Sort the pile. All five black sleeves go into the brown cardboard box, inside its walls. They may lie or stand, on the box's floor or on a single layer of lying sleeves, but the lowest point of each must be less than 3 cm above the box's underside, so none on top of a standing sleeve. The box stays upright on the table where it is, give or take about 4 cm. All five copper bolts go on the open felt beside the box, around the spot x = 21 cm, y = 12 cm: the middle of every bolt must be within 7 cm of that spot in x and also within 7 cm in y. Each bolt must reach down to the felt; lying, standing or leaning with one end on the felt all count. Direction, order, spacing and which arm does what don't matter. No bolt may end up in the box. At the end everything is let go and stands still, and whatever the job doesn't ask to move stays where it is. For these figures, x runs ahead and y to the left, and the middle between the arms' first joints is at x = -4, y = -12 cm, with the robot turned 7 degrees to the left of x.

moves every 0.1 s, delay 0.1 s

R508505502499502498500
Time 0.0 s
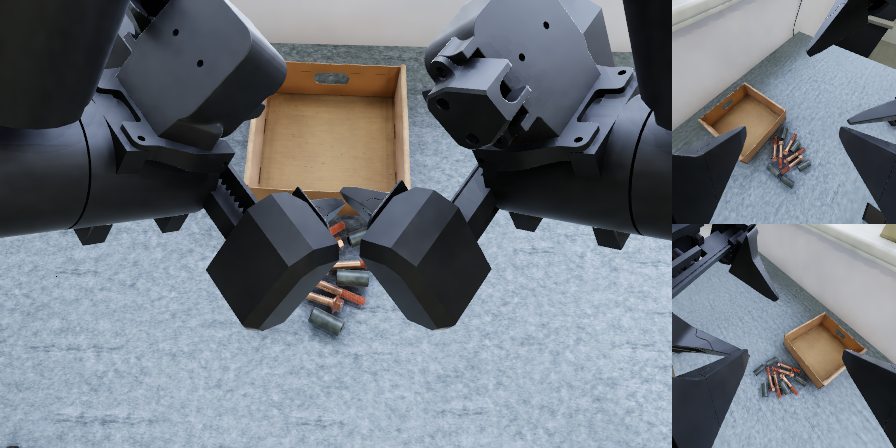C565 R510567293437562547558497581086 L496571294560566546561500421086

R528519507495508494500
R554537509489515489500
R574550506485520486500
R584555495481523485500
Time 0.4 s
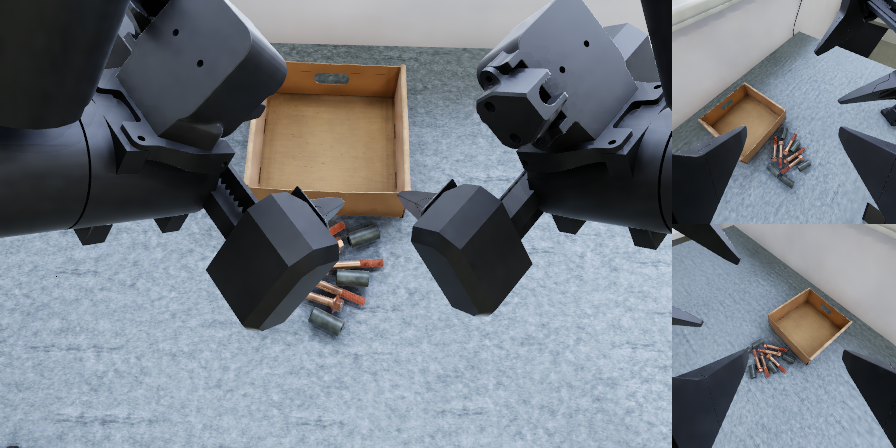C565 R529579297456576548572498569086 L496571294560566546561500421086

R583553483479524486500
R573546474480523489500
R555536473484519492500
R533521481490512496500
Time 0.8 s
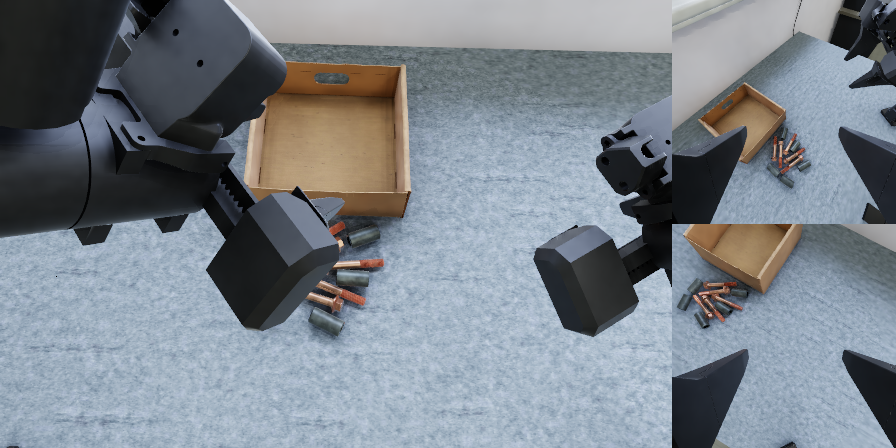C565 R559598289483592535590499544086 L496571294560566546561500421086

R513508491496504498500
R502501498
hold
hold
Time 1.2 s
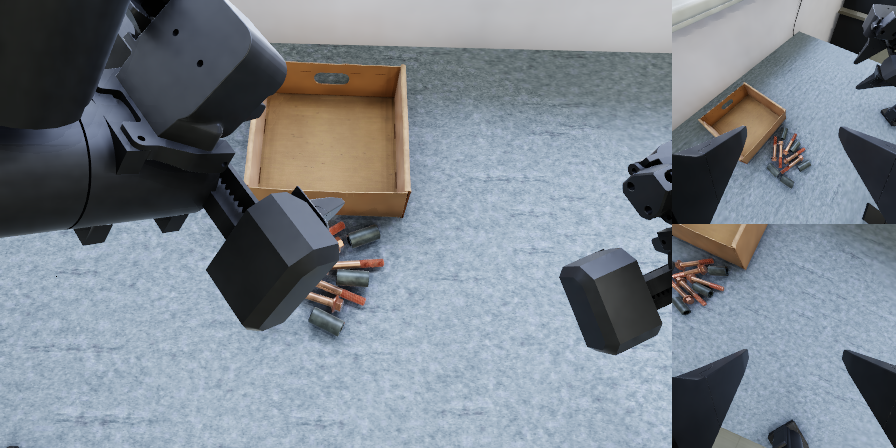C565 R562600286486593533591500541086 L496571294560566546561500421086

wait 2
L503507500497499501500
L509525499490497505500
L515548498481493511500
L518567494473489516500
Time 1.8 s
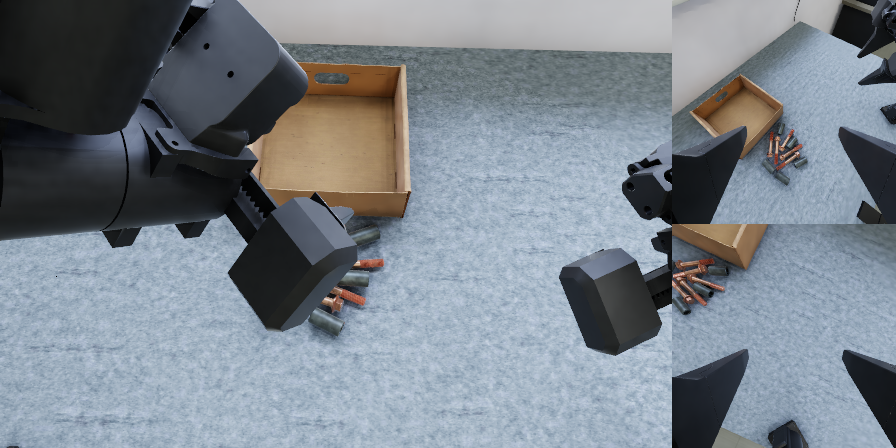C565 R562600287486593533591499541086 L499580293553575539565494424086

L516578488471486520500
L510582482472484524500
L502580479475483526500
L497569479480483524500
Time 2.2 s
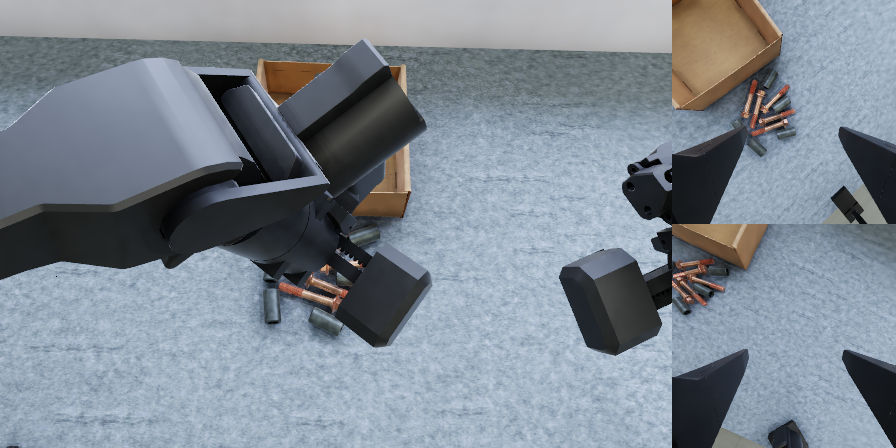C565 R562600287486593533591499541086 L502612286519597512582491444086

L494552481486486520500
L495531488492492513500
L498511496497497505500
hold
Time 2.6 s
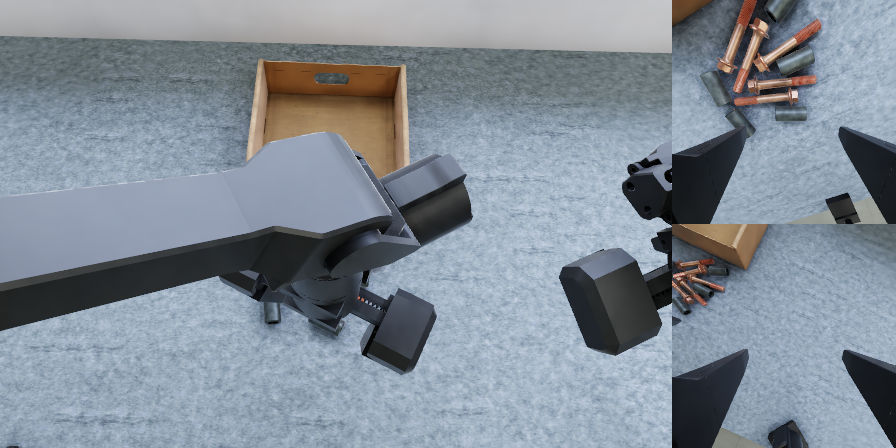C565 R562600287486593533591499541086 L500627281499600500590501457086

hold
hold
hold
L501503502500500500461
L501506502500500500461
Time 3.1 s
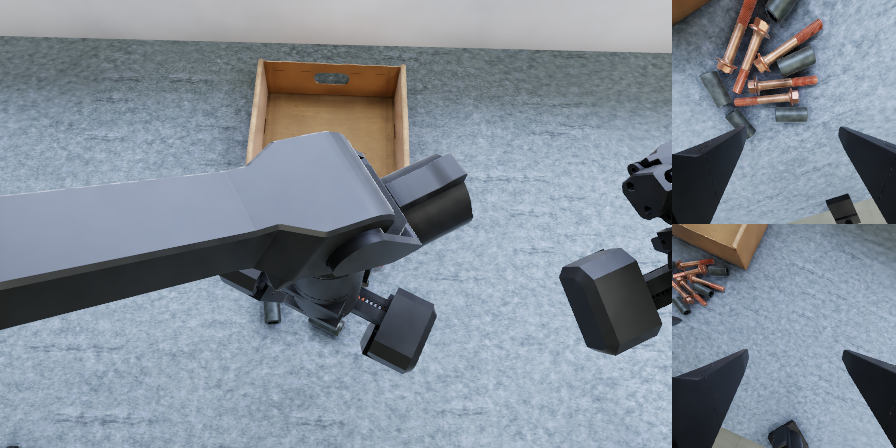C565 R562600287486593533591499541086 L501627281499600500590501457072

L501508503500499500475
L501509502
L500509501500499500509
L499508501
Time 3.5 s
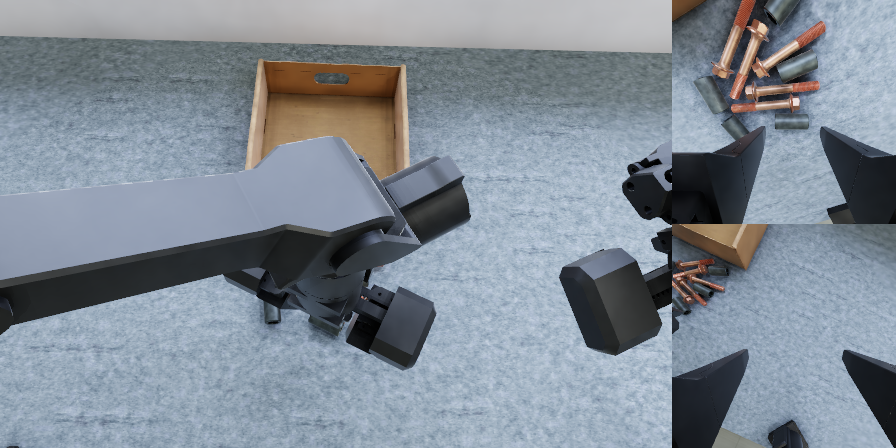C565 R562600287486593533591499541086 L501630282500600500590500457045

L499511500
L500511500
L500509500
L500507500
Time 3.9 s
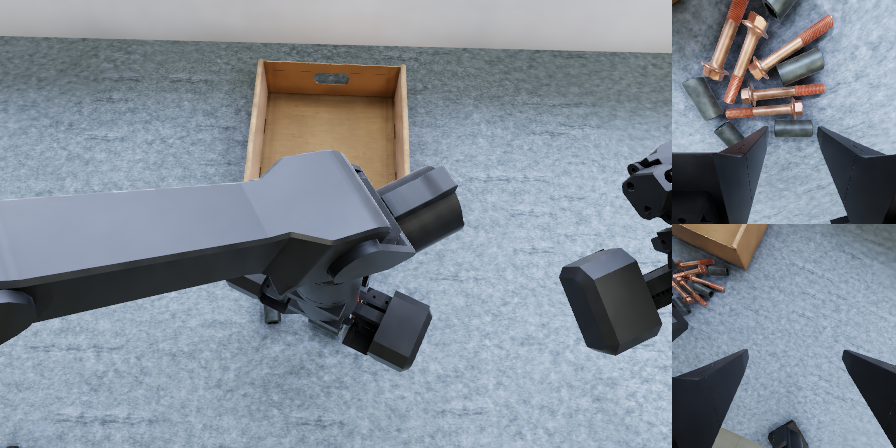C565 R562600287486593533591499541086 L501634282500600500591500457045

L500508500
L500507500500500500481
L500504500500500500481
L499501500500500501491
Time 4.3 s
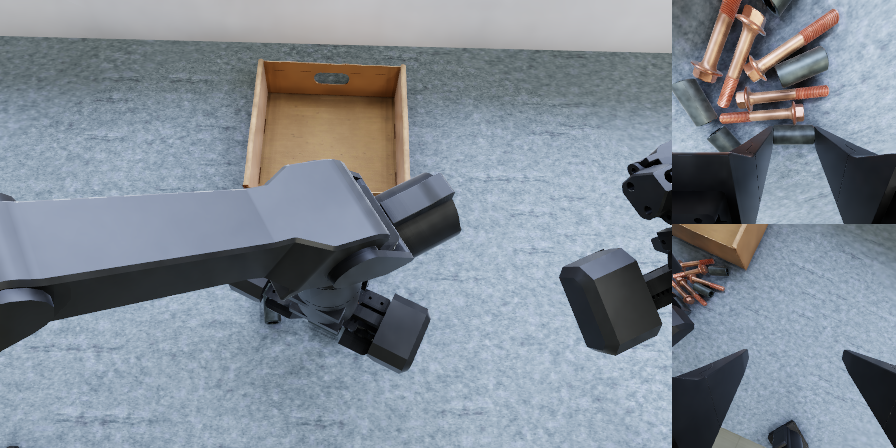C565 R562600287486593533591499541086 L501636283500600500591500457034

L499500499500500501493
L499497499500500500493
L499495500500500500493
L500490500
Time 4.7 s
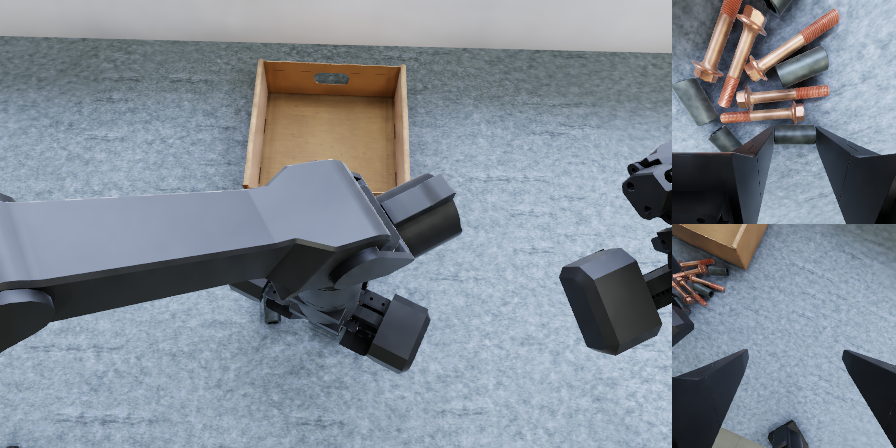C565 R562600287486593533591499541086 L501635282499600501590501457034

L500486499
L500490500
L500490500
L500488500
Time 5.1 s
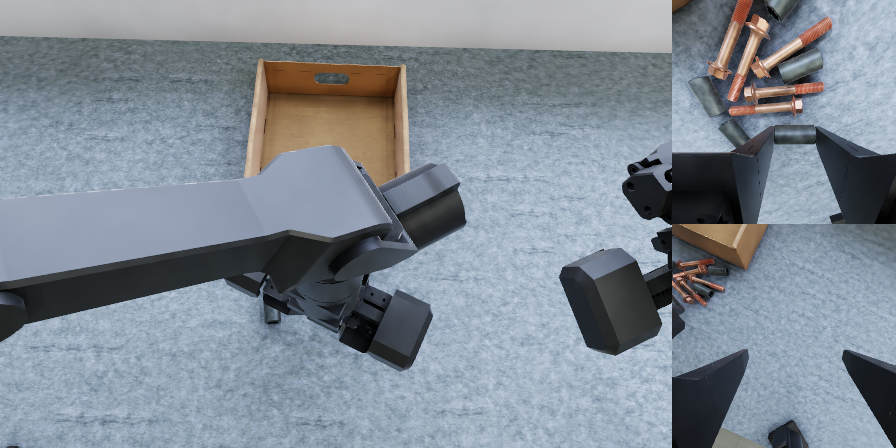C565 R562600287486593533591499541086 L501631282499600501591501457034

L500490499
L500496500
hold
hold
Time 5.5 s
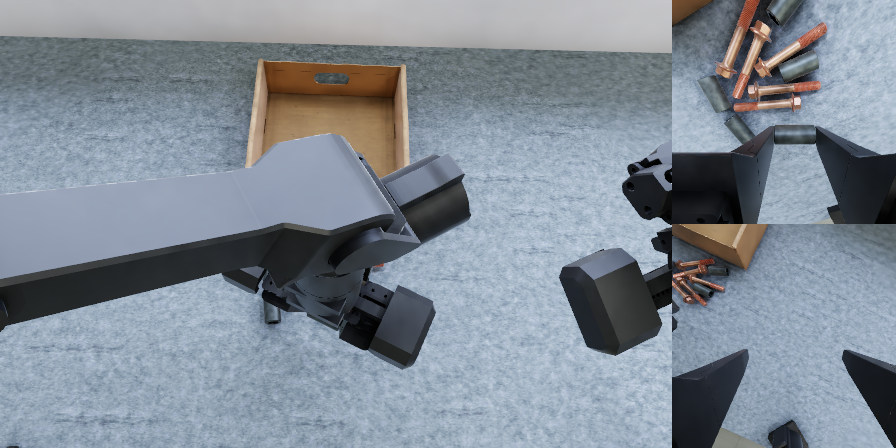C565 R562600287486593533591499541086 L501629282499600501591501457034

hold
L502495511501496498490
L505485539504487494490
L503472572507478489490
L495464589509473487504
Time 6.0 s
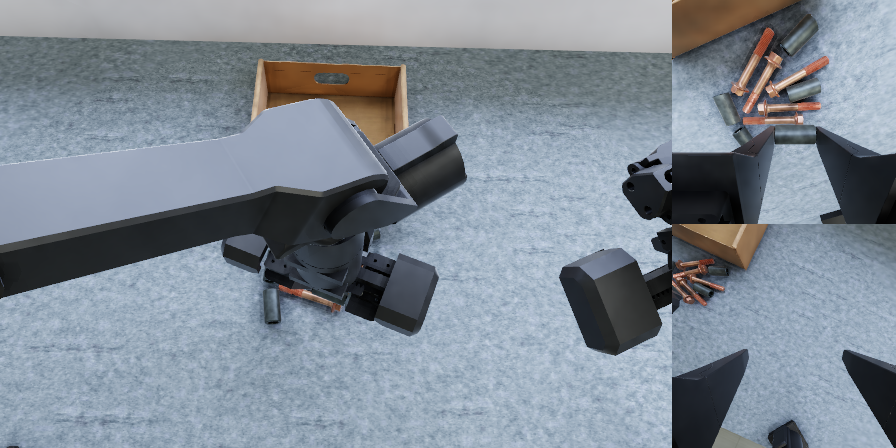C565 R562600287486593533591499541086 L502623296507600506596495472034

L487464585510474488500
L486474558507482492490
L493489524503493497490
L499498504
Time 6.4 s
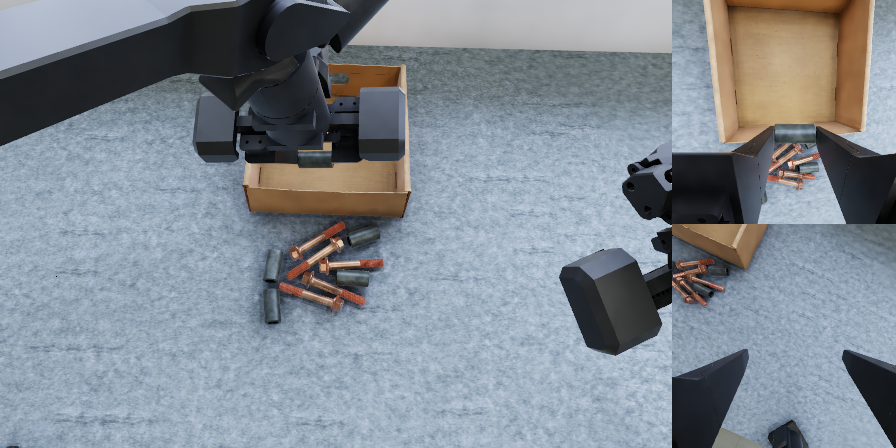C565 R562600287486593533591499541086 L497613321514597519599486497033

L501501499500500500504
hold
hold
L500501500500500500490
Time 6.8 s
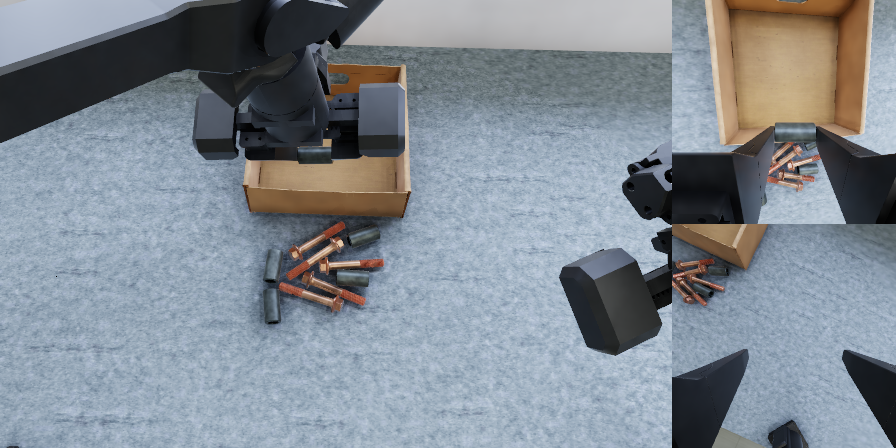C565 R562600287486593533591499541086 L497613320514597519599486497034

hold
hold
L500500500500500500504
hold
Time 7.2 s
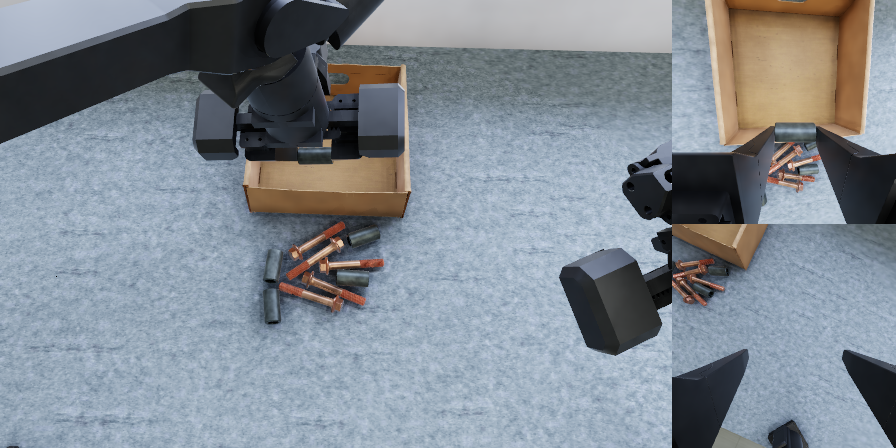C565 R562600287486593533591499541086 L497614320514597519599486497033

L501505503498499501500
L501520509494496504490
L500537516489493508490
L499547517487490510490
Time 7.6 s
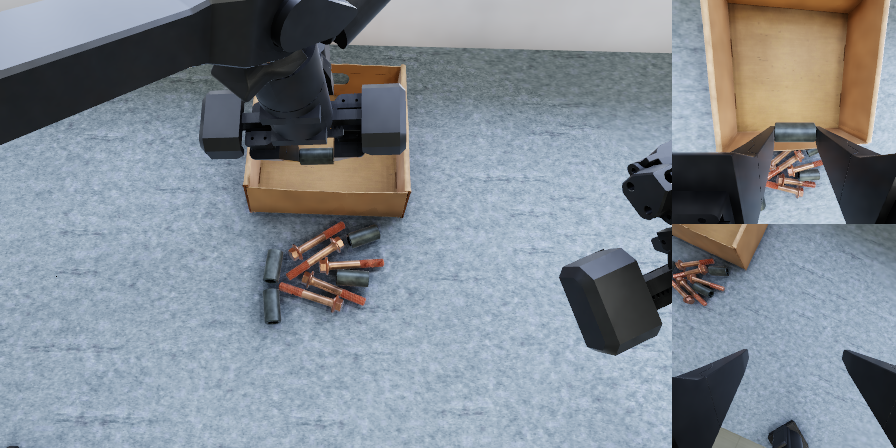C565 R562600287486593533591499541086 L497621324508599512600491502033

L497546515488490509504
L497532510492493506500
L499514504496498502500
L499503501499500500490
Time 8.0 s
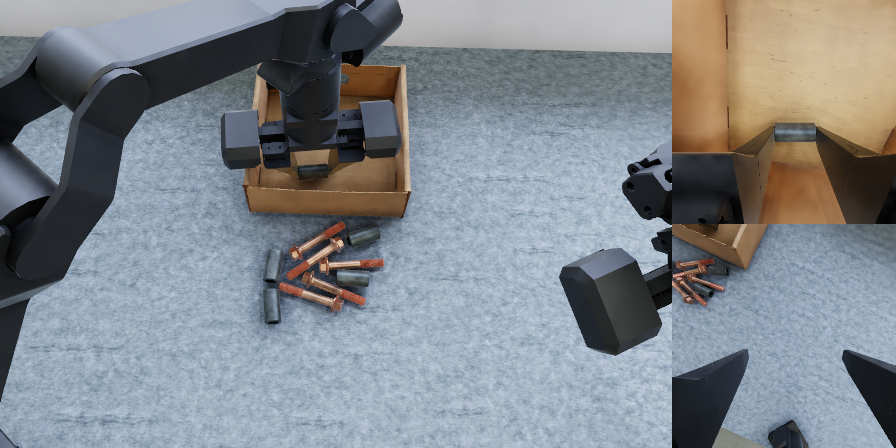C565 R562600287486593533591499541086 L495634328499600500599501513034

hold
hold
L500499500500500500504
L500499500
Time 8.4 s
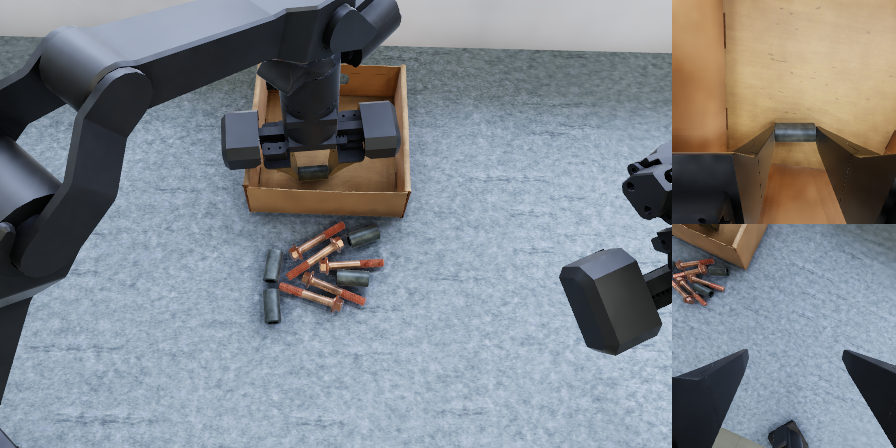C565 R562600287486593533591499541086 L496634327499600500599501513033

L501501500500500500514
L502503501500500500512
L502503501500500500508
L501502501
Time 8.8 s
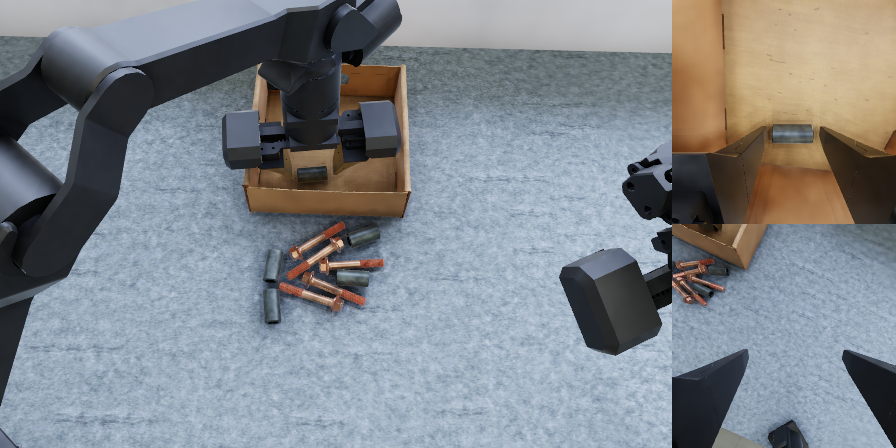C565 R562600287486593533591499541086 L496635328499600500599501513043

hold
hold
hold
L500493499502499499500
L499476494505497496500
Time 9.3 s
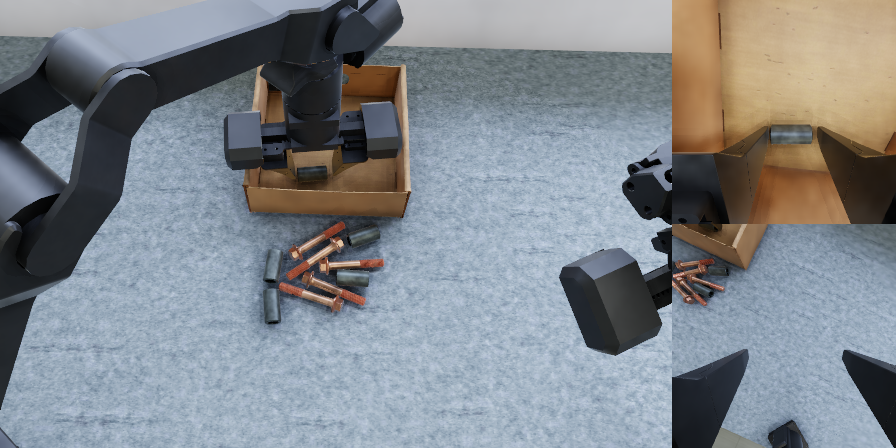C565 R562600287486593533591499541086 L496635328500600500599500513045

L498458488509496491500
L496449484512495489500
L494455483511495490500
L495470487507496493500
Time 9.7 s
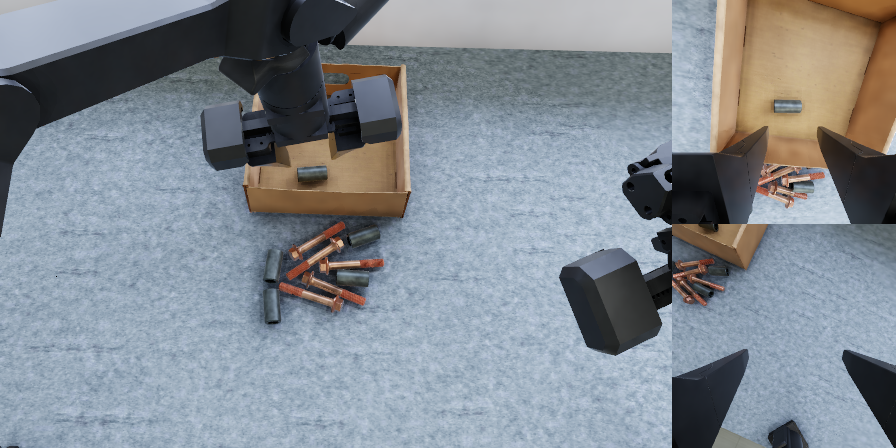C565 R562600287486593533591499541086 L495617322512598515597485518045

L497488494503498497500
L499498499
hold
hold
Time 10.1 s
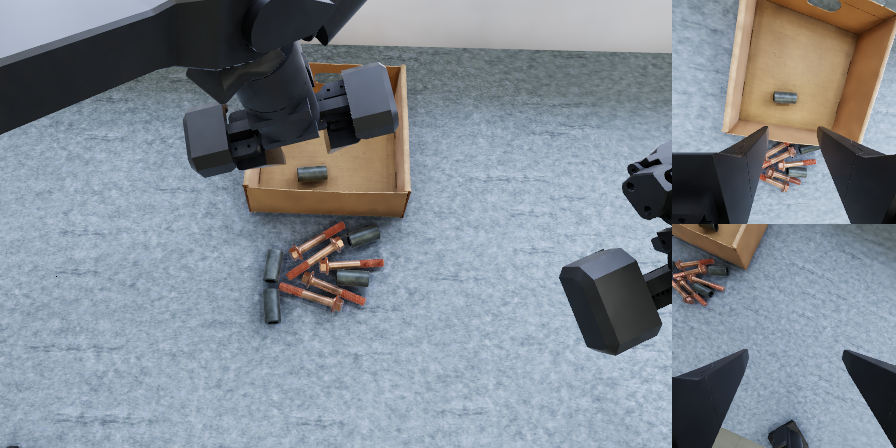C565 R562600287486593533591499541086 L495613321514597518597482519045

hold
L499503492499501501500
L497514472495502503500
L492526448491503506500
L485533432489504509500
L478533430490504510500
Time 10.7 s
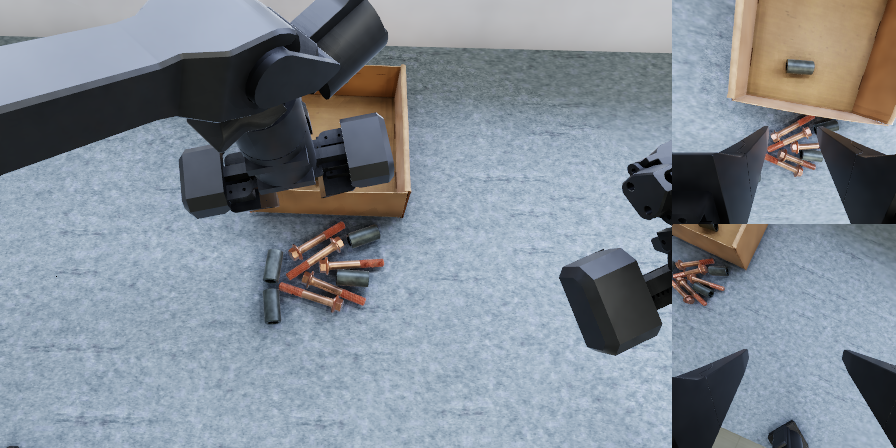C565 R562600287486593533591499541086 L492622303507599508598492517045

L476528440491503508500
L482519461494502506500
L492508484498501502500
L499501497
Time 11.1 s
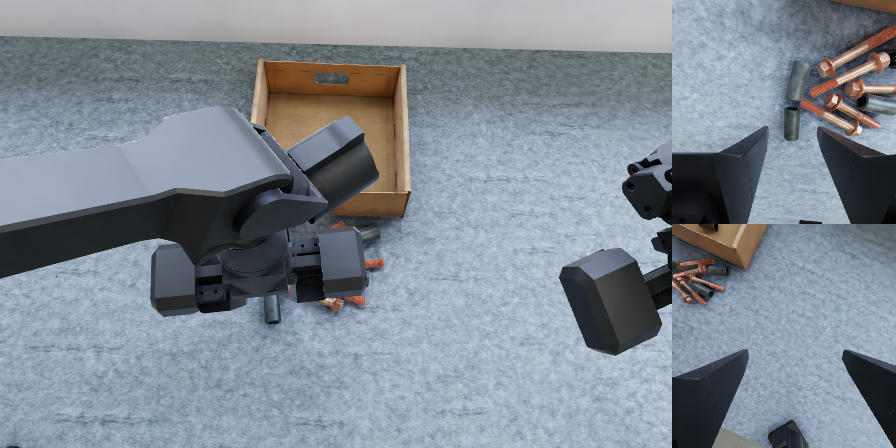C565 R562600287486593533591499541086 L486629286499600499599501514045

hold
hold
hold
L501505500500497500485
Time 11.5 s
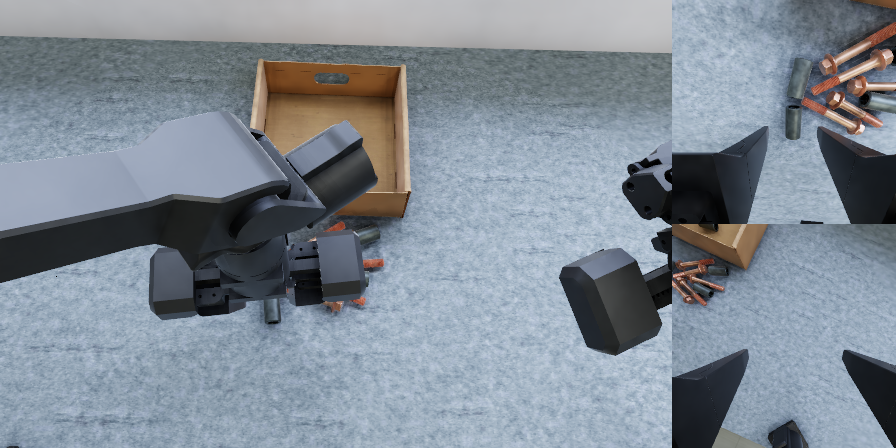C565 R562600287486593533591499541086 L486629286500600500599500514045

L501510499499495500485
L500514499499496500494
L500513499500499500507
L500509499
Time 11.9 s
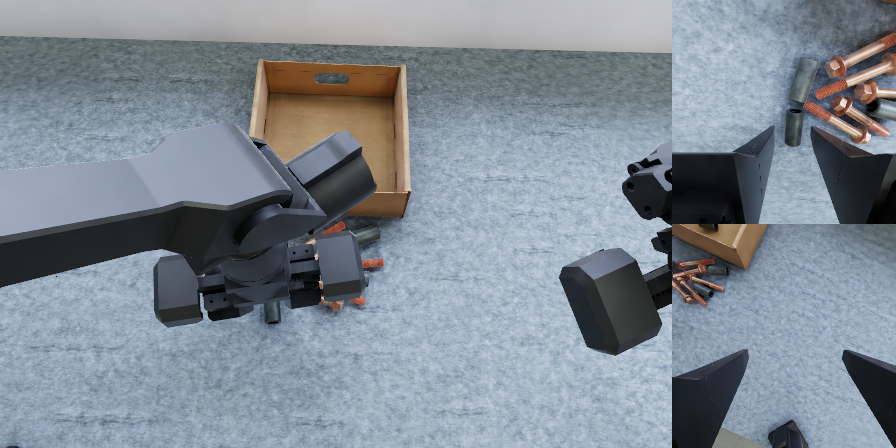C565 R562600287486593533591499541086 L486633286500600500598500519029

L500507500
L500507500
L500506500499500500479
L500504500499500500479
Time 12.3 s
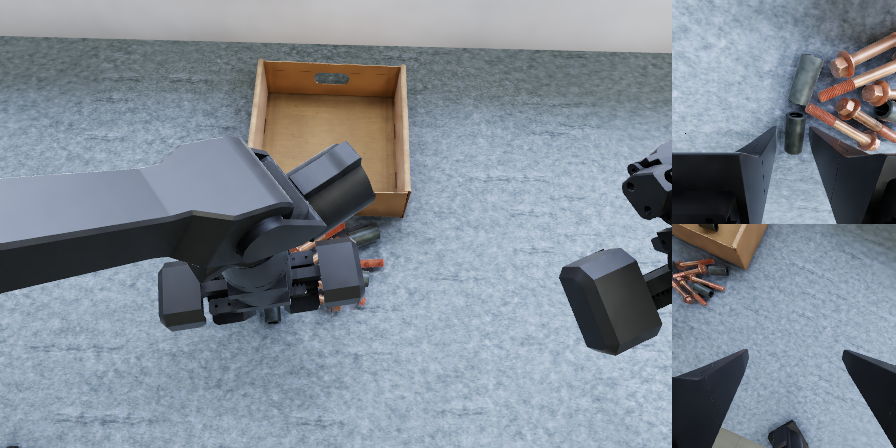C565 R562600287486593533591499541086 L486636286500600500598500518019

L500501500500500500490
L500500499500500501492
L499497499500500501492
L500495500500500500492
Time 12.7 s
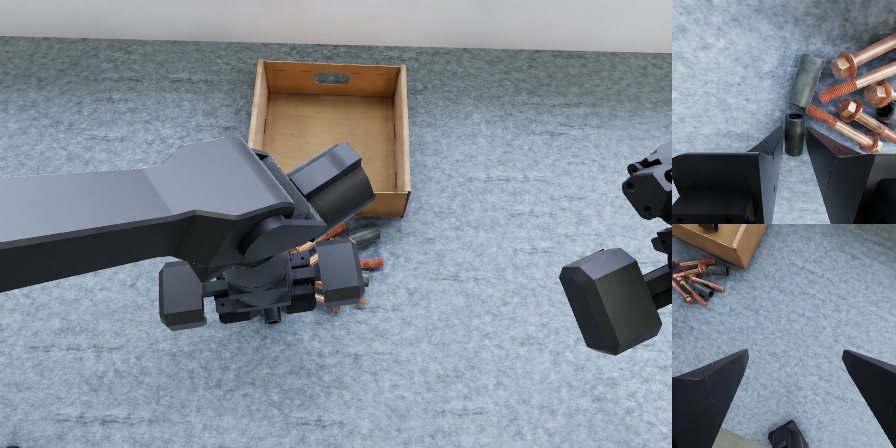C565 R562600287486593533591499541086 L486636286499600499598501518018

L500491500
L500486500
L500490499
L499490500
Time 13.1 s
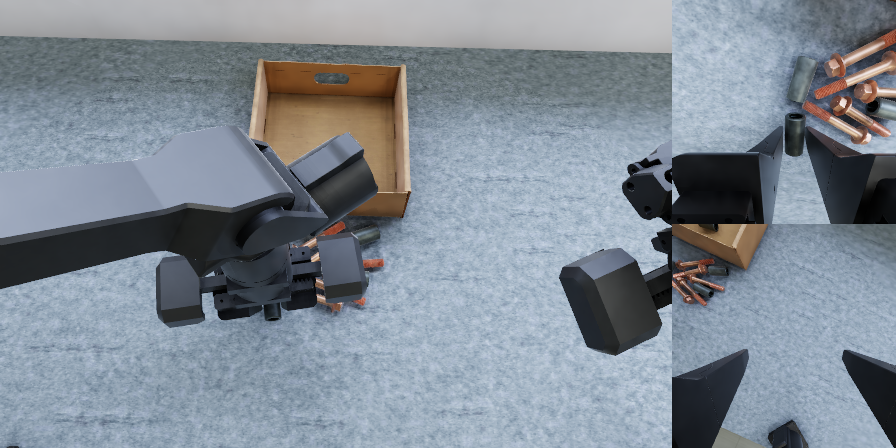C565 R562600287486593533591499541086 L486632286499600499598501518018

L500488500
L500491500
L500497500
hold
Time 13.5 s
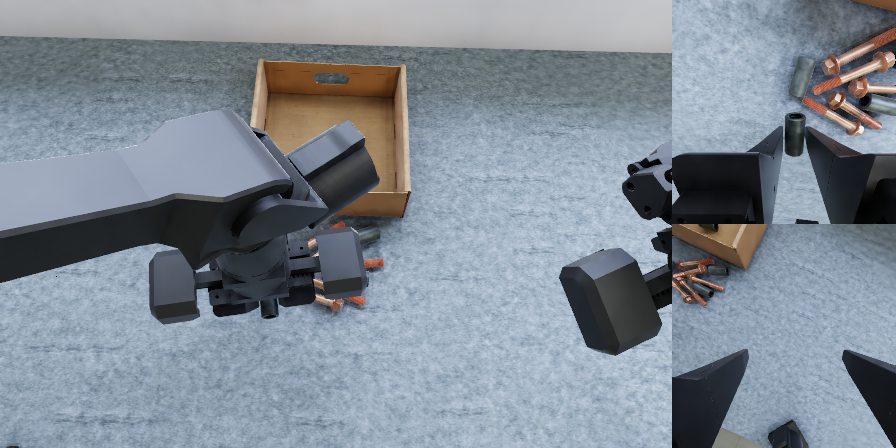C565 R562600287486593533591499541086 L486629286499600499598501518018

hold
hold
L503495507501499499490
L511485528504497496490
L517473552507494492490
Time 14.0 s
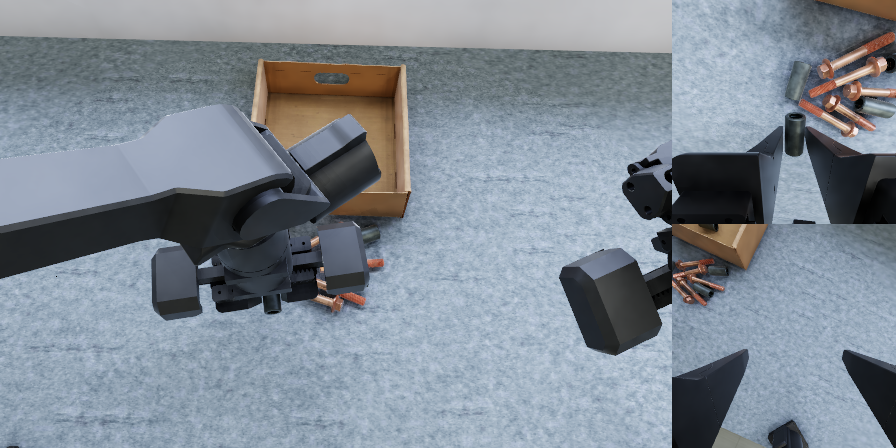C565 R562600287486593533591499541086 L488626290501600501598498520018

L517464569510492490490
L512461573511492491490
L504465564510493493490
L499477542507495496490
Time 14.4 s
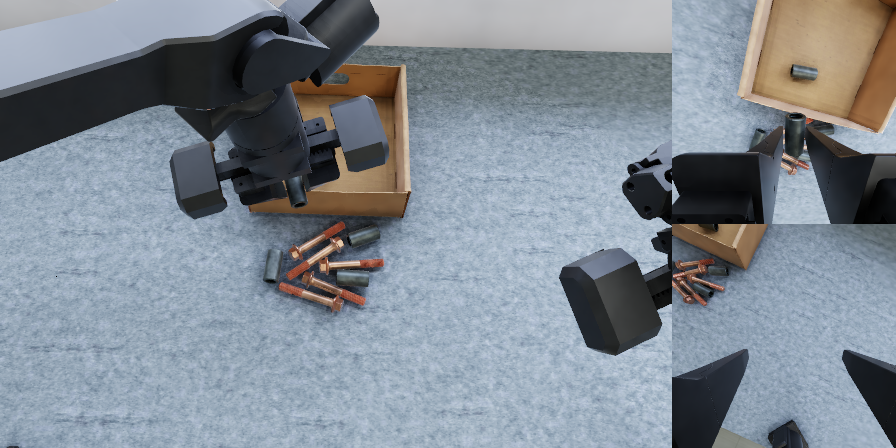C565 R562600287486593533591499541086 L492613318513598516594483529018

L499491517503498499490
L500499503
hold
hold
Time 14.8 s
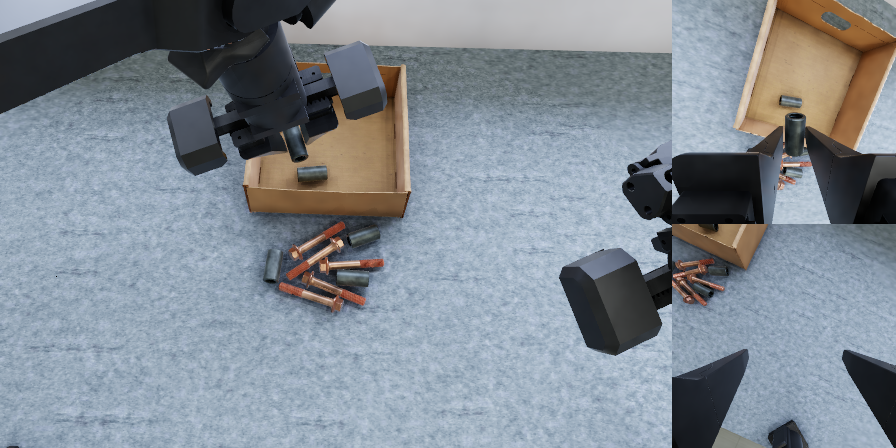C565 R562600287486593533591499541086 L492611322513597519594482530018

hold
L501502502
L503509510497501502490
L506519518495501505490
L507528524493501506490
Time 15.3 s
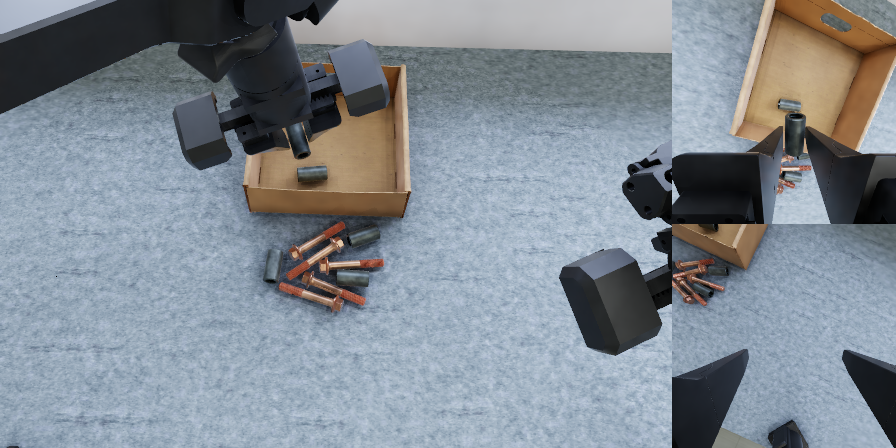C565 R562600287486593533591499541086 L493614326510598516594485530018

L506535526492501507490
L504538526491502507490
L502538521491502506490
L500532516493501504490
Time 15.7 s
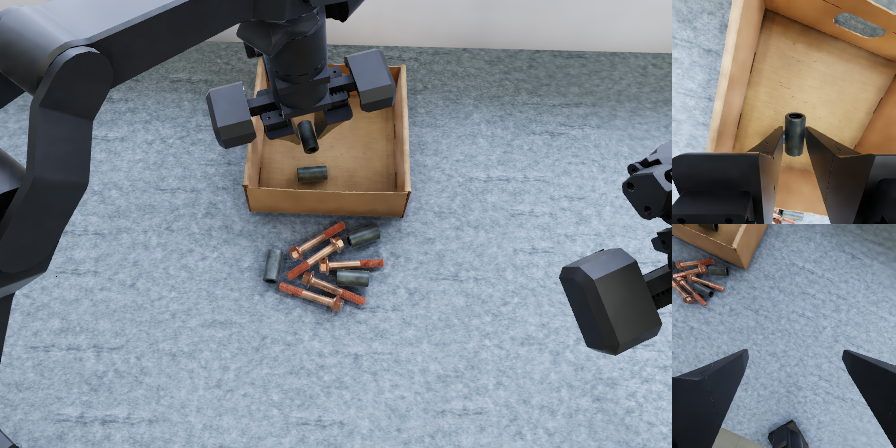C565 R562600287486593533591499541086 L494629336501600503596498529018

L499521509496501503490
L499509503
hold
hold
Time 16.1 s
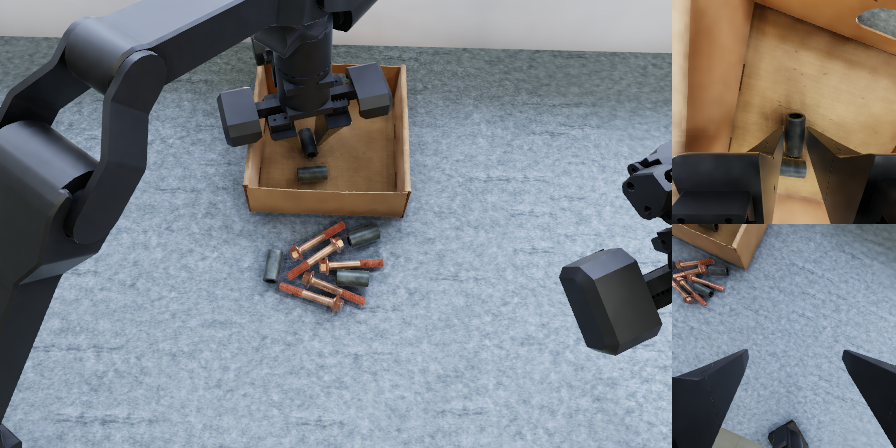C565 R562600287486593533591499541086 L494635337499600499596501528018

hold
hold
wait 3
L501501500500500500514
L502502501500500500510
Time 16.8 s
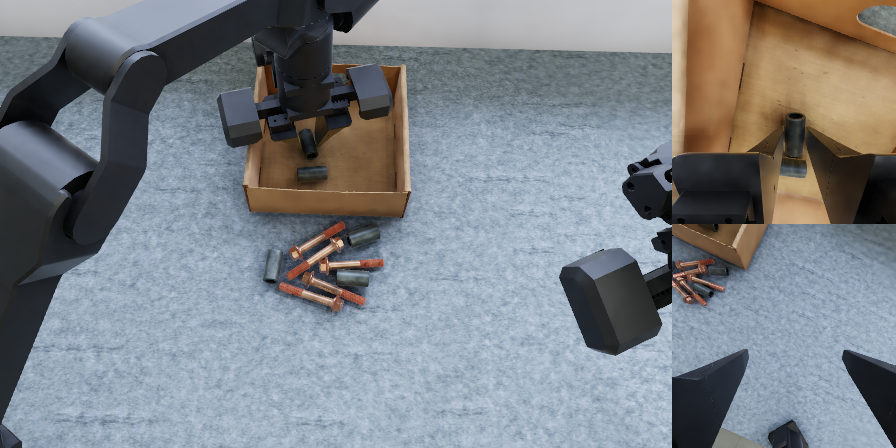C565 R562600287486593533591499541086 L494635337499600499596501528019

L502502501500500500508
L501501500500500500495
hold
hold
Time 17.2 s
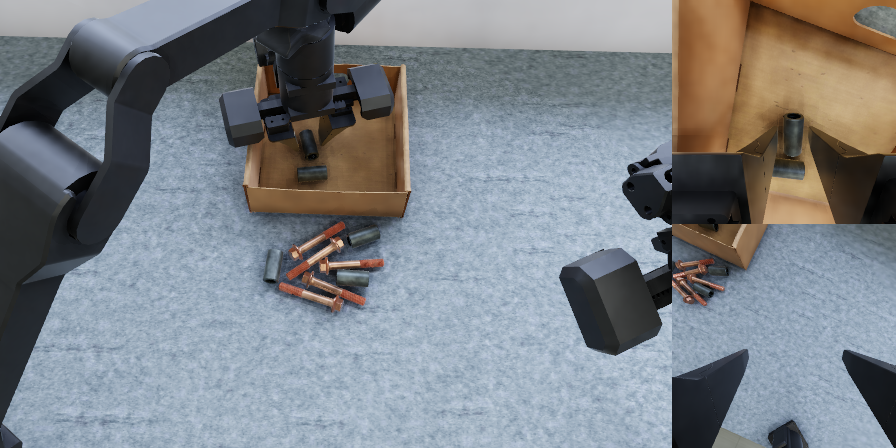C565 R562600287486593533591499541086 L494635338499600499596501528028

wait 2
L502495497501500499500
L506479490504501497500
L511461480508502494500
L512450472511503492500
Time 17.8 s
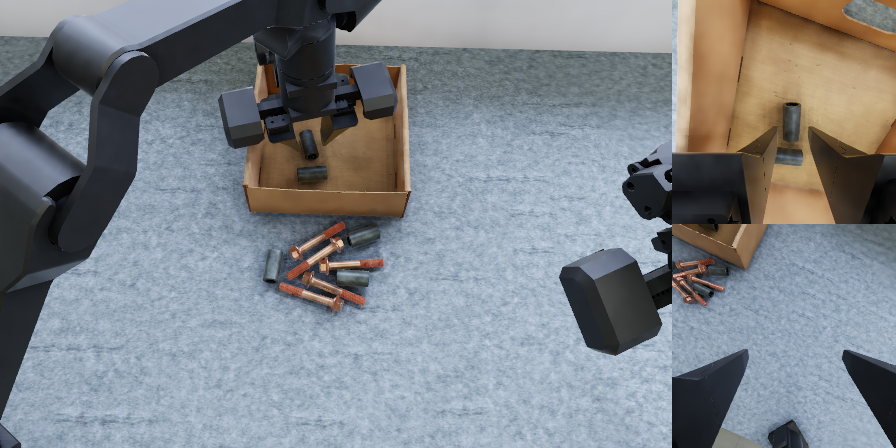C565 R562600287486593533591499541086 L497627334503600505596496526028

L508451468511503492500
L504459470510502493500
L502475479506501495500
L500490491503501498500
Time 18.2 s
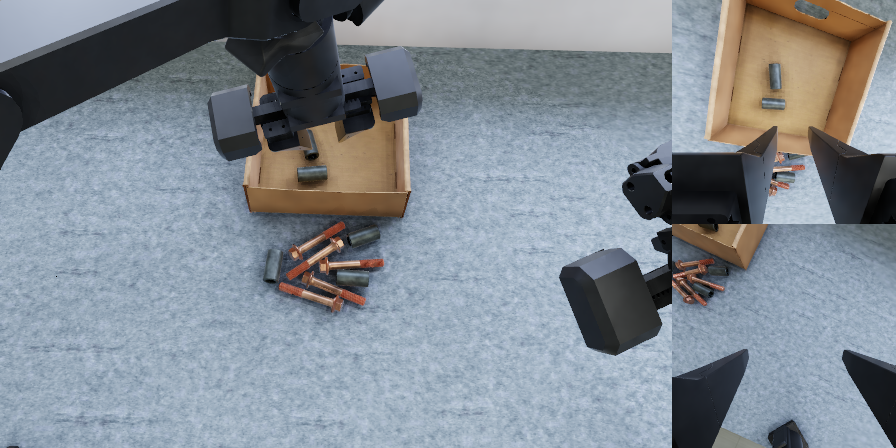C565 R562600287486593533591499541086 L500611323513597518596483522028

L500499498
hold
hold
hold
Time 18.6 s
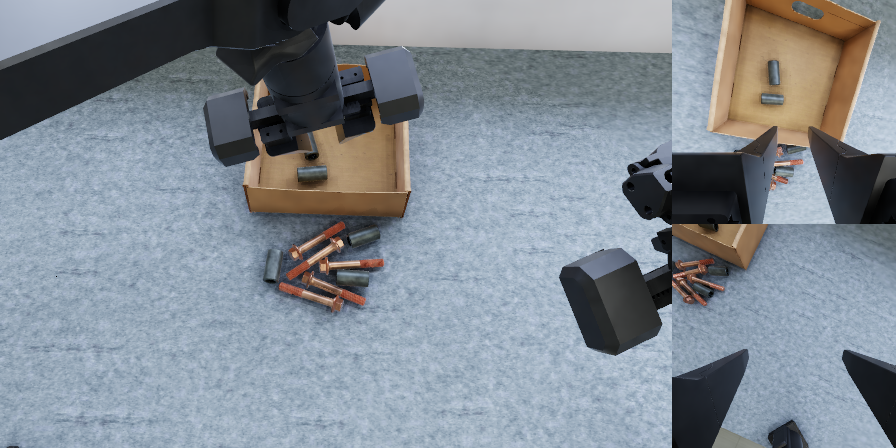C565 R562600287486593533591499541086 L500611323513597519596483521028

L508512483496503502500
L522540444489512508500
L527560411484519514500
L516552420486516514500
L505524462494507507500
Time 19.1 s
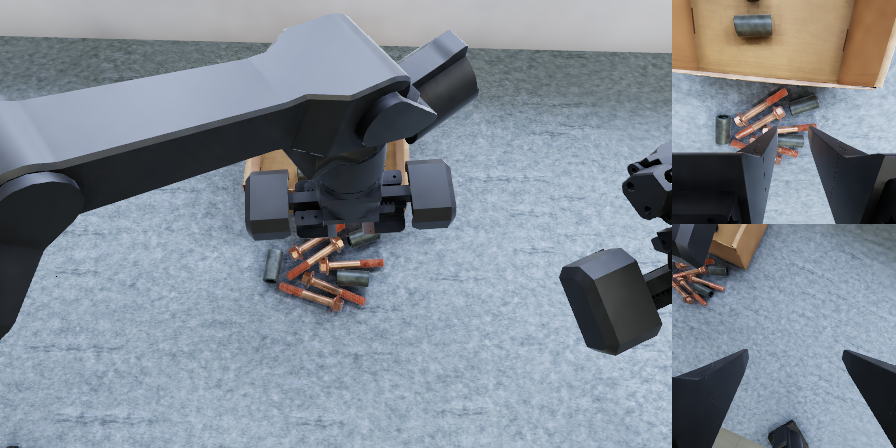C565 R562600287486593533591499541086 L508628295501600500600499503028

L500505493
hold
hold
hold
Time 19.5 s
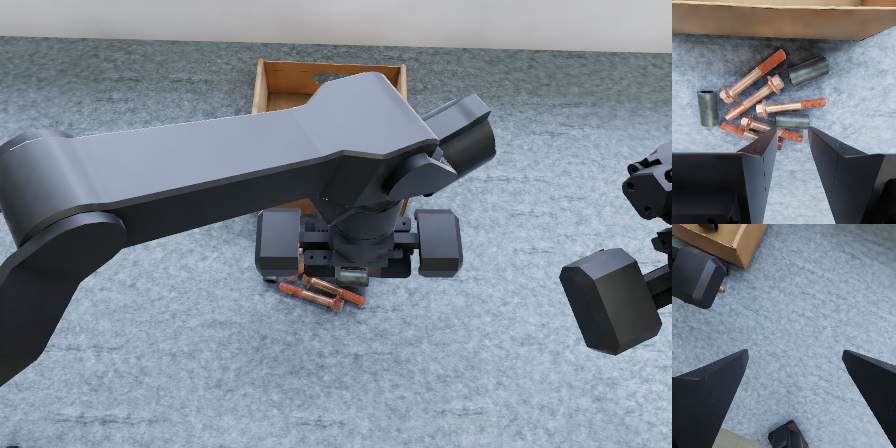C565 R562600287486593533591499541086 L508629294499600500600501502028

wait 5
L501504502500502500515
L501509504500504500515
L501511503500503500507
L500510501
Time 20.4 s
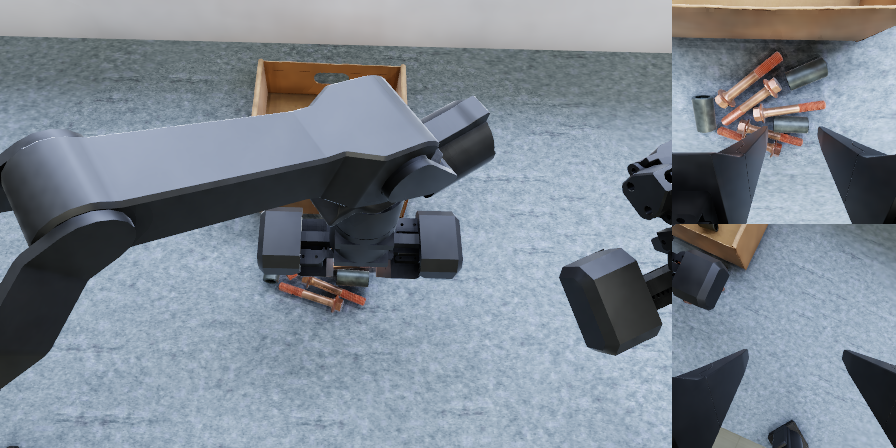C565 R562600287486593533591499541086 L508632295500600500600500499042

L501508500
L500508499
L500508500
L500508500
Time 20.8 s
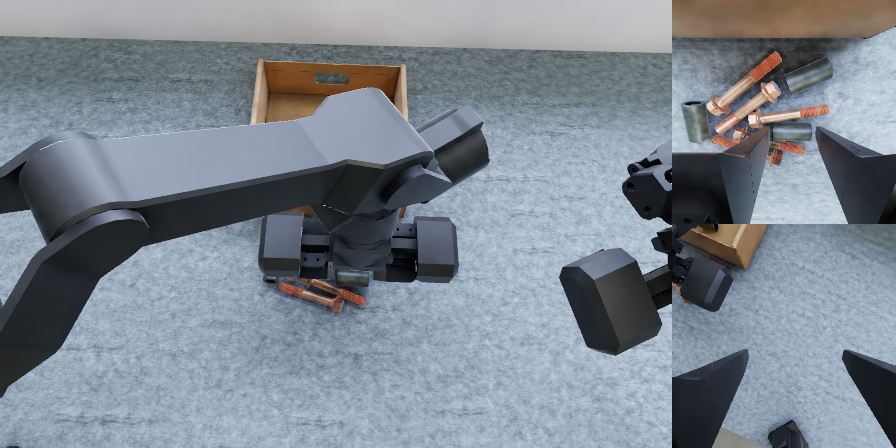C565 R562600287486593533591499541086 L508635295500600500600500499042

L500506500500500500484
L500504500500500500484
L500502500499500501491
L500501500499500501492
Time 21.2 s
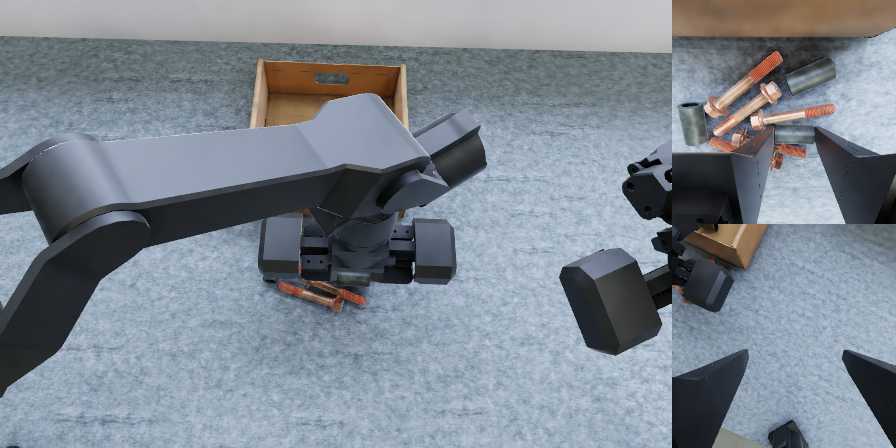C565 R562600287486593533591499541086 L508635295500600500600500499034

L500499500500500500493
L500497500500500500493
L500492500
L500487499
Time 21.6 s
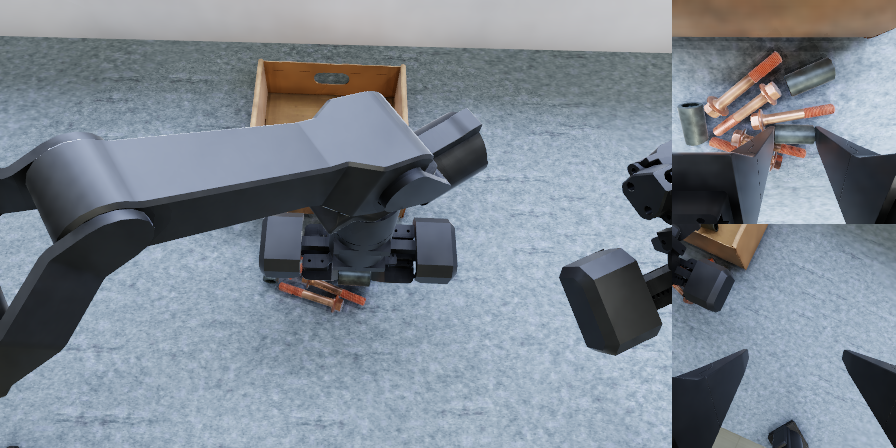C565 R562600287486593533591499541086 L508634295499600500600501499034

L500491499
L500491500500508500490
L500488501501515500490
L500491501501511500490
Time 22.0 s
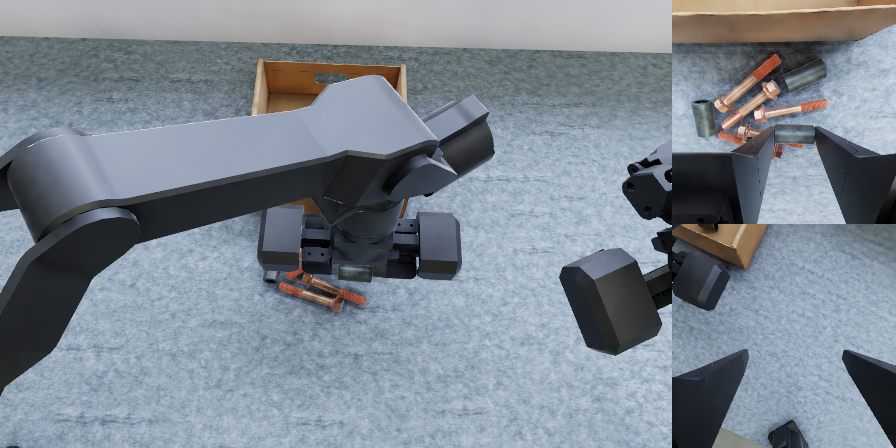C565 R562600287486593533591499541086 L508630295499600500599501489034

L501497500500504500490
L500500500500500500504
hold
hold
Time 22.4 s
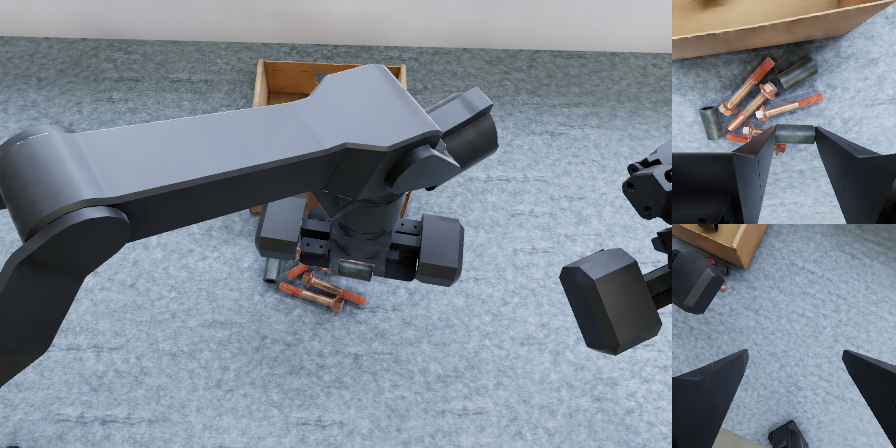C565 R562600287486593533591499541086 L508629295499600500599501486034

L500500500500500500490
hold
L501495507501501499490
L503482524504505496504
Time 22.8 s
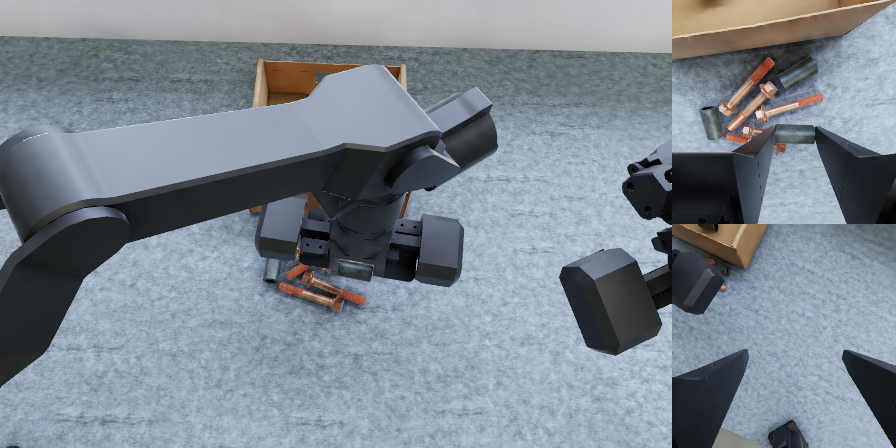C565 R562600287486593533591499541086 L508628296500600500599500486033

L503467543509509493500
L499457554512510492500
L495458550512510494490
L494470534508507496490
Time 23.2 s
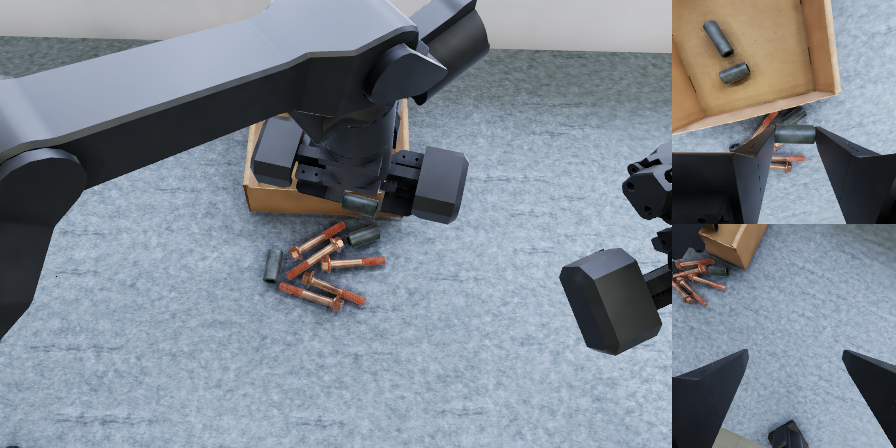C565 R562600287486593533591499541086 L508614315510599513596494473034

L497487513504503499490
L499498502501500500504
hold
hold
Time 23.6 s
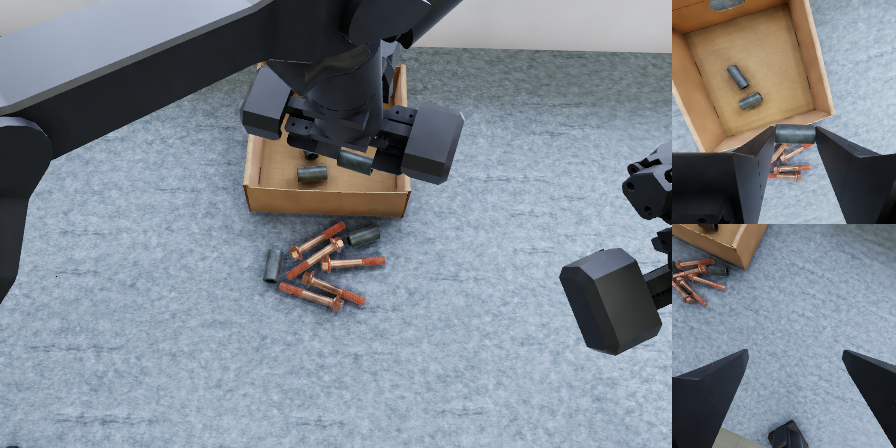C565 R562600287486593533591499541086 L507611318511598516595494470034

L500499500500500500490
hold
hold
L500500500500500500504
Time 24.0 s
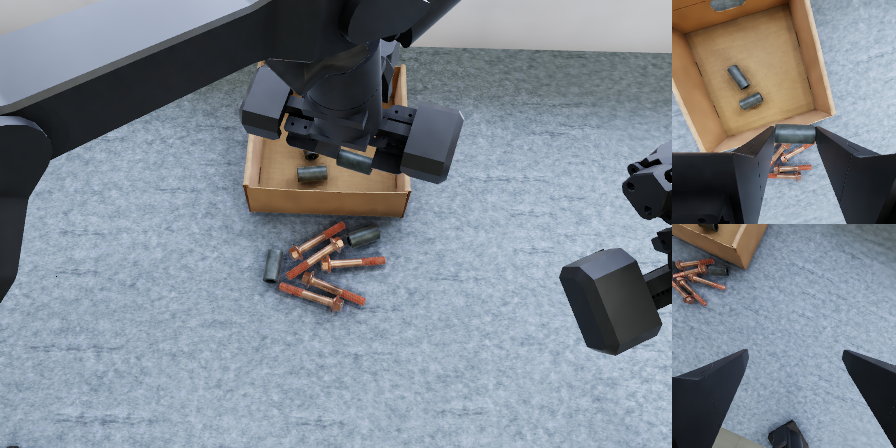C565 R562600287486593533591499541086 L507610318511598516595494470033

hold
L502514512501503500500
L503545536502510502490
L500572552502516503490
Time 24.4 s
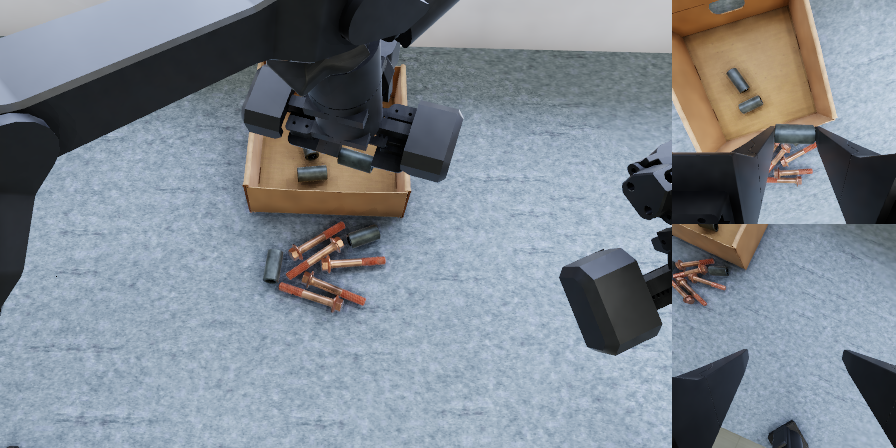C565 R562600287486593533591499541086 L508617324512598517594495465034

L496566544502514503490
L498531520501507501504
L501507503
hold
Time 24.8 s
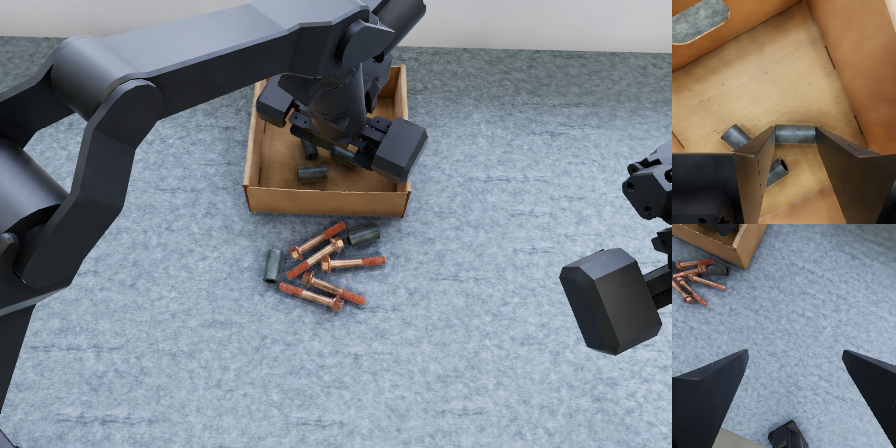C565 R562600287486593533591499541086 L506634334512598516588497453034

L500501500500500500490
hold
hold
L500502499500500500514
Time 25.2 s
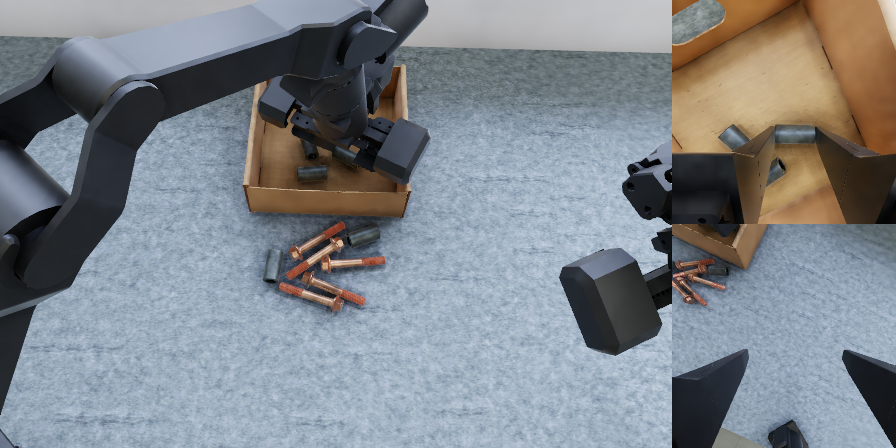C565 R562600287486593533591499541086 L506634334512598516588497453033

L501504499500500500513
L501503500500500500509
hold
hold
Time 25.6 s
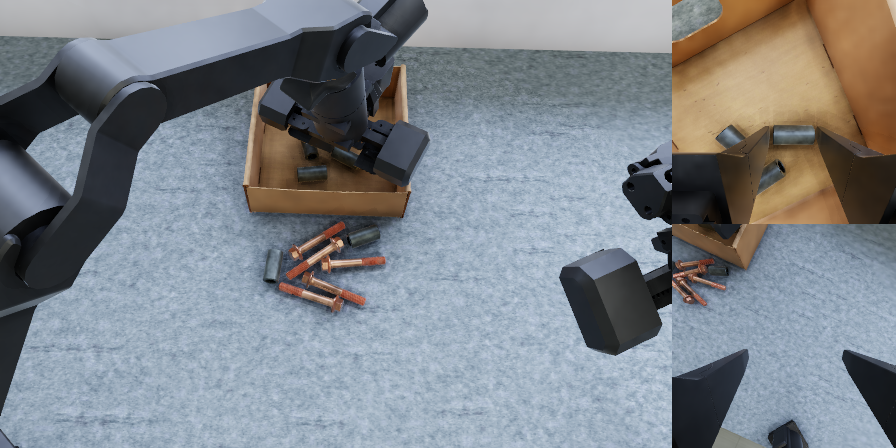C565 R562600287486593533591499541086 L506635334512598516588497453044

hold
hold
L501493500501503500500
L502474501505510500500
L501453501508519500500
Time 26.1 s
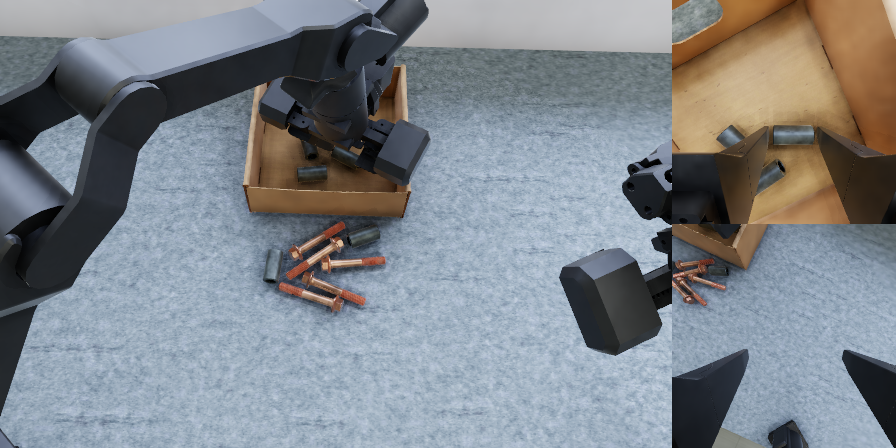C565 R562600287486593533591499541086 L507632334512598517586498449044

L500441499511524500500
L498444498511522500500
L498463497507515500500
L498484499503507500500
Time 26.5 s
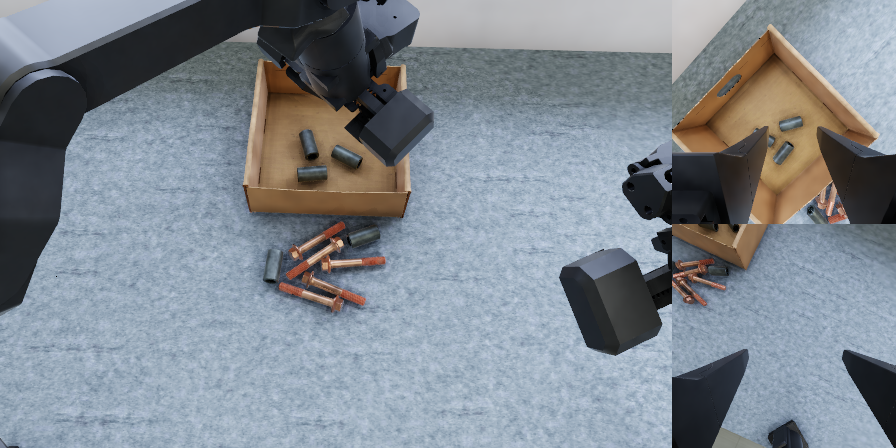C565 R562600287486593533591499541086 L507611335519595525567506426044

L500497499
hold
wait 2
L502504490498505503500
L507513463495517509500
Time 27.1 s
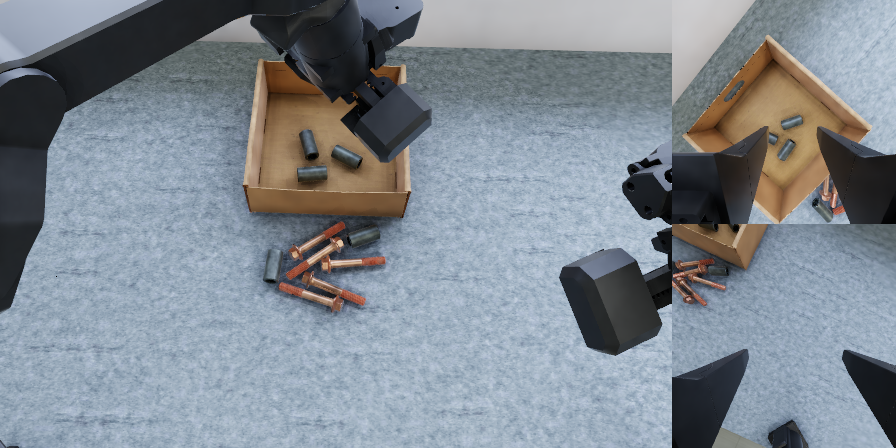C565 R562600287486593533591499541086 L507610334519595524565506425044

L510521434492532516500
L507525418490540519500
L501520423490538517500
L497512449492526512500
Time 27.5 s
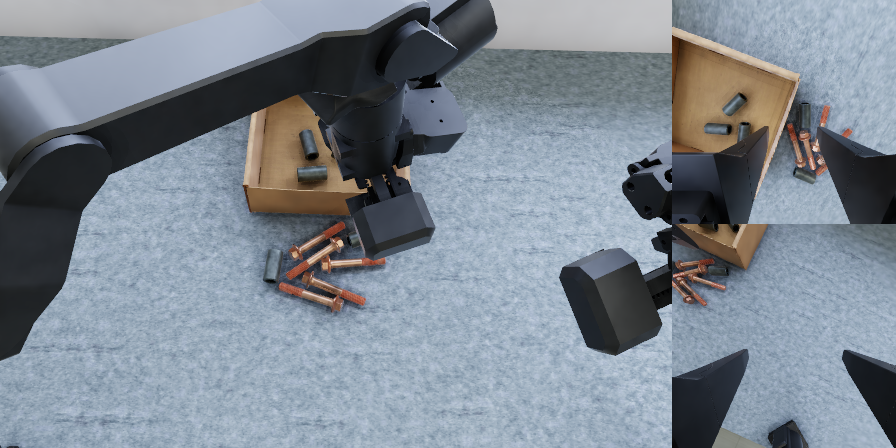C565 R562600287486593533591499541086 L511619305504600504520503402044

L497504479496511505500
L498501496
L500500500
hold
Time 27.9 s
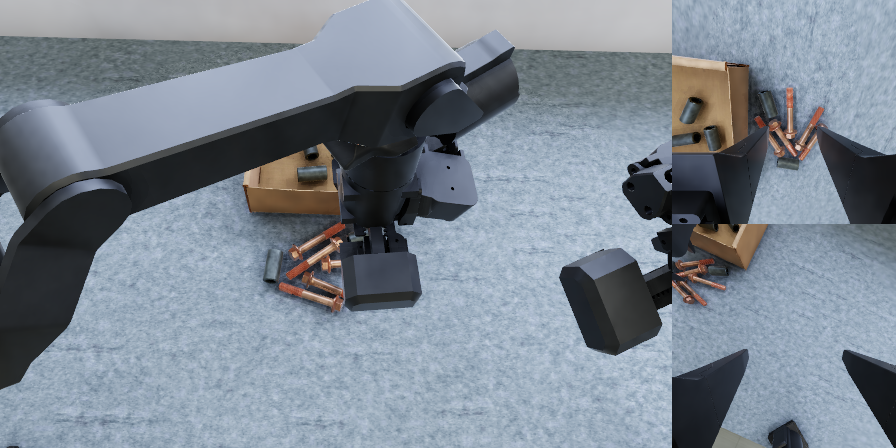C565 R562600287486593533591499541086 L510619300500600500510500401044

hold
hold
hold
L499505500500500500474
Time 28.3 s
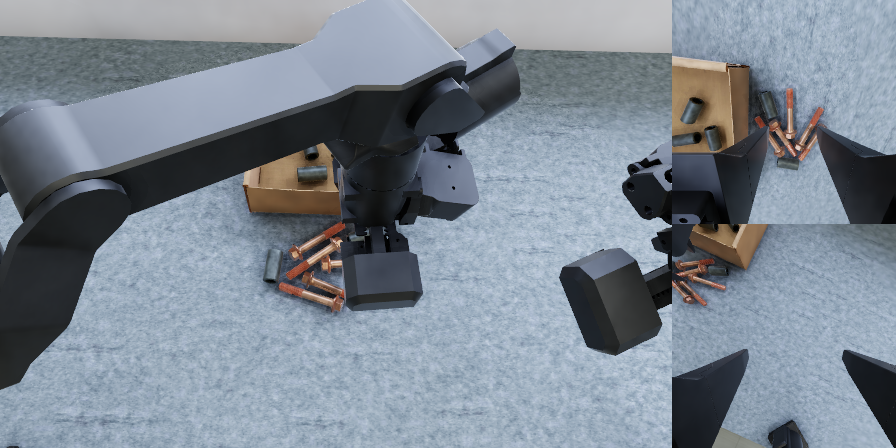C565 R562600287486593533591499541086 L510619300500600500510500401044

L498511500500499500474
L498513499500499500486
L499512499500499500507
L499511499
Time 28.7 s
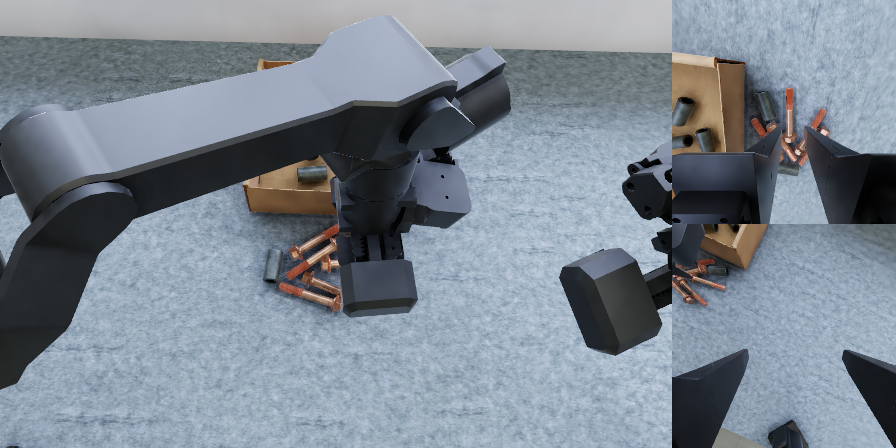C565 R562600287486593533591499541086 L509624299499600500512500401018

L499512500
L500513500501499500500
L500512500
L500512500
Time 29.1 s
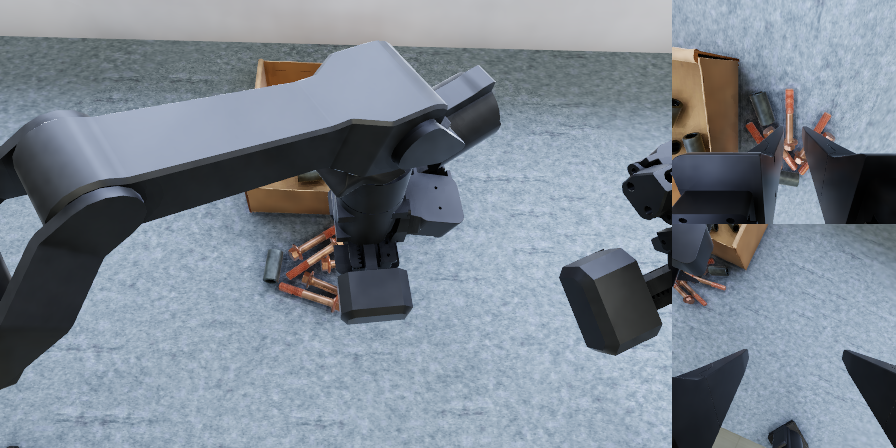C565 R562600287486593533591499541086 L509629299500600500513500401017

L500512500500499500500
L500510501
L500508500
L501507500
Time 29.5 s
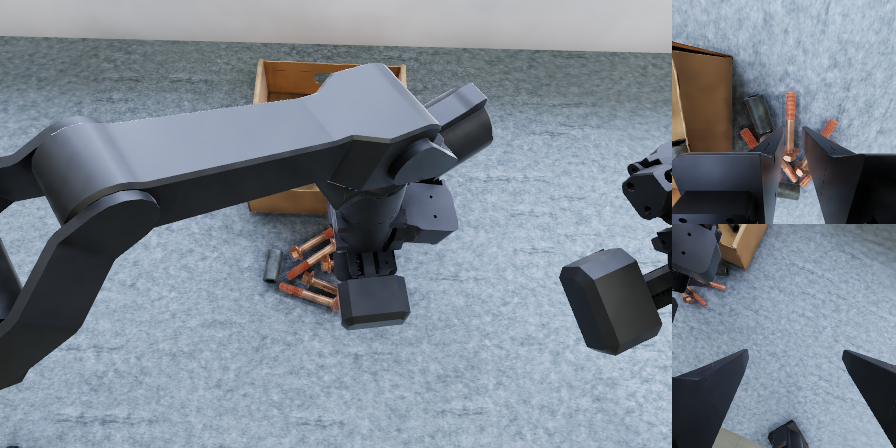C565 R562600287486593533591499541086 L509633299500600500514500401017

L500508500
L500508501
L500507501
L500504500500500500488
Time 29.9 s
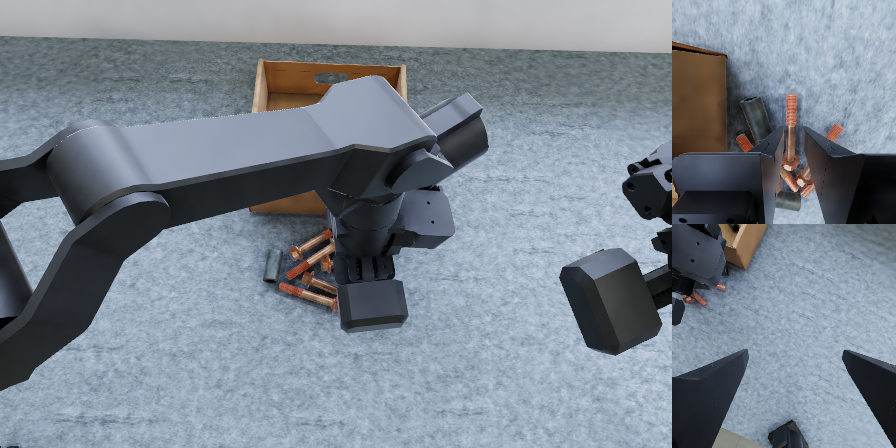C565 R562600287486593533591499541086 L509636299500600500514500401017

L500503500500500500488
L500500500
hold
L499497500
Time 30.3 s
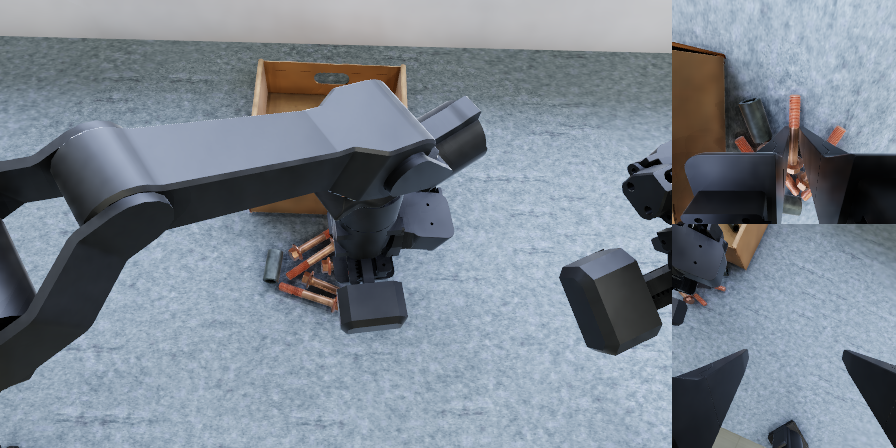C565 R562600287486593533591499541086 L509636299500600500514500401008

L499495500
L500490500
L501485501
L501489500
L500490500
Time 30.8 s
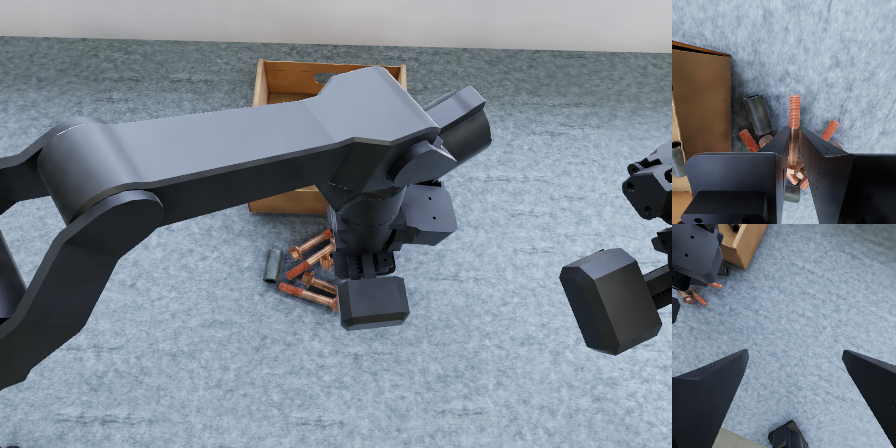C565 R562600287486593533591499541086 L509632299500600500514500401008

L500487500
L500489500
L501495501
hold
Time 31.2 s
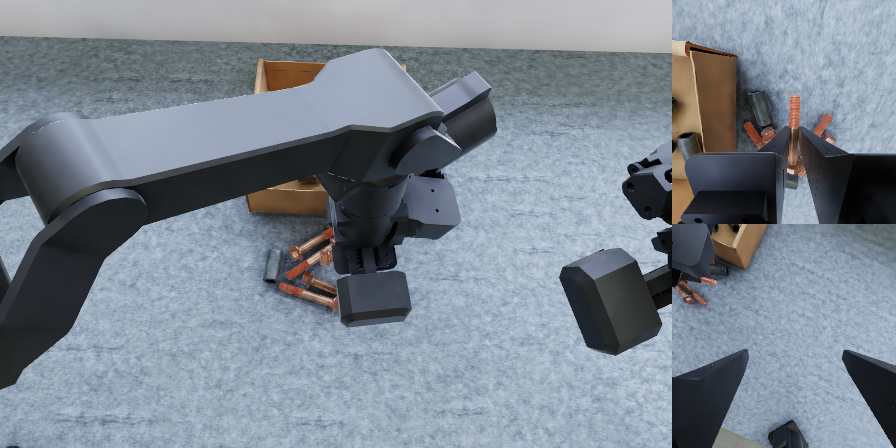C565 R562600287486593533591499541086 L509629299500600500514500401008

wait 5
L497500501500499500500
L486500504500496500500
L472501508500491500500
L460501511500487500500
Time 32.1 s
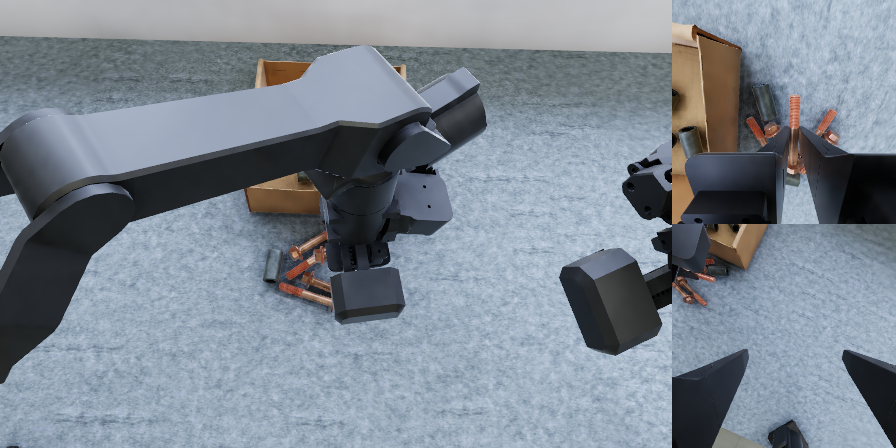C565 R562600287486593533591499541086 L504629301500600500519500402008

L450503510499484500500
L442505507499482500500
L439507502500481500500
L439509497500480500500
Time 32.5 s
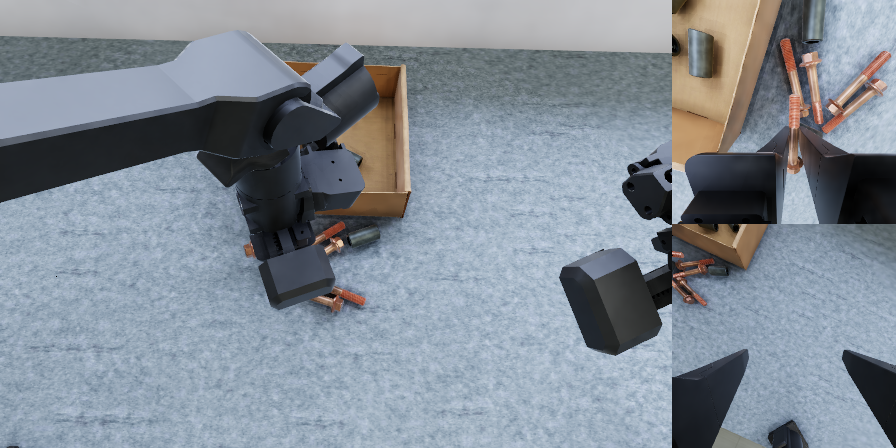C565 R562600287486593533591499541086 L481630303500600500542500409008

L443511491500481500500
L448512487499483500500
L457511487500486500500
L468509488500489500500
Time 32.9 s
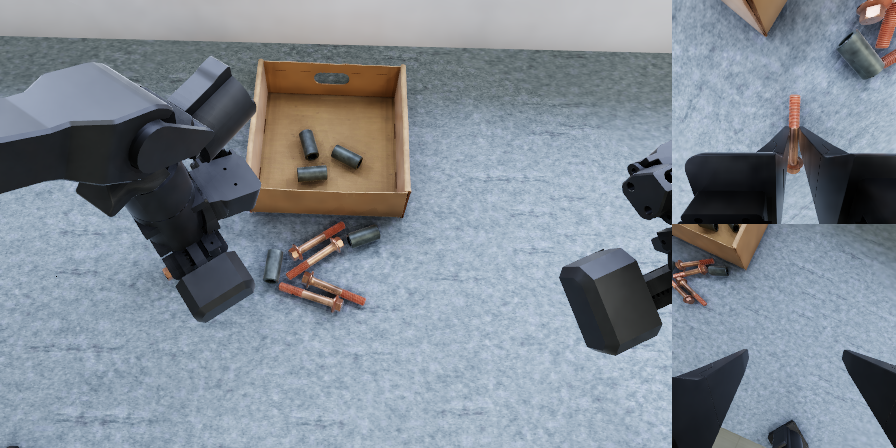C565 R562600287486593533591499541086 L461634297500600500563500422008

L482505492500493500500
L493502497500497500500
hold
hold
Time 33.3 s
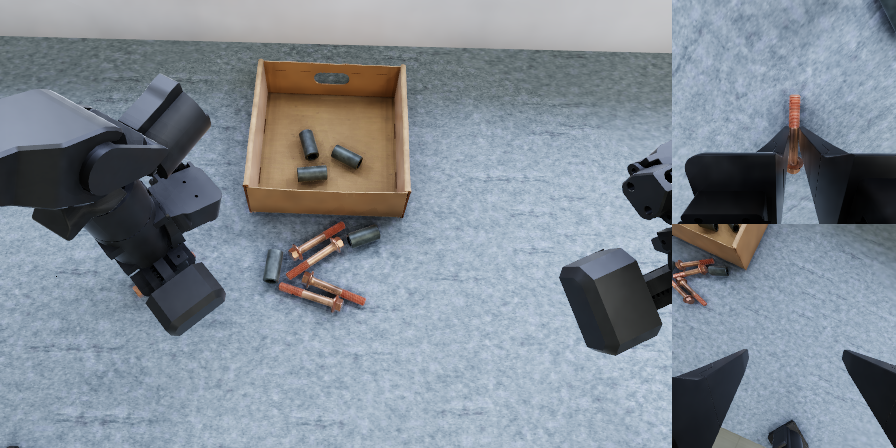C565 R562600287486593533591499541086 L456635295500600500567500426008

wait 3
L500502499
L501503498
L501503499500500500512
L501501500500500500512
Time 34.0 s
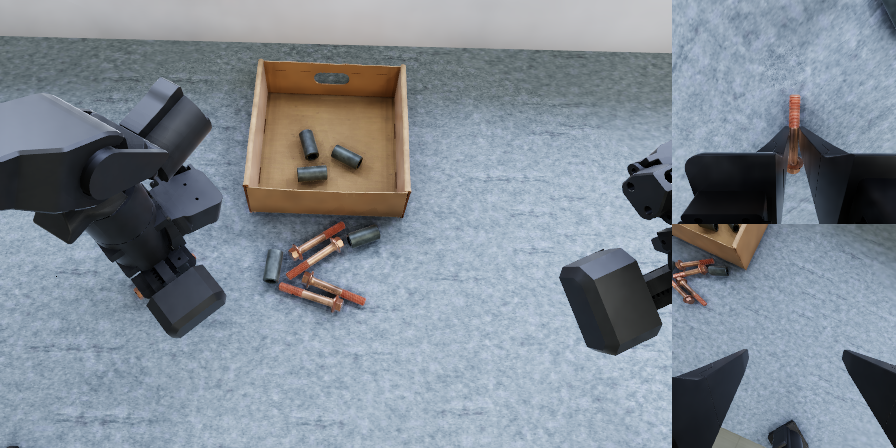C565 R562600287486593533591499541086 L457636295500600501567500426009

L500497500500500500510
L500495500
L500492500
L500489500
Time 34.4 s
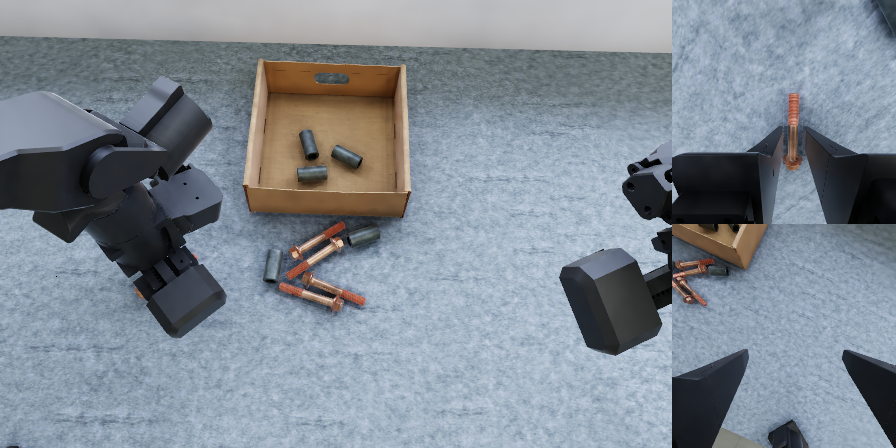C565 R562600287486593533591499541086 L457634295500600500567500426018

L500488500
L500488500
L500493501
L500498500
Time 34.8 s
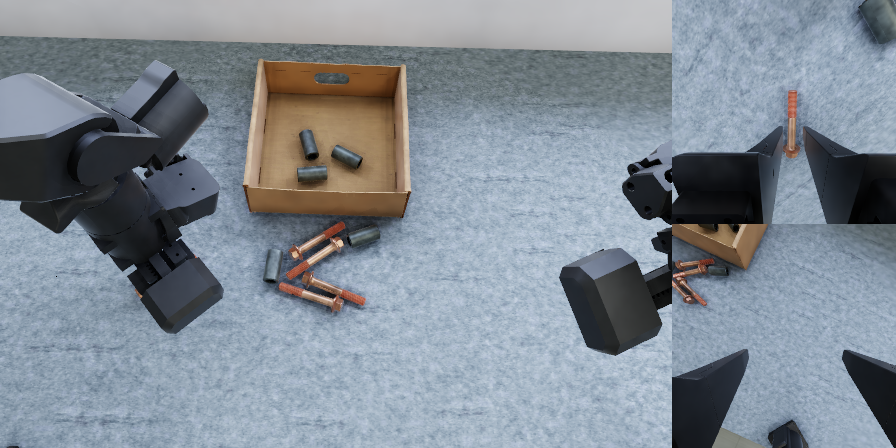C565 R562600287486593533591499541086 L457630295500600500567500426018

hold
hold
L522499511504502496500
L576495528512507487500
L622491531516511479500
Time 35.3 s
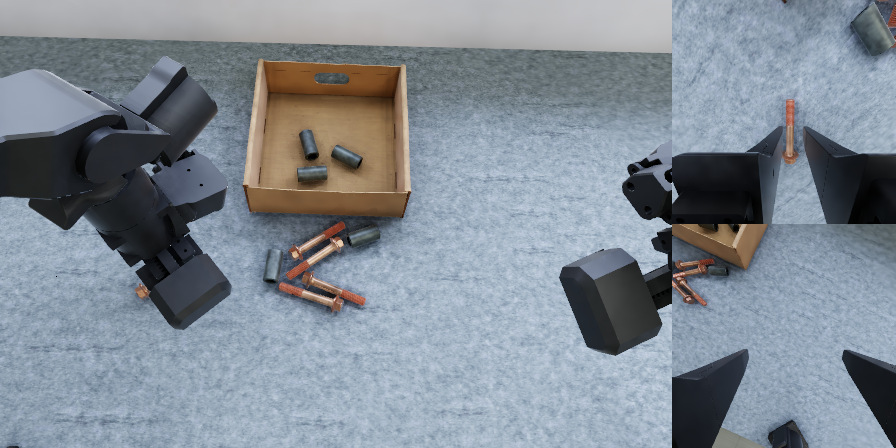C565 R562600287486593533591499541086 L468630300506600507564502423018

L612490517512510480500
L555495504505504490500
L511500501
hold
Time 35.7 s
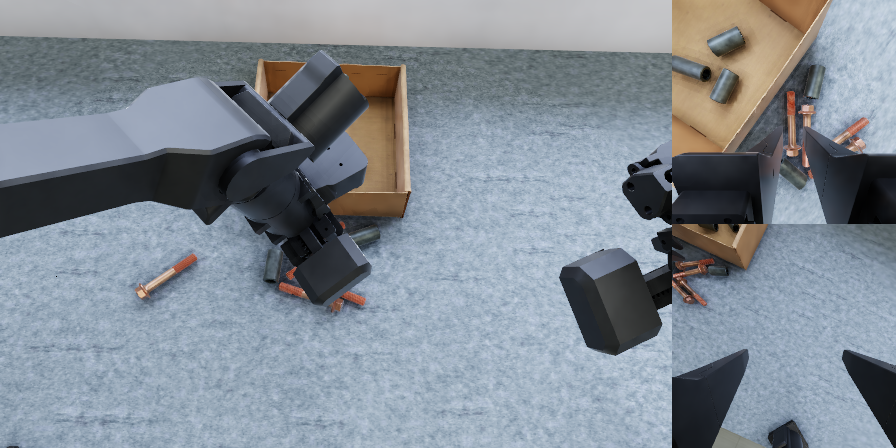C565 R562600287486593533591499541086 L496629306524596517558500419018

hold
hold
hold
L500506499500499500500
L500510499500497500500
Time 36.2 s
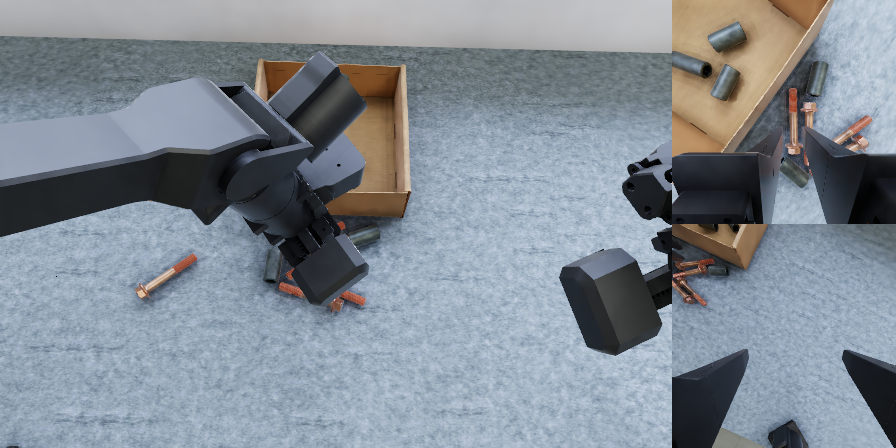C565 R562600287486593533591499541086 L496629306524596517558500419018

L499511500
L500508500
L501507500
L500507501
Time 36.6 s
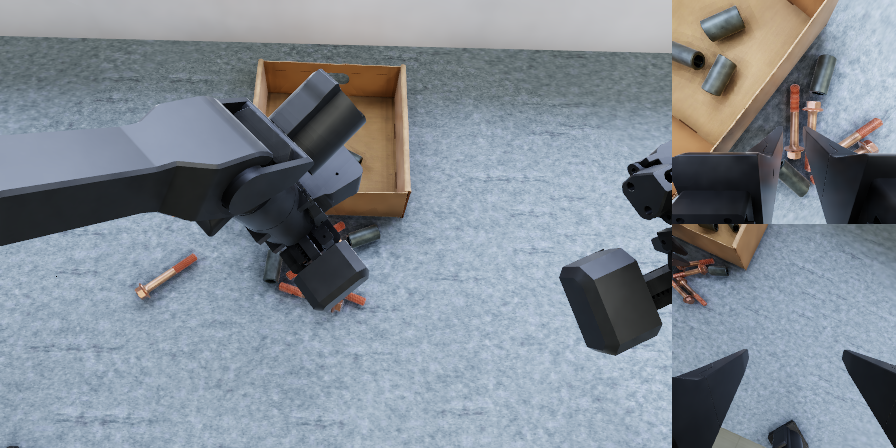C565 R562600287486593533591499541086 L496633305523596518561500421018

L500508500
L500507500
L500505500500500500486
L500502500500500500486
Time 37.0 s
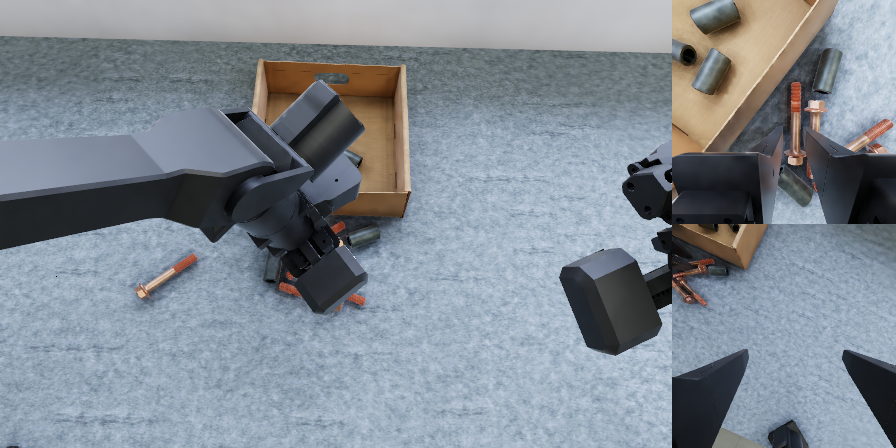C565 R562600287486593533591499541086 L496636305523596518561500421008

L500500500
hold
L500497500
L500494500
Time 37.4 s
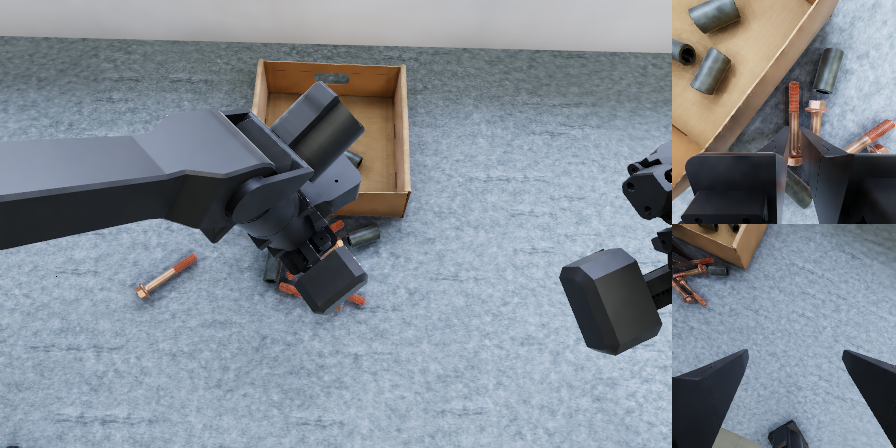C565 R562600287486593533591499541086 L496636305523596518561500421007

L500489500
L500485501
L501490501
L501490500
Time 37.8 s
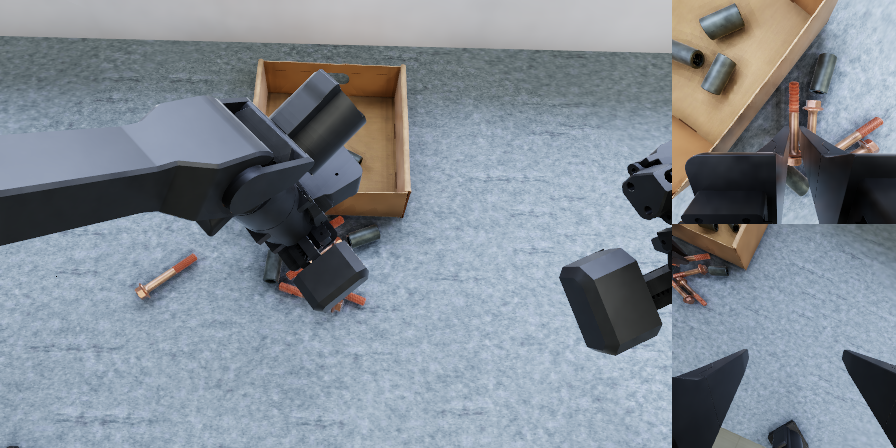C565 R562600287486593533591499541086 L496632305523596518561500421007

L500487500
L500489500
L500489500
L501487500
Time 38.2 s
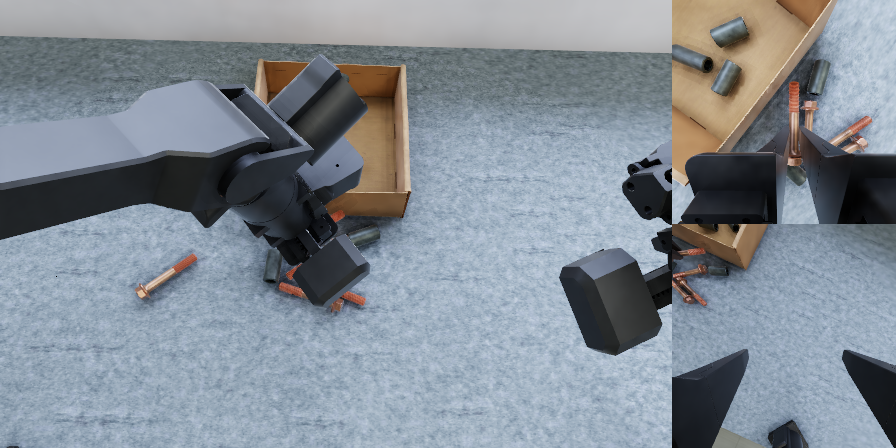C565 R562600287486593533591499541086 L496628305523596518561500421007

L501489501
L500489500
L500487500
L500489500
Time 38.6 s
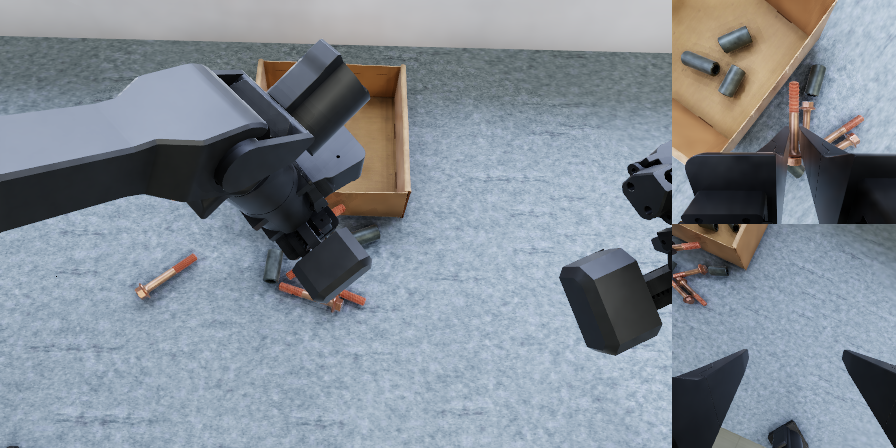C565 R562600287486593533591499541086 L496623305523596518561500421007

L500490500
L500487500
L501489501
L500489500
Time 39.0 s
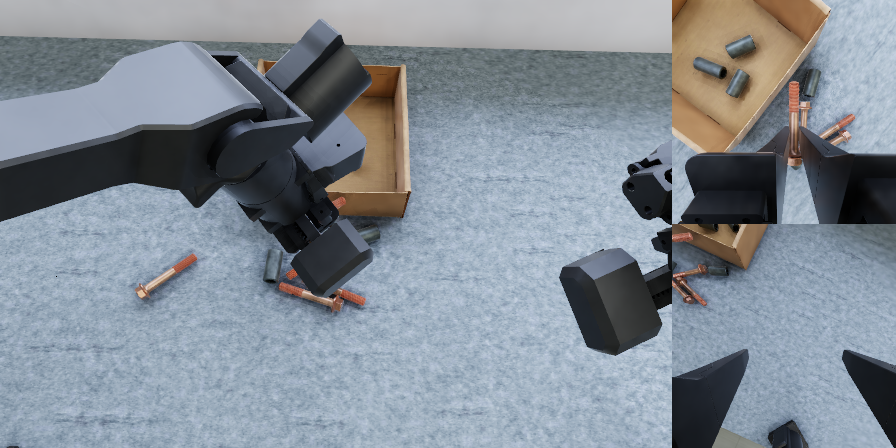C565 R562600287486593533591499541086 L496620305523596518561500421007

L500487500
L500490500
L500489501
L500487500
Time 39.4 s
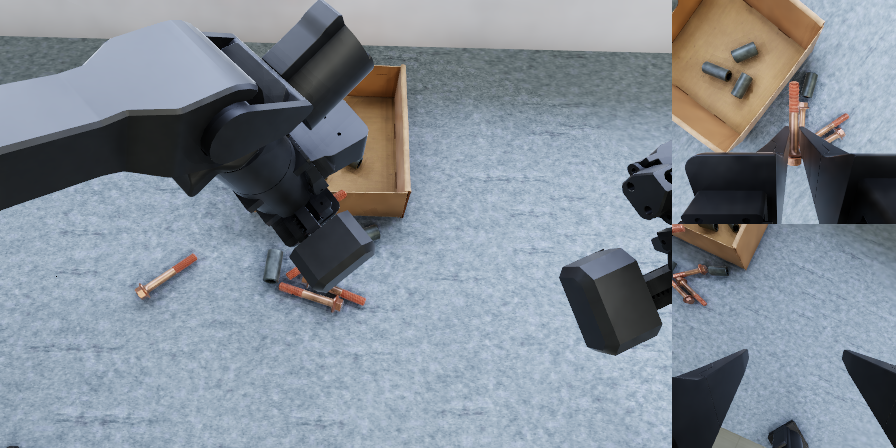C565 R562600287486593533591499541086 L496616305523596518561500421007

L501490500
L500490500
L500487500
L501489500
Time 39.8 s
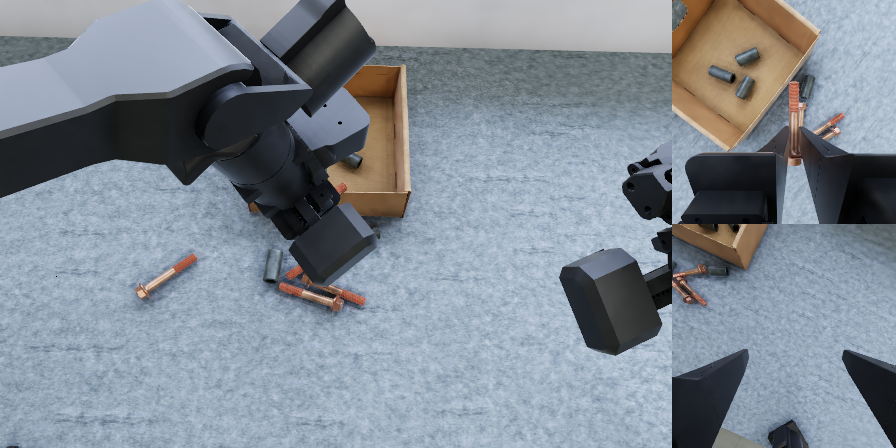C565 R562600287486593533591499541086 L496612305523596518561500421007

L500495500
hold
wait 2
L495500502
L481503507
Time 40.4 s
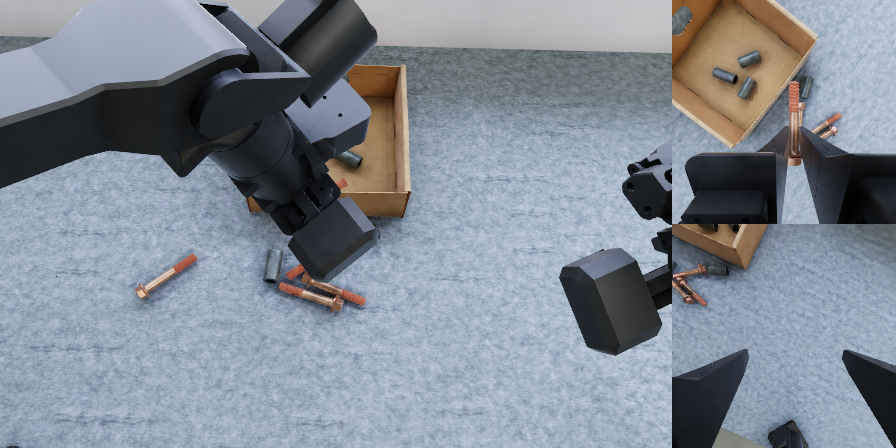C565 R562600287486593533591499541086 L495610305523596518561501421007

L463508512500498501500
L446513513500497501500
L433516510500496501500
L426519503500495501500
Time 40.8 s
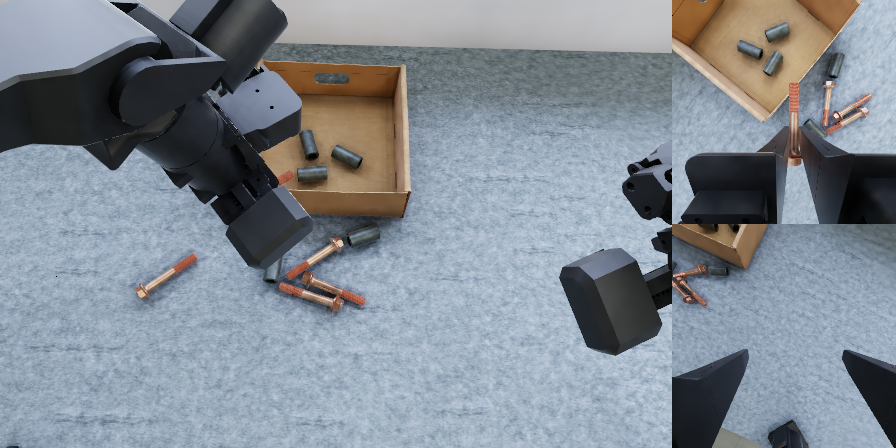C565 R562600287486593533591499541086 L475615309521596519564501423007

L426522495500495501500
L429525488500495500500
L437525481500496500500
L447523478501496500500
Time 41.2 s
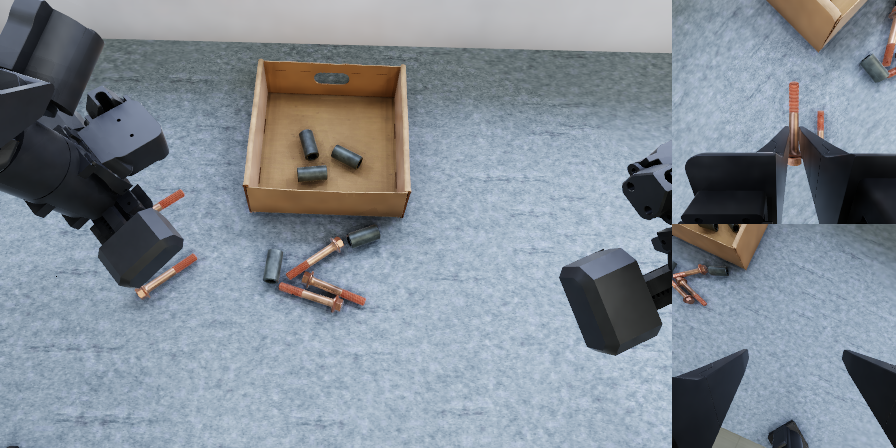C565 R562600287486593533591499541086 L447624304520596520569500428007

L459521477501497500500
L471517481501498499500
L484510488
L494504495
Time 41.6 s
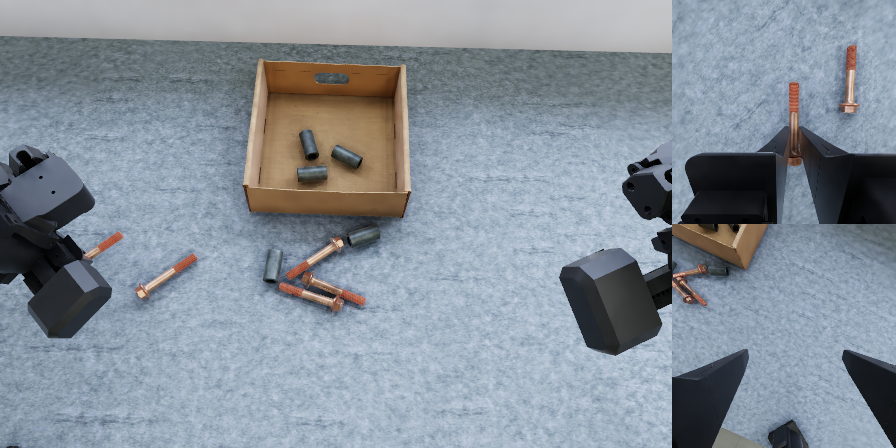C565 R562600287486593533591499541086 L435630295520596521571500430007

hold
hold
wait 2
L501504500
L502508499
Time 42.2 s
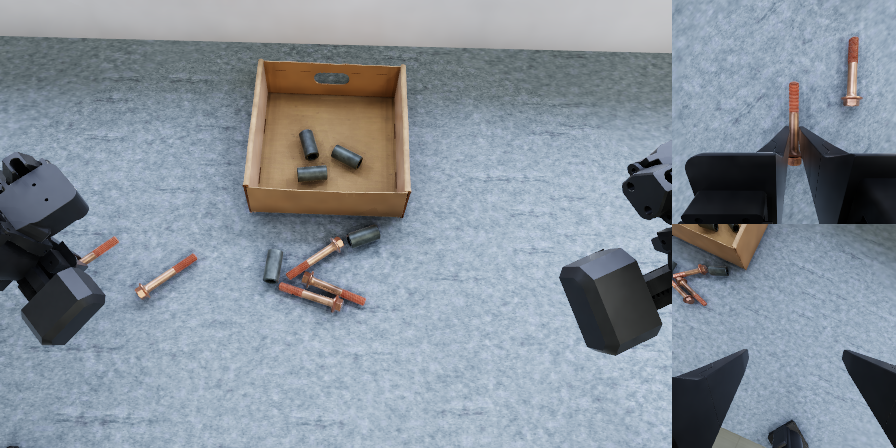C565 R562600287486593533591499541086 L434631295520596521571500430007

L502507499
L501507500
L499507500
L500507500
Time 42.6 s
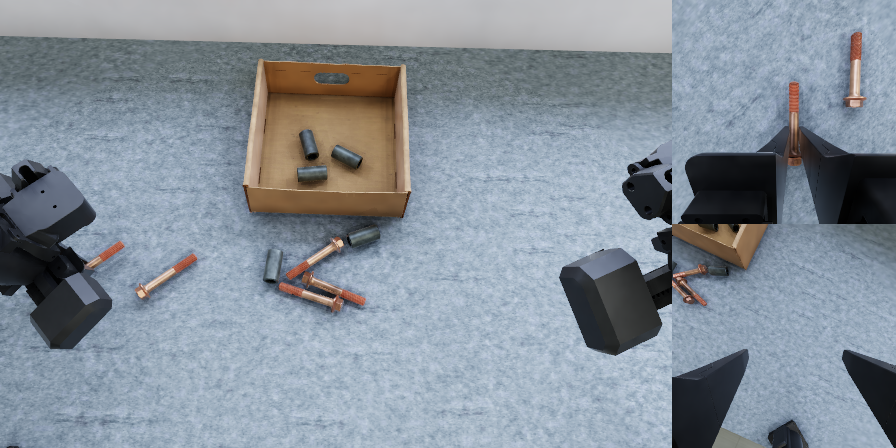C565 R562600287486593533591499541086 L435634295521595521571500430007

L500505500
L500504501
L500503500500499500512
L500502500500499500512
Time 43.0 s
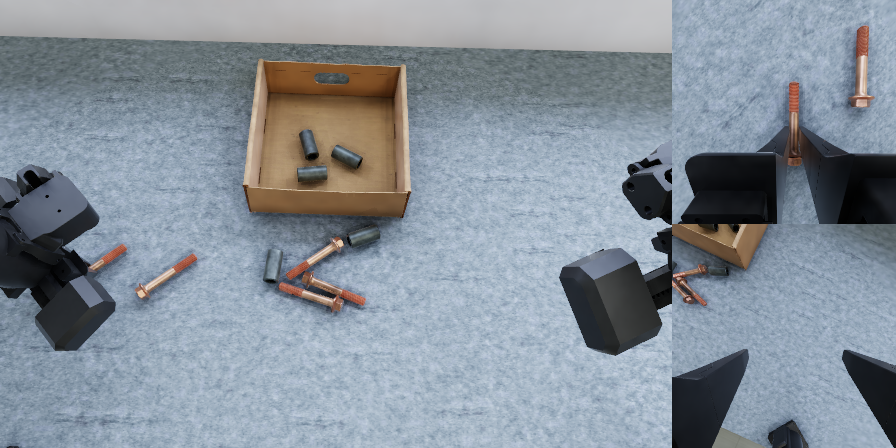C565 R562600287486593533591499541086 L435636295521595522571500430009

L499498500500499500510
L499494500
L500491500
L500489500
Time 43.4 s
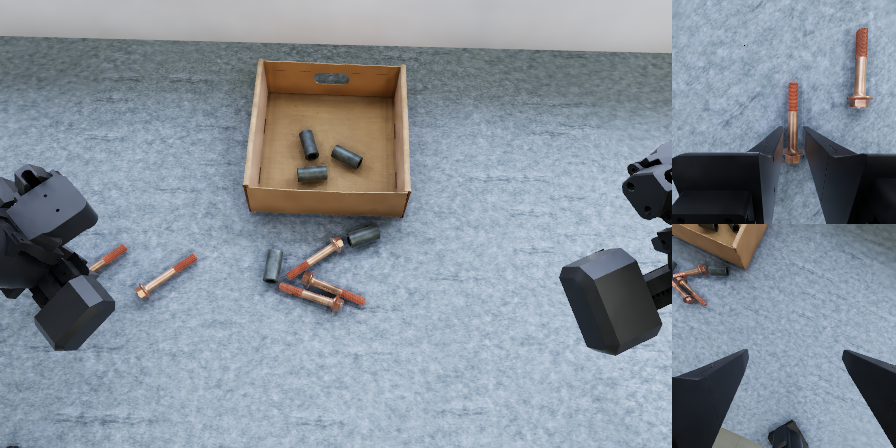C565 R562600287486593533591499541086 L435634295521595522572500431018

L500488501
L499488501
L500493500
L500498500
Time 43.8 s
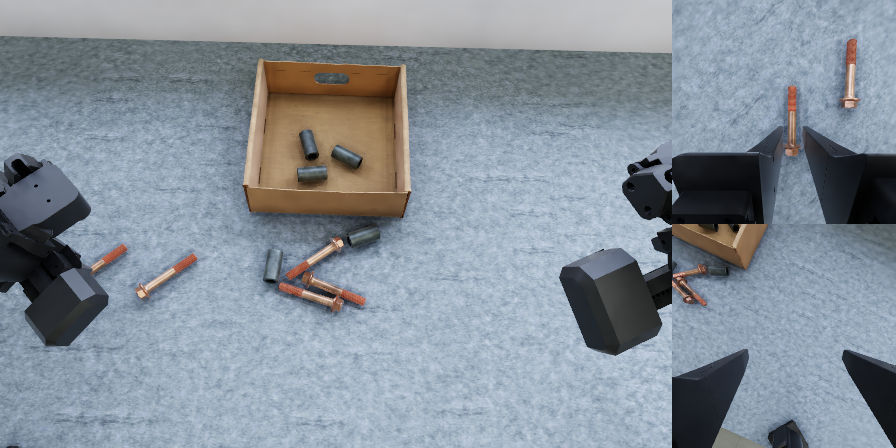C565 R562600287486593533591499541086 L435630295521595522572500431018

hold
hold
L502499501499502501500
L509497505499506502500
L519494509498512503500
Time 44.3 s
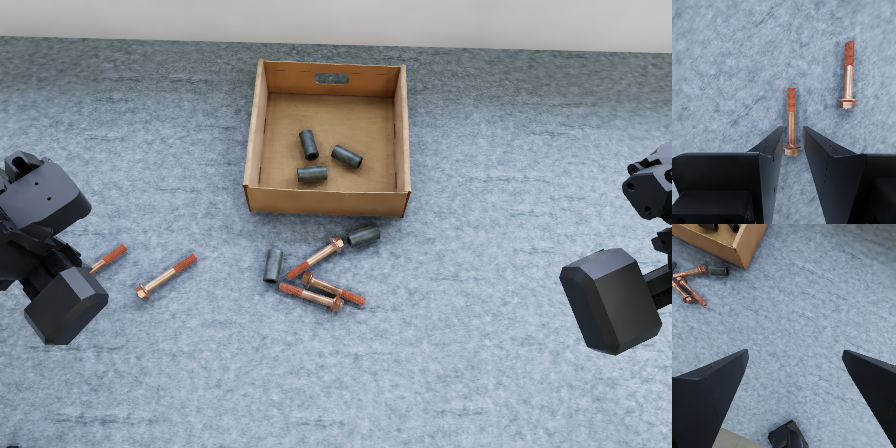C565 R562600287486593533591499541086 L436629296520596520570500428018

L530492512498518504500
L540490513497523506500
L550491513497526507500
L559493509498529508500
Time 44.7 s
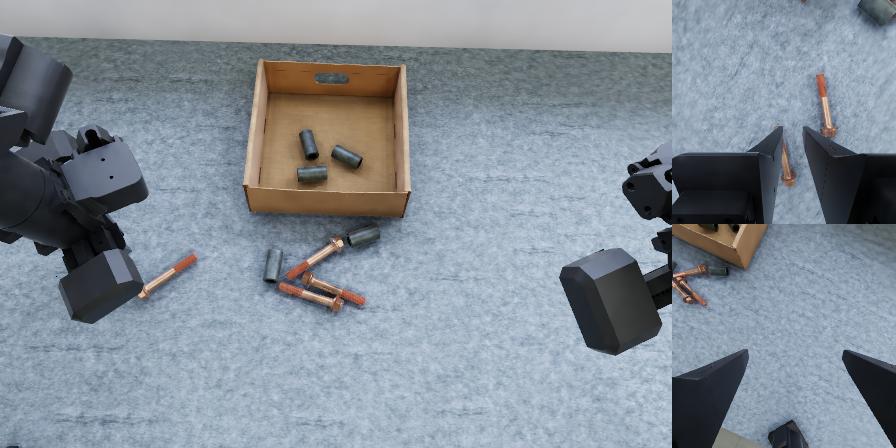C565 R562600287486593533591499541086 L451626301518598510545501411018

L565497502498531508500
L569500495499531508500
L571502487499530508500
L567504481500528508500
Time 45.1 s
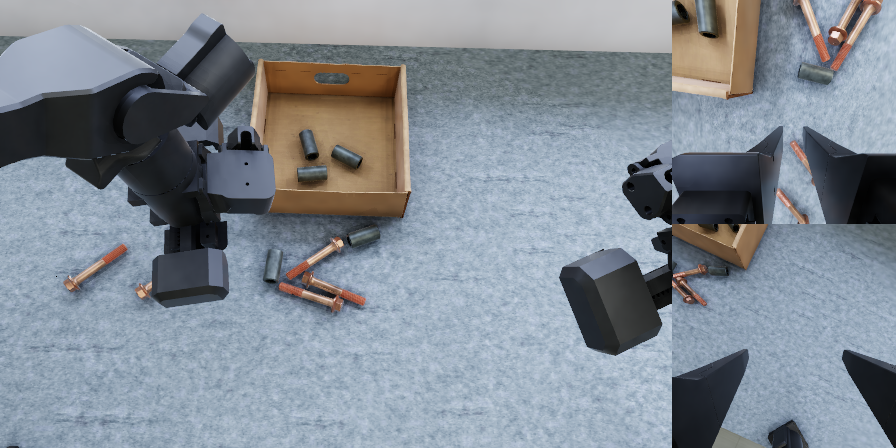C565 R562600287486593533591499541086 L479626301510600501504501400018

L559506477501526507500
L549507476501521506500
L536506480501516505500
L522503487500509503500
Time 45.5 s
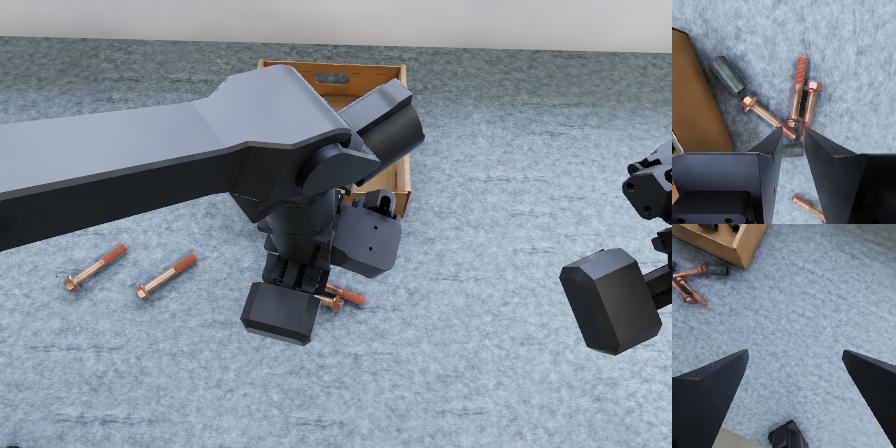C565 R562600287486593533591499541086 L499629293501600500473500404018

L508501495500504501500
hold
hold
hold
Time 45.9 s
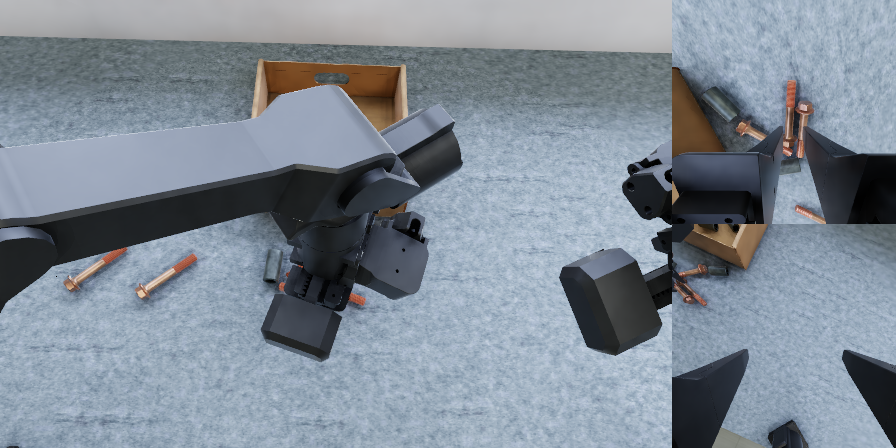C565 R562600287486593533591499541086 L501629292500600500470500405018

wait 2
L500505502500503500500
L500510505501505500500
L499509504501504500500
L499507501
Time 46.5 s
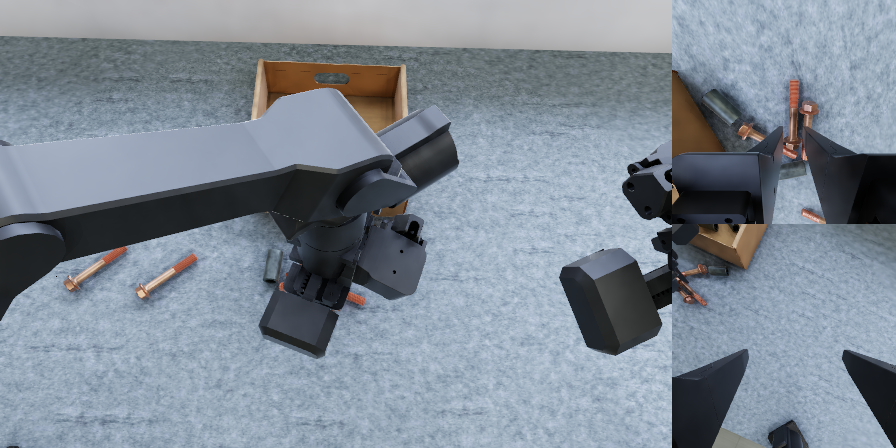C565 R562600287486593533591499541086 L501631293500600501465501406018

L500507500
L500508500
L500508500
L500508500
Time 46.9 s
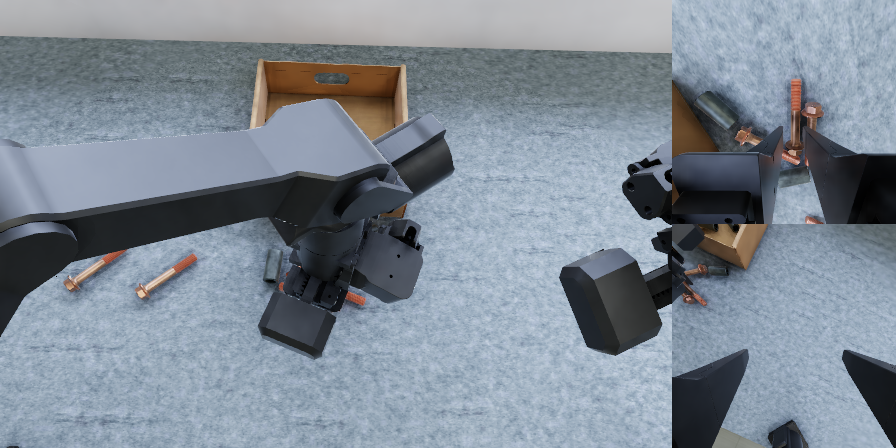C565 R562600287486593533591499541086 L501634293500600501465501406018

L499507500
L500506500500500500487
L500503500499500500487
hold
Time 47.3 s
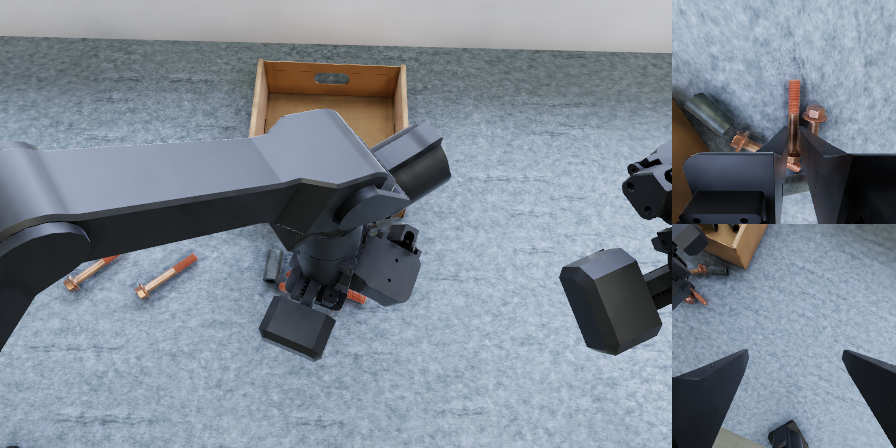C565 R562600287486593533591499541086 L501636293501600501465501406007

L499500500
L500497500
L500495500
L500490500
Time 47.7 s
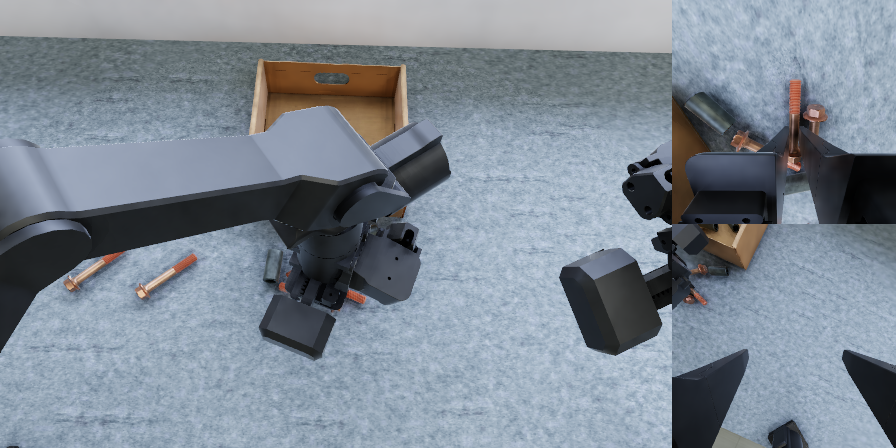C565 R562600287486593533591499541086 L501635293500600500465500406007

L499487499
L500490500
L500490500
L500487500
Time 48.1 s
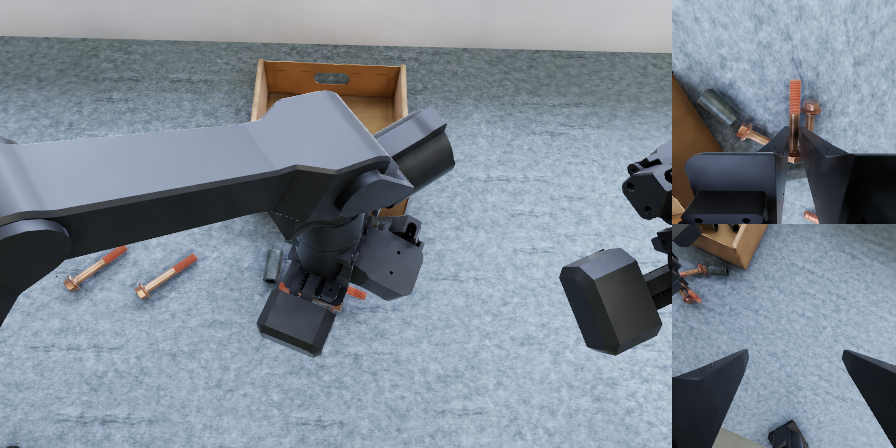C565 R562600287486593533591499541086 L501631293500600500465500406007

L499491500
L500496501
hold
hold
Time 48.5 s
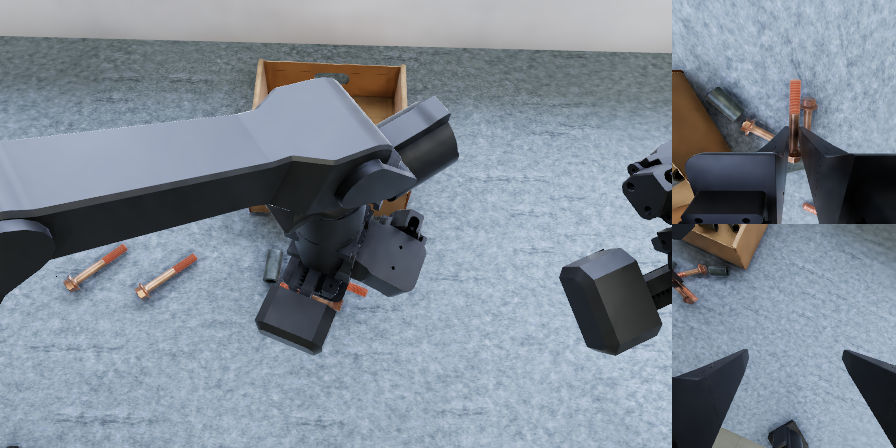C565 R562600287486593533591499541086 L501629293500600500465500406007

hold
hold
L493500503500497500500
L477501511500489500500
L454502520500478500500
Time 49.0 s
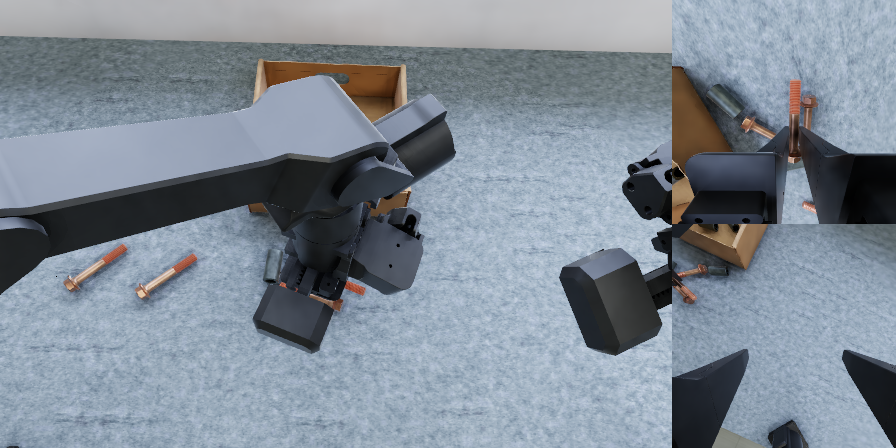C565 R562600287486593533591499541086 L497629295500600500470500405007

L434503523500469500500
L422506519499464500500
L418509510499462500500
L422510500499462500500
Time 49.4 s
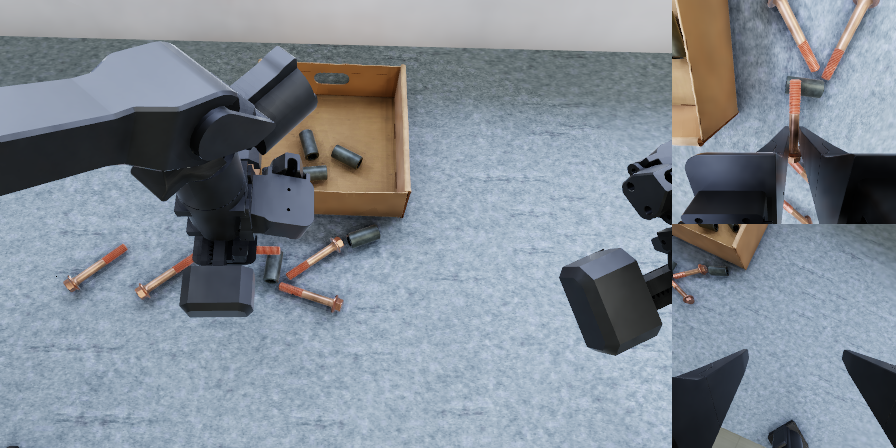C565 R562600287486593533591499541086 L467630301500600500518500402007

L433511492500466500500
L449510489500473500500
L470507492500484500500
L488503496500494500500
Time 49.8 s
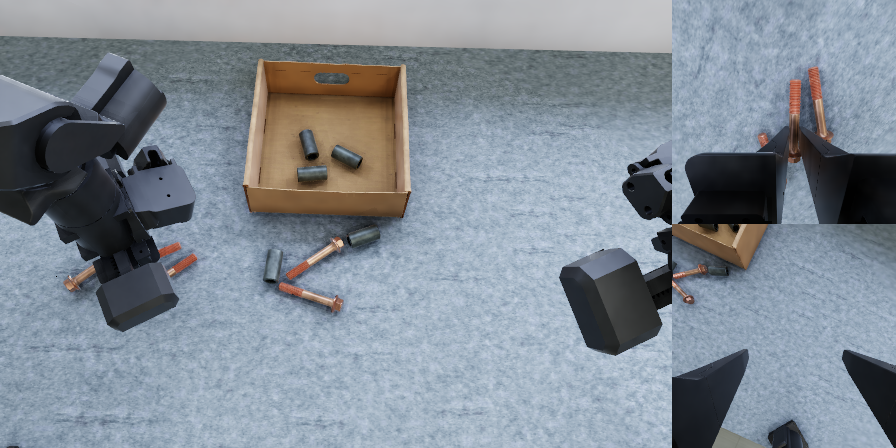C565 R562600287486593533591499541086 L447634296500600500554500416007

L498500498
hold
hold
hold
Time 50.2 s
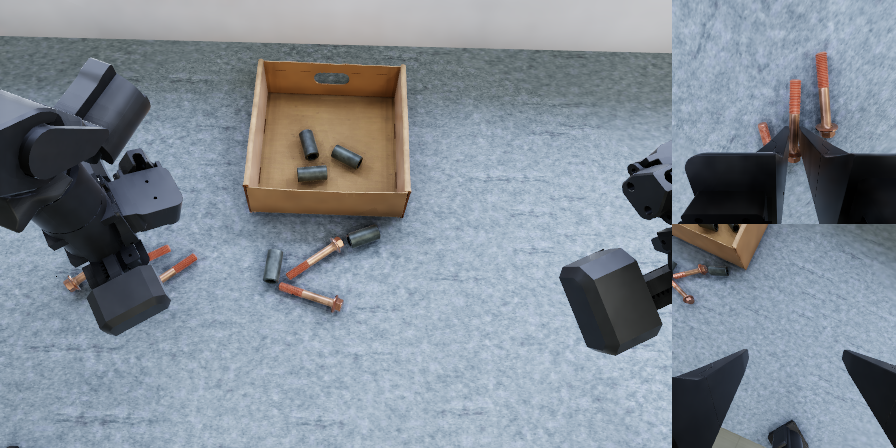C565 R562600287486593533591499541086 L446634296500600500554500416007

L501503500
L501506499
L500507499
L499505500
L500503500500499500512
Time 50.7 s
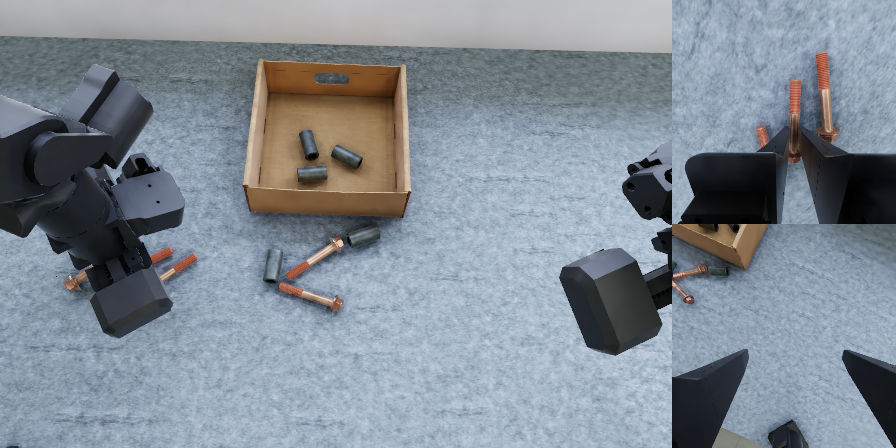C565 R562600287486593533591499541086 L446636296500600501554501416007

L500502500500500500512
L500498499500500500510
L500495499
L500490500
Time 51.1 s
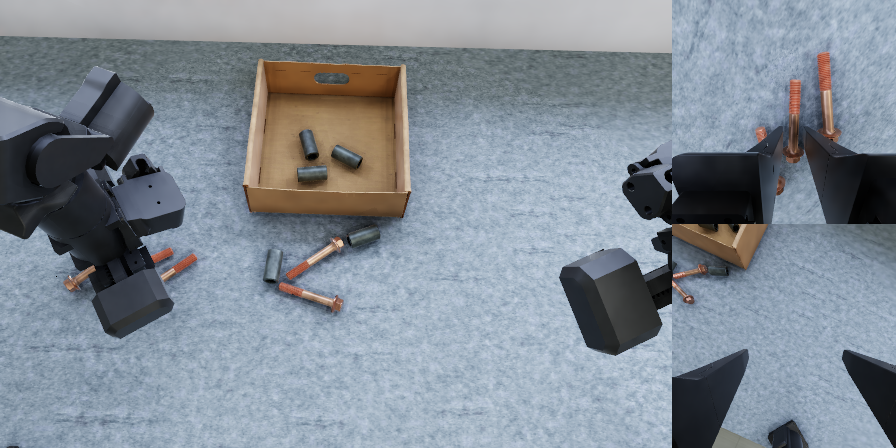C565 R562600287486593533591499541086 L446635296500600501554501416018

L500487500
L500491500
L500491499500500500530
L499488499499500500530
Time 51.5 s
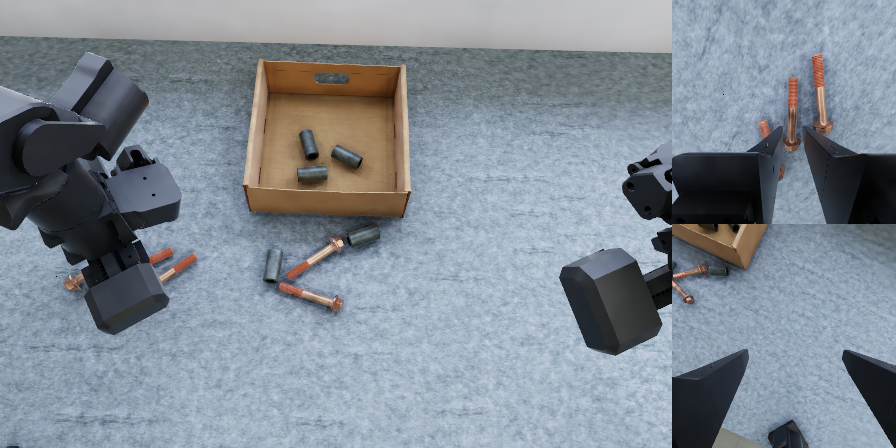C565 R562600287486593533591499541086 L447631296500600501554501416031

L500490500500500500517
L500496500
hold
hold
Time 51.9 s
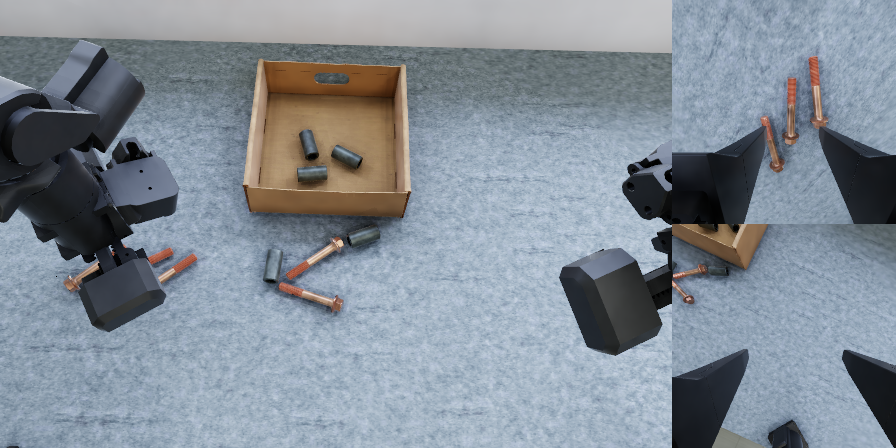C565 R562600287486593533591499541086 L447629296500600501554501416048

hold
L507500502500504500500
L528497508500515500500
L555496512500529500500
L575497508500538500500
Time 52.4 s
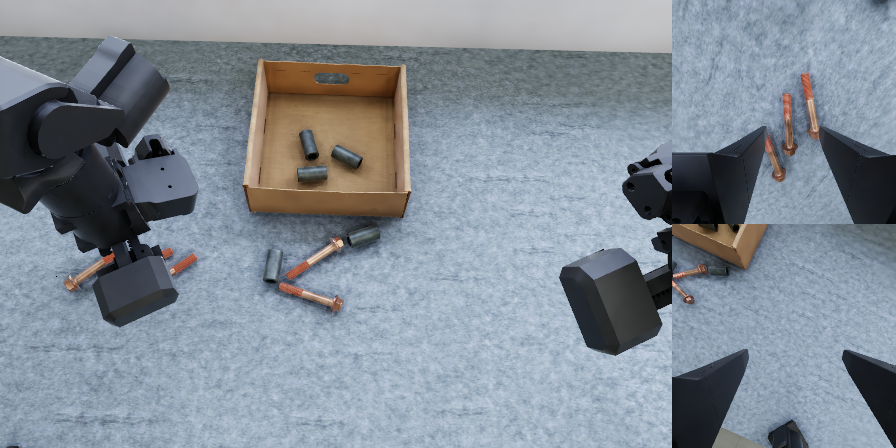C565 R562600287486593533591499541086 L457628299500600501536501407048

L582500499500540500500
L574502491501534500500
L549503490500522500500
L519502495500509500500
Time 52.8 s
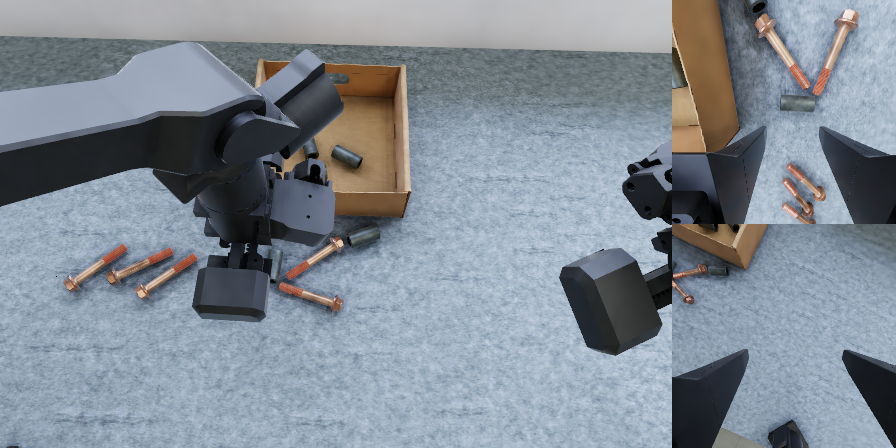C565 R562600287486593533591499541086 L485629299501600501490501401048

L503501499
hold
hold
hold
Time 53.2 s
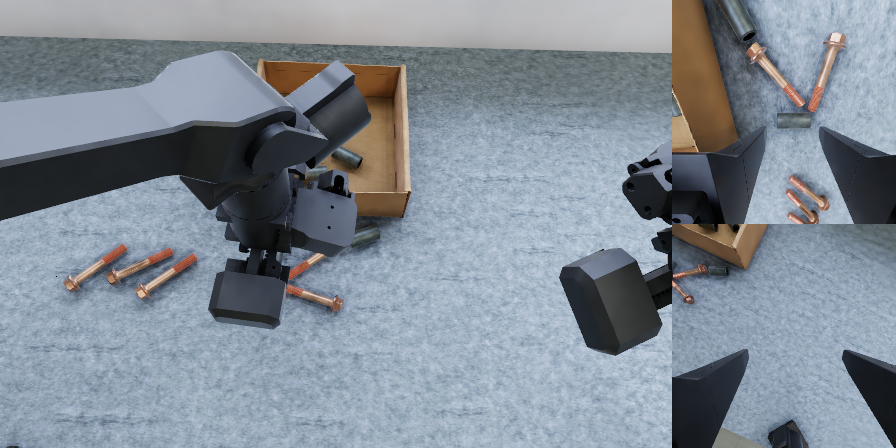C565 R562600287486593533591499541086 L486629298500600501489501401048

L500505500
L501511499
L500514499
L501514500
L500511500
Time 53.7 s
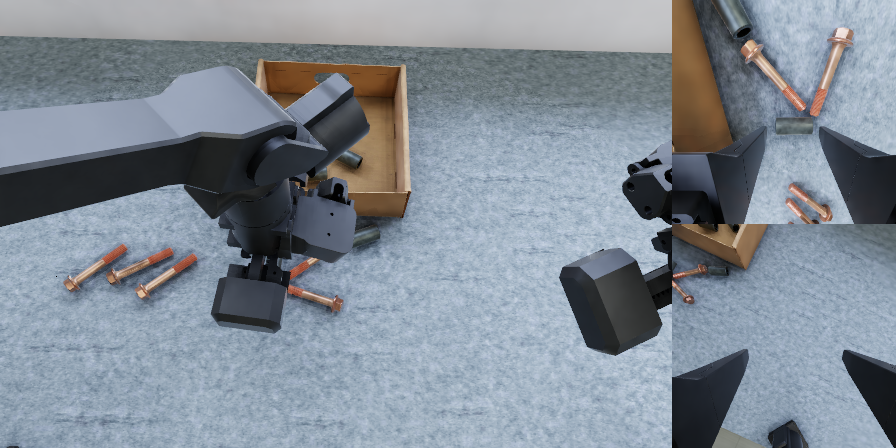C565 R562600287486593533591499541086 L486634298500600501489501401048

L500509500
L500506500499500500478
L500503500500500500478
L500501500500500500490
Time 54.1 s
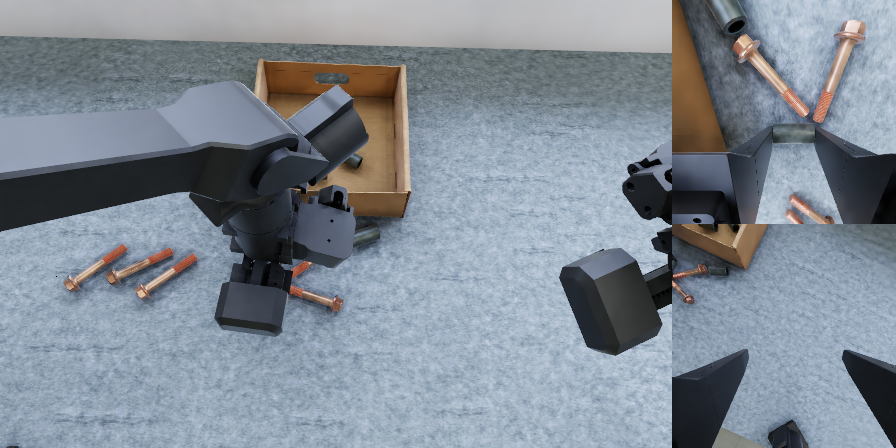C565 R562600287486593533591499541086 L486636298501600501489501401034

L500499500500500500493
L500497500500500500493
L500495500500500501493
L500490500
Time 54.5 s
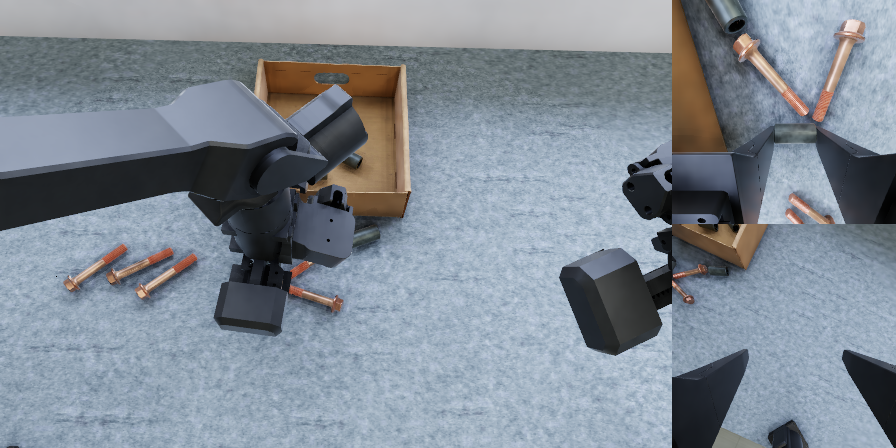C565 R562600287486593533591499541086 L486635298500600500489500401034

L500486500
L500490500
L500490500
L500488500
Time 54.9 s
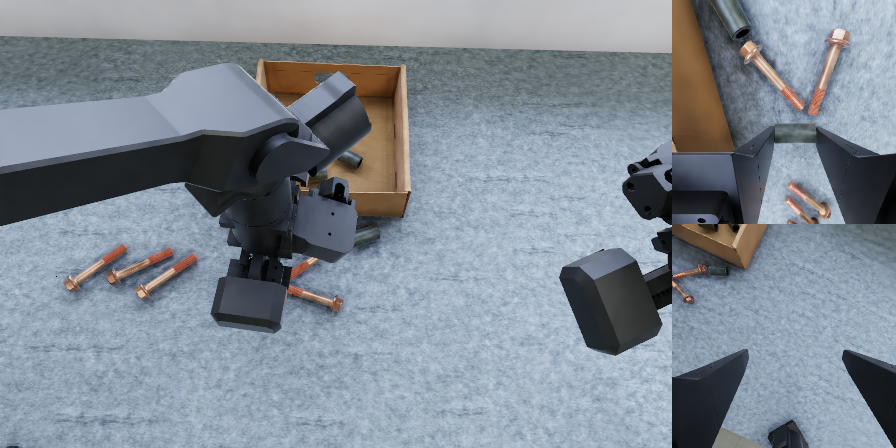C565 R562600287486593533591499541086 L486631298500600500489500401034

L500490500
L501490500
L501487501
L500490501
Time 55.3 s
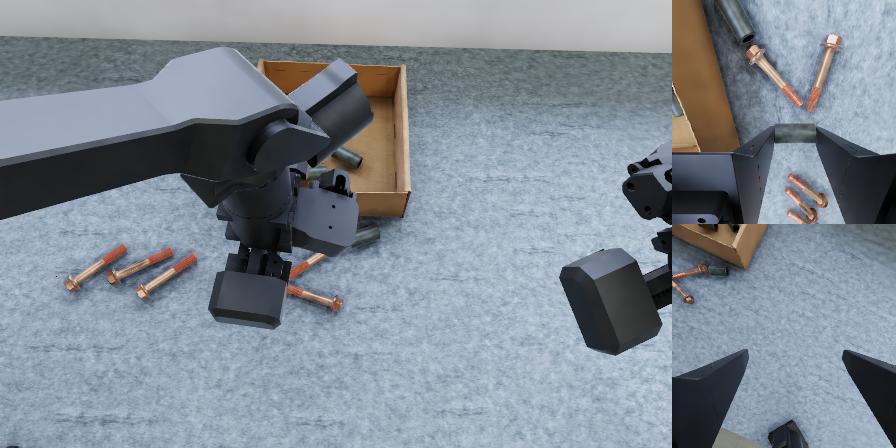C565 R562600287486593533591499541086 L486626298500600501489501401034

L499490500
L500488500
L501490500
L501496500
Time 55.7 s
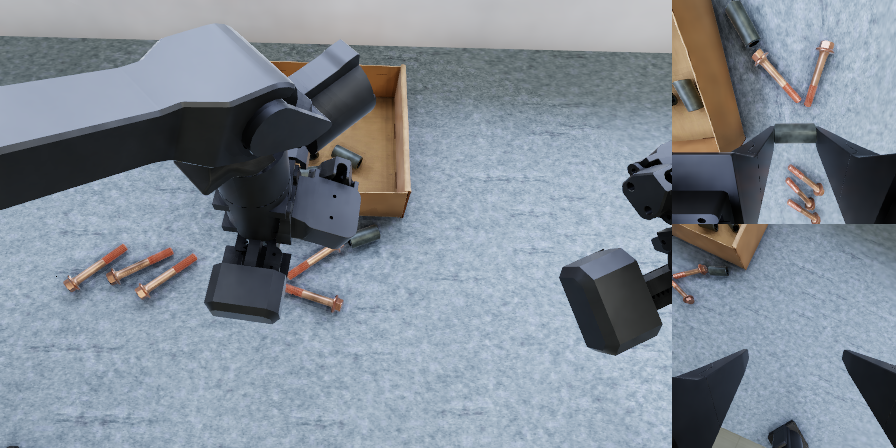C565 R562600287486593533591499541086 L486623298500600500489500401034

hold
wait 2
L509491521505495494490
L525467565517481481490
L531441601526471471504
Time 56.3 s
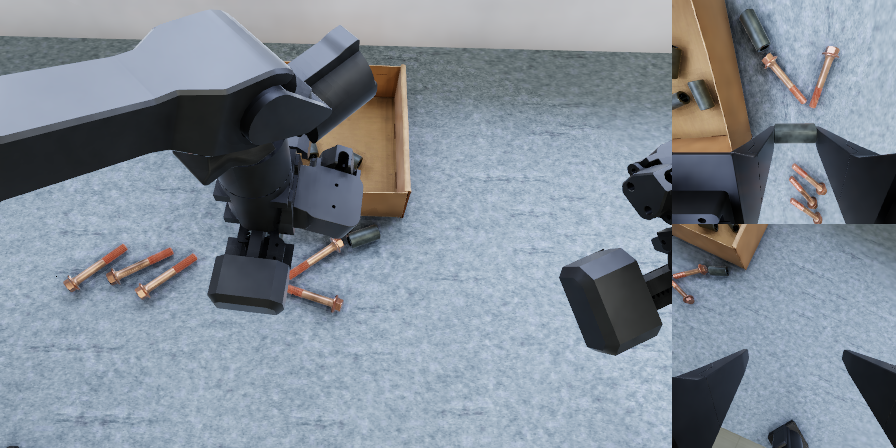C565 R562600287486593533591499541086 L490618308509599510499510401033

L522442588523475474500
L508470542511488488500
L502495509503498497500
L500502499
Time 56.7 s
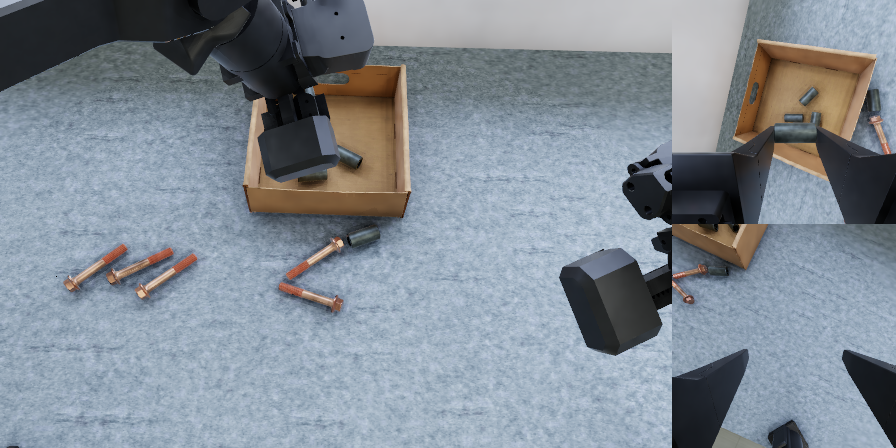C565 R562600287486593533591499541086 L495604331525590535526529408033

hold
hold
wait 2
L502504502498498500490
L505512509495494500504
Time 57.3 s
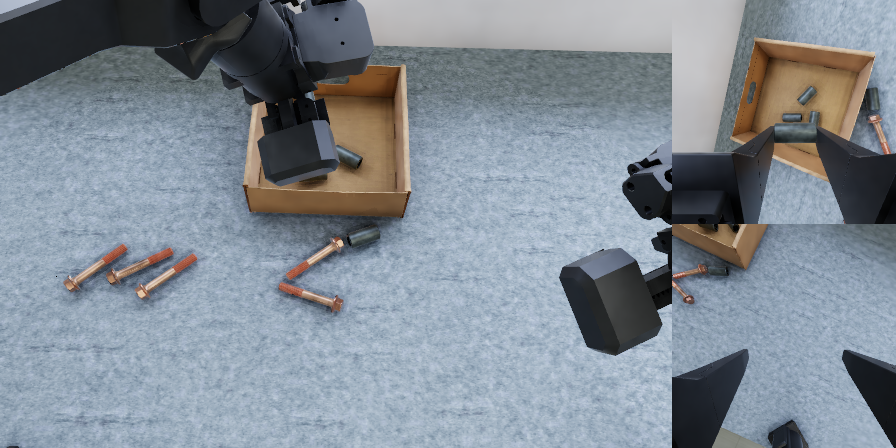C565 R562600287486593533591499541086 L495605332525590535526529408033

L508524518492489500500
L509536524488484500500
L509544527487481501500
L507548525487481501500
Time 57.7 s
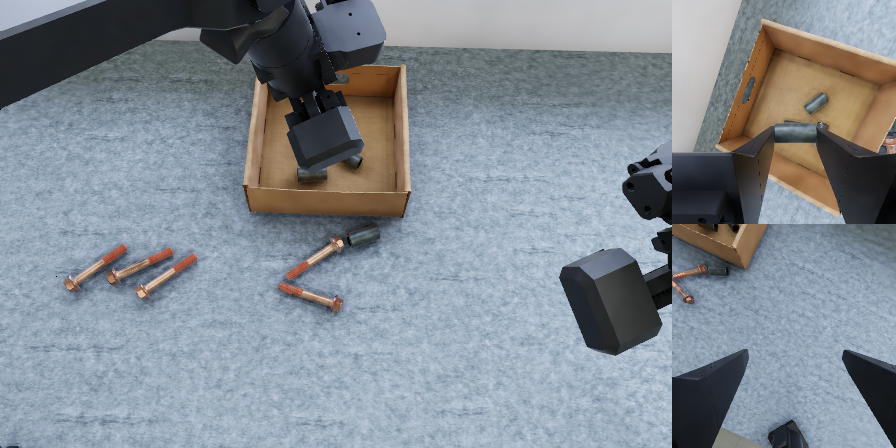C565 R562600287486593533591499541086 L498618340518595526544516412033

L505547521488482501500
L502540516490485501500
L501525509494490501500
L500510503498496501500
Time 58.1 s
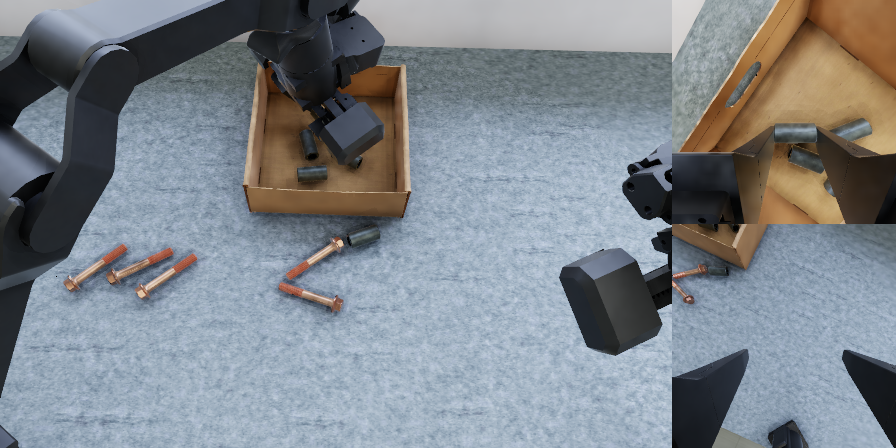C565 R562600287486593533591499541086 L498634346512598516562505422033

L500502501500499500490
L501500500500500500504
hold
hold
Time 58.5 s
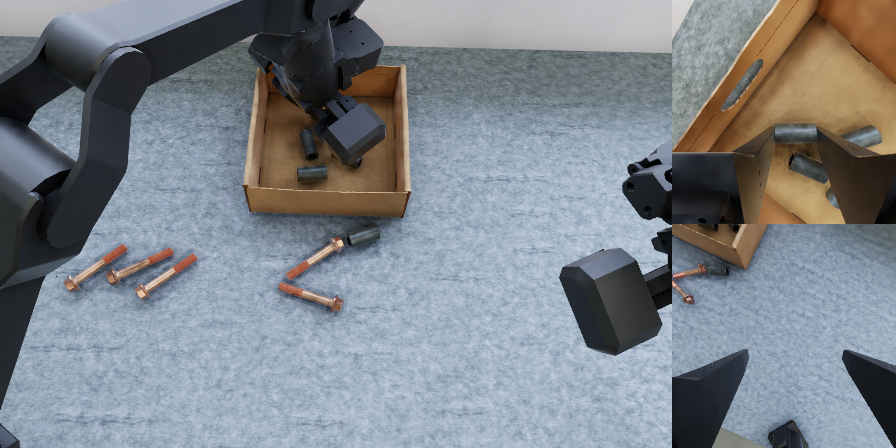C565 R562600287486593533591499541086 L499634346512598516563505422033

hold
hold
L500502500500500500514
L500503499500500500513
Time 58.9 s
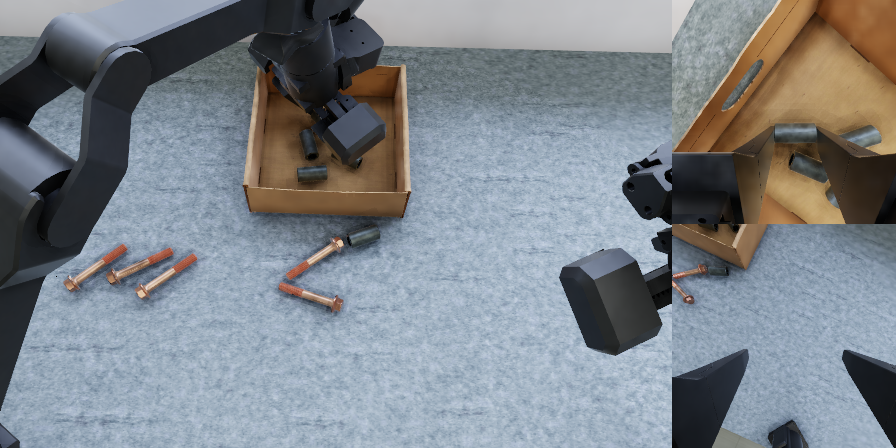C565 R562600287486593533591499541086 L499634346512598516563505422037

L500503499500500500508
hold
hold
hold
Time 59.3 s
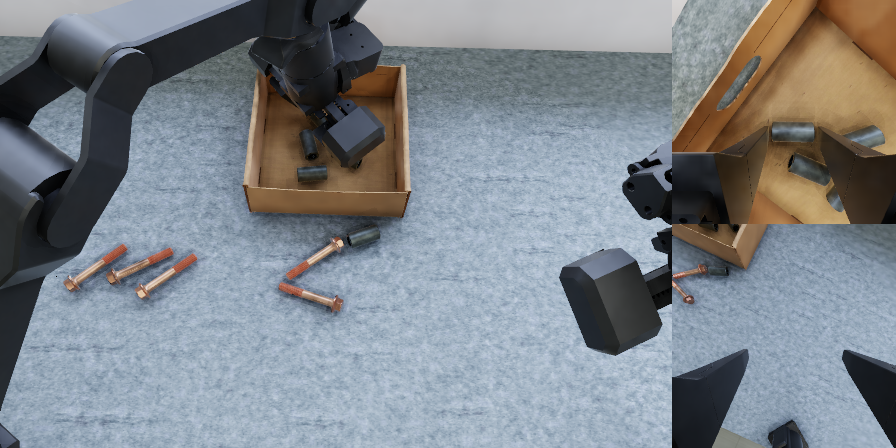C565 R562600287486593533591499541086 L499635346512598516563505422045

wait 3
L501489499502503499500
L502461495507509498500
L502430489513515496500
L500413483517518495500
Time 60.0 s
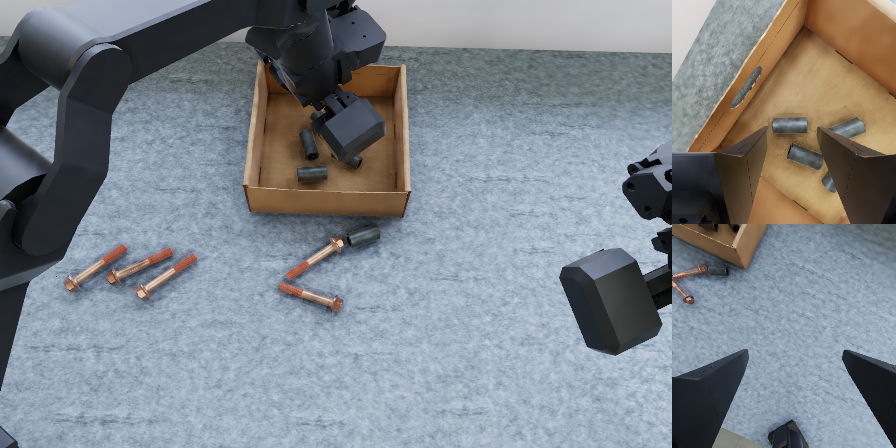C565 R562600287486593533591499541086 L500621344517596523554510417045

L496420480516517496500
L495448483511512499500
L497479492505505500500
L499497498
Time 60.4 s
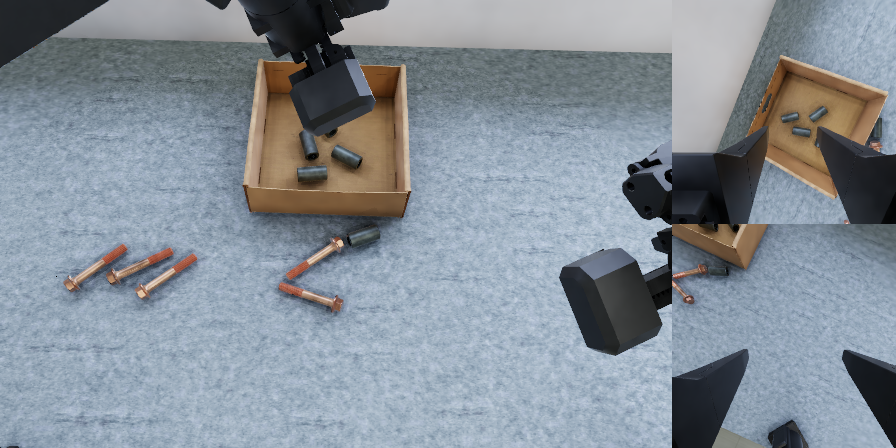C565 R562600287486593533591499541086 L499598339525590535539523411045

hold
hold
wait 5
L502505494499503502500
L506518477497510506500
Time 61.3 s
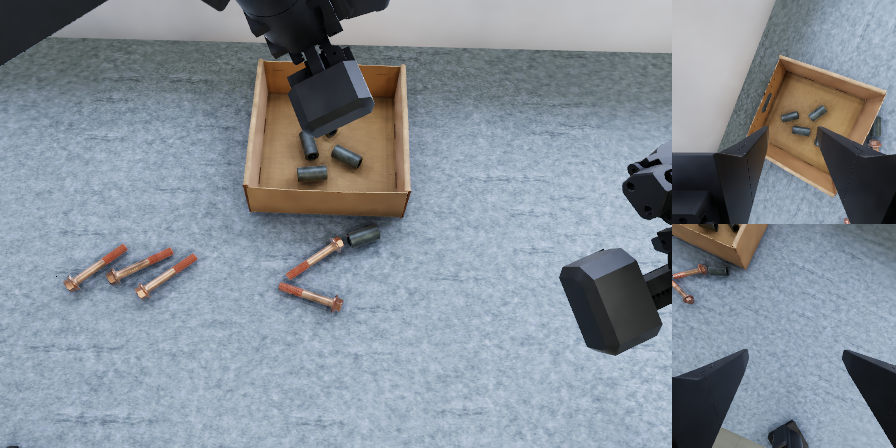C565 R562600287486593533591499541086 L499599339525591534539523411045

L510536452493519511500
L510548432491528516500
L503552422490532518500
L493551419490533518500
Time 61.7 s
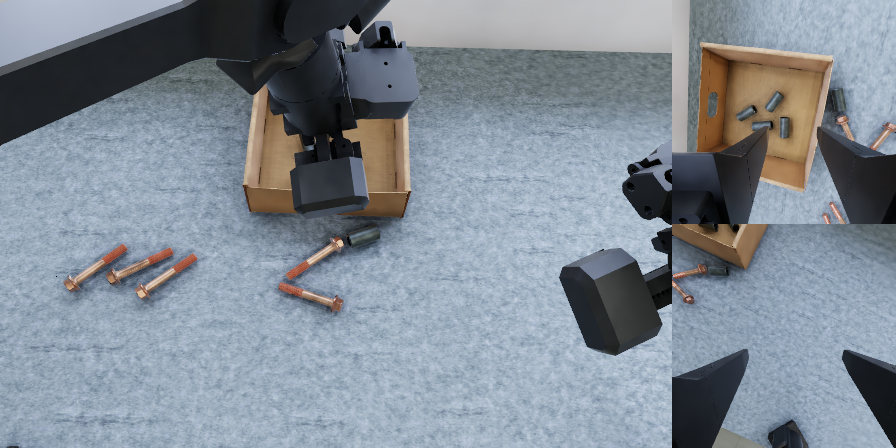C565 R562600287486593533591499541086 L503615314515598515502515401045

L485545425490531516500
L482534440492525513500
L487520463495516508500
L494508485498506503500
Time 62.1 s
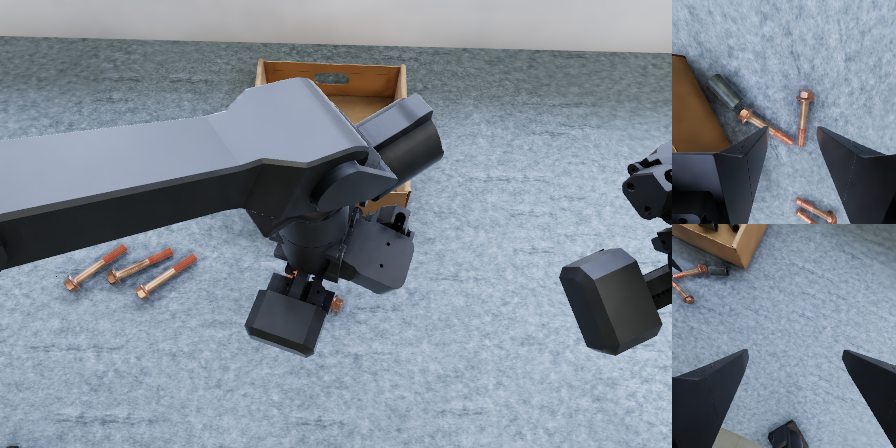C565 R562600287486593533591499541086 L497629290500600500466500406045

L499501498
hold
hold
hold
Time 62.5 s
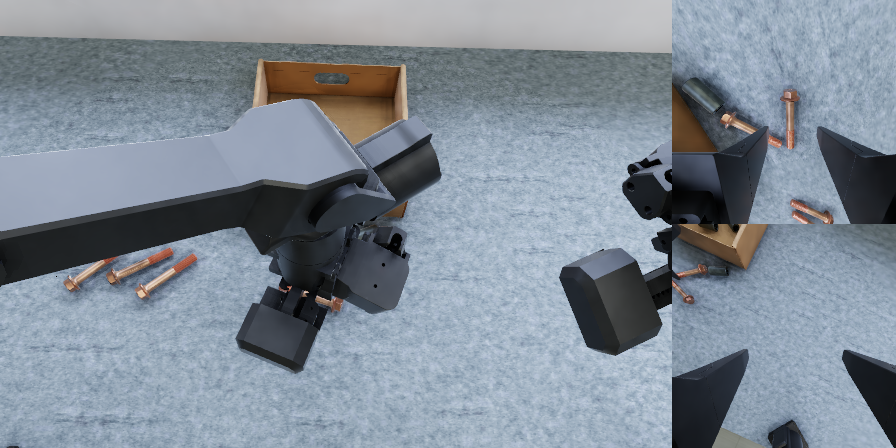C565 R562600287486593533591499541086 L497629289500600500465500406045

hold
L501505500500499500479
L501510501500497500479
L500508501500498500490
L500509500500499500509
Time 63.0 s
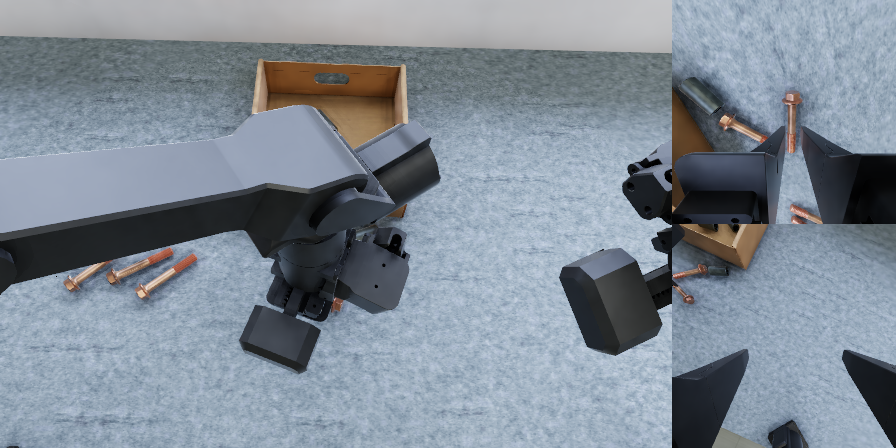C565 R562600287486593533591499541086 L497631289500600500468500405027

L500510500
L500509500
L500508500
L500508499
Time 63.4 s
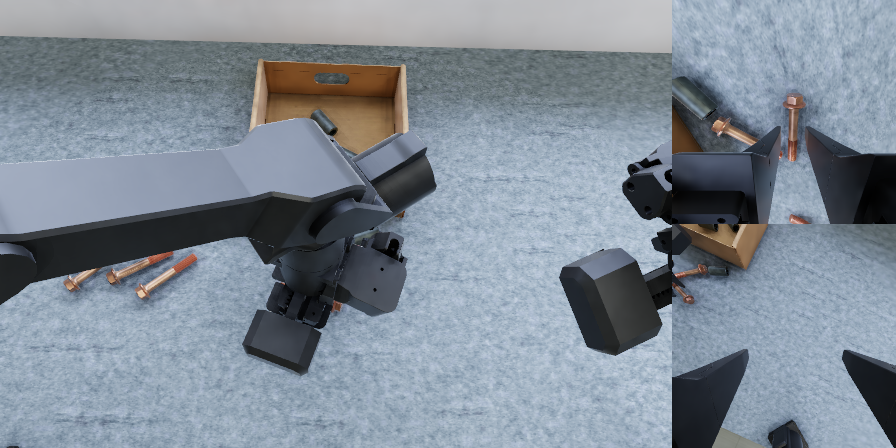C565 R562600287486593533591499541086 L497635290500600501468501405022

L499506499500500500483
L499503500500500500483
L500501500500500500493
L500499500
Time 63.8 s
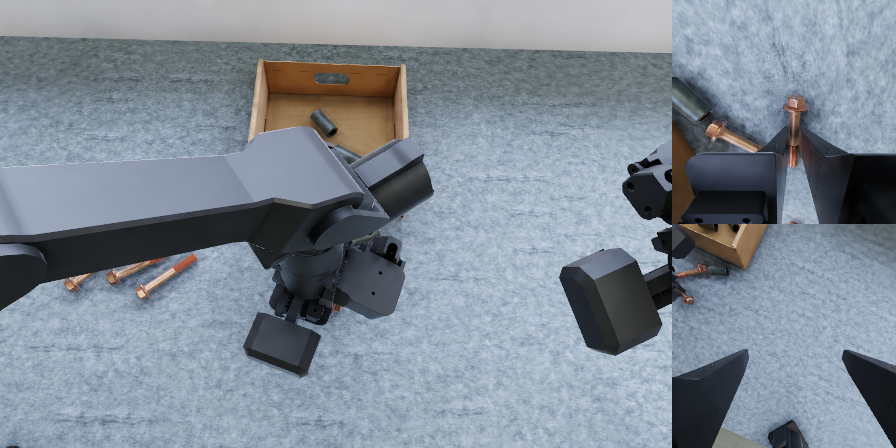C565 R562600287486593533591499541086 L497636289501600501468501405007

L500497499
L500494500
L500490500
L500487500
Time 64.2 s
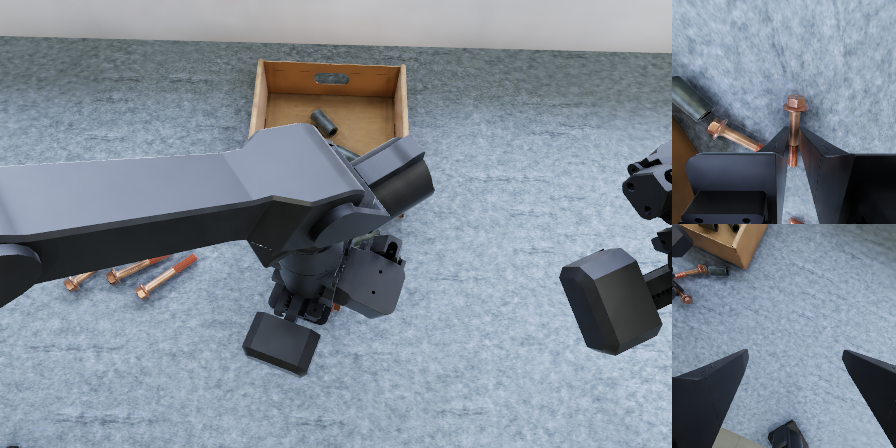C565 R562600287486593533591499541086 L497634289500600501468501405007

L500490500
L500490500
L500487500
L500490500
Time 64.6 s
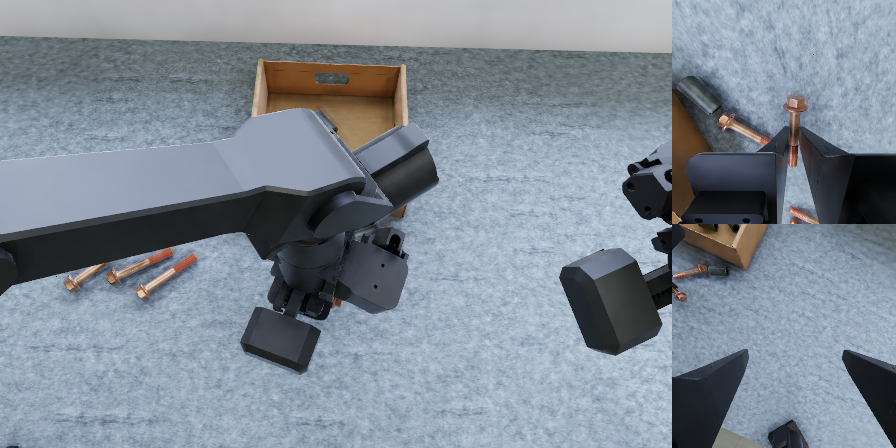C565 R562600287486593533591499541086 L497630290501600501468501405007

L500497500
hold
hold
hold
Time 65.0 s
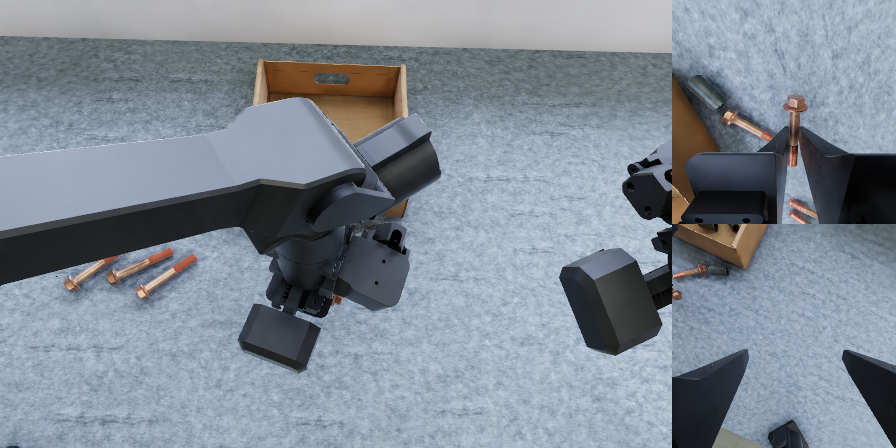C565 R562600287486593533591499541086 L497629289501600501468501405007

L496500504499497500500
L484501514499490500500
L467502526499479501500
L452503534500469501500
L440503537500462500500
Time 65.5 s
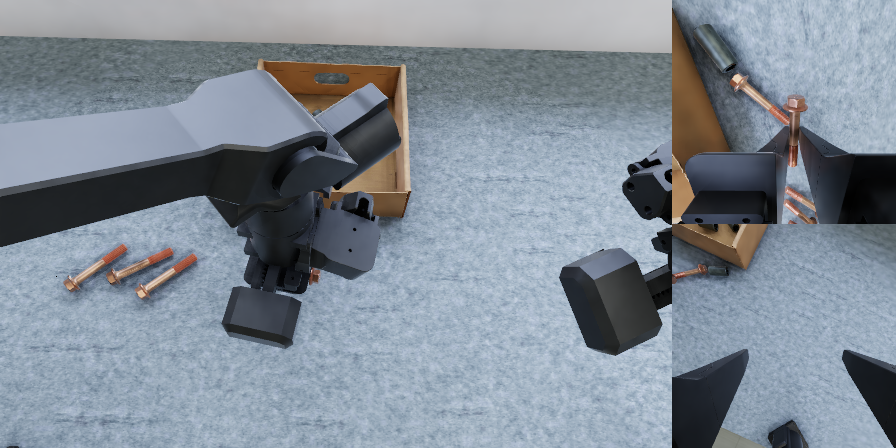C565 R562600287486593533591499541086 L485629298500600500493500400007

L429505533500458500500
L424505527500456500500
L426505518500457500500
L432506509499461499500
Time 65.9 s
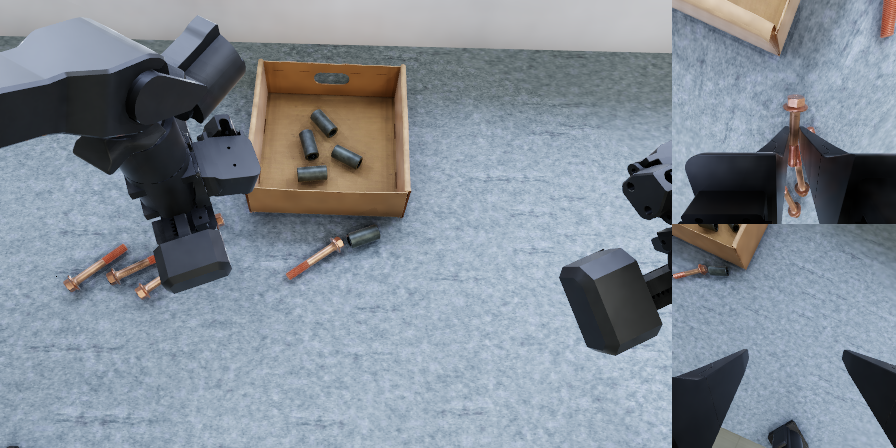C565 R562600287486593533591499541086 L456631307500600500551500414007

L442505502499466499500
L455504499500473500500
L474502498500483500500
L490501499500494500500
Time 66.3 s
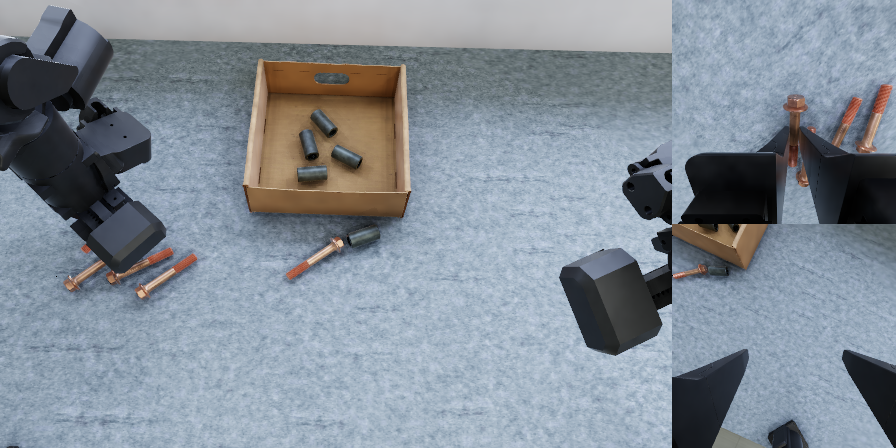C565 R562600287486593533591499541086 L438632307500600500580500440007

hold
hold
hold
hold
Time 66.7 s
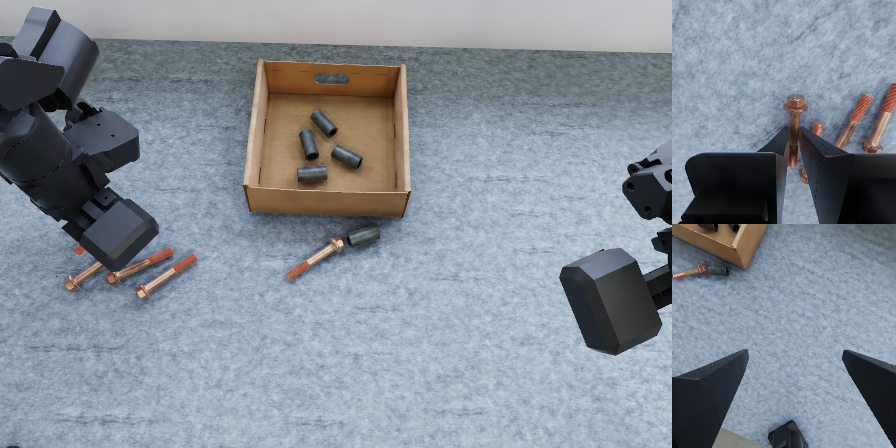C565 R562600287486593533591499541086 L437632307500600500580500440007

L501505499
L501509500
L501510500
L501507500
L500505500
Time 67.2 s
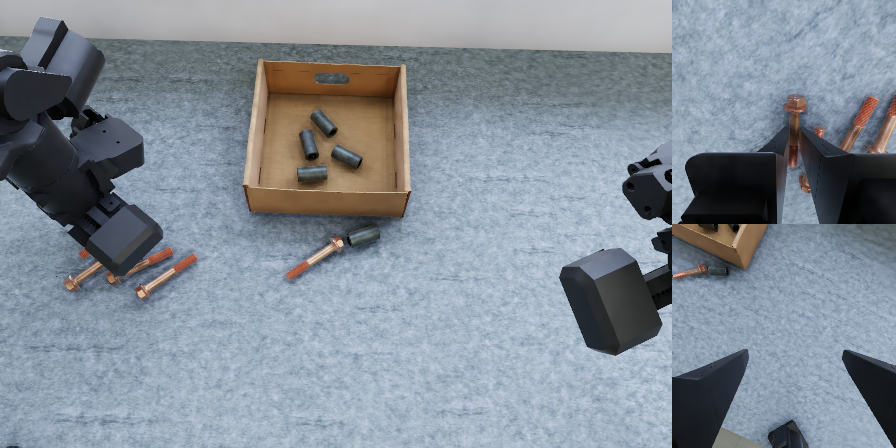C565 R562600287486593533591499541086 L438635307500600500580500439007

L500503500500499500512
L500502500500499500512
L500498500500500500510
L500495500
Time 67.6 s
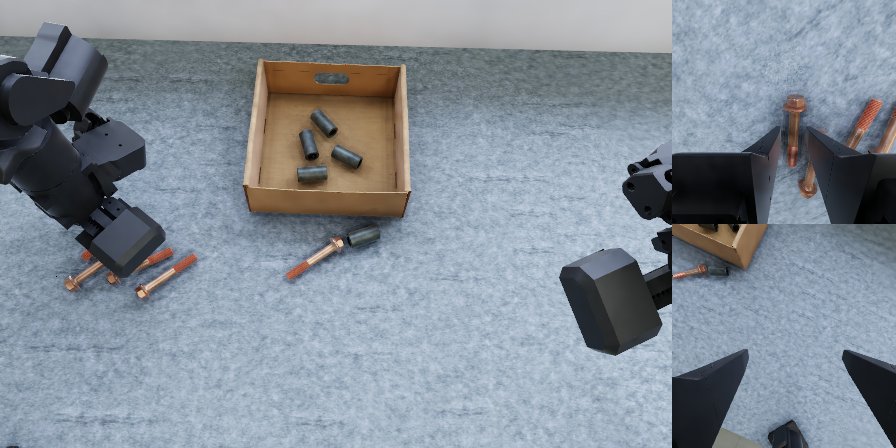C565 R562600287486593533591499541086 L438636307500600500580500440018

L500489500
L500486500
L500491501
L500491500500500500505
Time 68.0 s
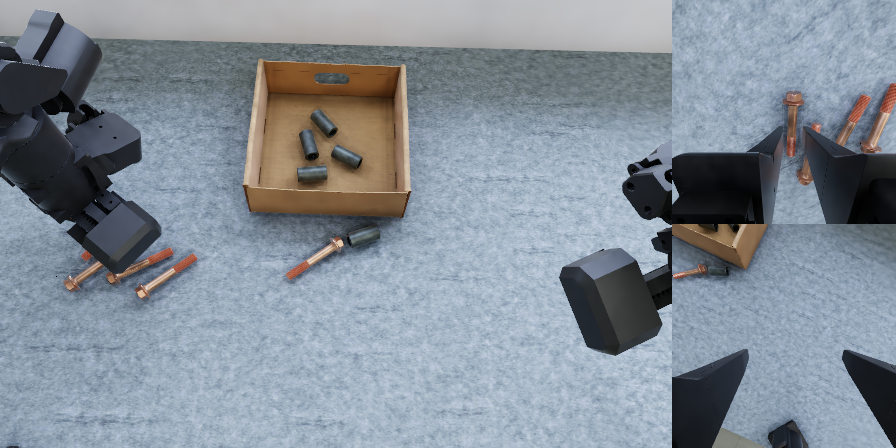C565 R562600287486593533591499541086 L438632306500600500580500440018

L500488500500500500505
L500491500
L500497501
L500499501
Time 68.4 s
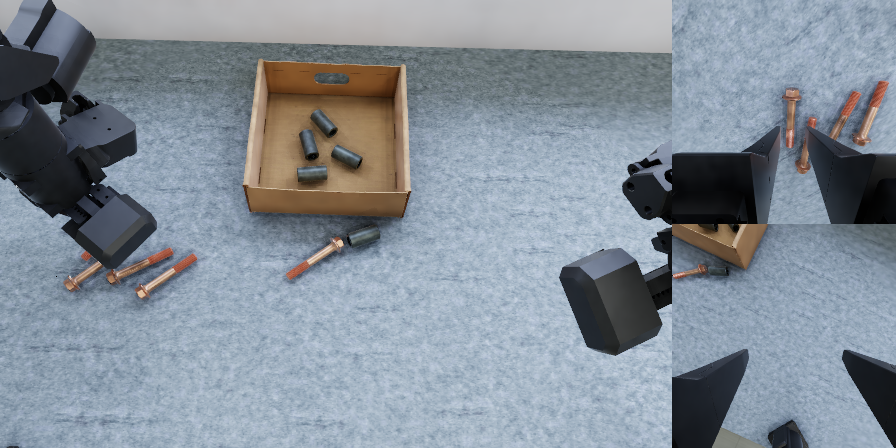C565 R562600287486593533591499541086 L438629306500600500580500440023

hold
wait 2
L506499502
L523495506500503500500
L545490510500507500500
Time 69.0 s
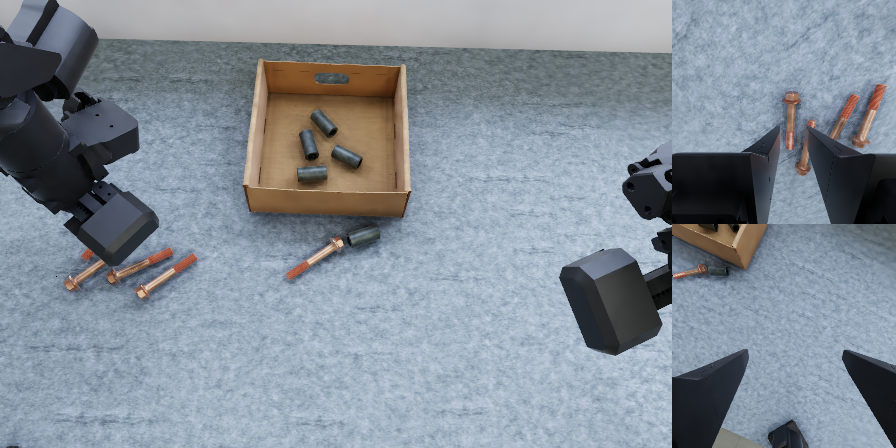C565 R562600287486593533591499541086 L441628308500600500579500439023

L566486508500510499500
L581485502500511499500
L589486491500511500500
L589487479500511500500
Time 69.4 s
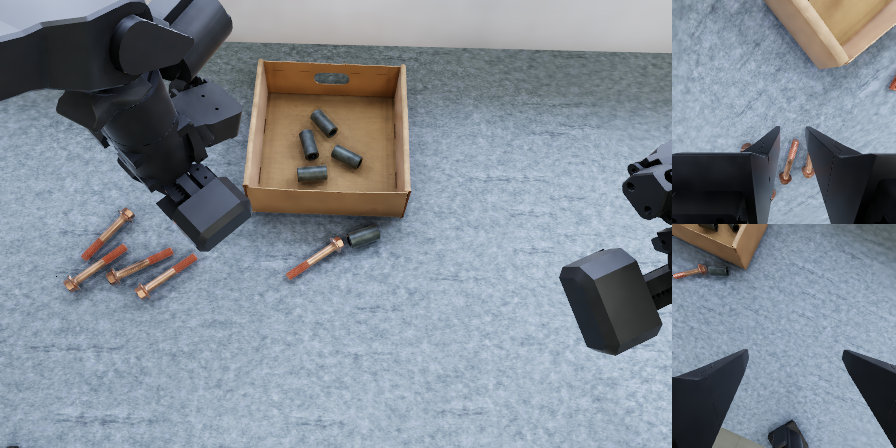C565 R562600287486593533591499541086 L471623310500600500569500427023

L578490472500510500500
L561493472499508500500
L537496480500505500500
L514498491
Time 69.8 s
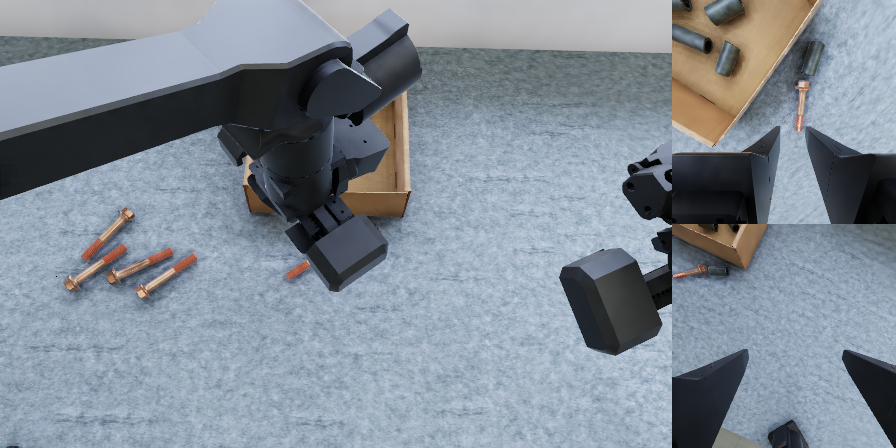C565 R562600287486593533591499541086 L497620301500600500560500420023

hold
hold
hold
hold
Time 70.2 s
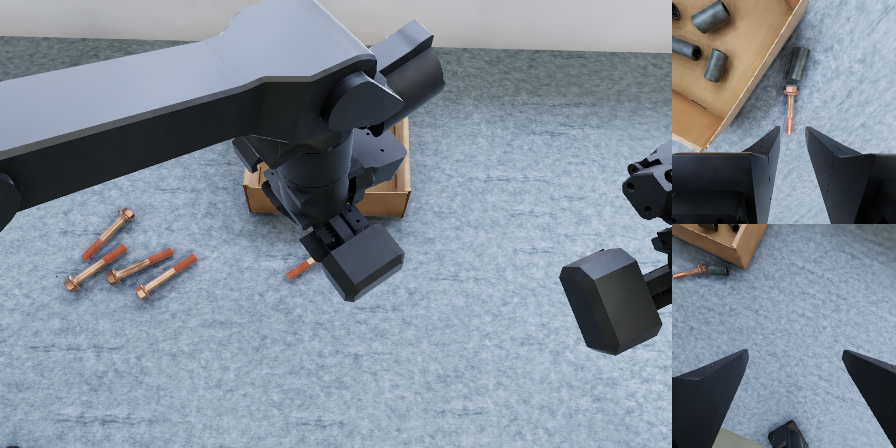C565 R562600287486593533591499541086 L498620301500600501560501420023

L500506500
L500512500
L500515500
L500515500
L500515500
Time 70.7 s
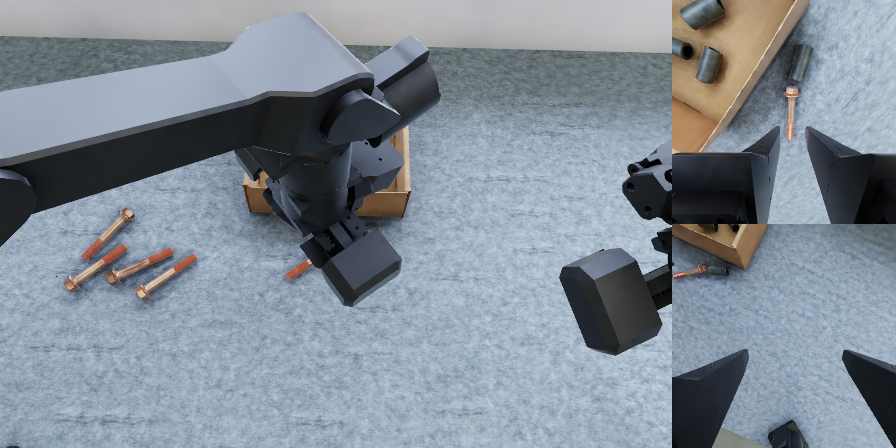C565 R562600287486593533591499541086 L497625301500600501560501420023

L500515500499501500500
L500515500
L501515500
L500509500
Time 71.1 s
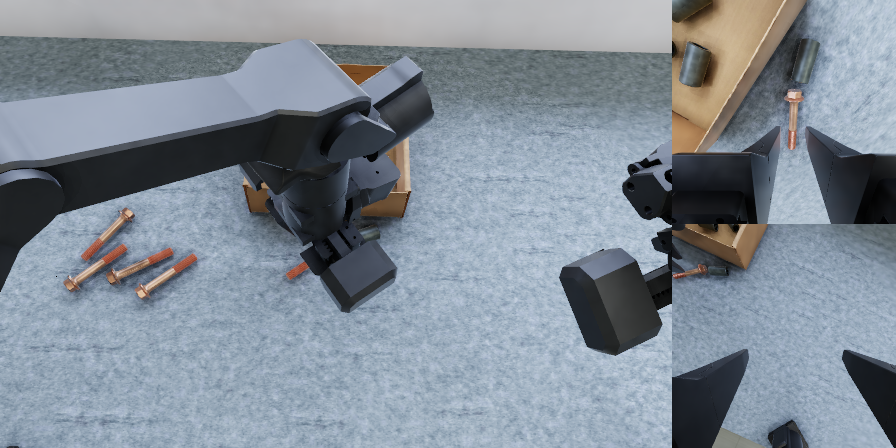C565 R562600287486593533591499541086 L497631301499600500559501419023

L500508500
L500509500
L500509500
L500508500
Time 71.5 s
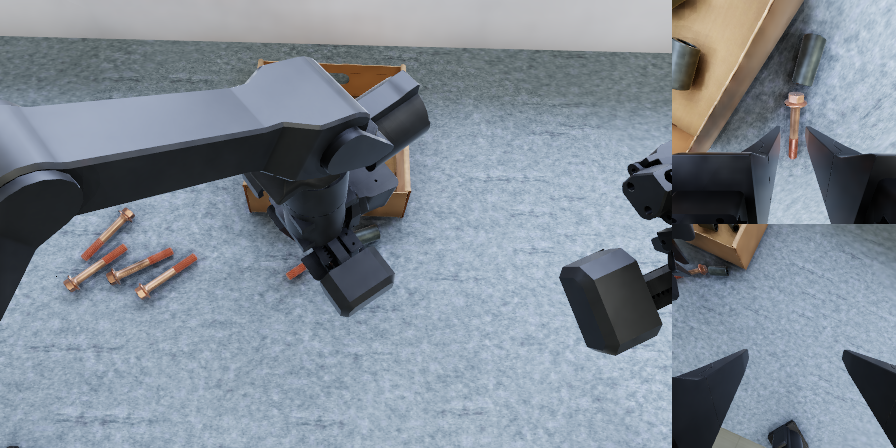C565 R562600287486593533591499541086 L497634301499600500559501419023

L500508500
L500506500500500500482
L500503499500500500482
L500501499500500500494
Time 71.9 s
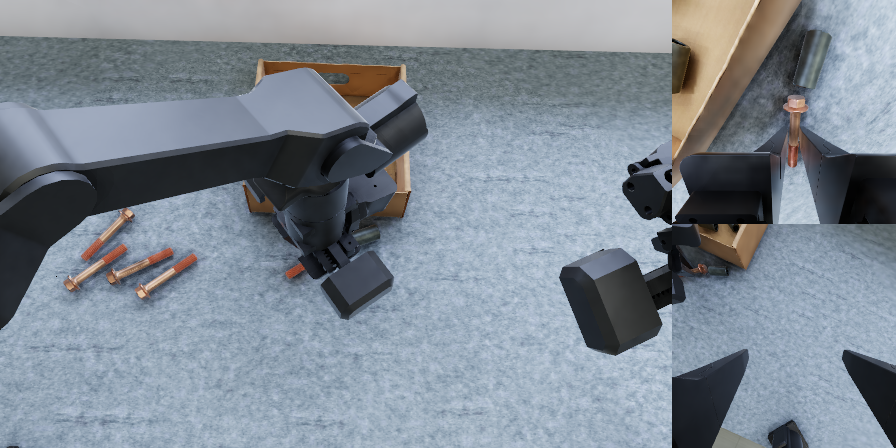C565 R562600287486593533591499541086 L497636301500600500559501419007

L499500500
L499497499
L499494499
L500490500
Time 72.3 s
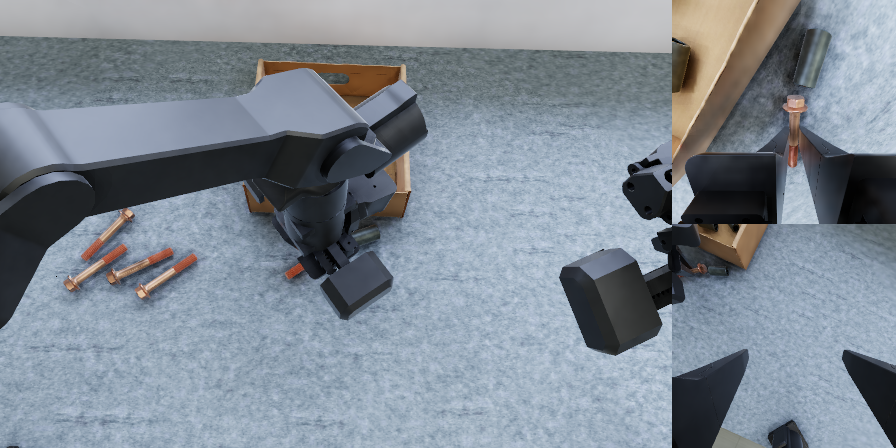C565 R562600287486593533591499541086 L497635301499600500559501419007

L500486500
L501490500
L501490500500499500500
L500488500500497500500
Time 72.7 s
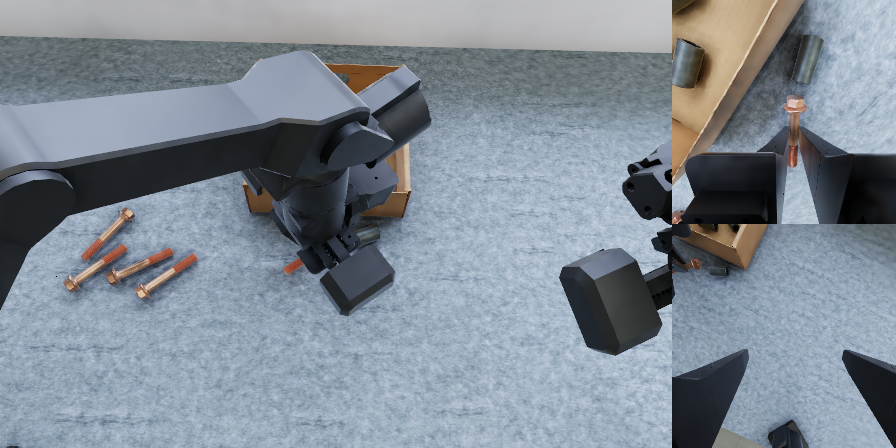C565 R562600287486593533591499541086 L497631301500600500559501419007

L500490500
L500496500
hold
hold
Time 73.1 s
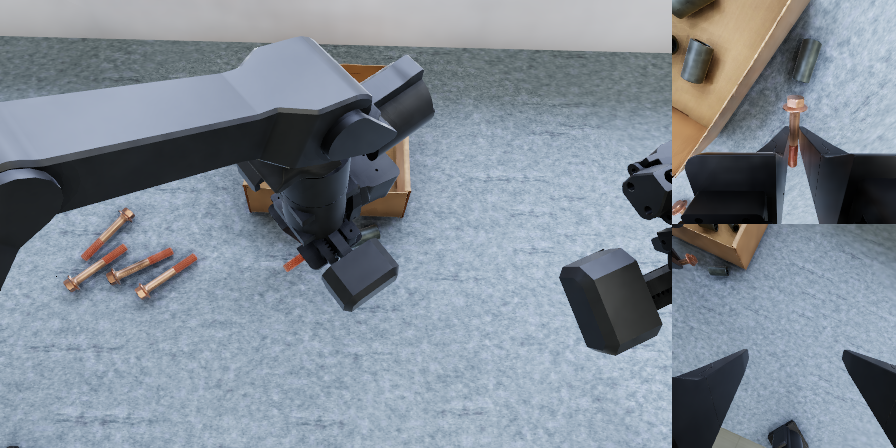C565 R562600287486593533591499541086 L497629301499600500561501421007

hold
L487497500500492500500
L459494499499475500500
L437493496499461499500
L445496494499466499500
L474499496500484500500
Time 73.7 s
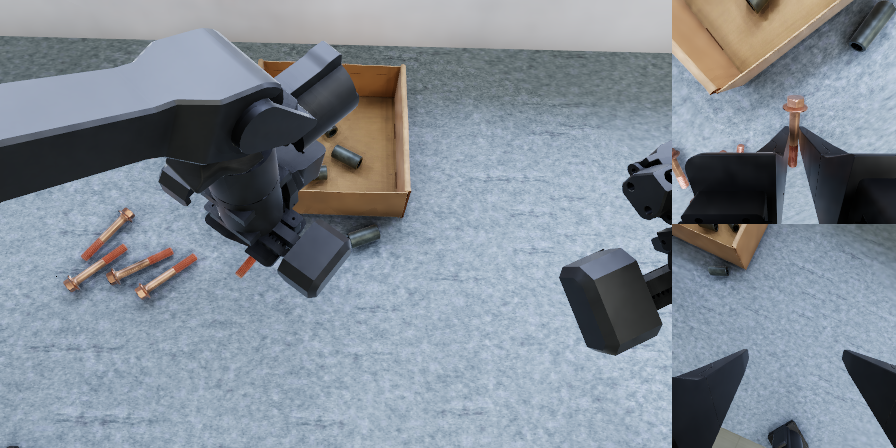C565 R562600287486593533591499541086 L478626299499600500588501453007

L495500498500497500500
hold
hold
hold
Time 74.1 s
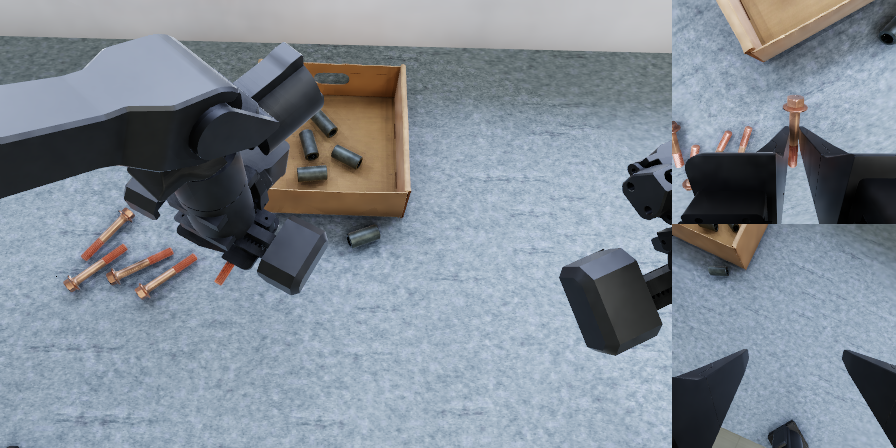C565 R562600287486593533591499541086 L477626298499600500589501454007

L492504512500490500500
L473515536500469500500
L455523553499453499500
L458521544499459499500
L479510521500480500500
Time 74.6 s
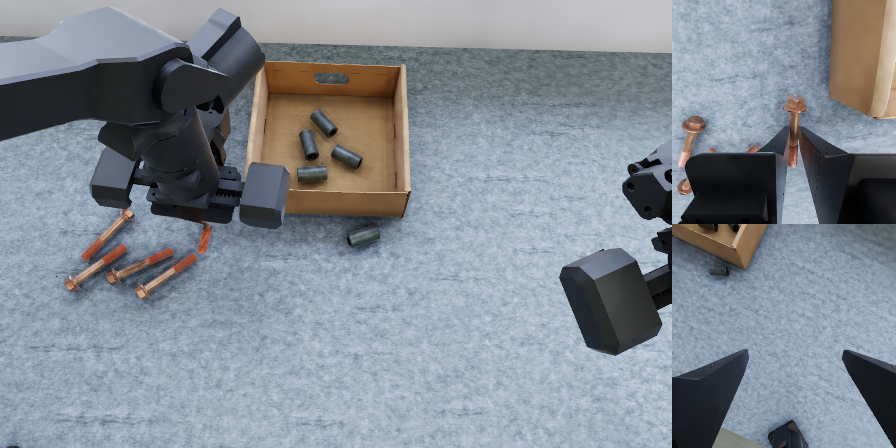C565 R562600287486593533591499541086 L462633313500600499600500503007

L497502505500496500500
hold
hold
hold
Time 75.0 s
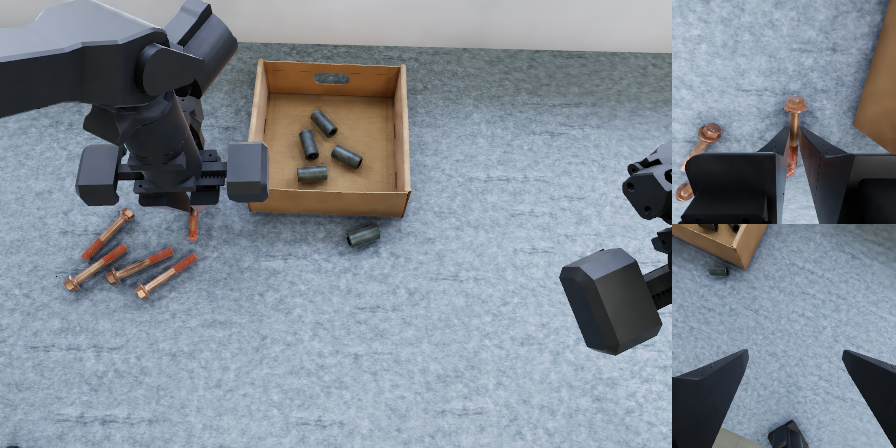C565 R562600287486593533591499541086 L462634314500600500600500506007

hold
L501503500
L501506500
L501506500
L500505500
L500503499500500500512
L500502499500500501512
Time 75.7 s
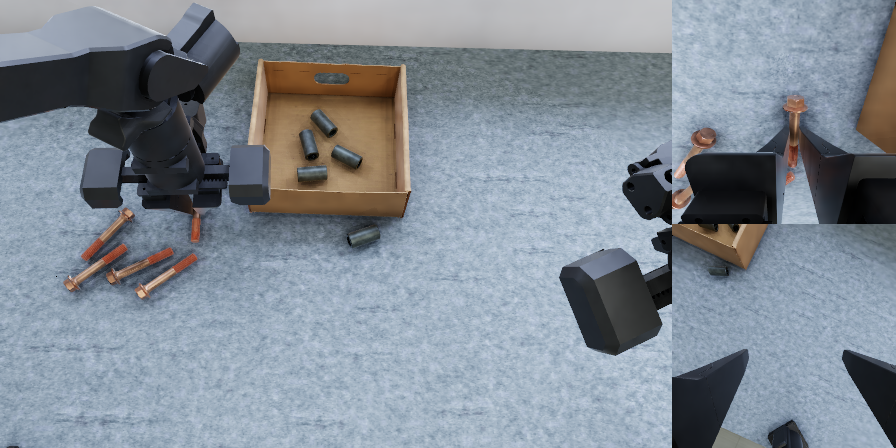C565 R562600287486593533591499541086 L462636314500600500600500506009

L500498499500500501510
L500494500
L500490501
L500486501
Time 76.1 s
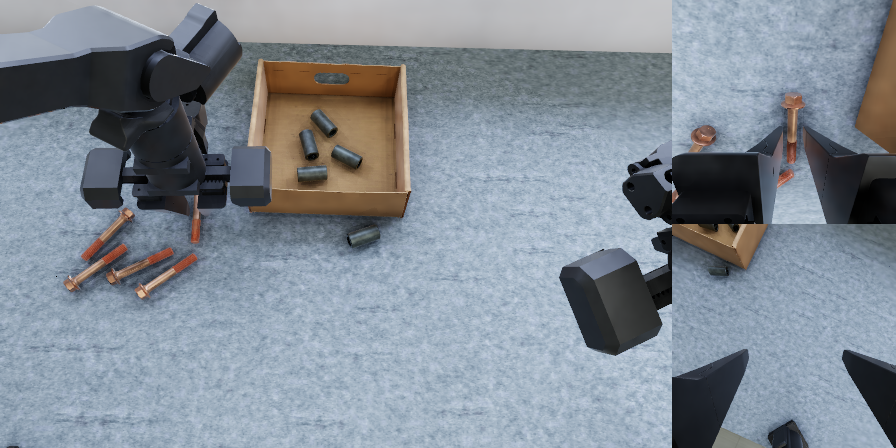C565 R562600287486593533591499541086 L462634314499600499600501505018

L500490500
L499490500500496500500
L499488500500493500500
L500491500500495499500
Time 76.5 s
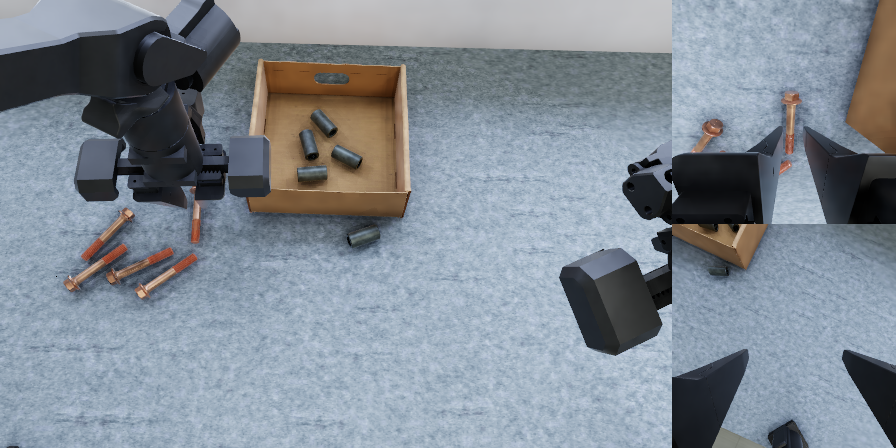C565 R562600287486593533591499541086 L462630314499600500600501510018

L500491500500495499500
L500488500500493500500
L500490500500495500500
L499490500500494500500
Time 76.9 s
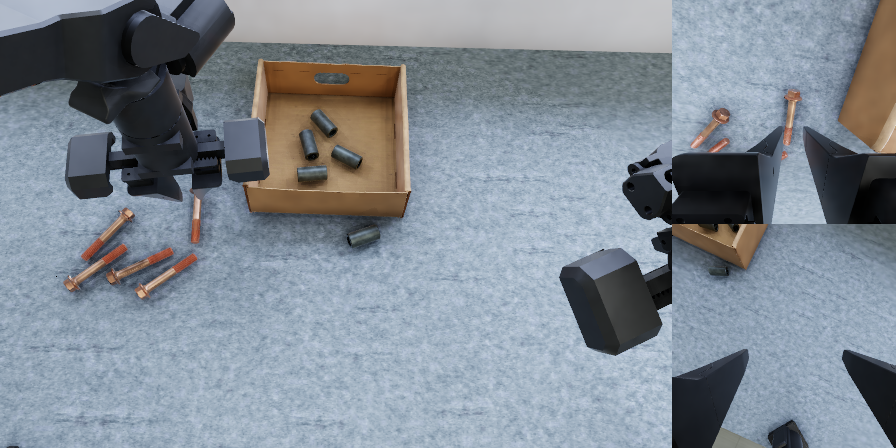C565 R562600287486593533591499541086 L462626314499600499598501519018

L500488500500493500500
L500490500500495500500
L500490500500494500500
L500488500500494500500
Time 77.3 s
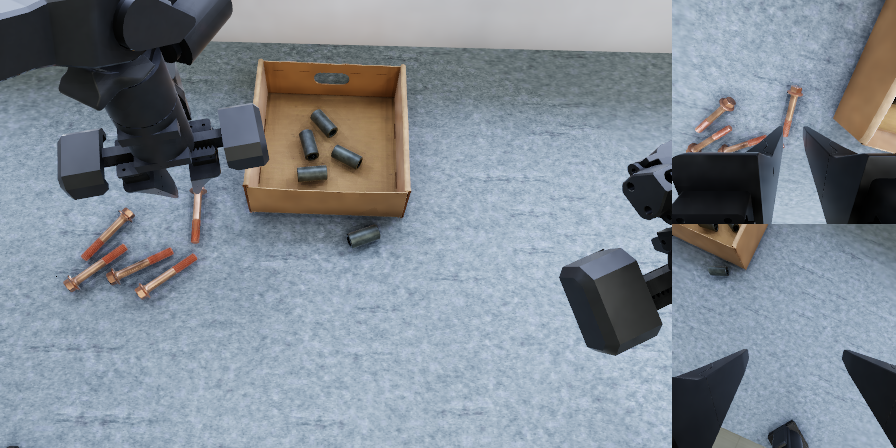C565 R562600287486593533591499541086 L462622314500600499597501525018

L500491500500495500500
L500491499500494500531
L500488500500493499531
L499490500500495500517
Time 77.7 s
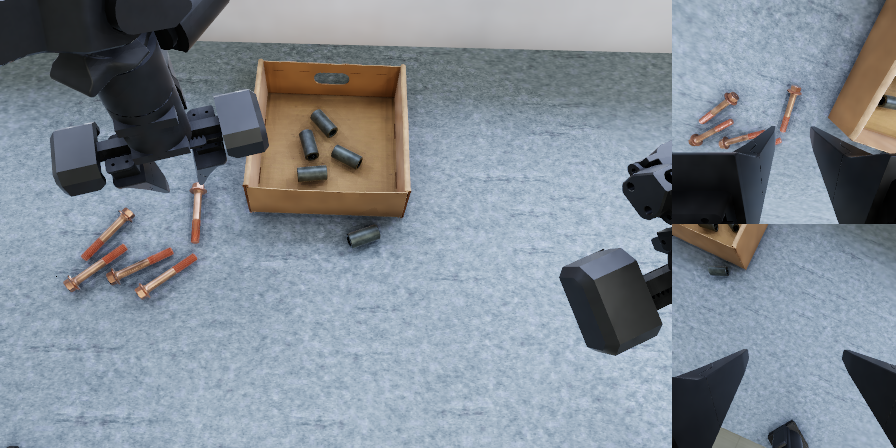C565 R562600287486593533591499541086 L463618314500600500594500533052

L500496500
hold
hold
hold
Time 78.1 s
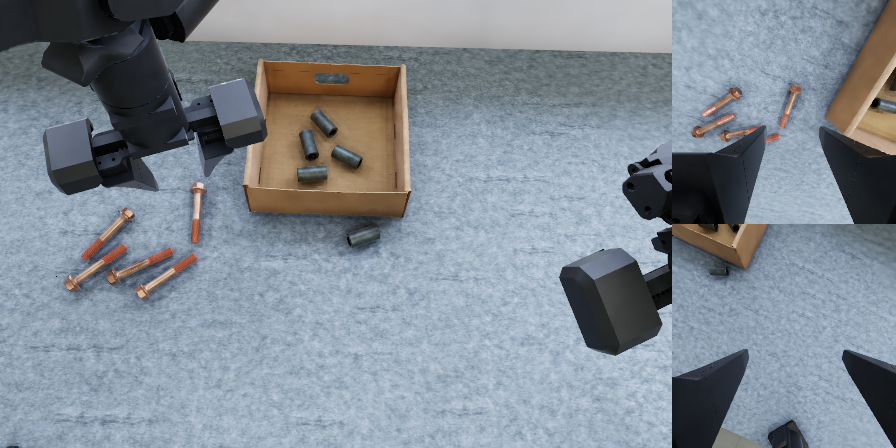C565 R562600287486593533591499541086 L462617314499600499593501535049

hold
L506501501501500501500
L522500503503500502500
L544499503506500505500
L563499500509499506500
L575500494512499505500
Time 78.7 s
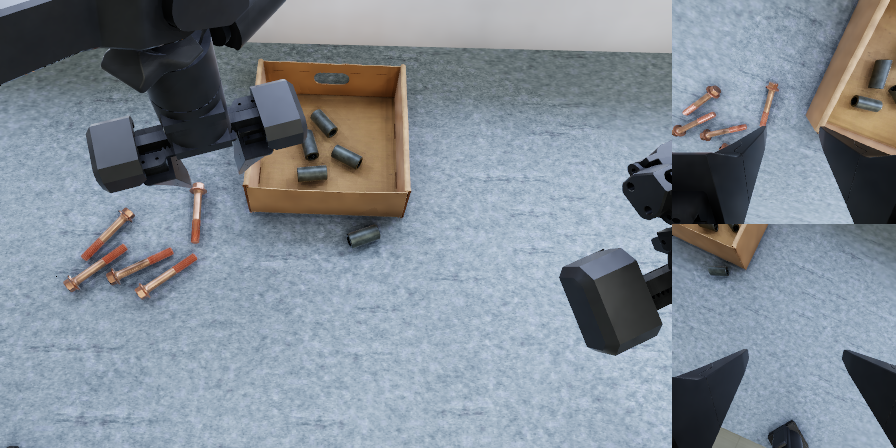C565 R562600287486593533591499541086 L478617315493600507594504535049

L579502485513499503500
L575502478513500501500
L561503476511500500500
L537501483507499500500
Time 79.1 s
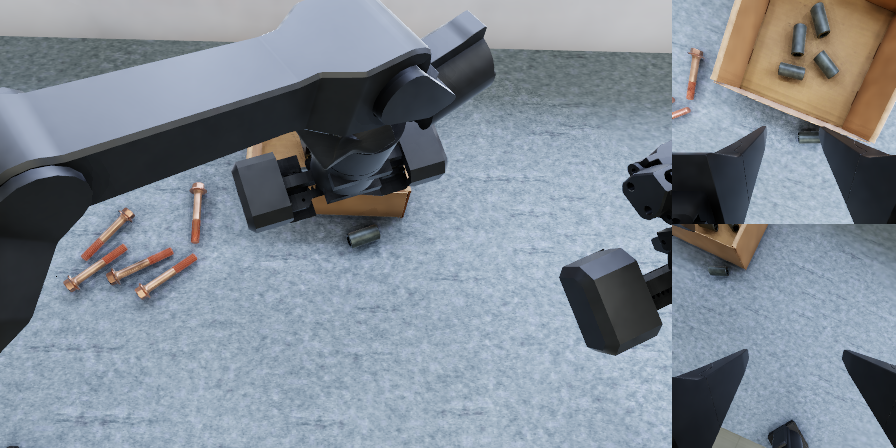C565 R562600287486593533591499541086 L507618309489596524594501535049

L515500493
L502500499
hold
hold
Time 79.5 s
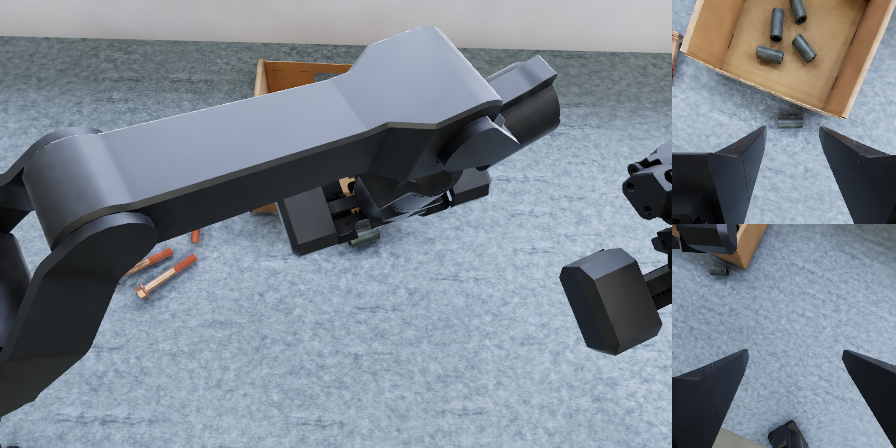C565 R562600287486593533591499541086 L511618308489596527593501536049

hold
L500505500
L501511500
L501513500
L500513499
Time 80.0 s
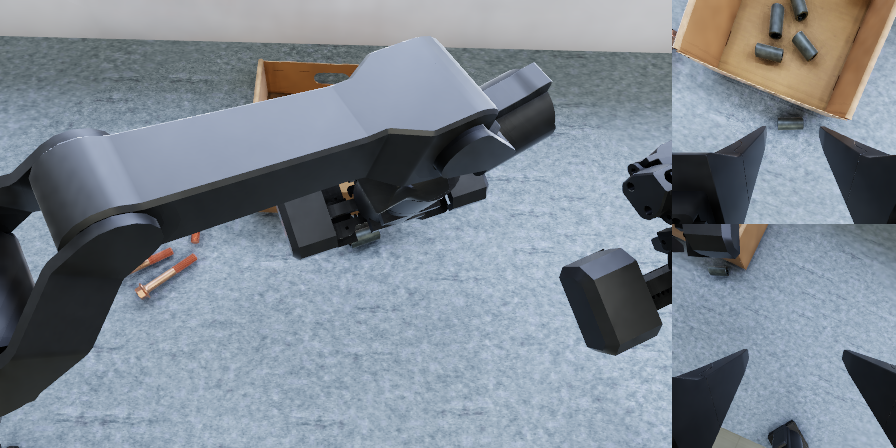C565 R562600287486593533591499541086 L511622308489596527593501536049

L500513500
L500513499
L501513500
L500513500500499500500
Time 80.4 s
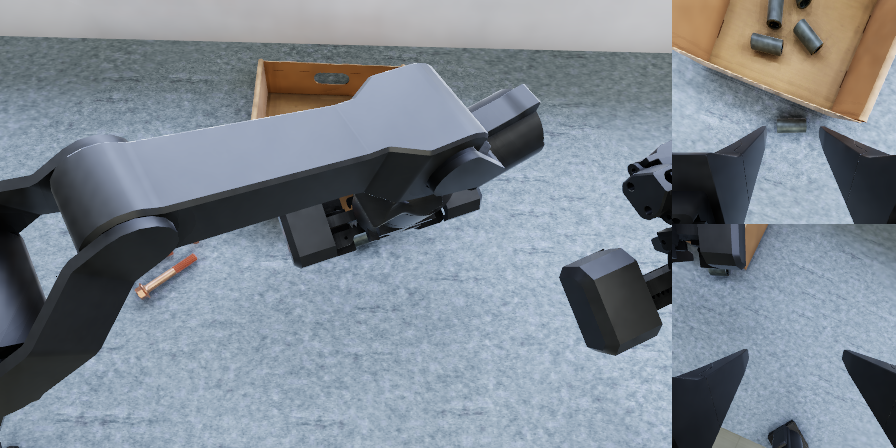C565 R562600287486593533591499541086 L511627307489596527593501536049

L500513500
L500513500
L501513500
L500514500
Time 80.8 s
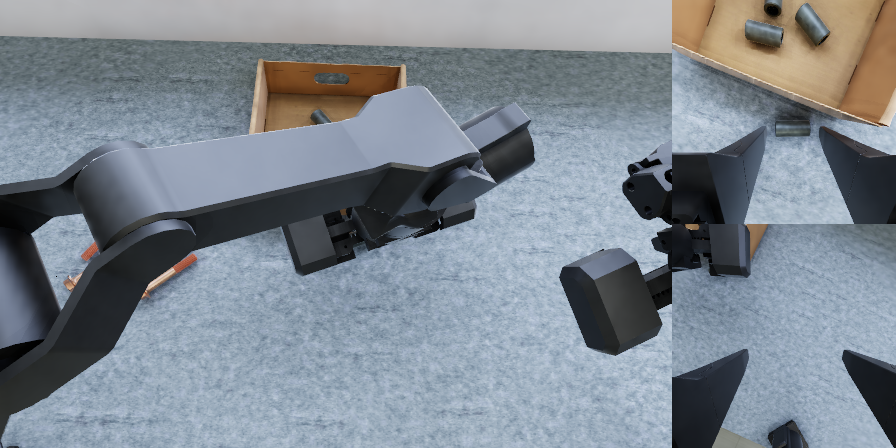C565 R562600287486593533591499541086 L511632307489596527593501537049

L500512501
L500510500
L500505500500499500478
L499503500500499500478
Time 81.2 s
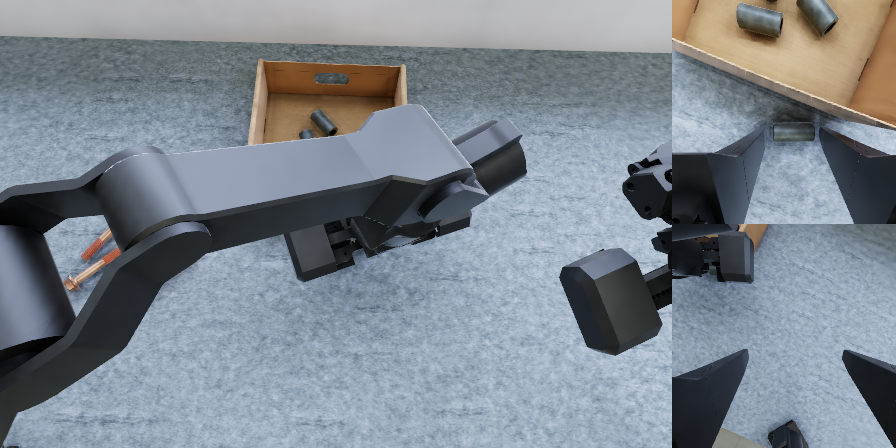C565 R562600287486593533591499541086 L511636307488596527593501537037

L500500500500500500489
L500499500500500500492
L500496500500500500492
L500495500500500500492
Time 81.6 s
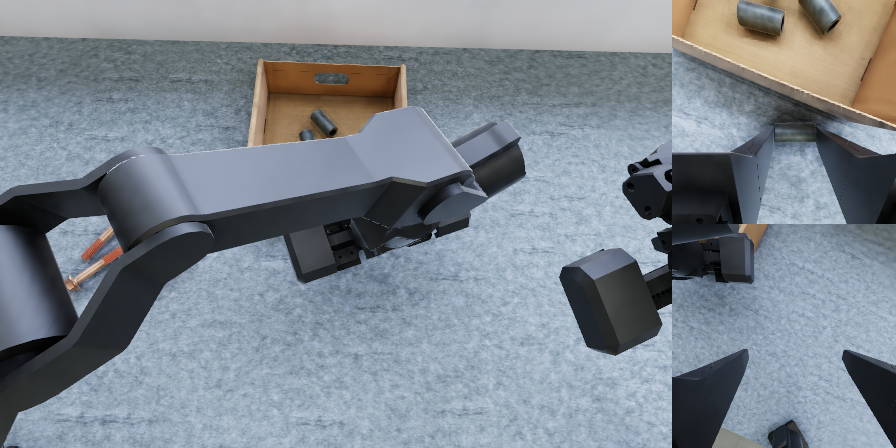C565 R562600287486593533591499541086 L511635307488596527593501537035

L500490500
L500485500
L500490500
L500490500
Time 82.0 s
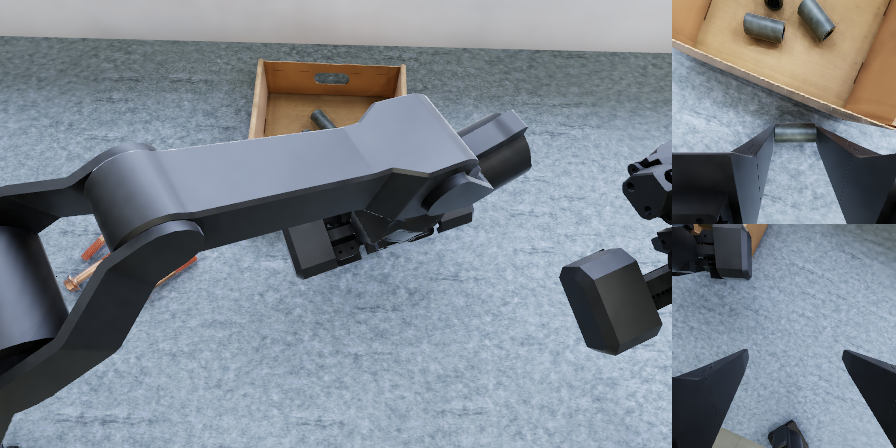C565 R562600287486593533591499541086 L511631307488596526593501537035

L500488500
L500485500
L500484500
L500490500
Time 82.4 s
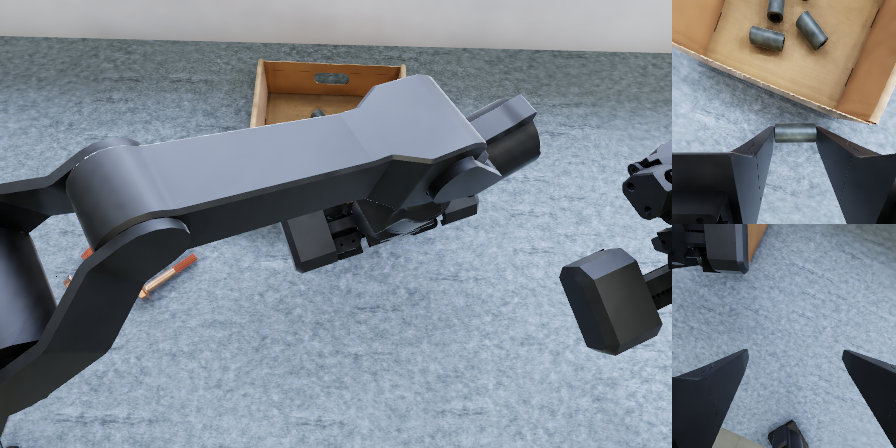C565 R562600287486593533591499541086 L511626307488596526593501537035

L500490500
L500488500
L500490500
L500490500
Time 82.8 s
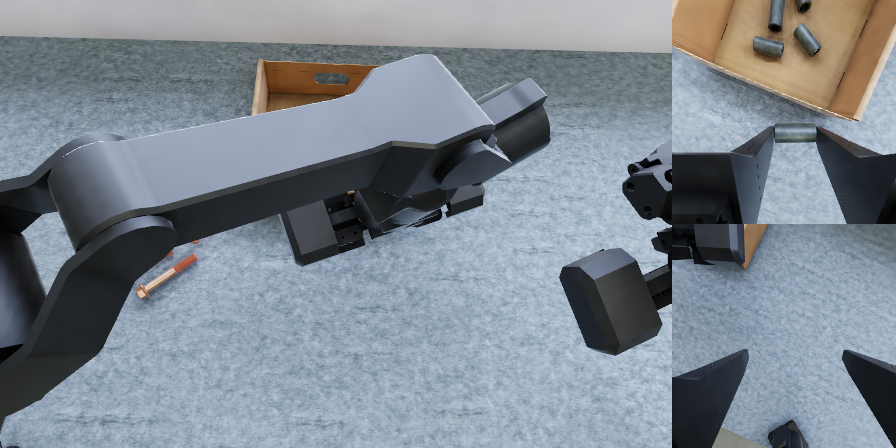C565 R562600287486593533591499541086 L511623307488596526593501537035

L500487500
L500484500
L500484500
L499491500
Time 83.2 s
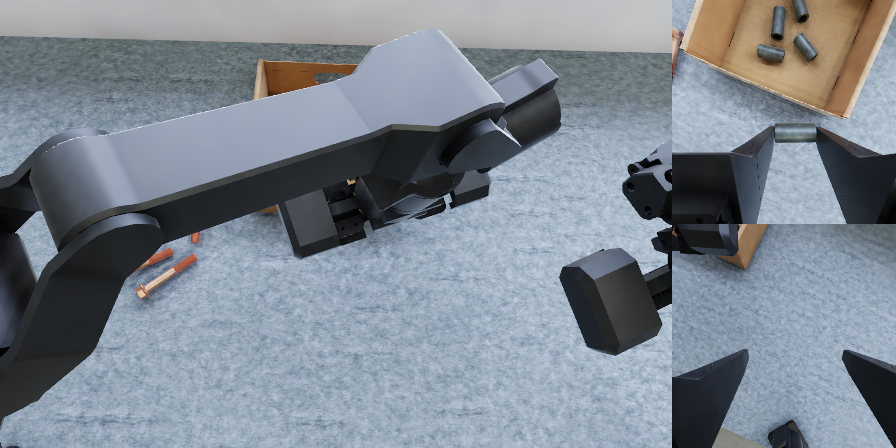C565 R562600287486593533591499541086 L511617307488596526593501537035

L500496500
hold
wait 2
L502500513498492494490
L502499541492476481490
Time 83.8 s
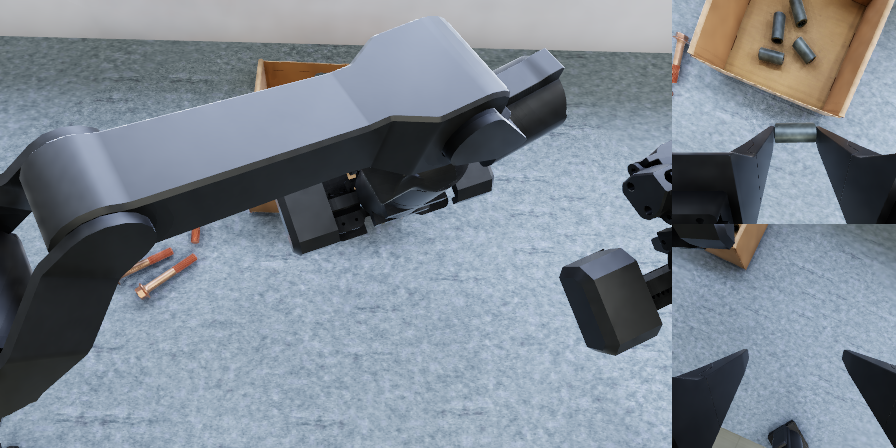C565 R562600287486593533591499541086 L511616308489596526592500539034

L499496566488463471490
L496495560490468475490
L497497529495485488490
L501500505499498497490
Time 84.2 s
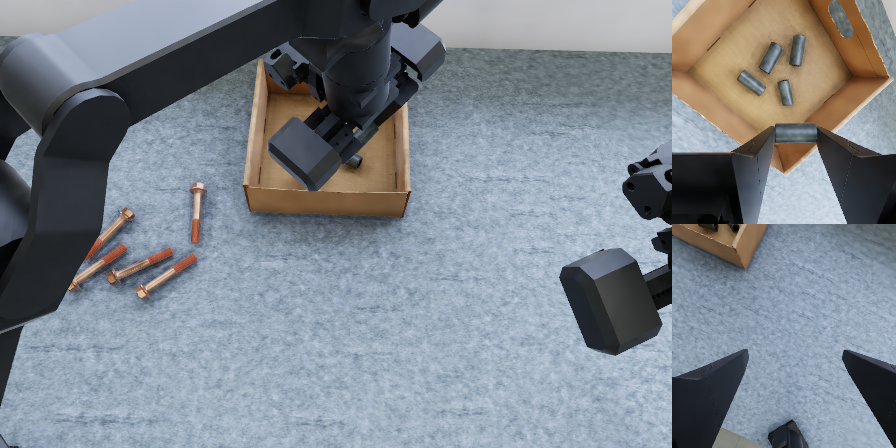C565 R562600287486593533591499541086 L509615329511598515565481574034

L502501498
hold
hold
hold
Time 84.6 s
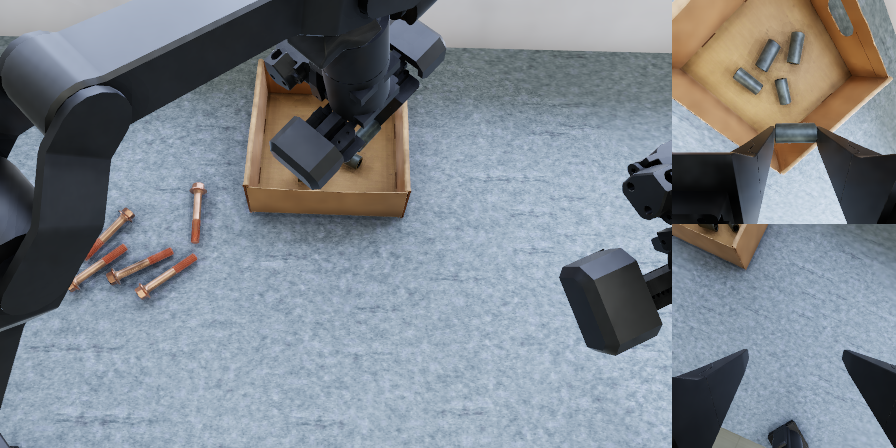C565 R562600287486593533591499541086 L510616328512598515566481573034

L501509511499495499490
L501533534498484497490
L499553552497476495490
L497549544497479496490
L498524521499490498490
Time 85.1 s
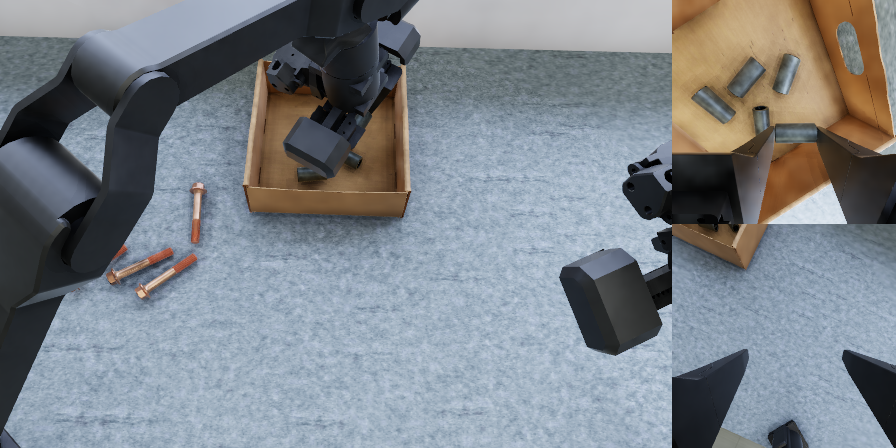C565 R562600287486593533591499541086 L508633344512598516543481588034

L501505503
L502500499
hold
hold
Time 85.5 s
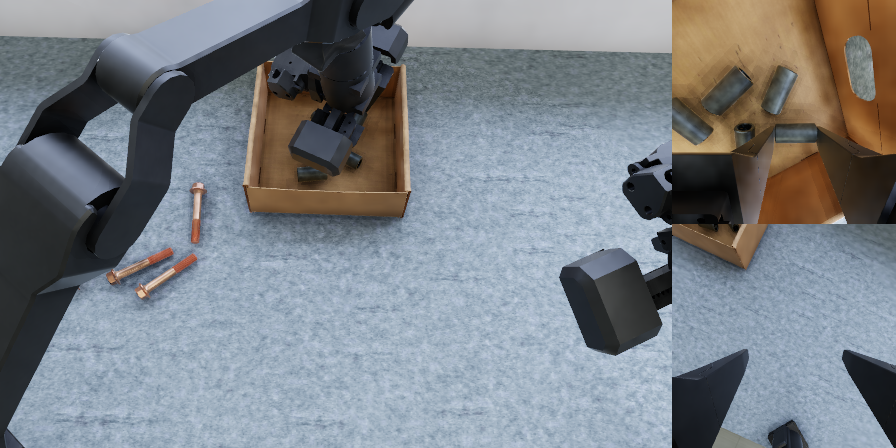C565 R562600287486593533591499541086 L509633345512598516542480588034

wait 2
L501501501500500500514
L502504502500501500512
L501501501500500500509
L500496500
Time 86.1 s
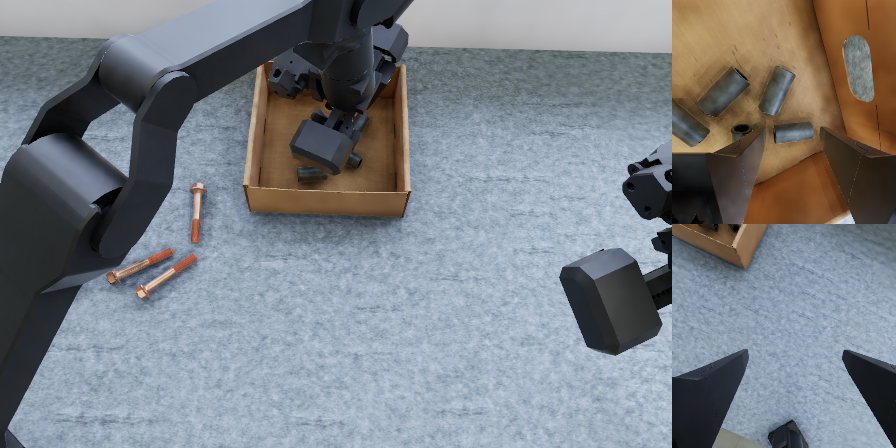C565 R562600287486593533591499541086 L509634345512598516543480588042

L500490500500500499500
L500486500501500498500
L500490501
L500490500
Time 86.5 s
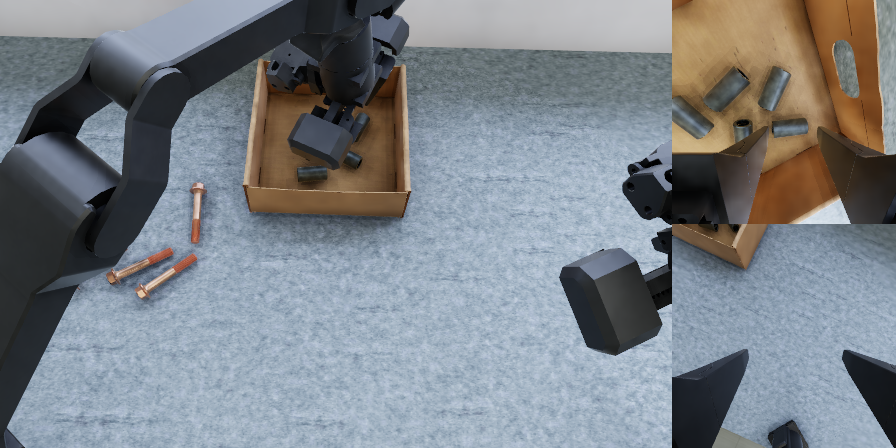C565 R562600287486593533591499541086 L509630345514598517542478588045

L500488500501500499500
L499492500
L500491500502500499514
L500488500503500498514
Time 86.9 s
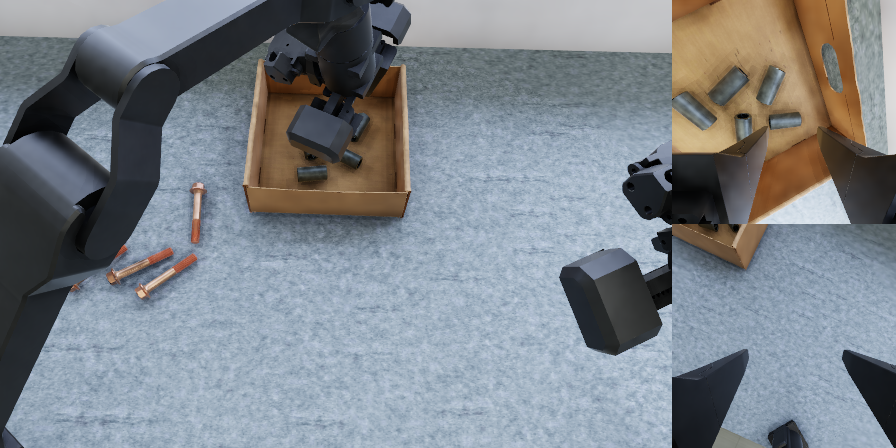C565 R562600287486593533591499541086 L509627345515597518542477588053

L500491500502500498506
L499491500502500499511
L500489500501500499515
L500492500501500500507
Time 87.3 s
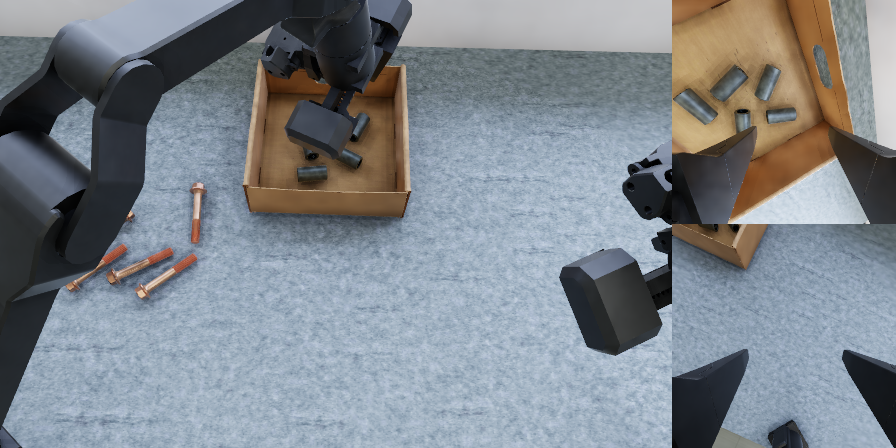C565 R562600287486593533591499541086 L509622345517596521542473587076

L500491500501500499510
L499488500501500499512
L499491500501500499505
L500490500502500499500
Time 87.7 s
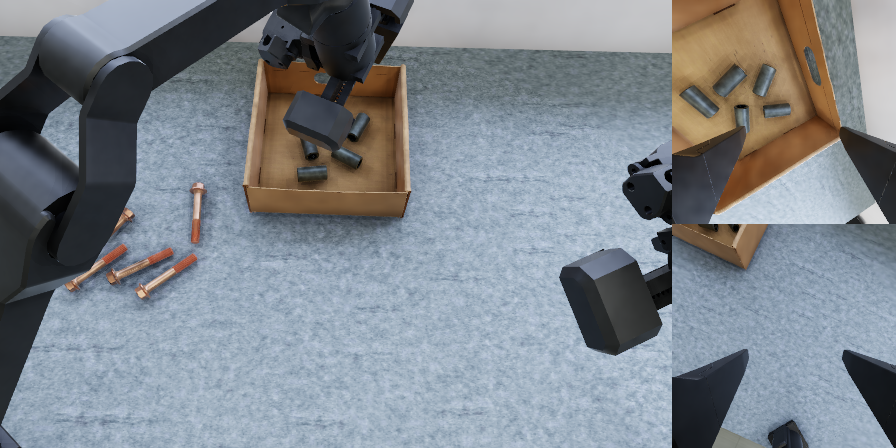C565 R562600287486593533591499541086 L509618345518596523541472587085

L500488500503500498500
L500491500
L499491500
L499489500501500499500
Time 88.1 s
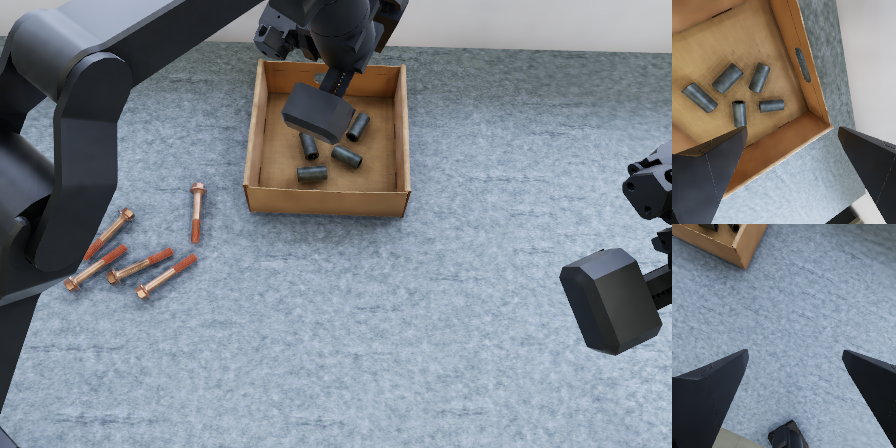C565 R562600287486593533591499541086 L509614346520595525541469586085

L500491500
L500497500
hold
hold
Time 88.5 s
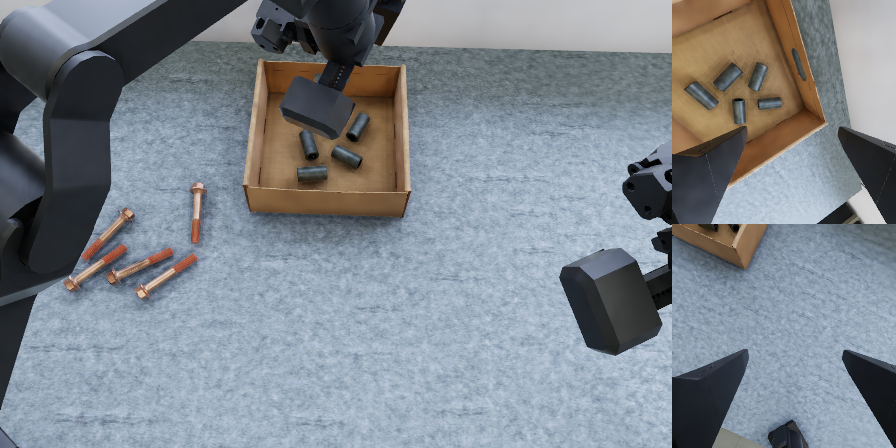C565 R562600287486593533591499541086 L509612345521594526540467585085

hold
hold
hold
hold
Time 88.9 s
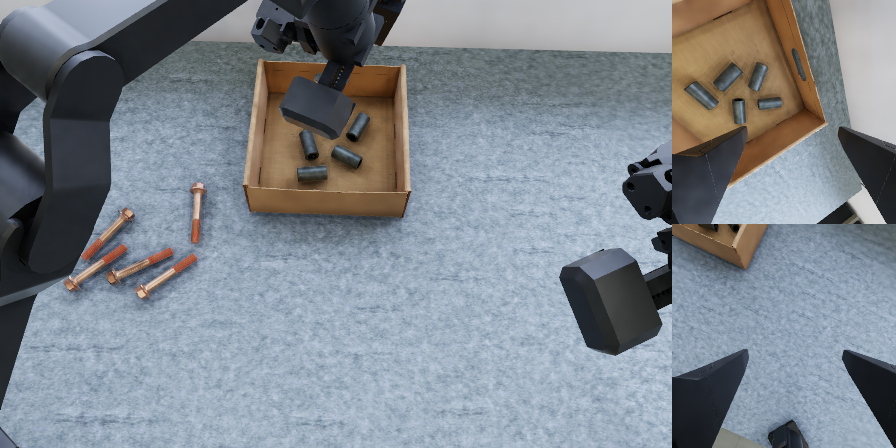C565 R562600287486593533591499541086 L509612345521594526541467585085

hold
hold
hold
hold
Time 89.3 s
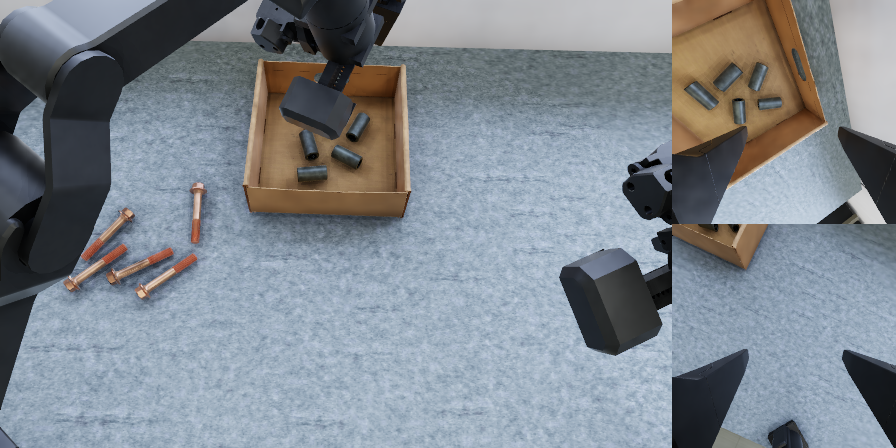C565 R562600287486593533591499541086 L509612345521594526541467585085

hold
hold
hold
hold
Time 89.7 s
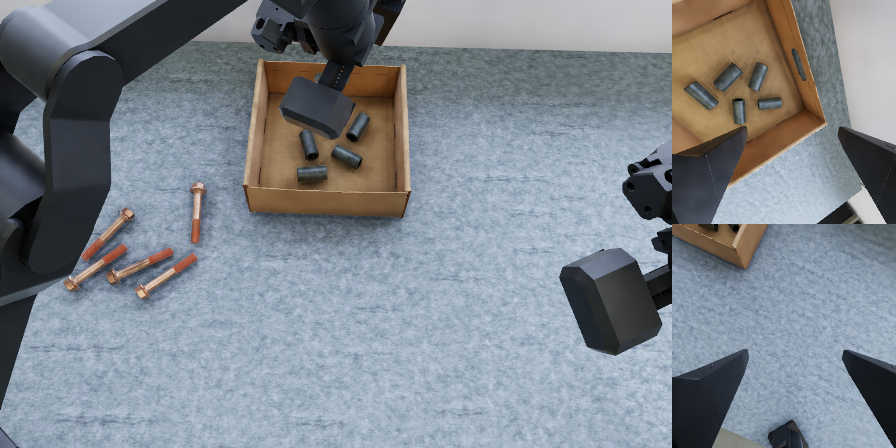C565 R562600287486593533591499541086 L509612345521594526541467585085

done
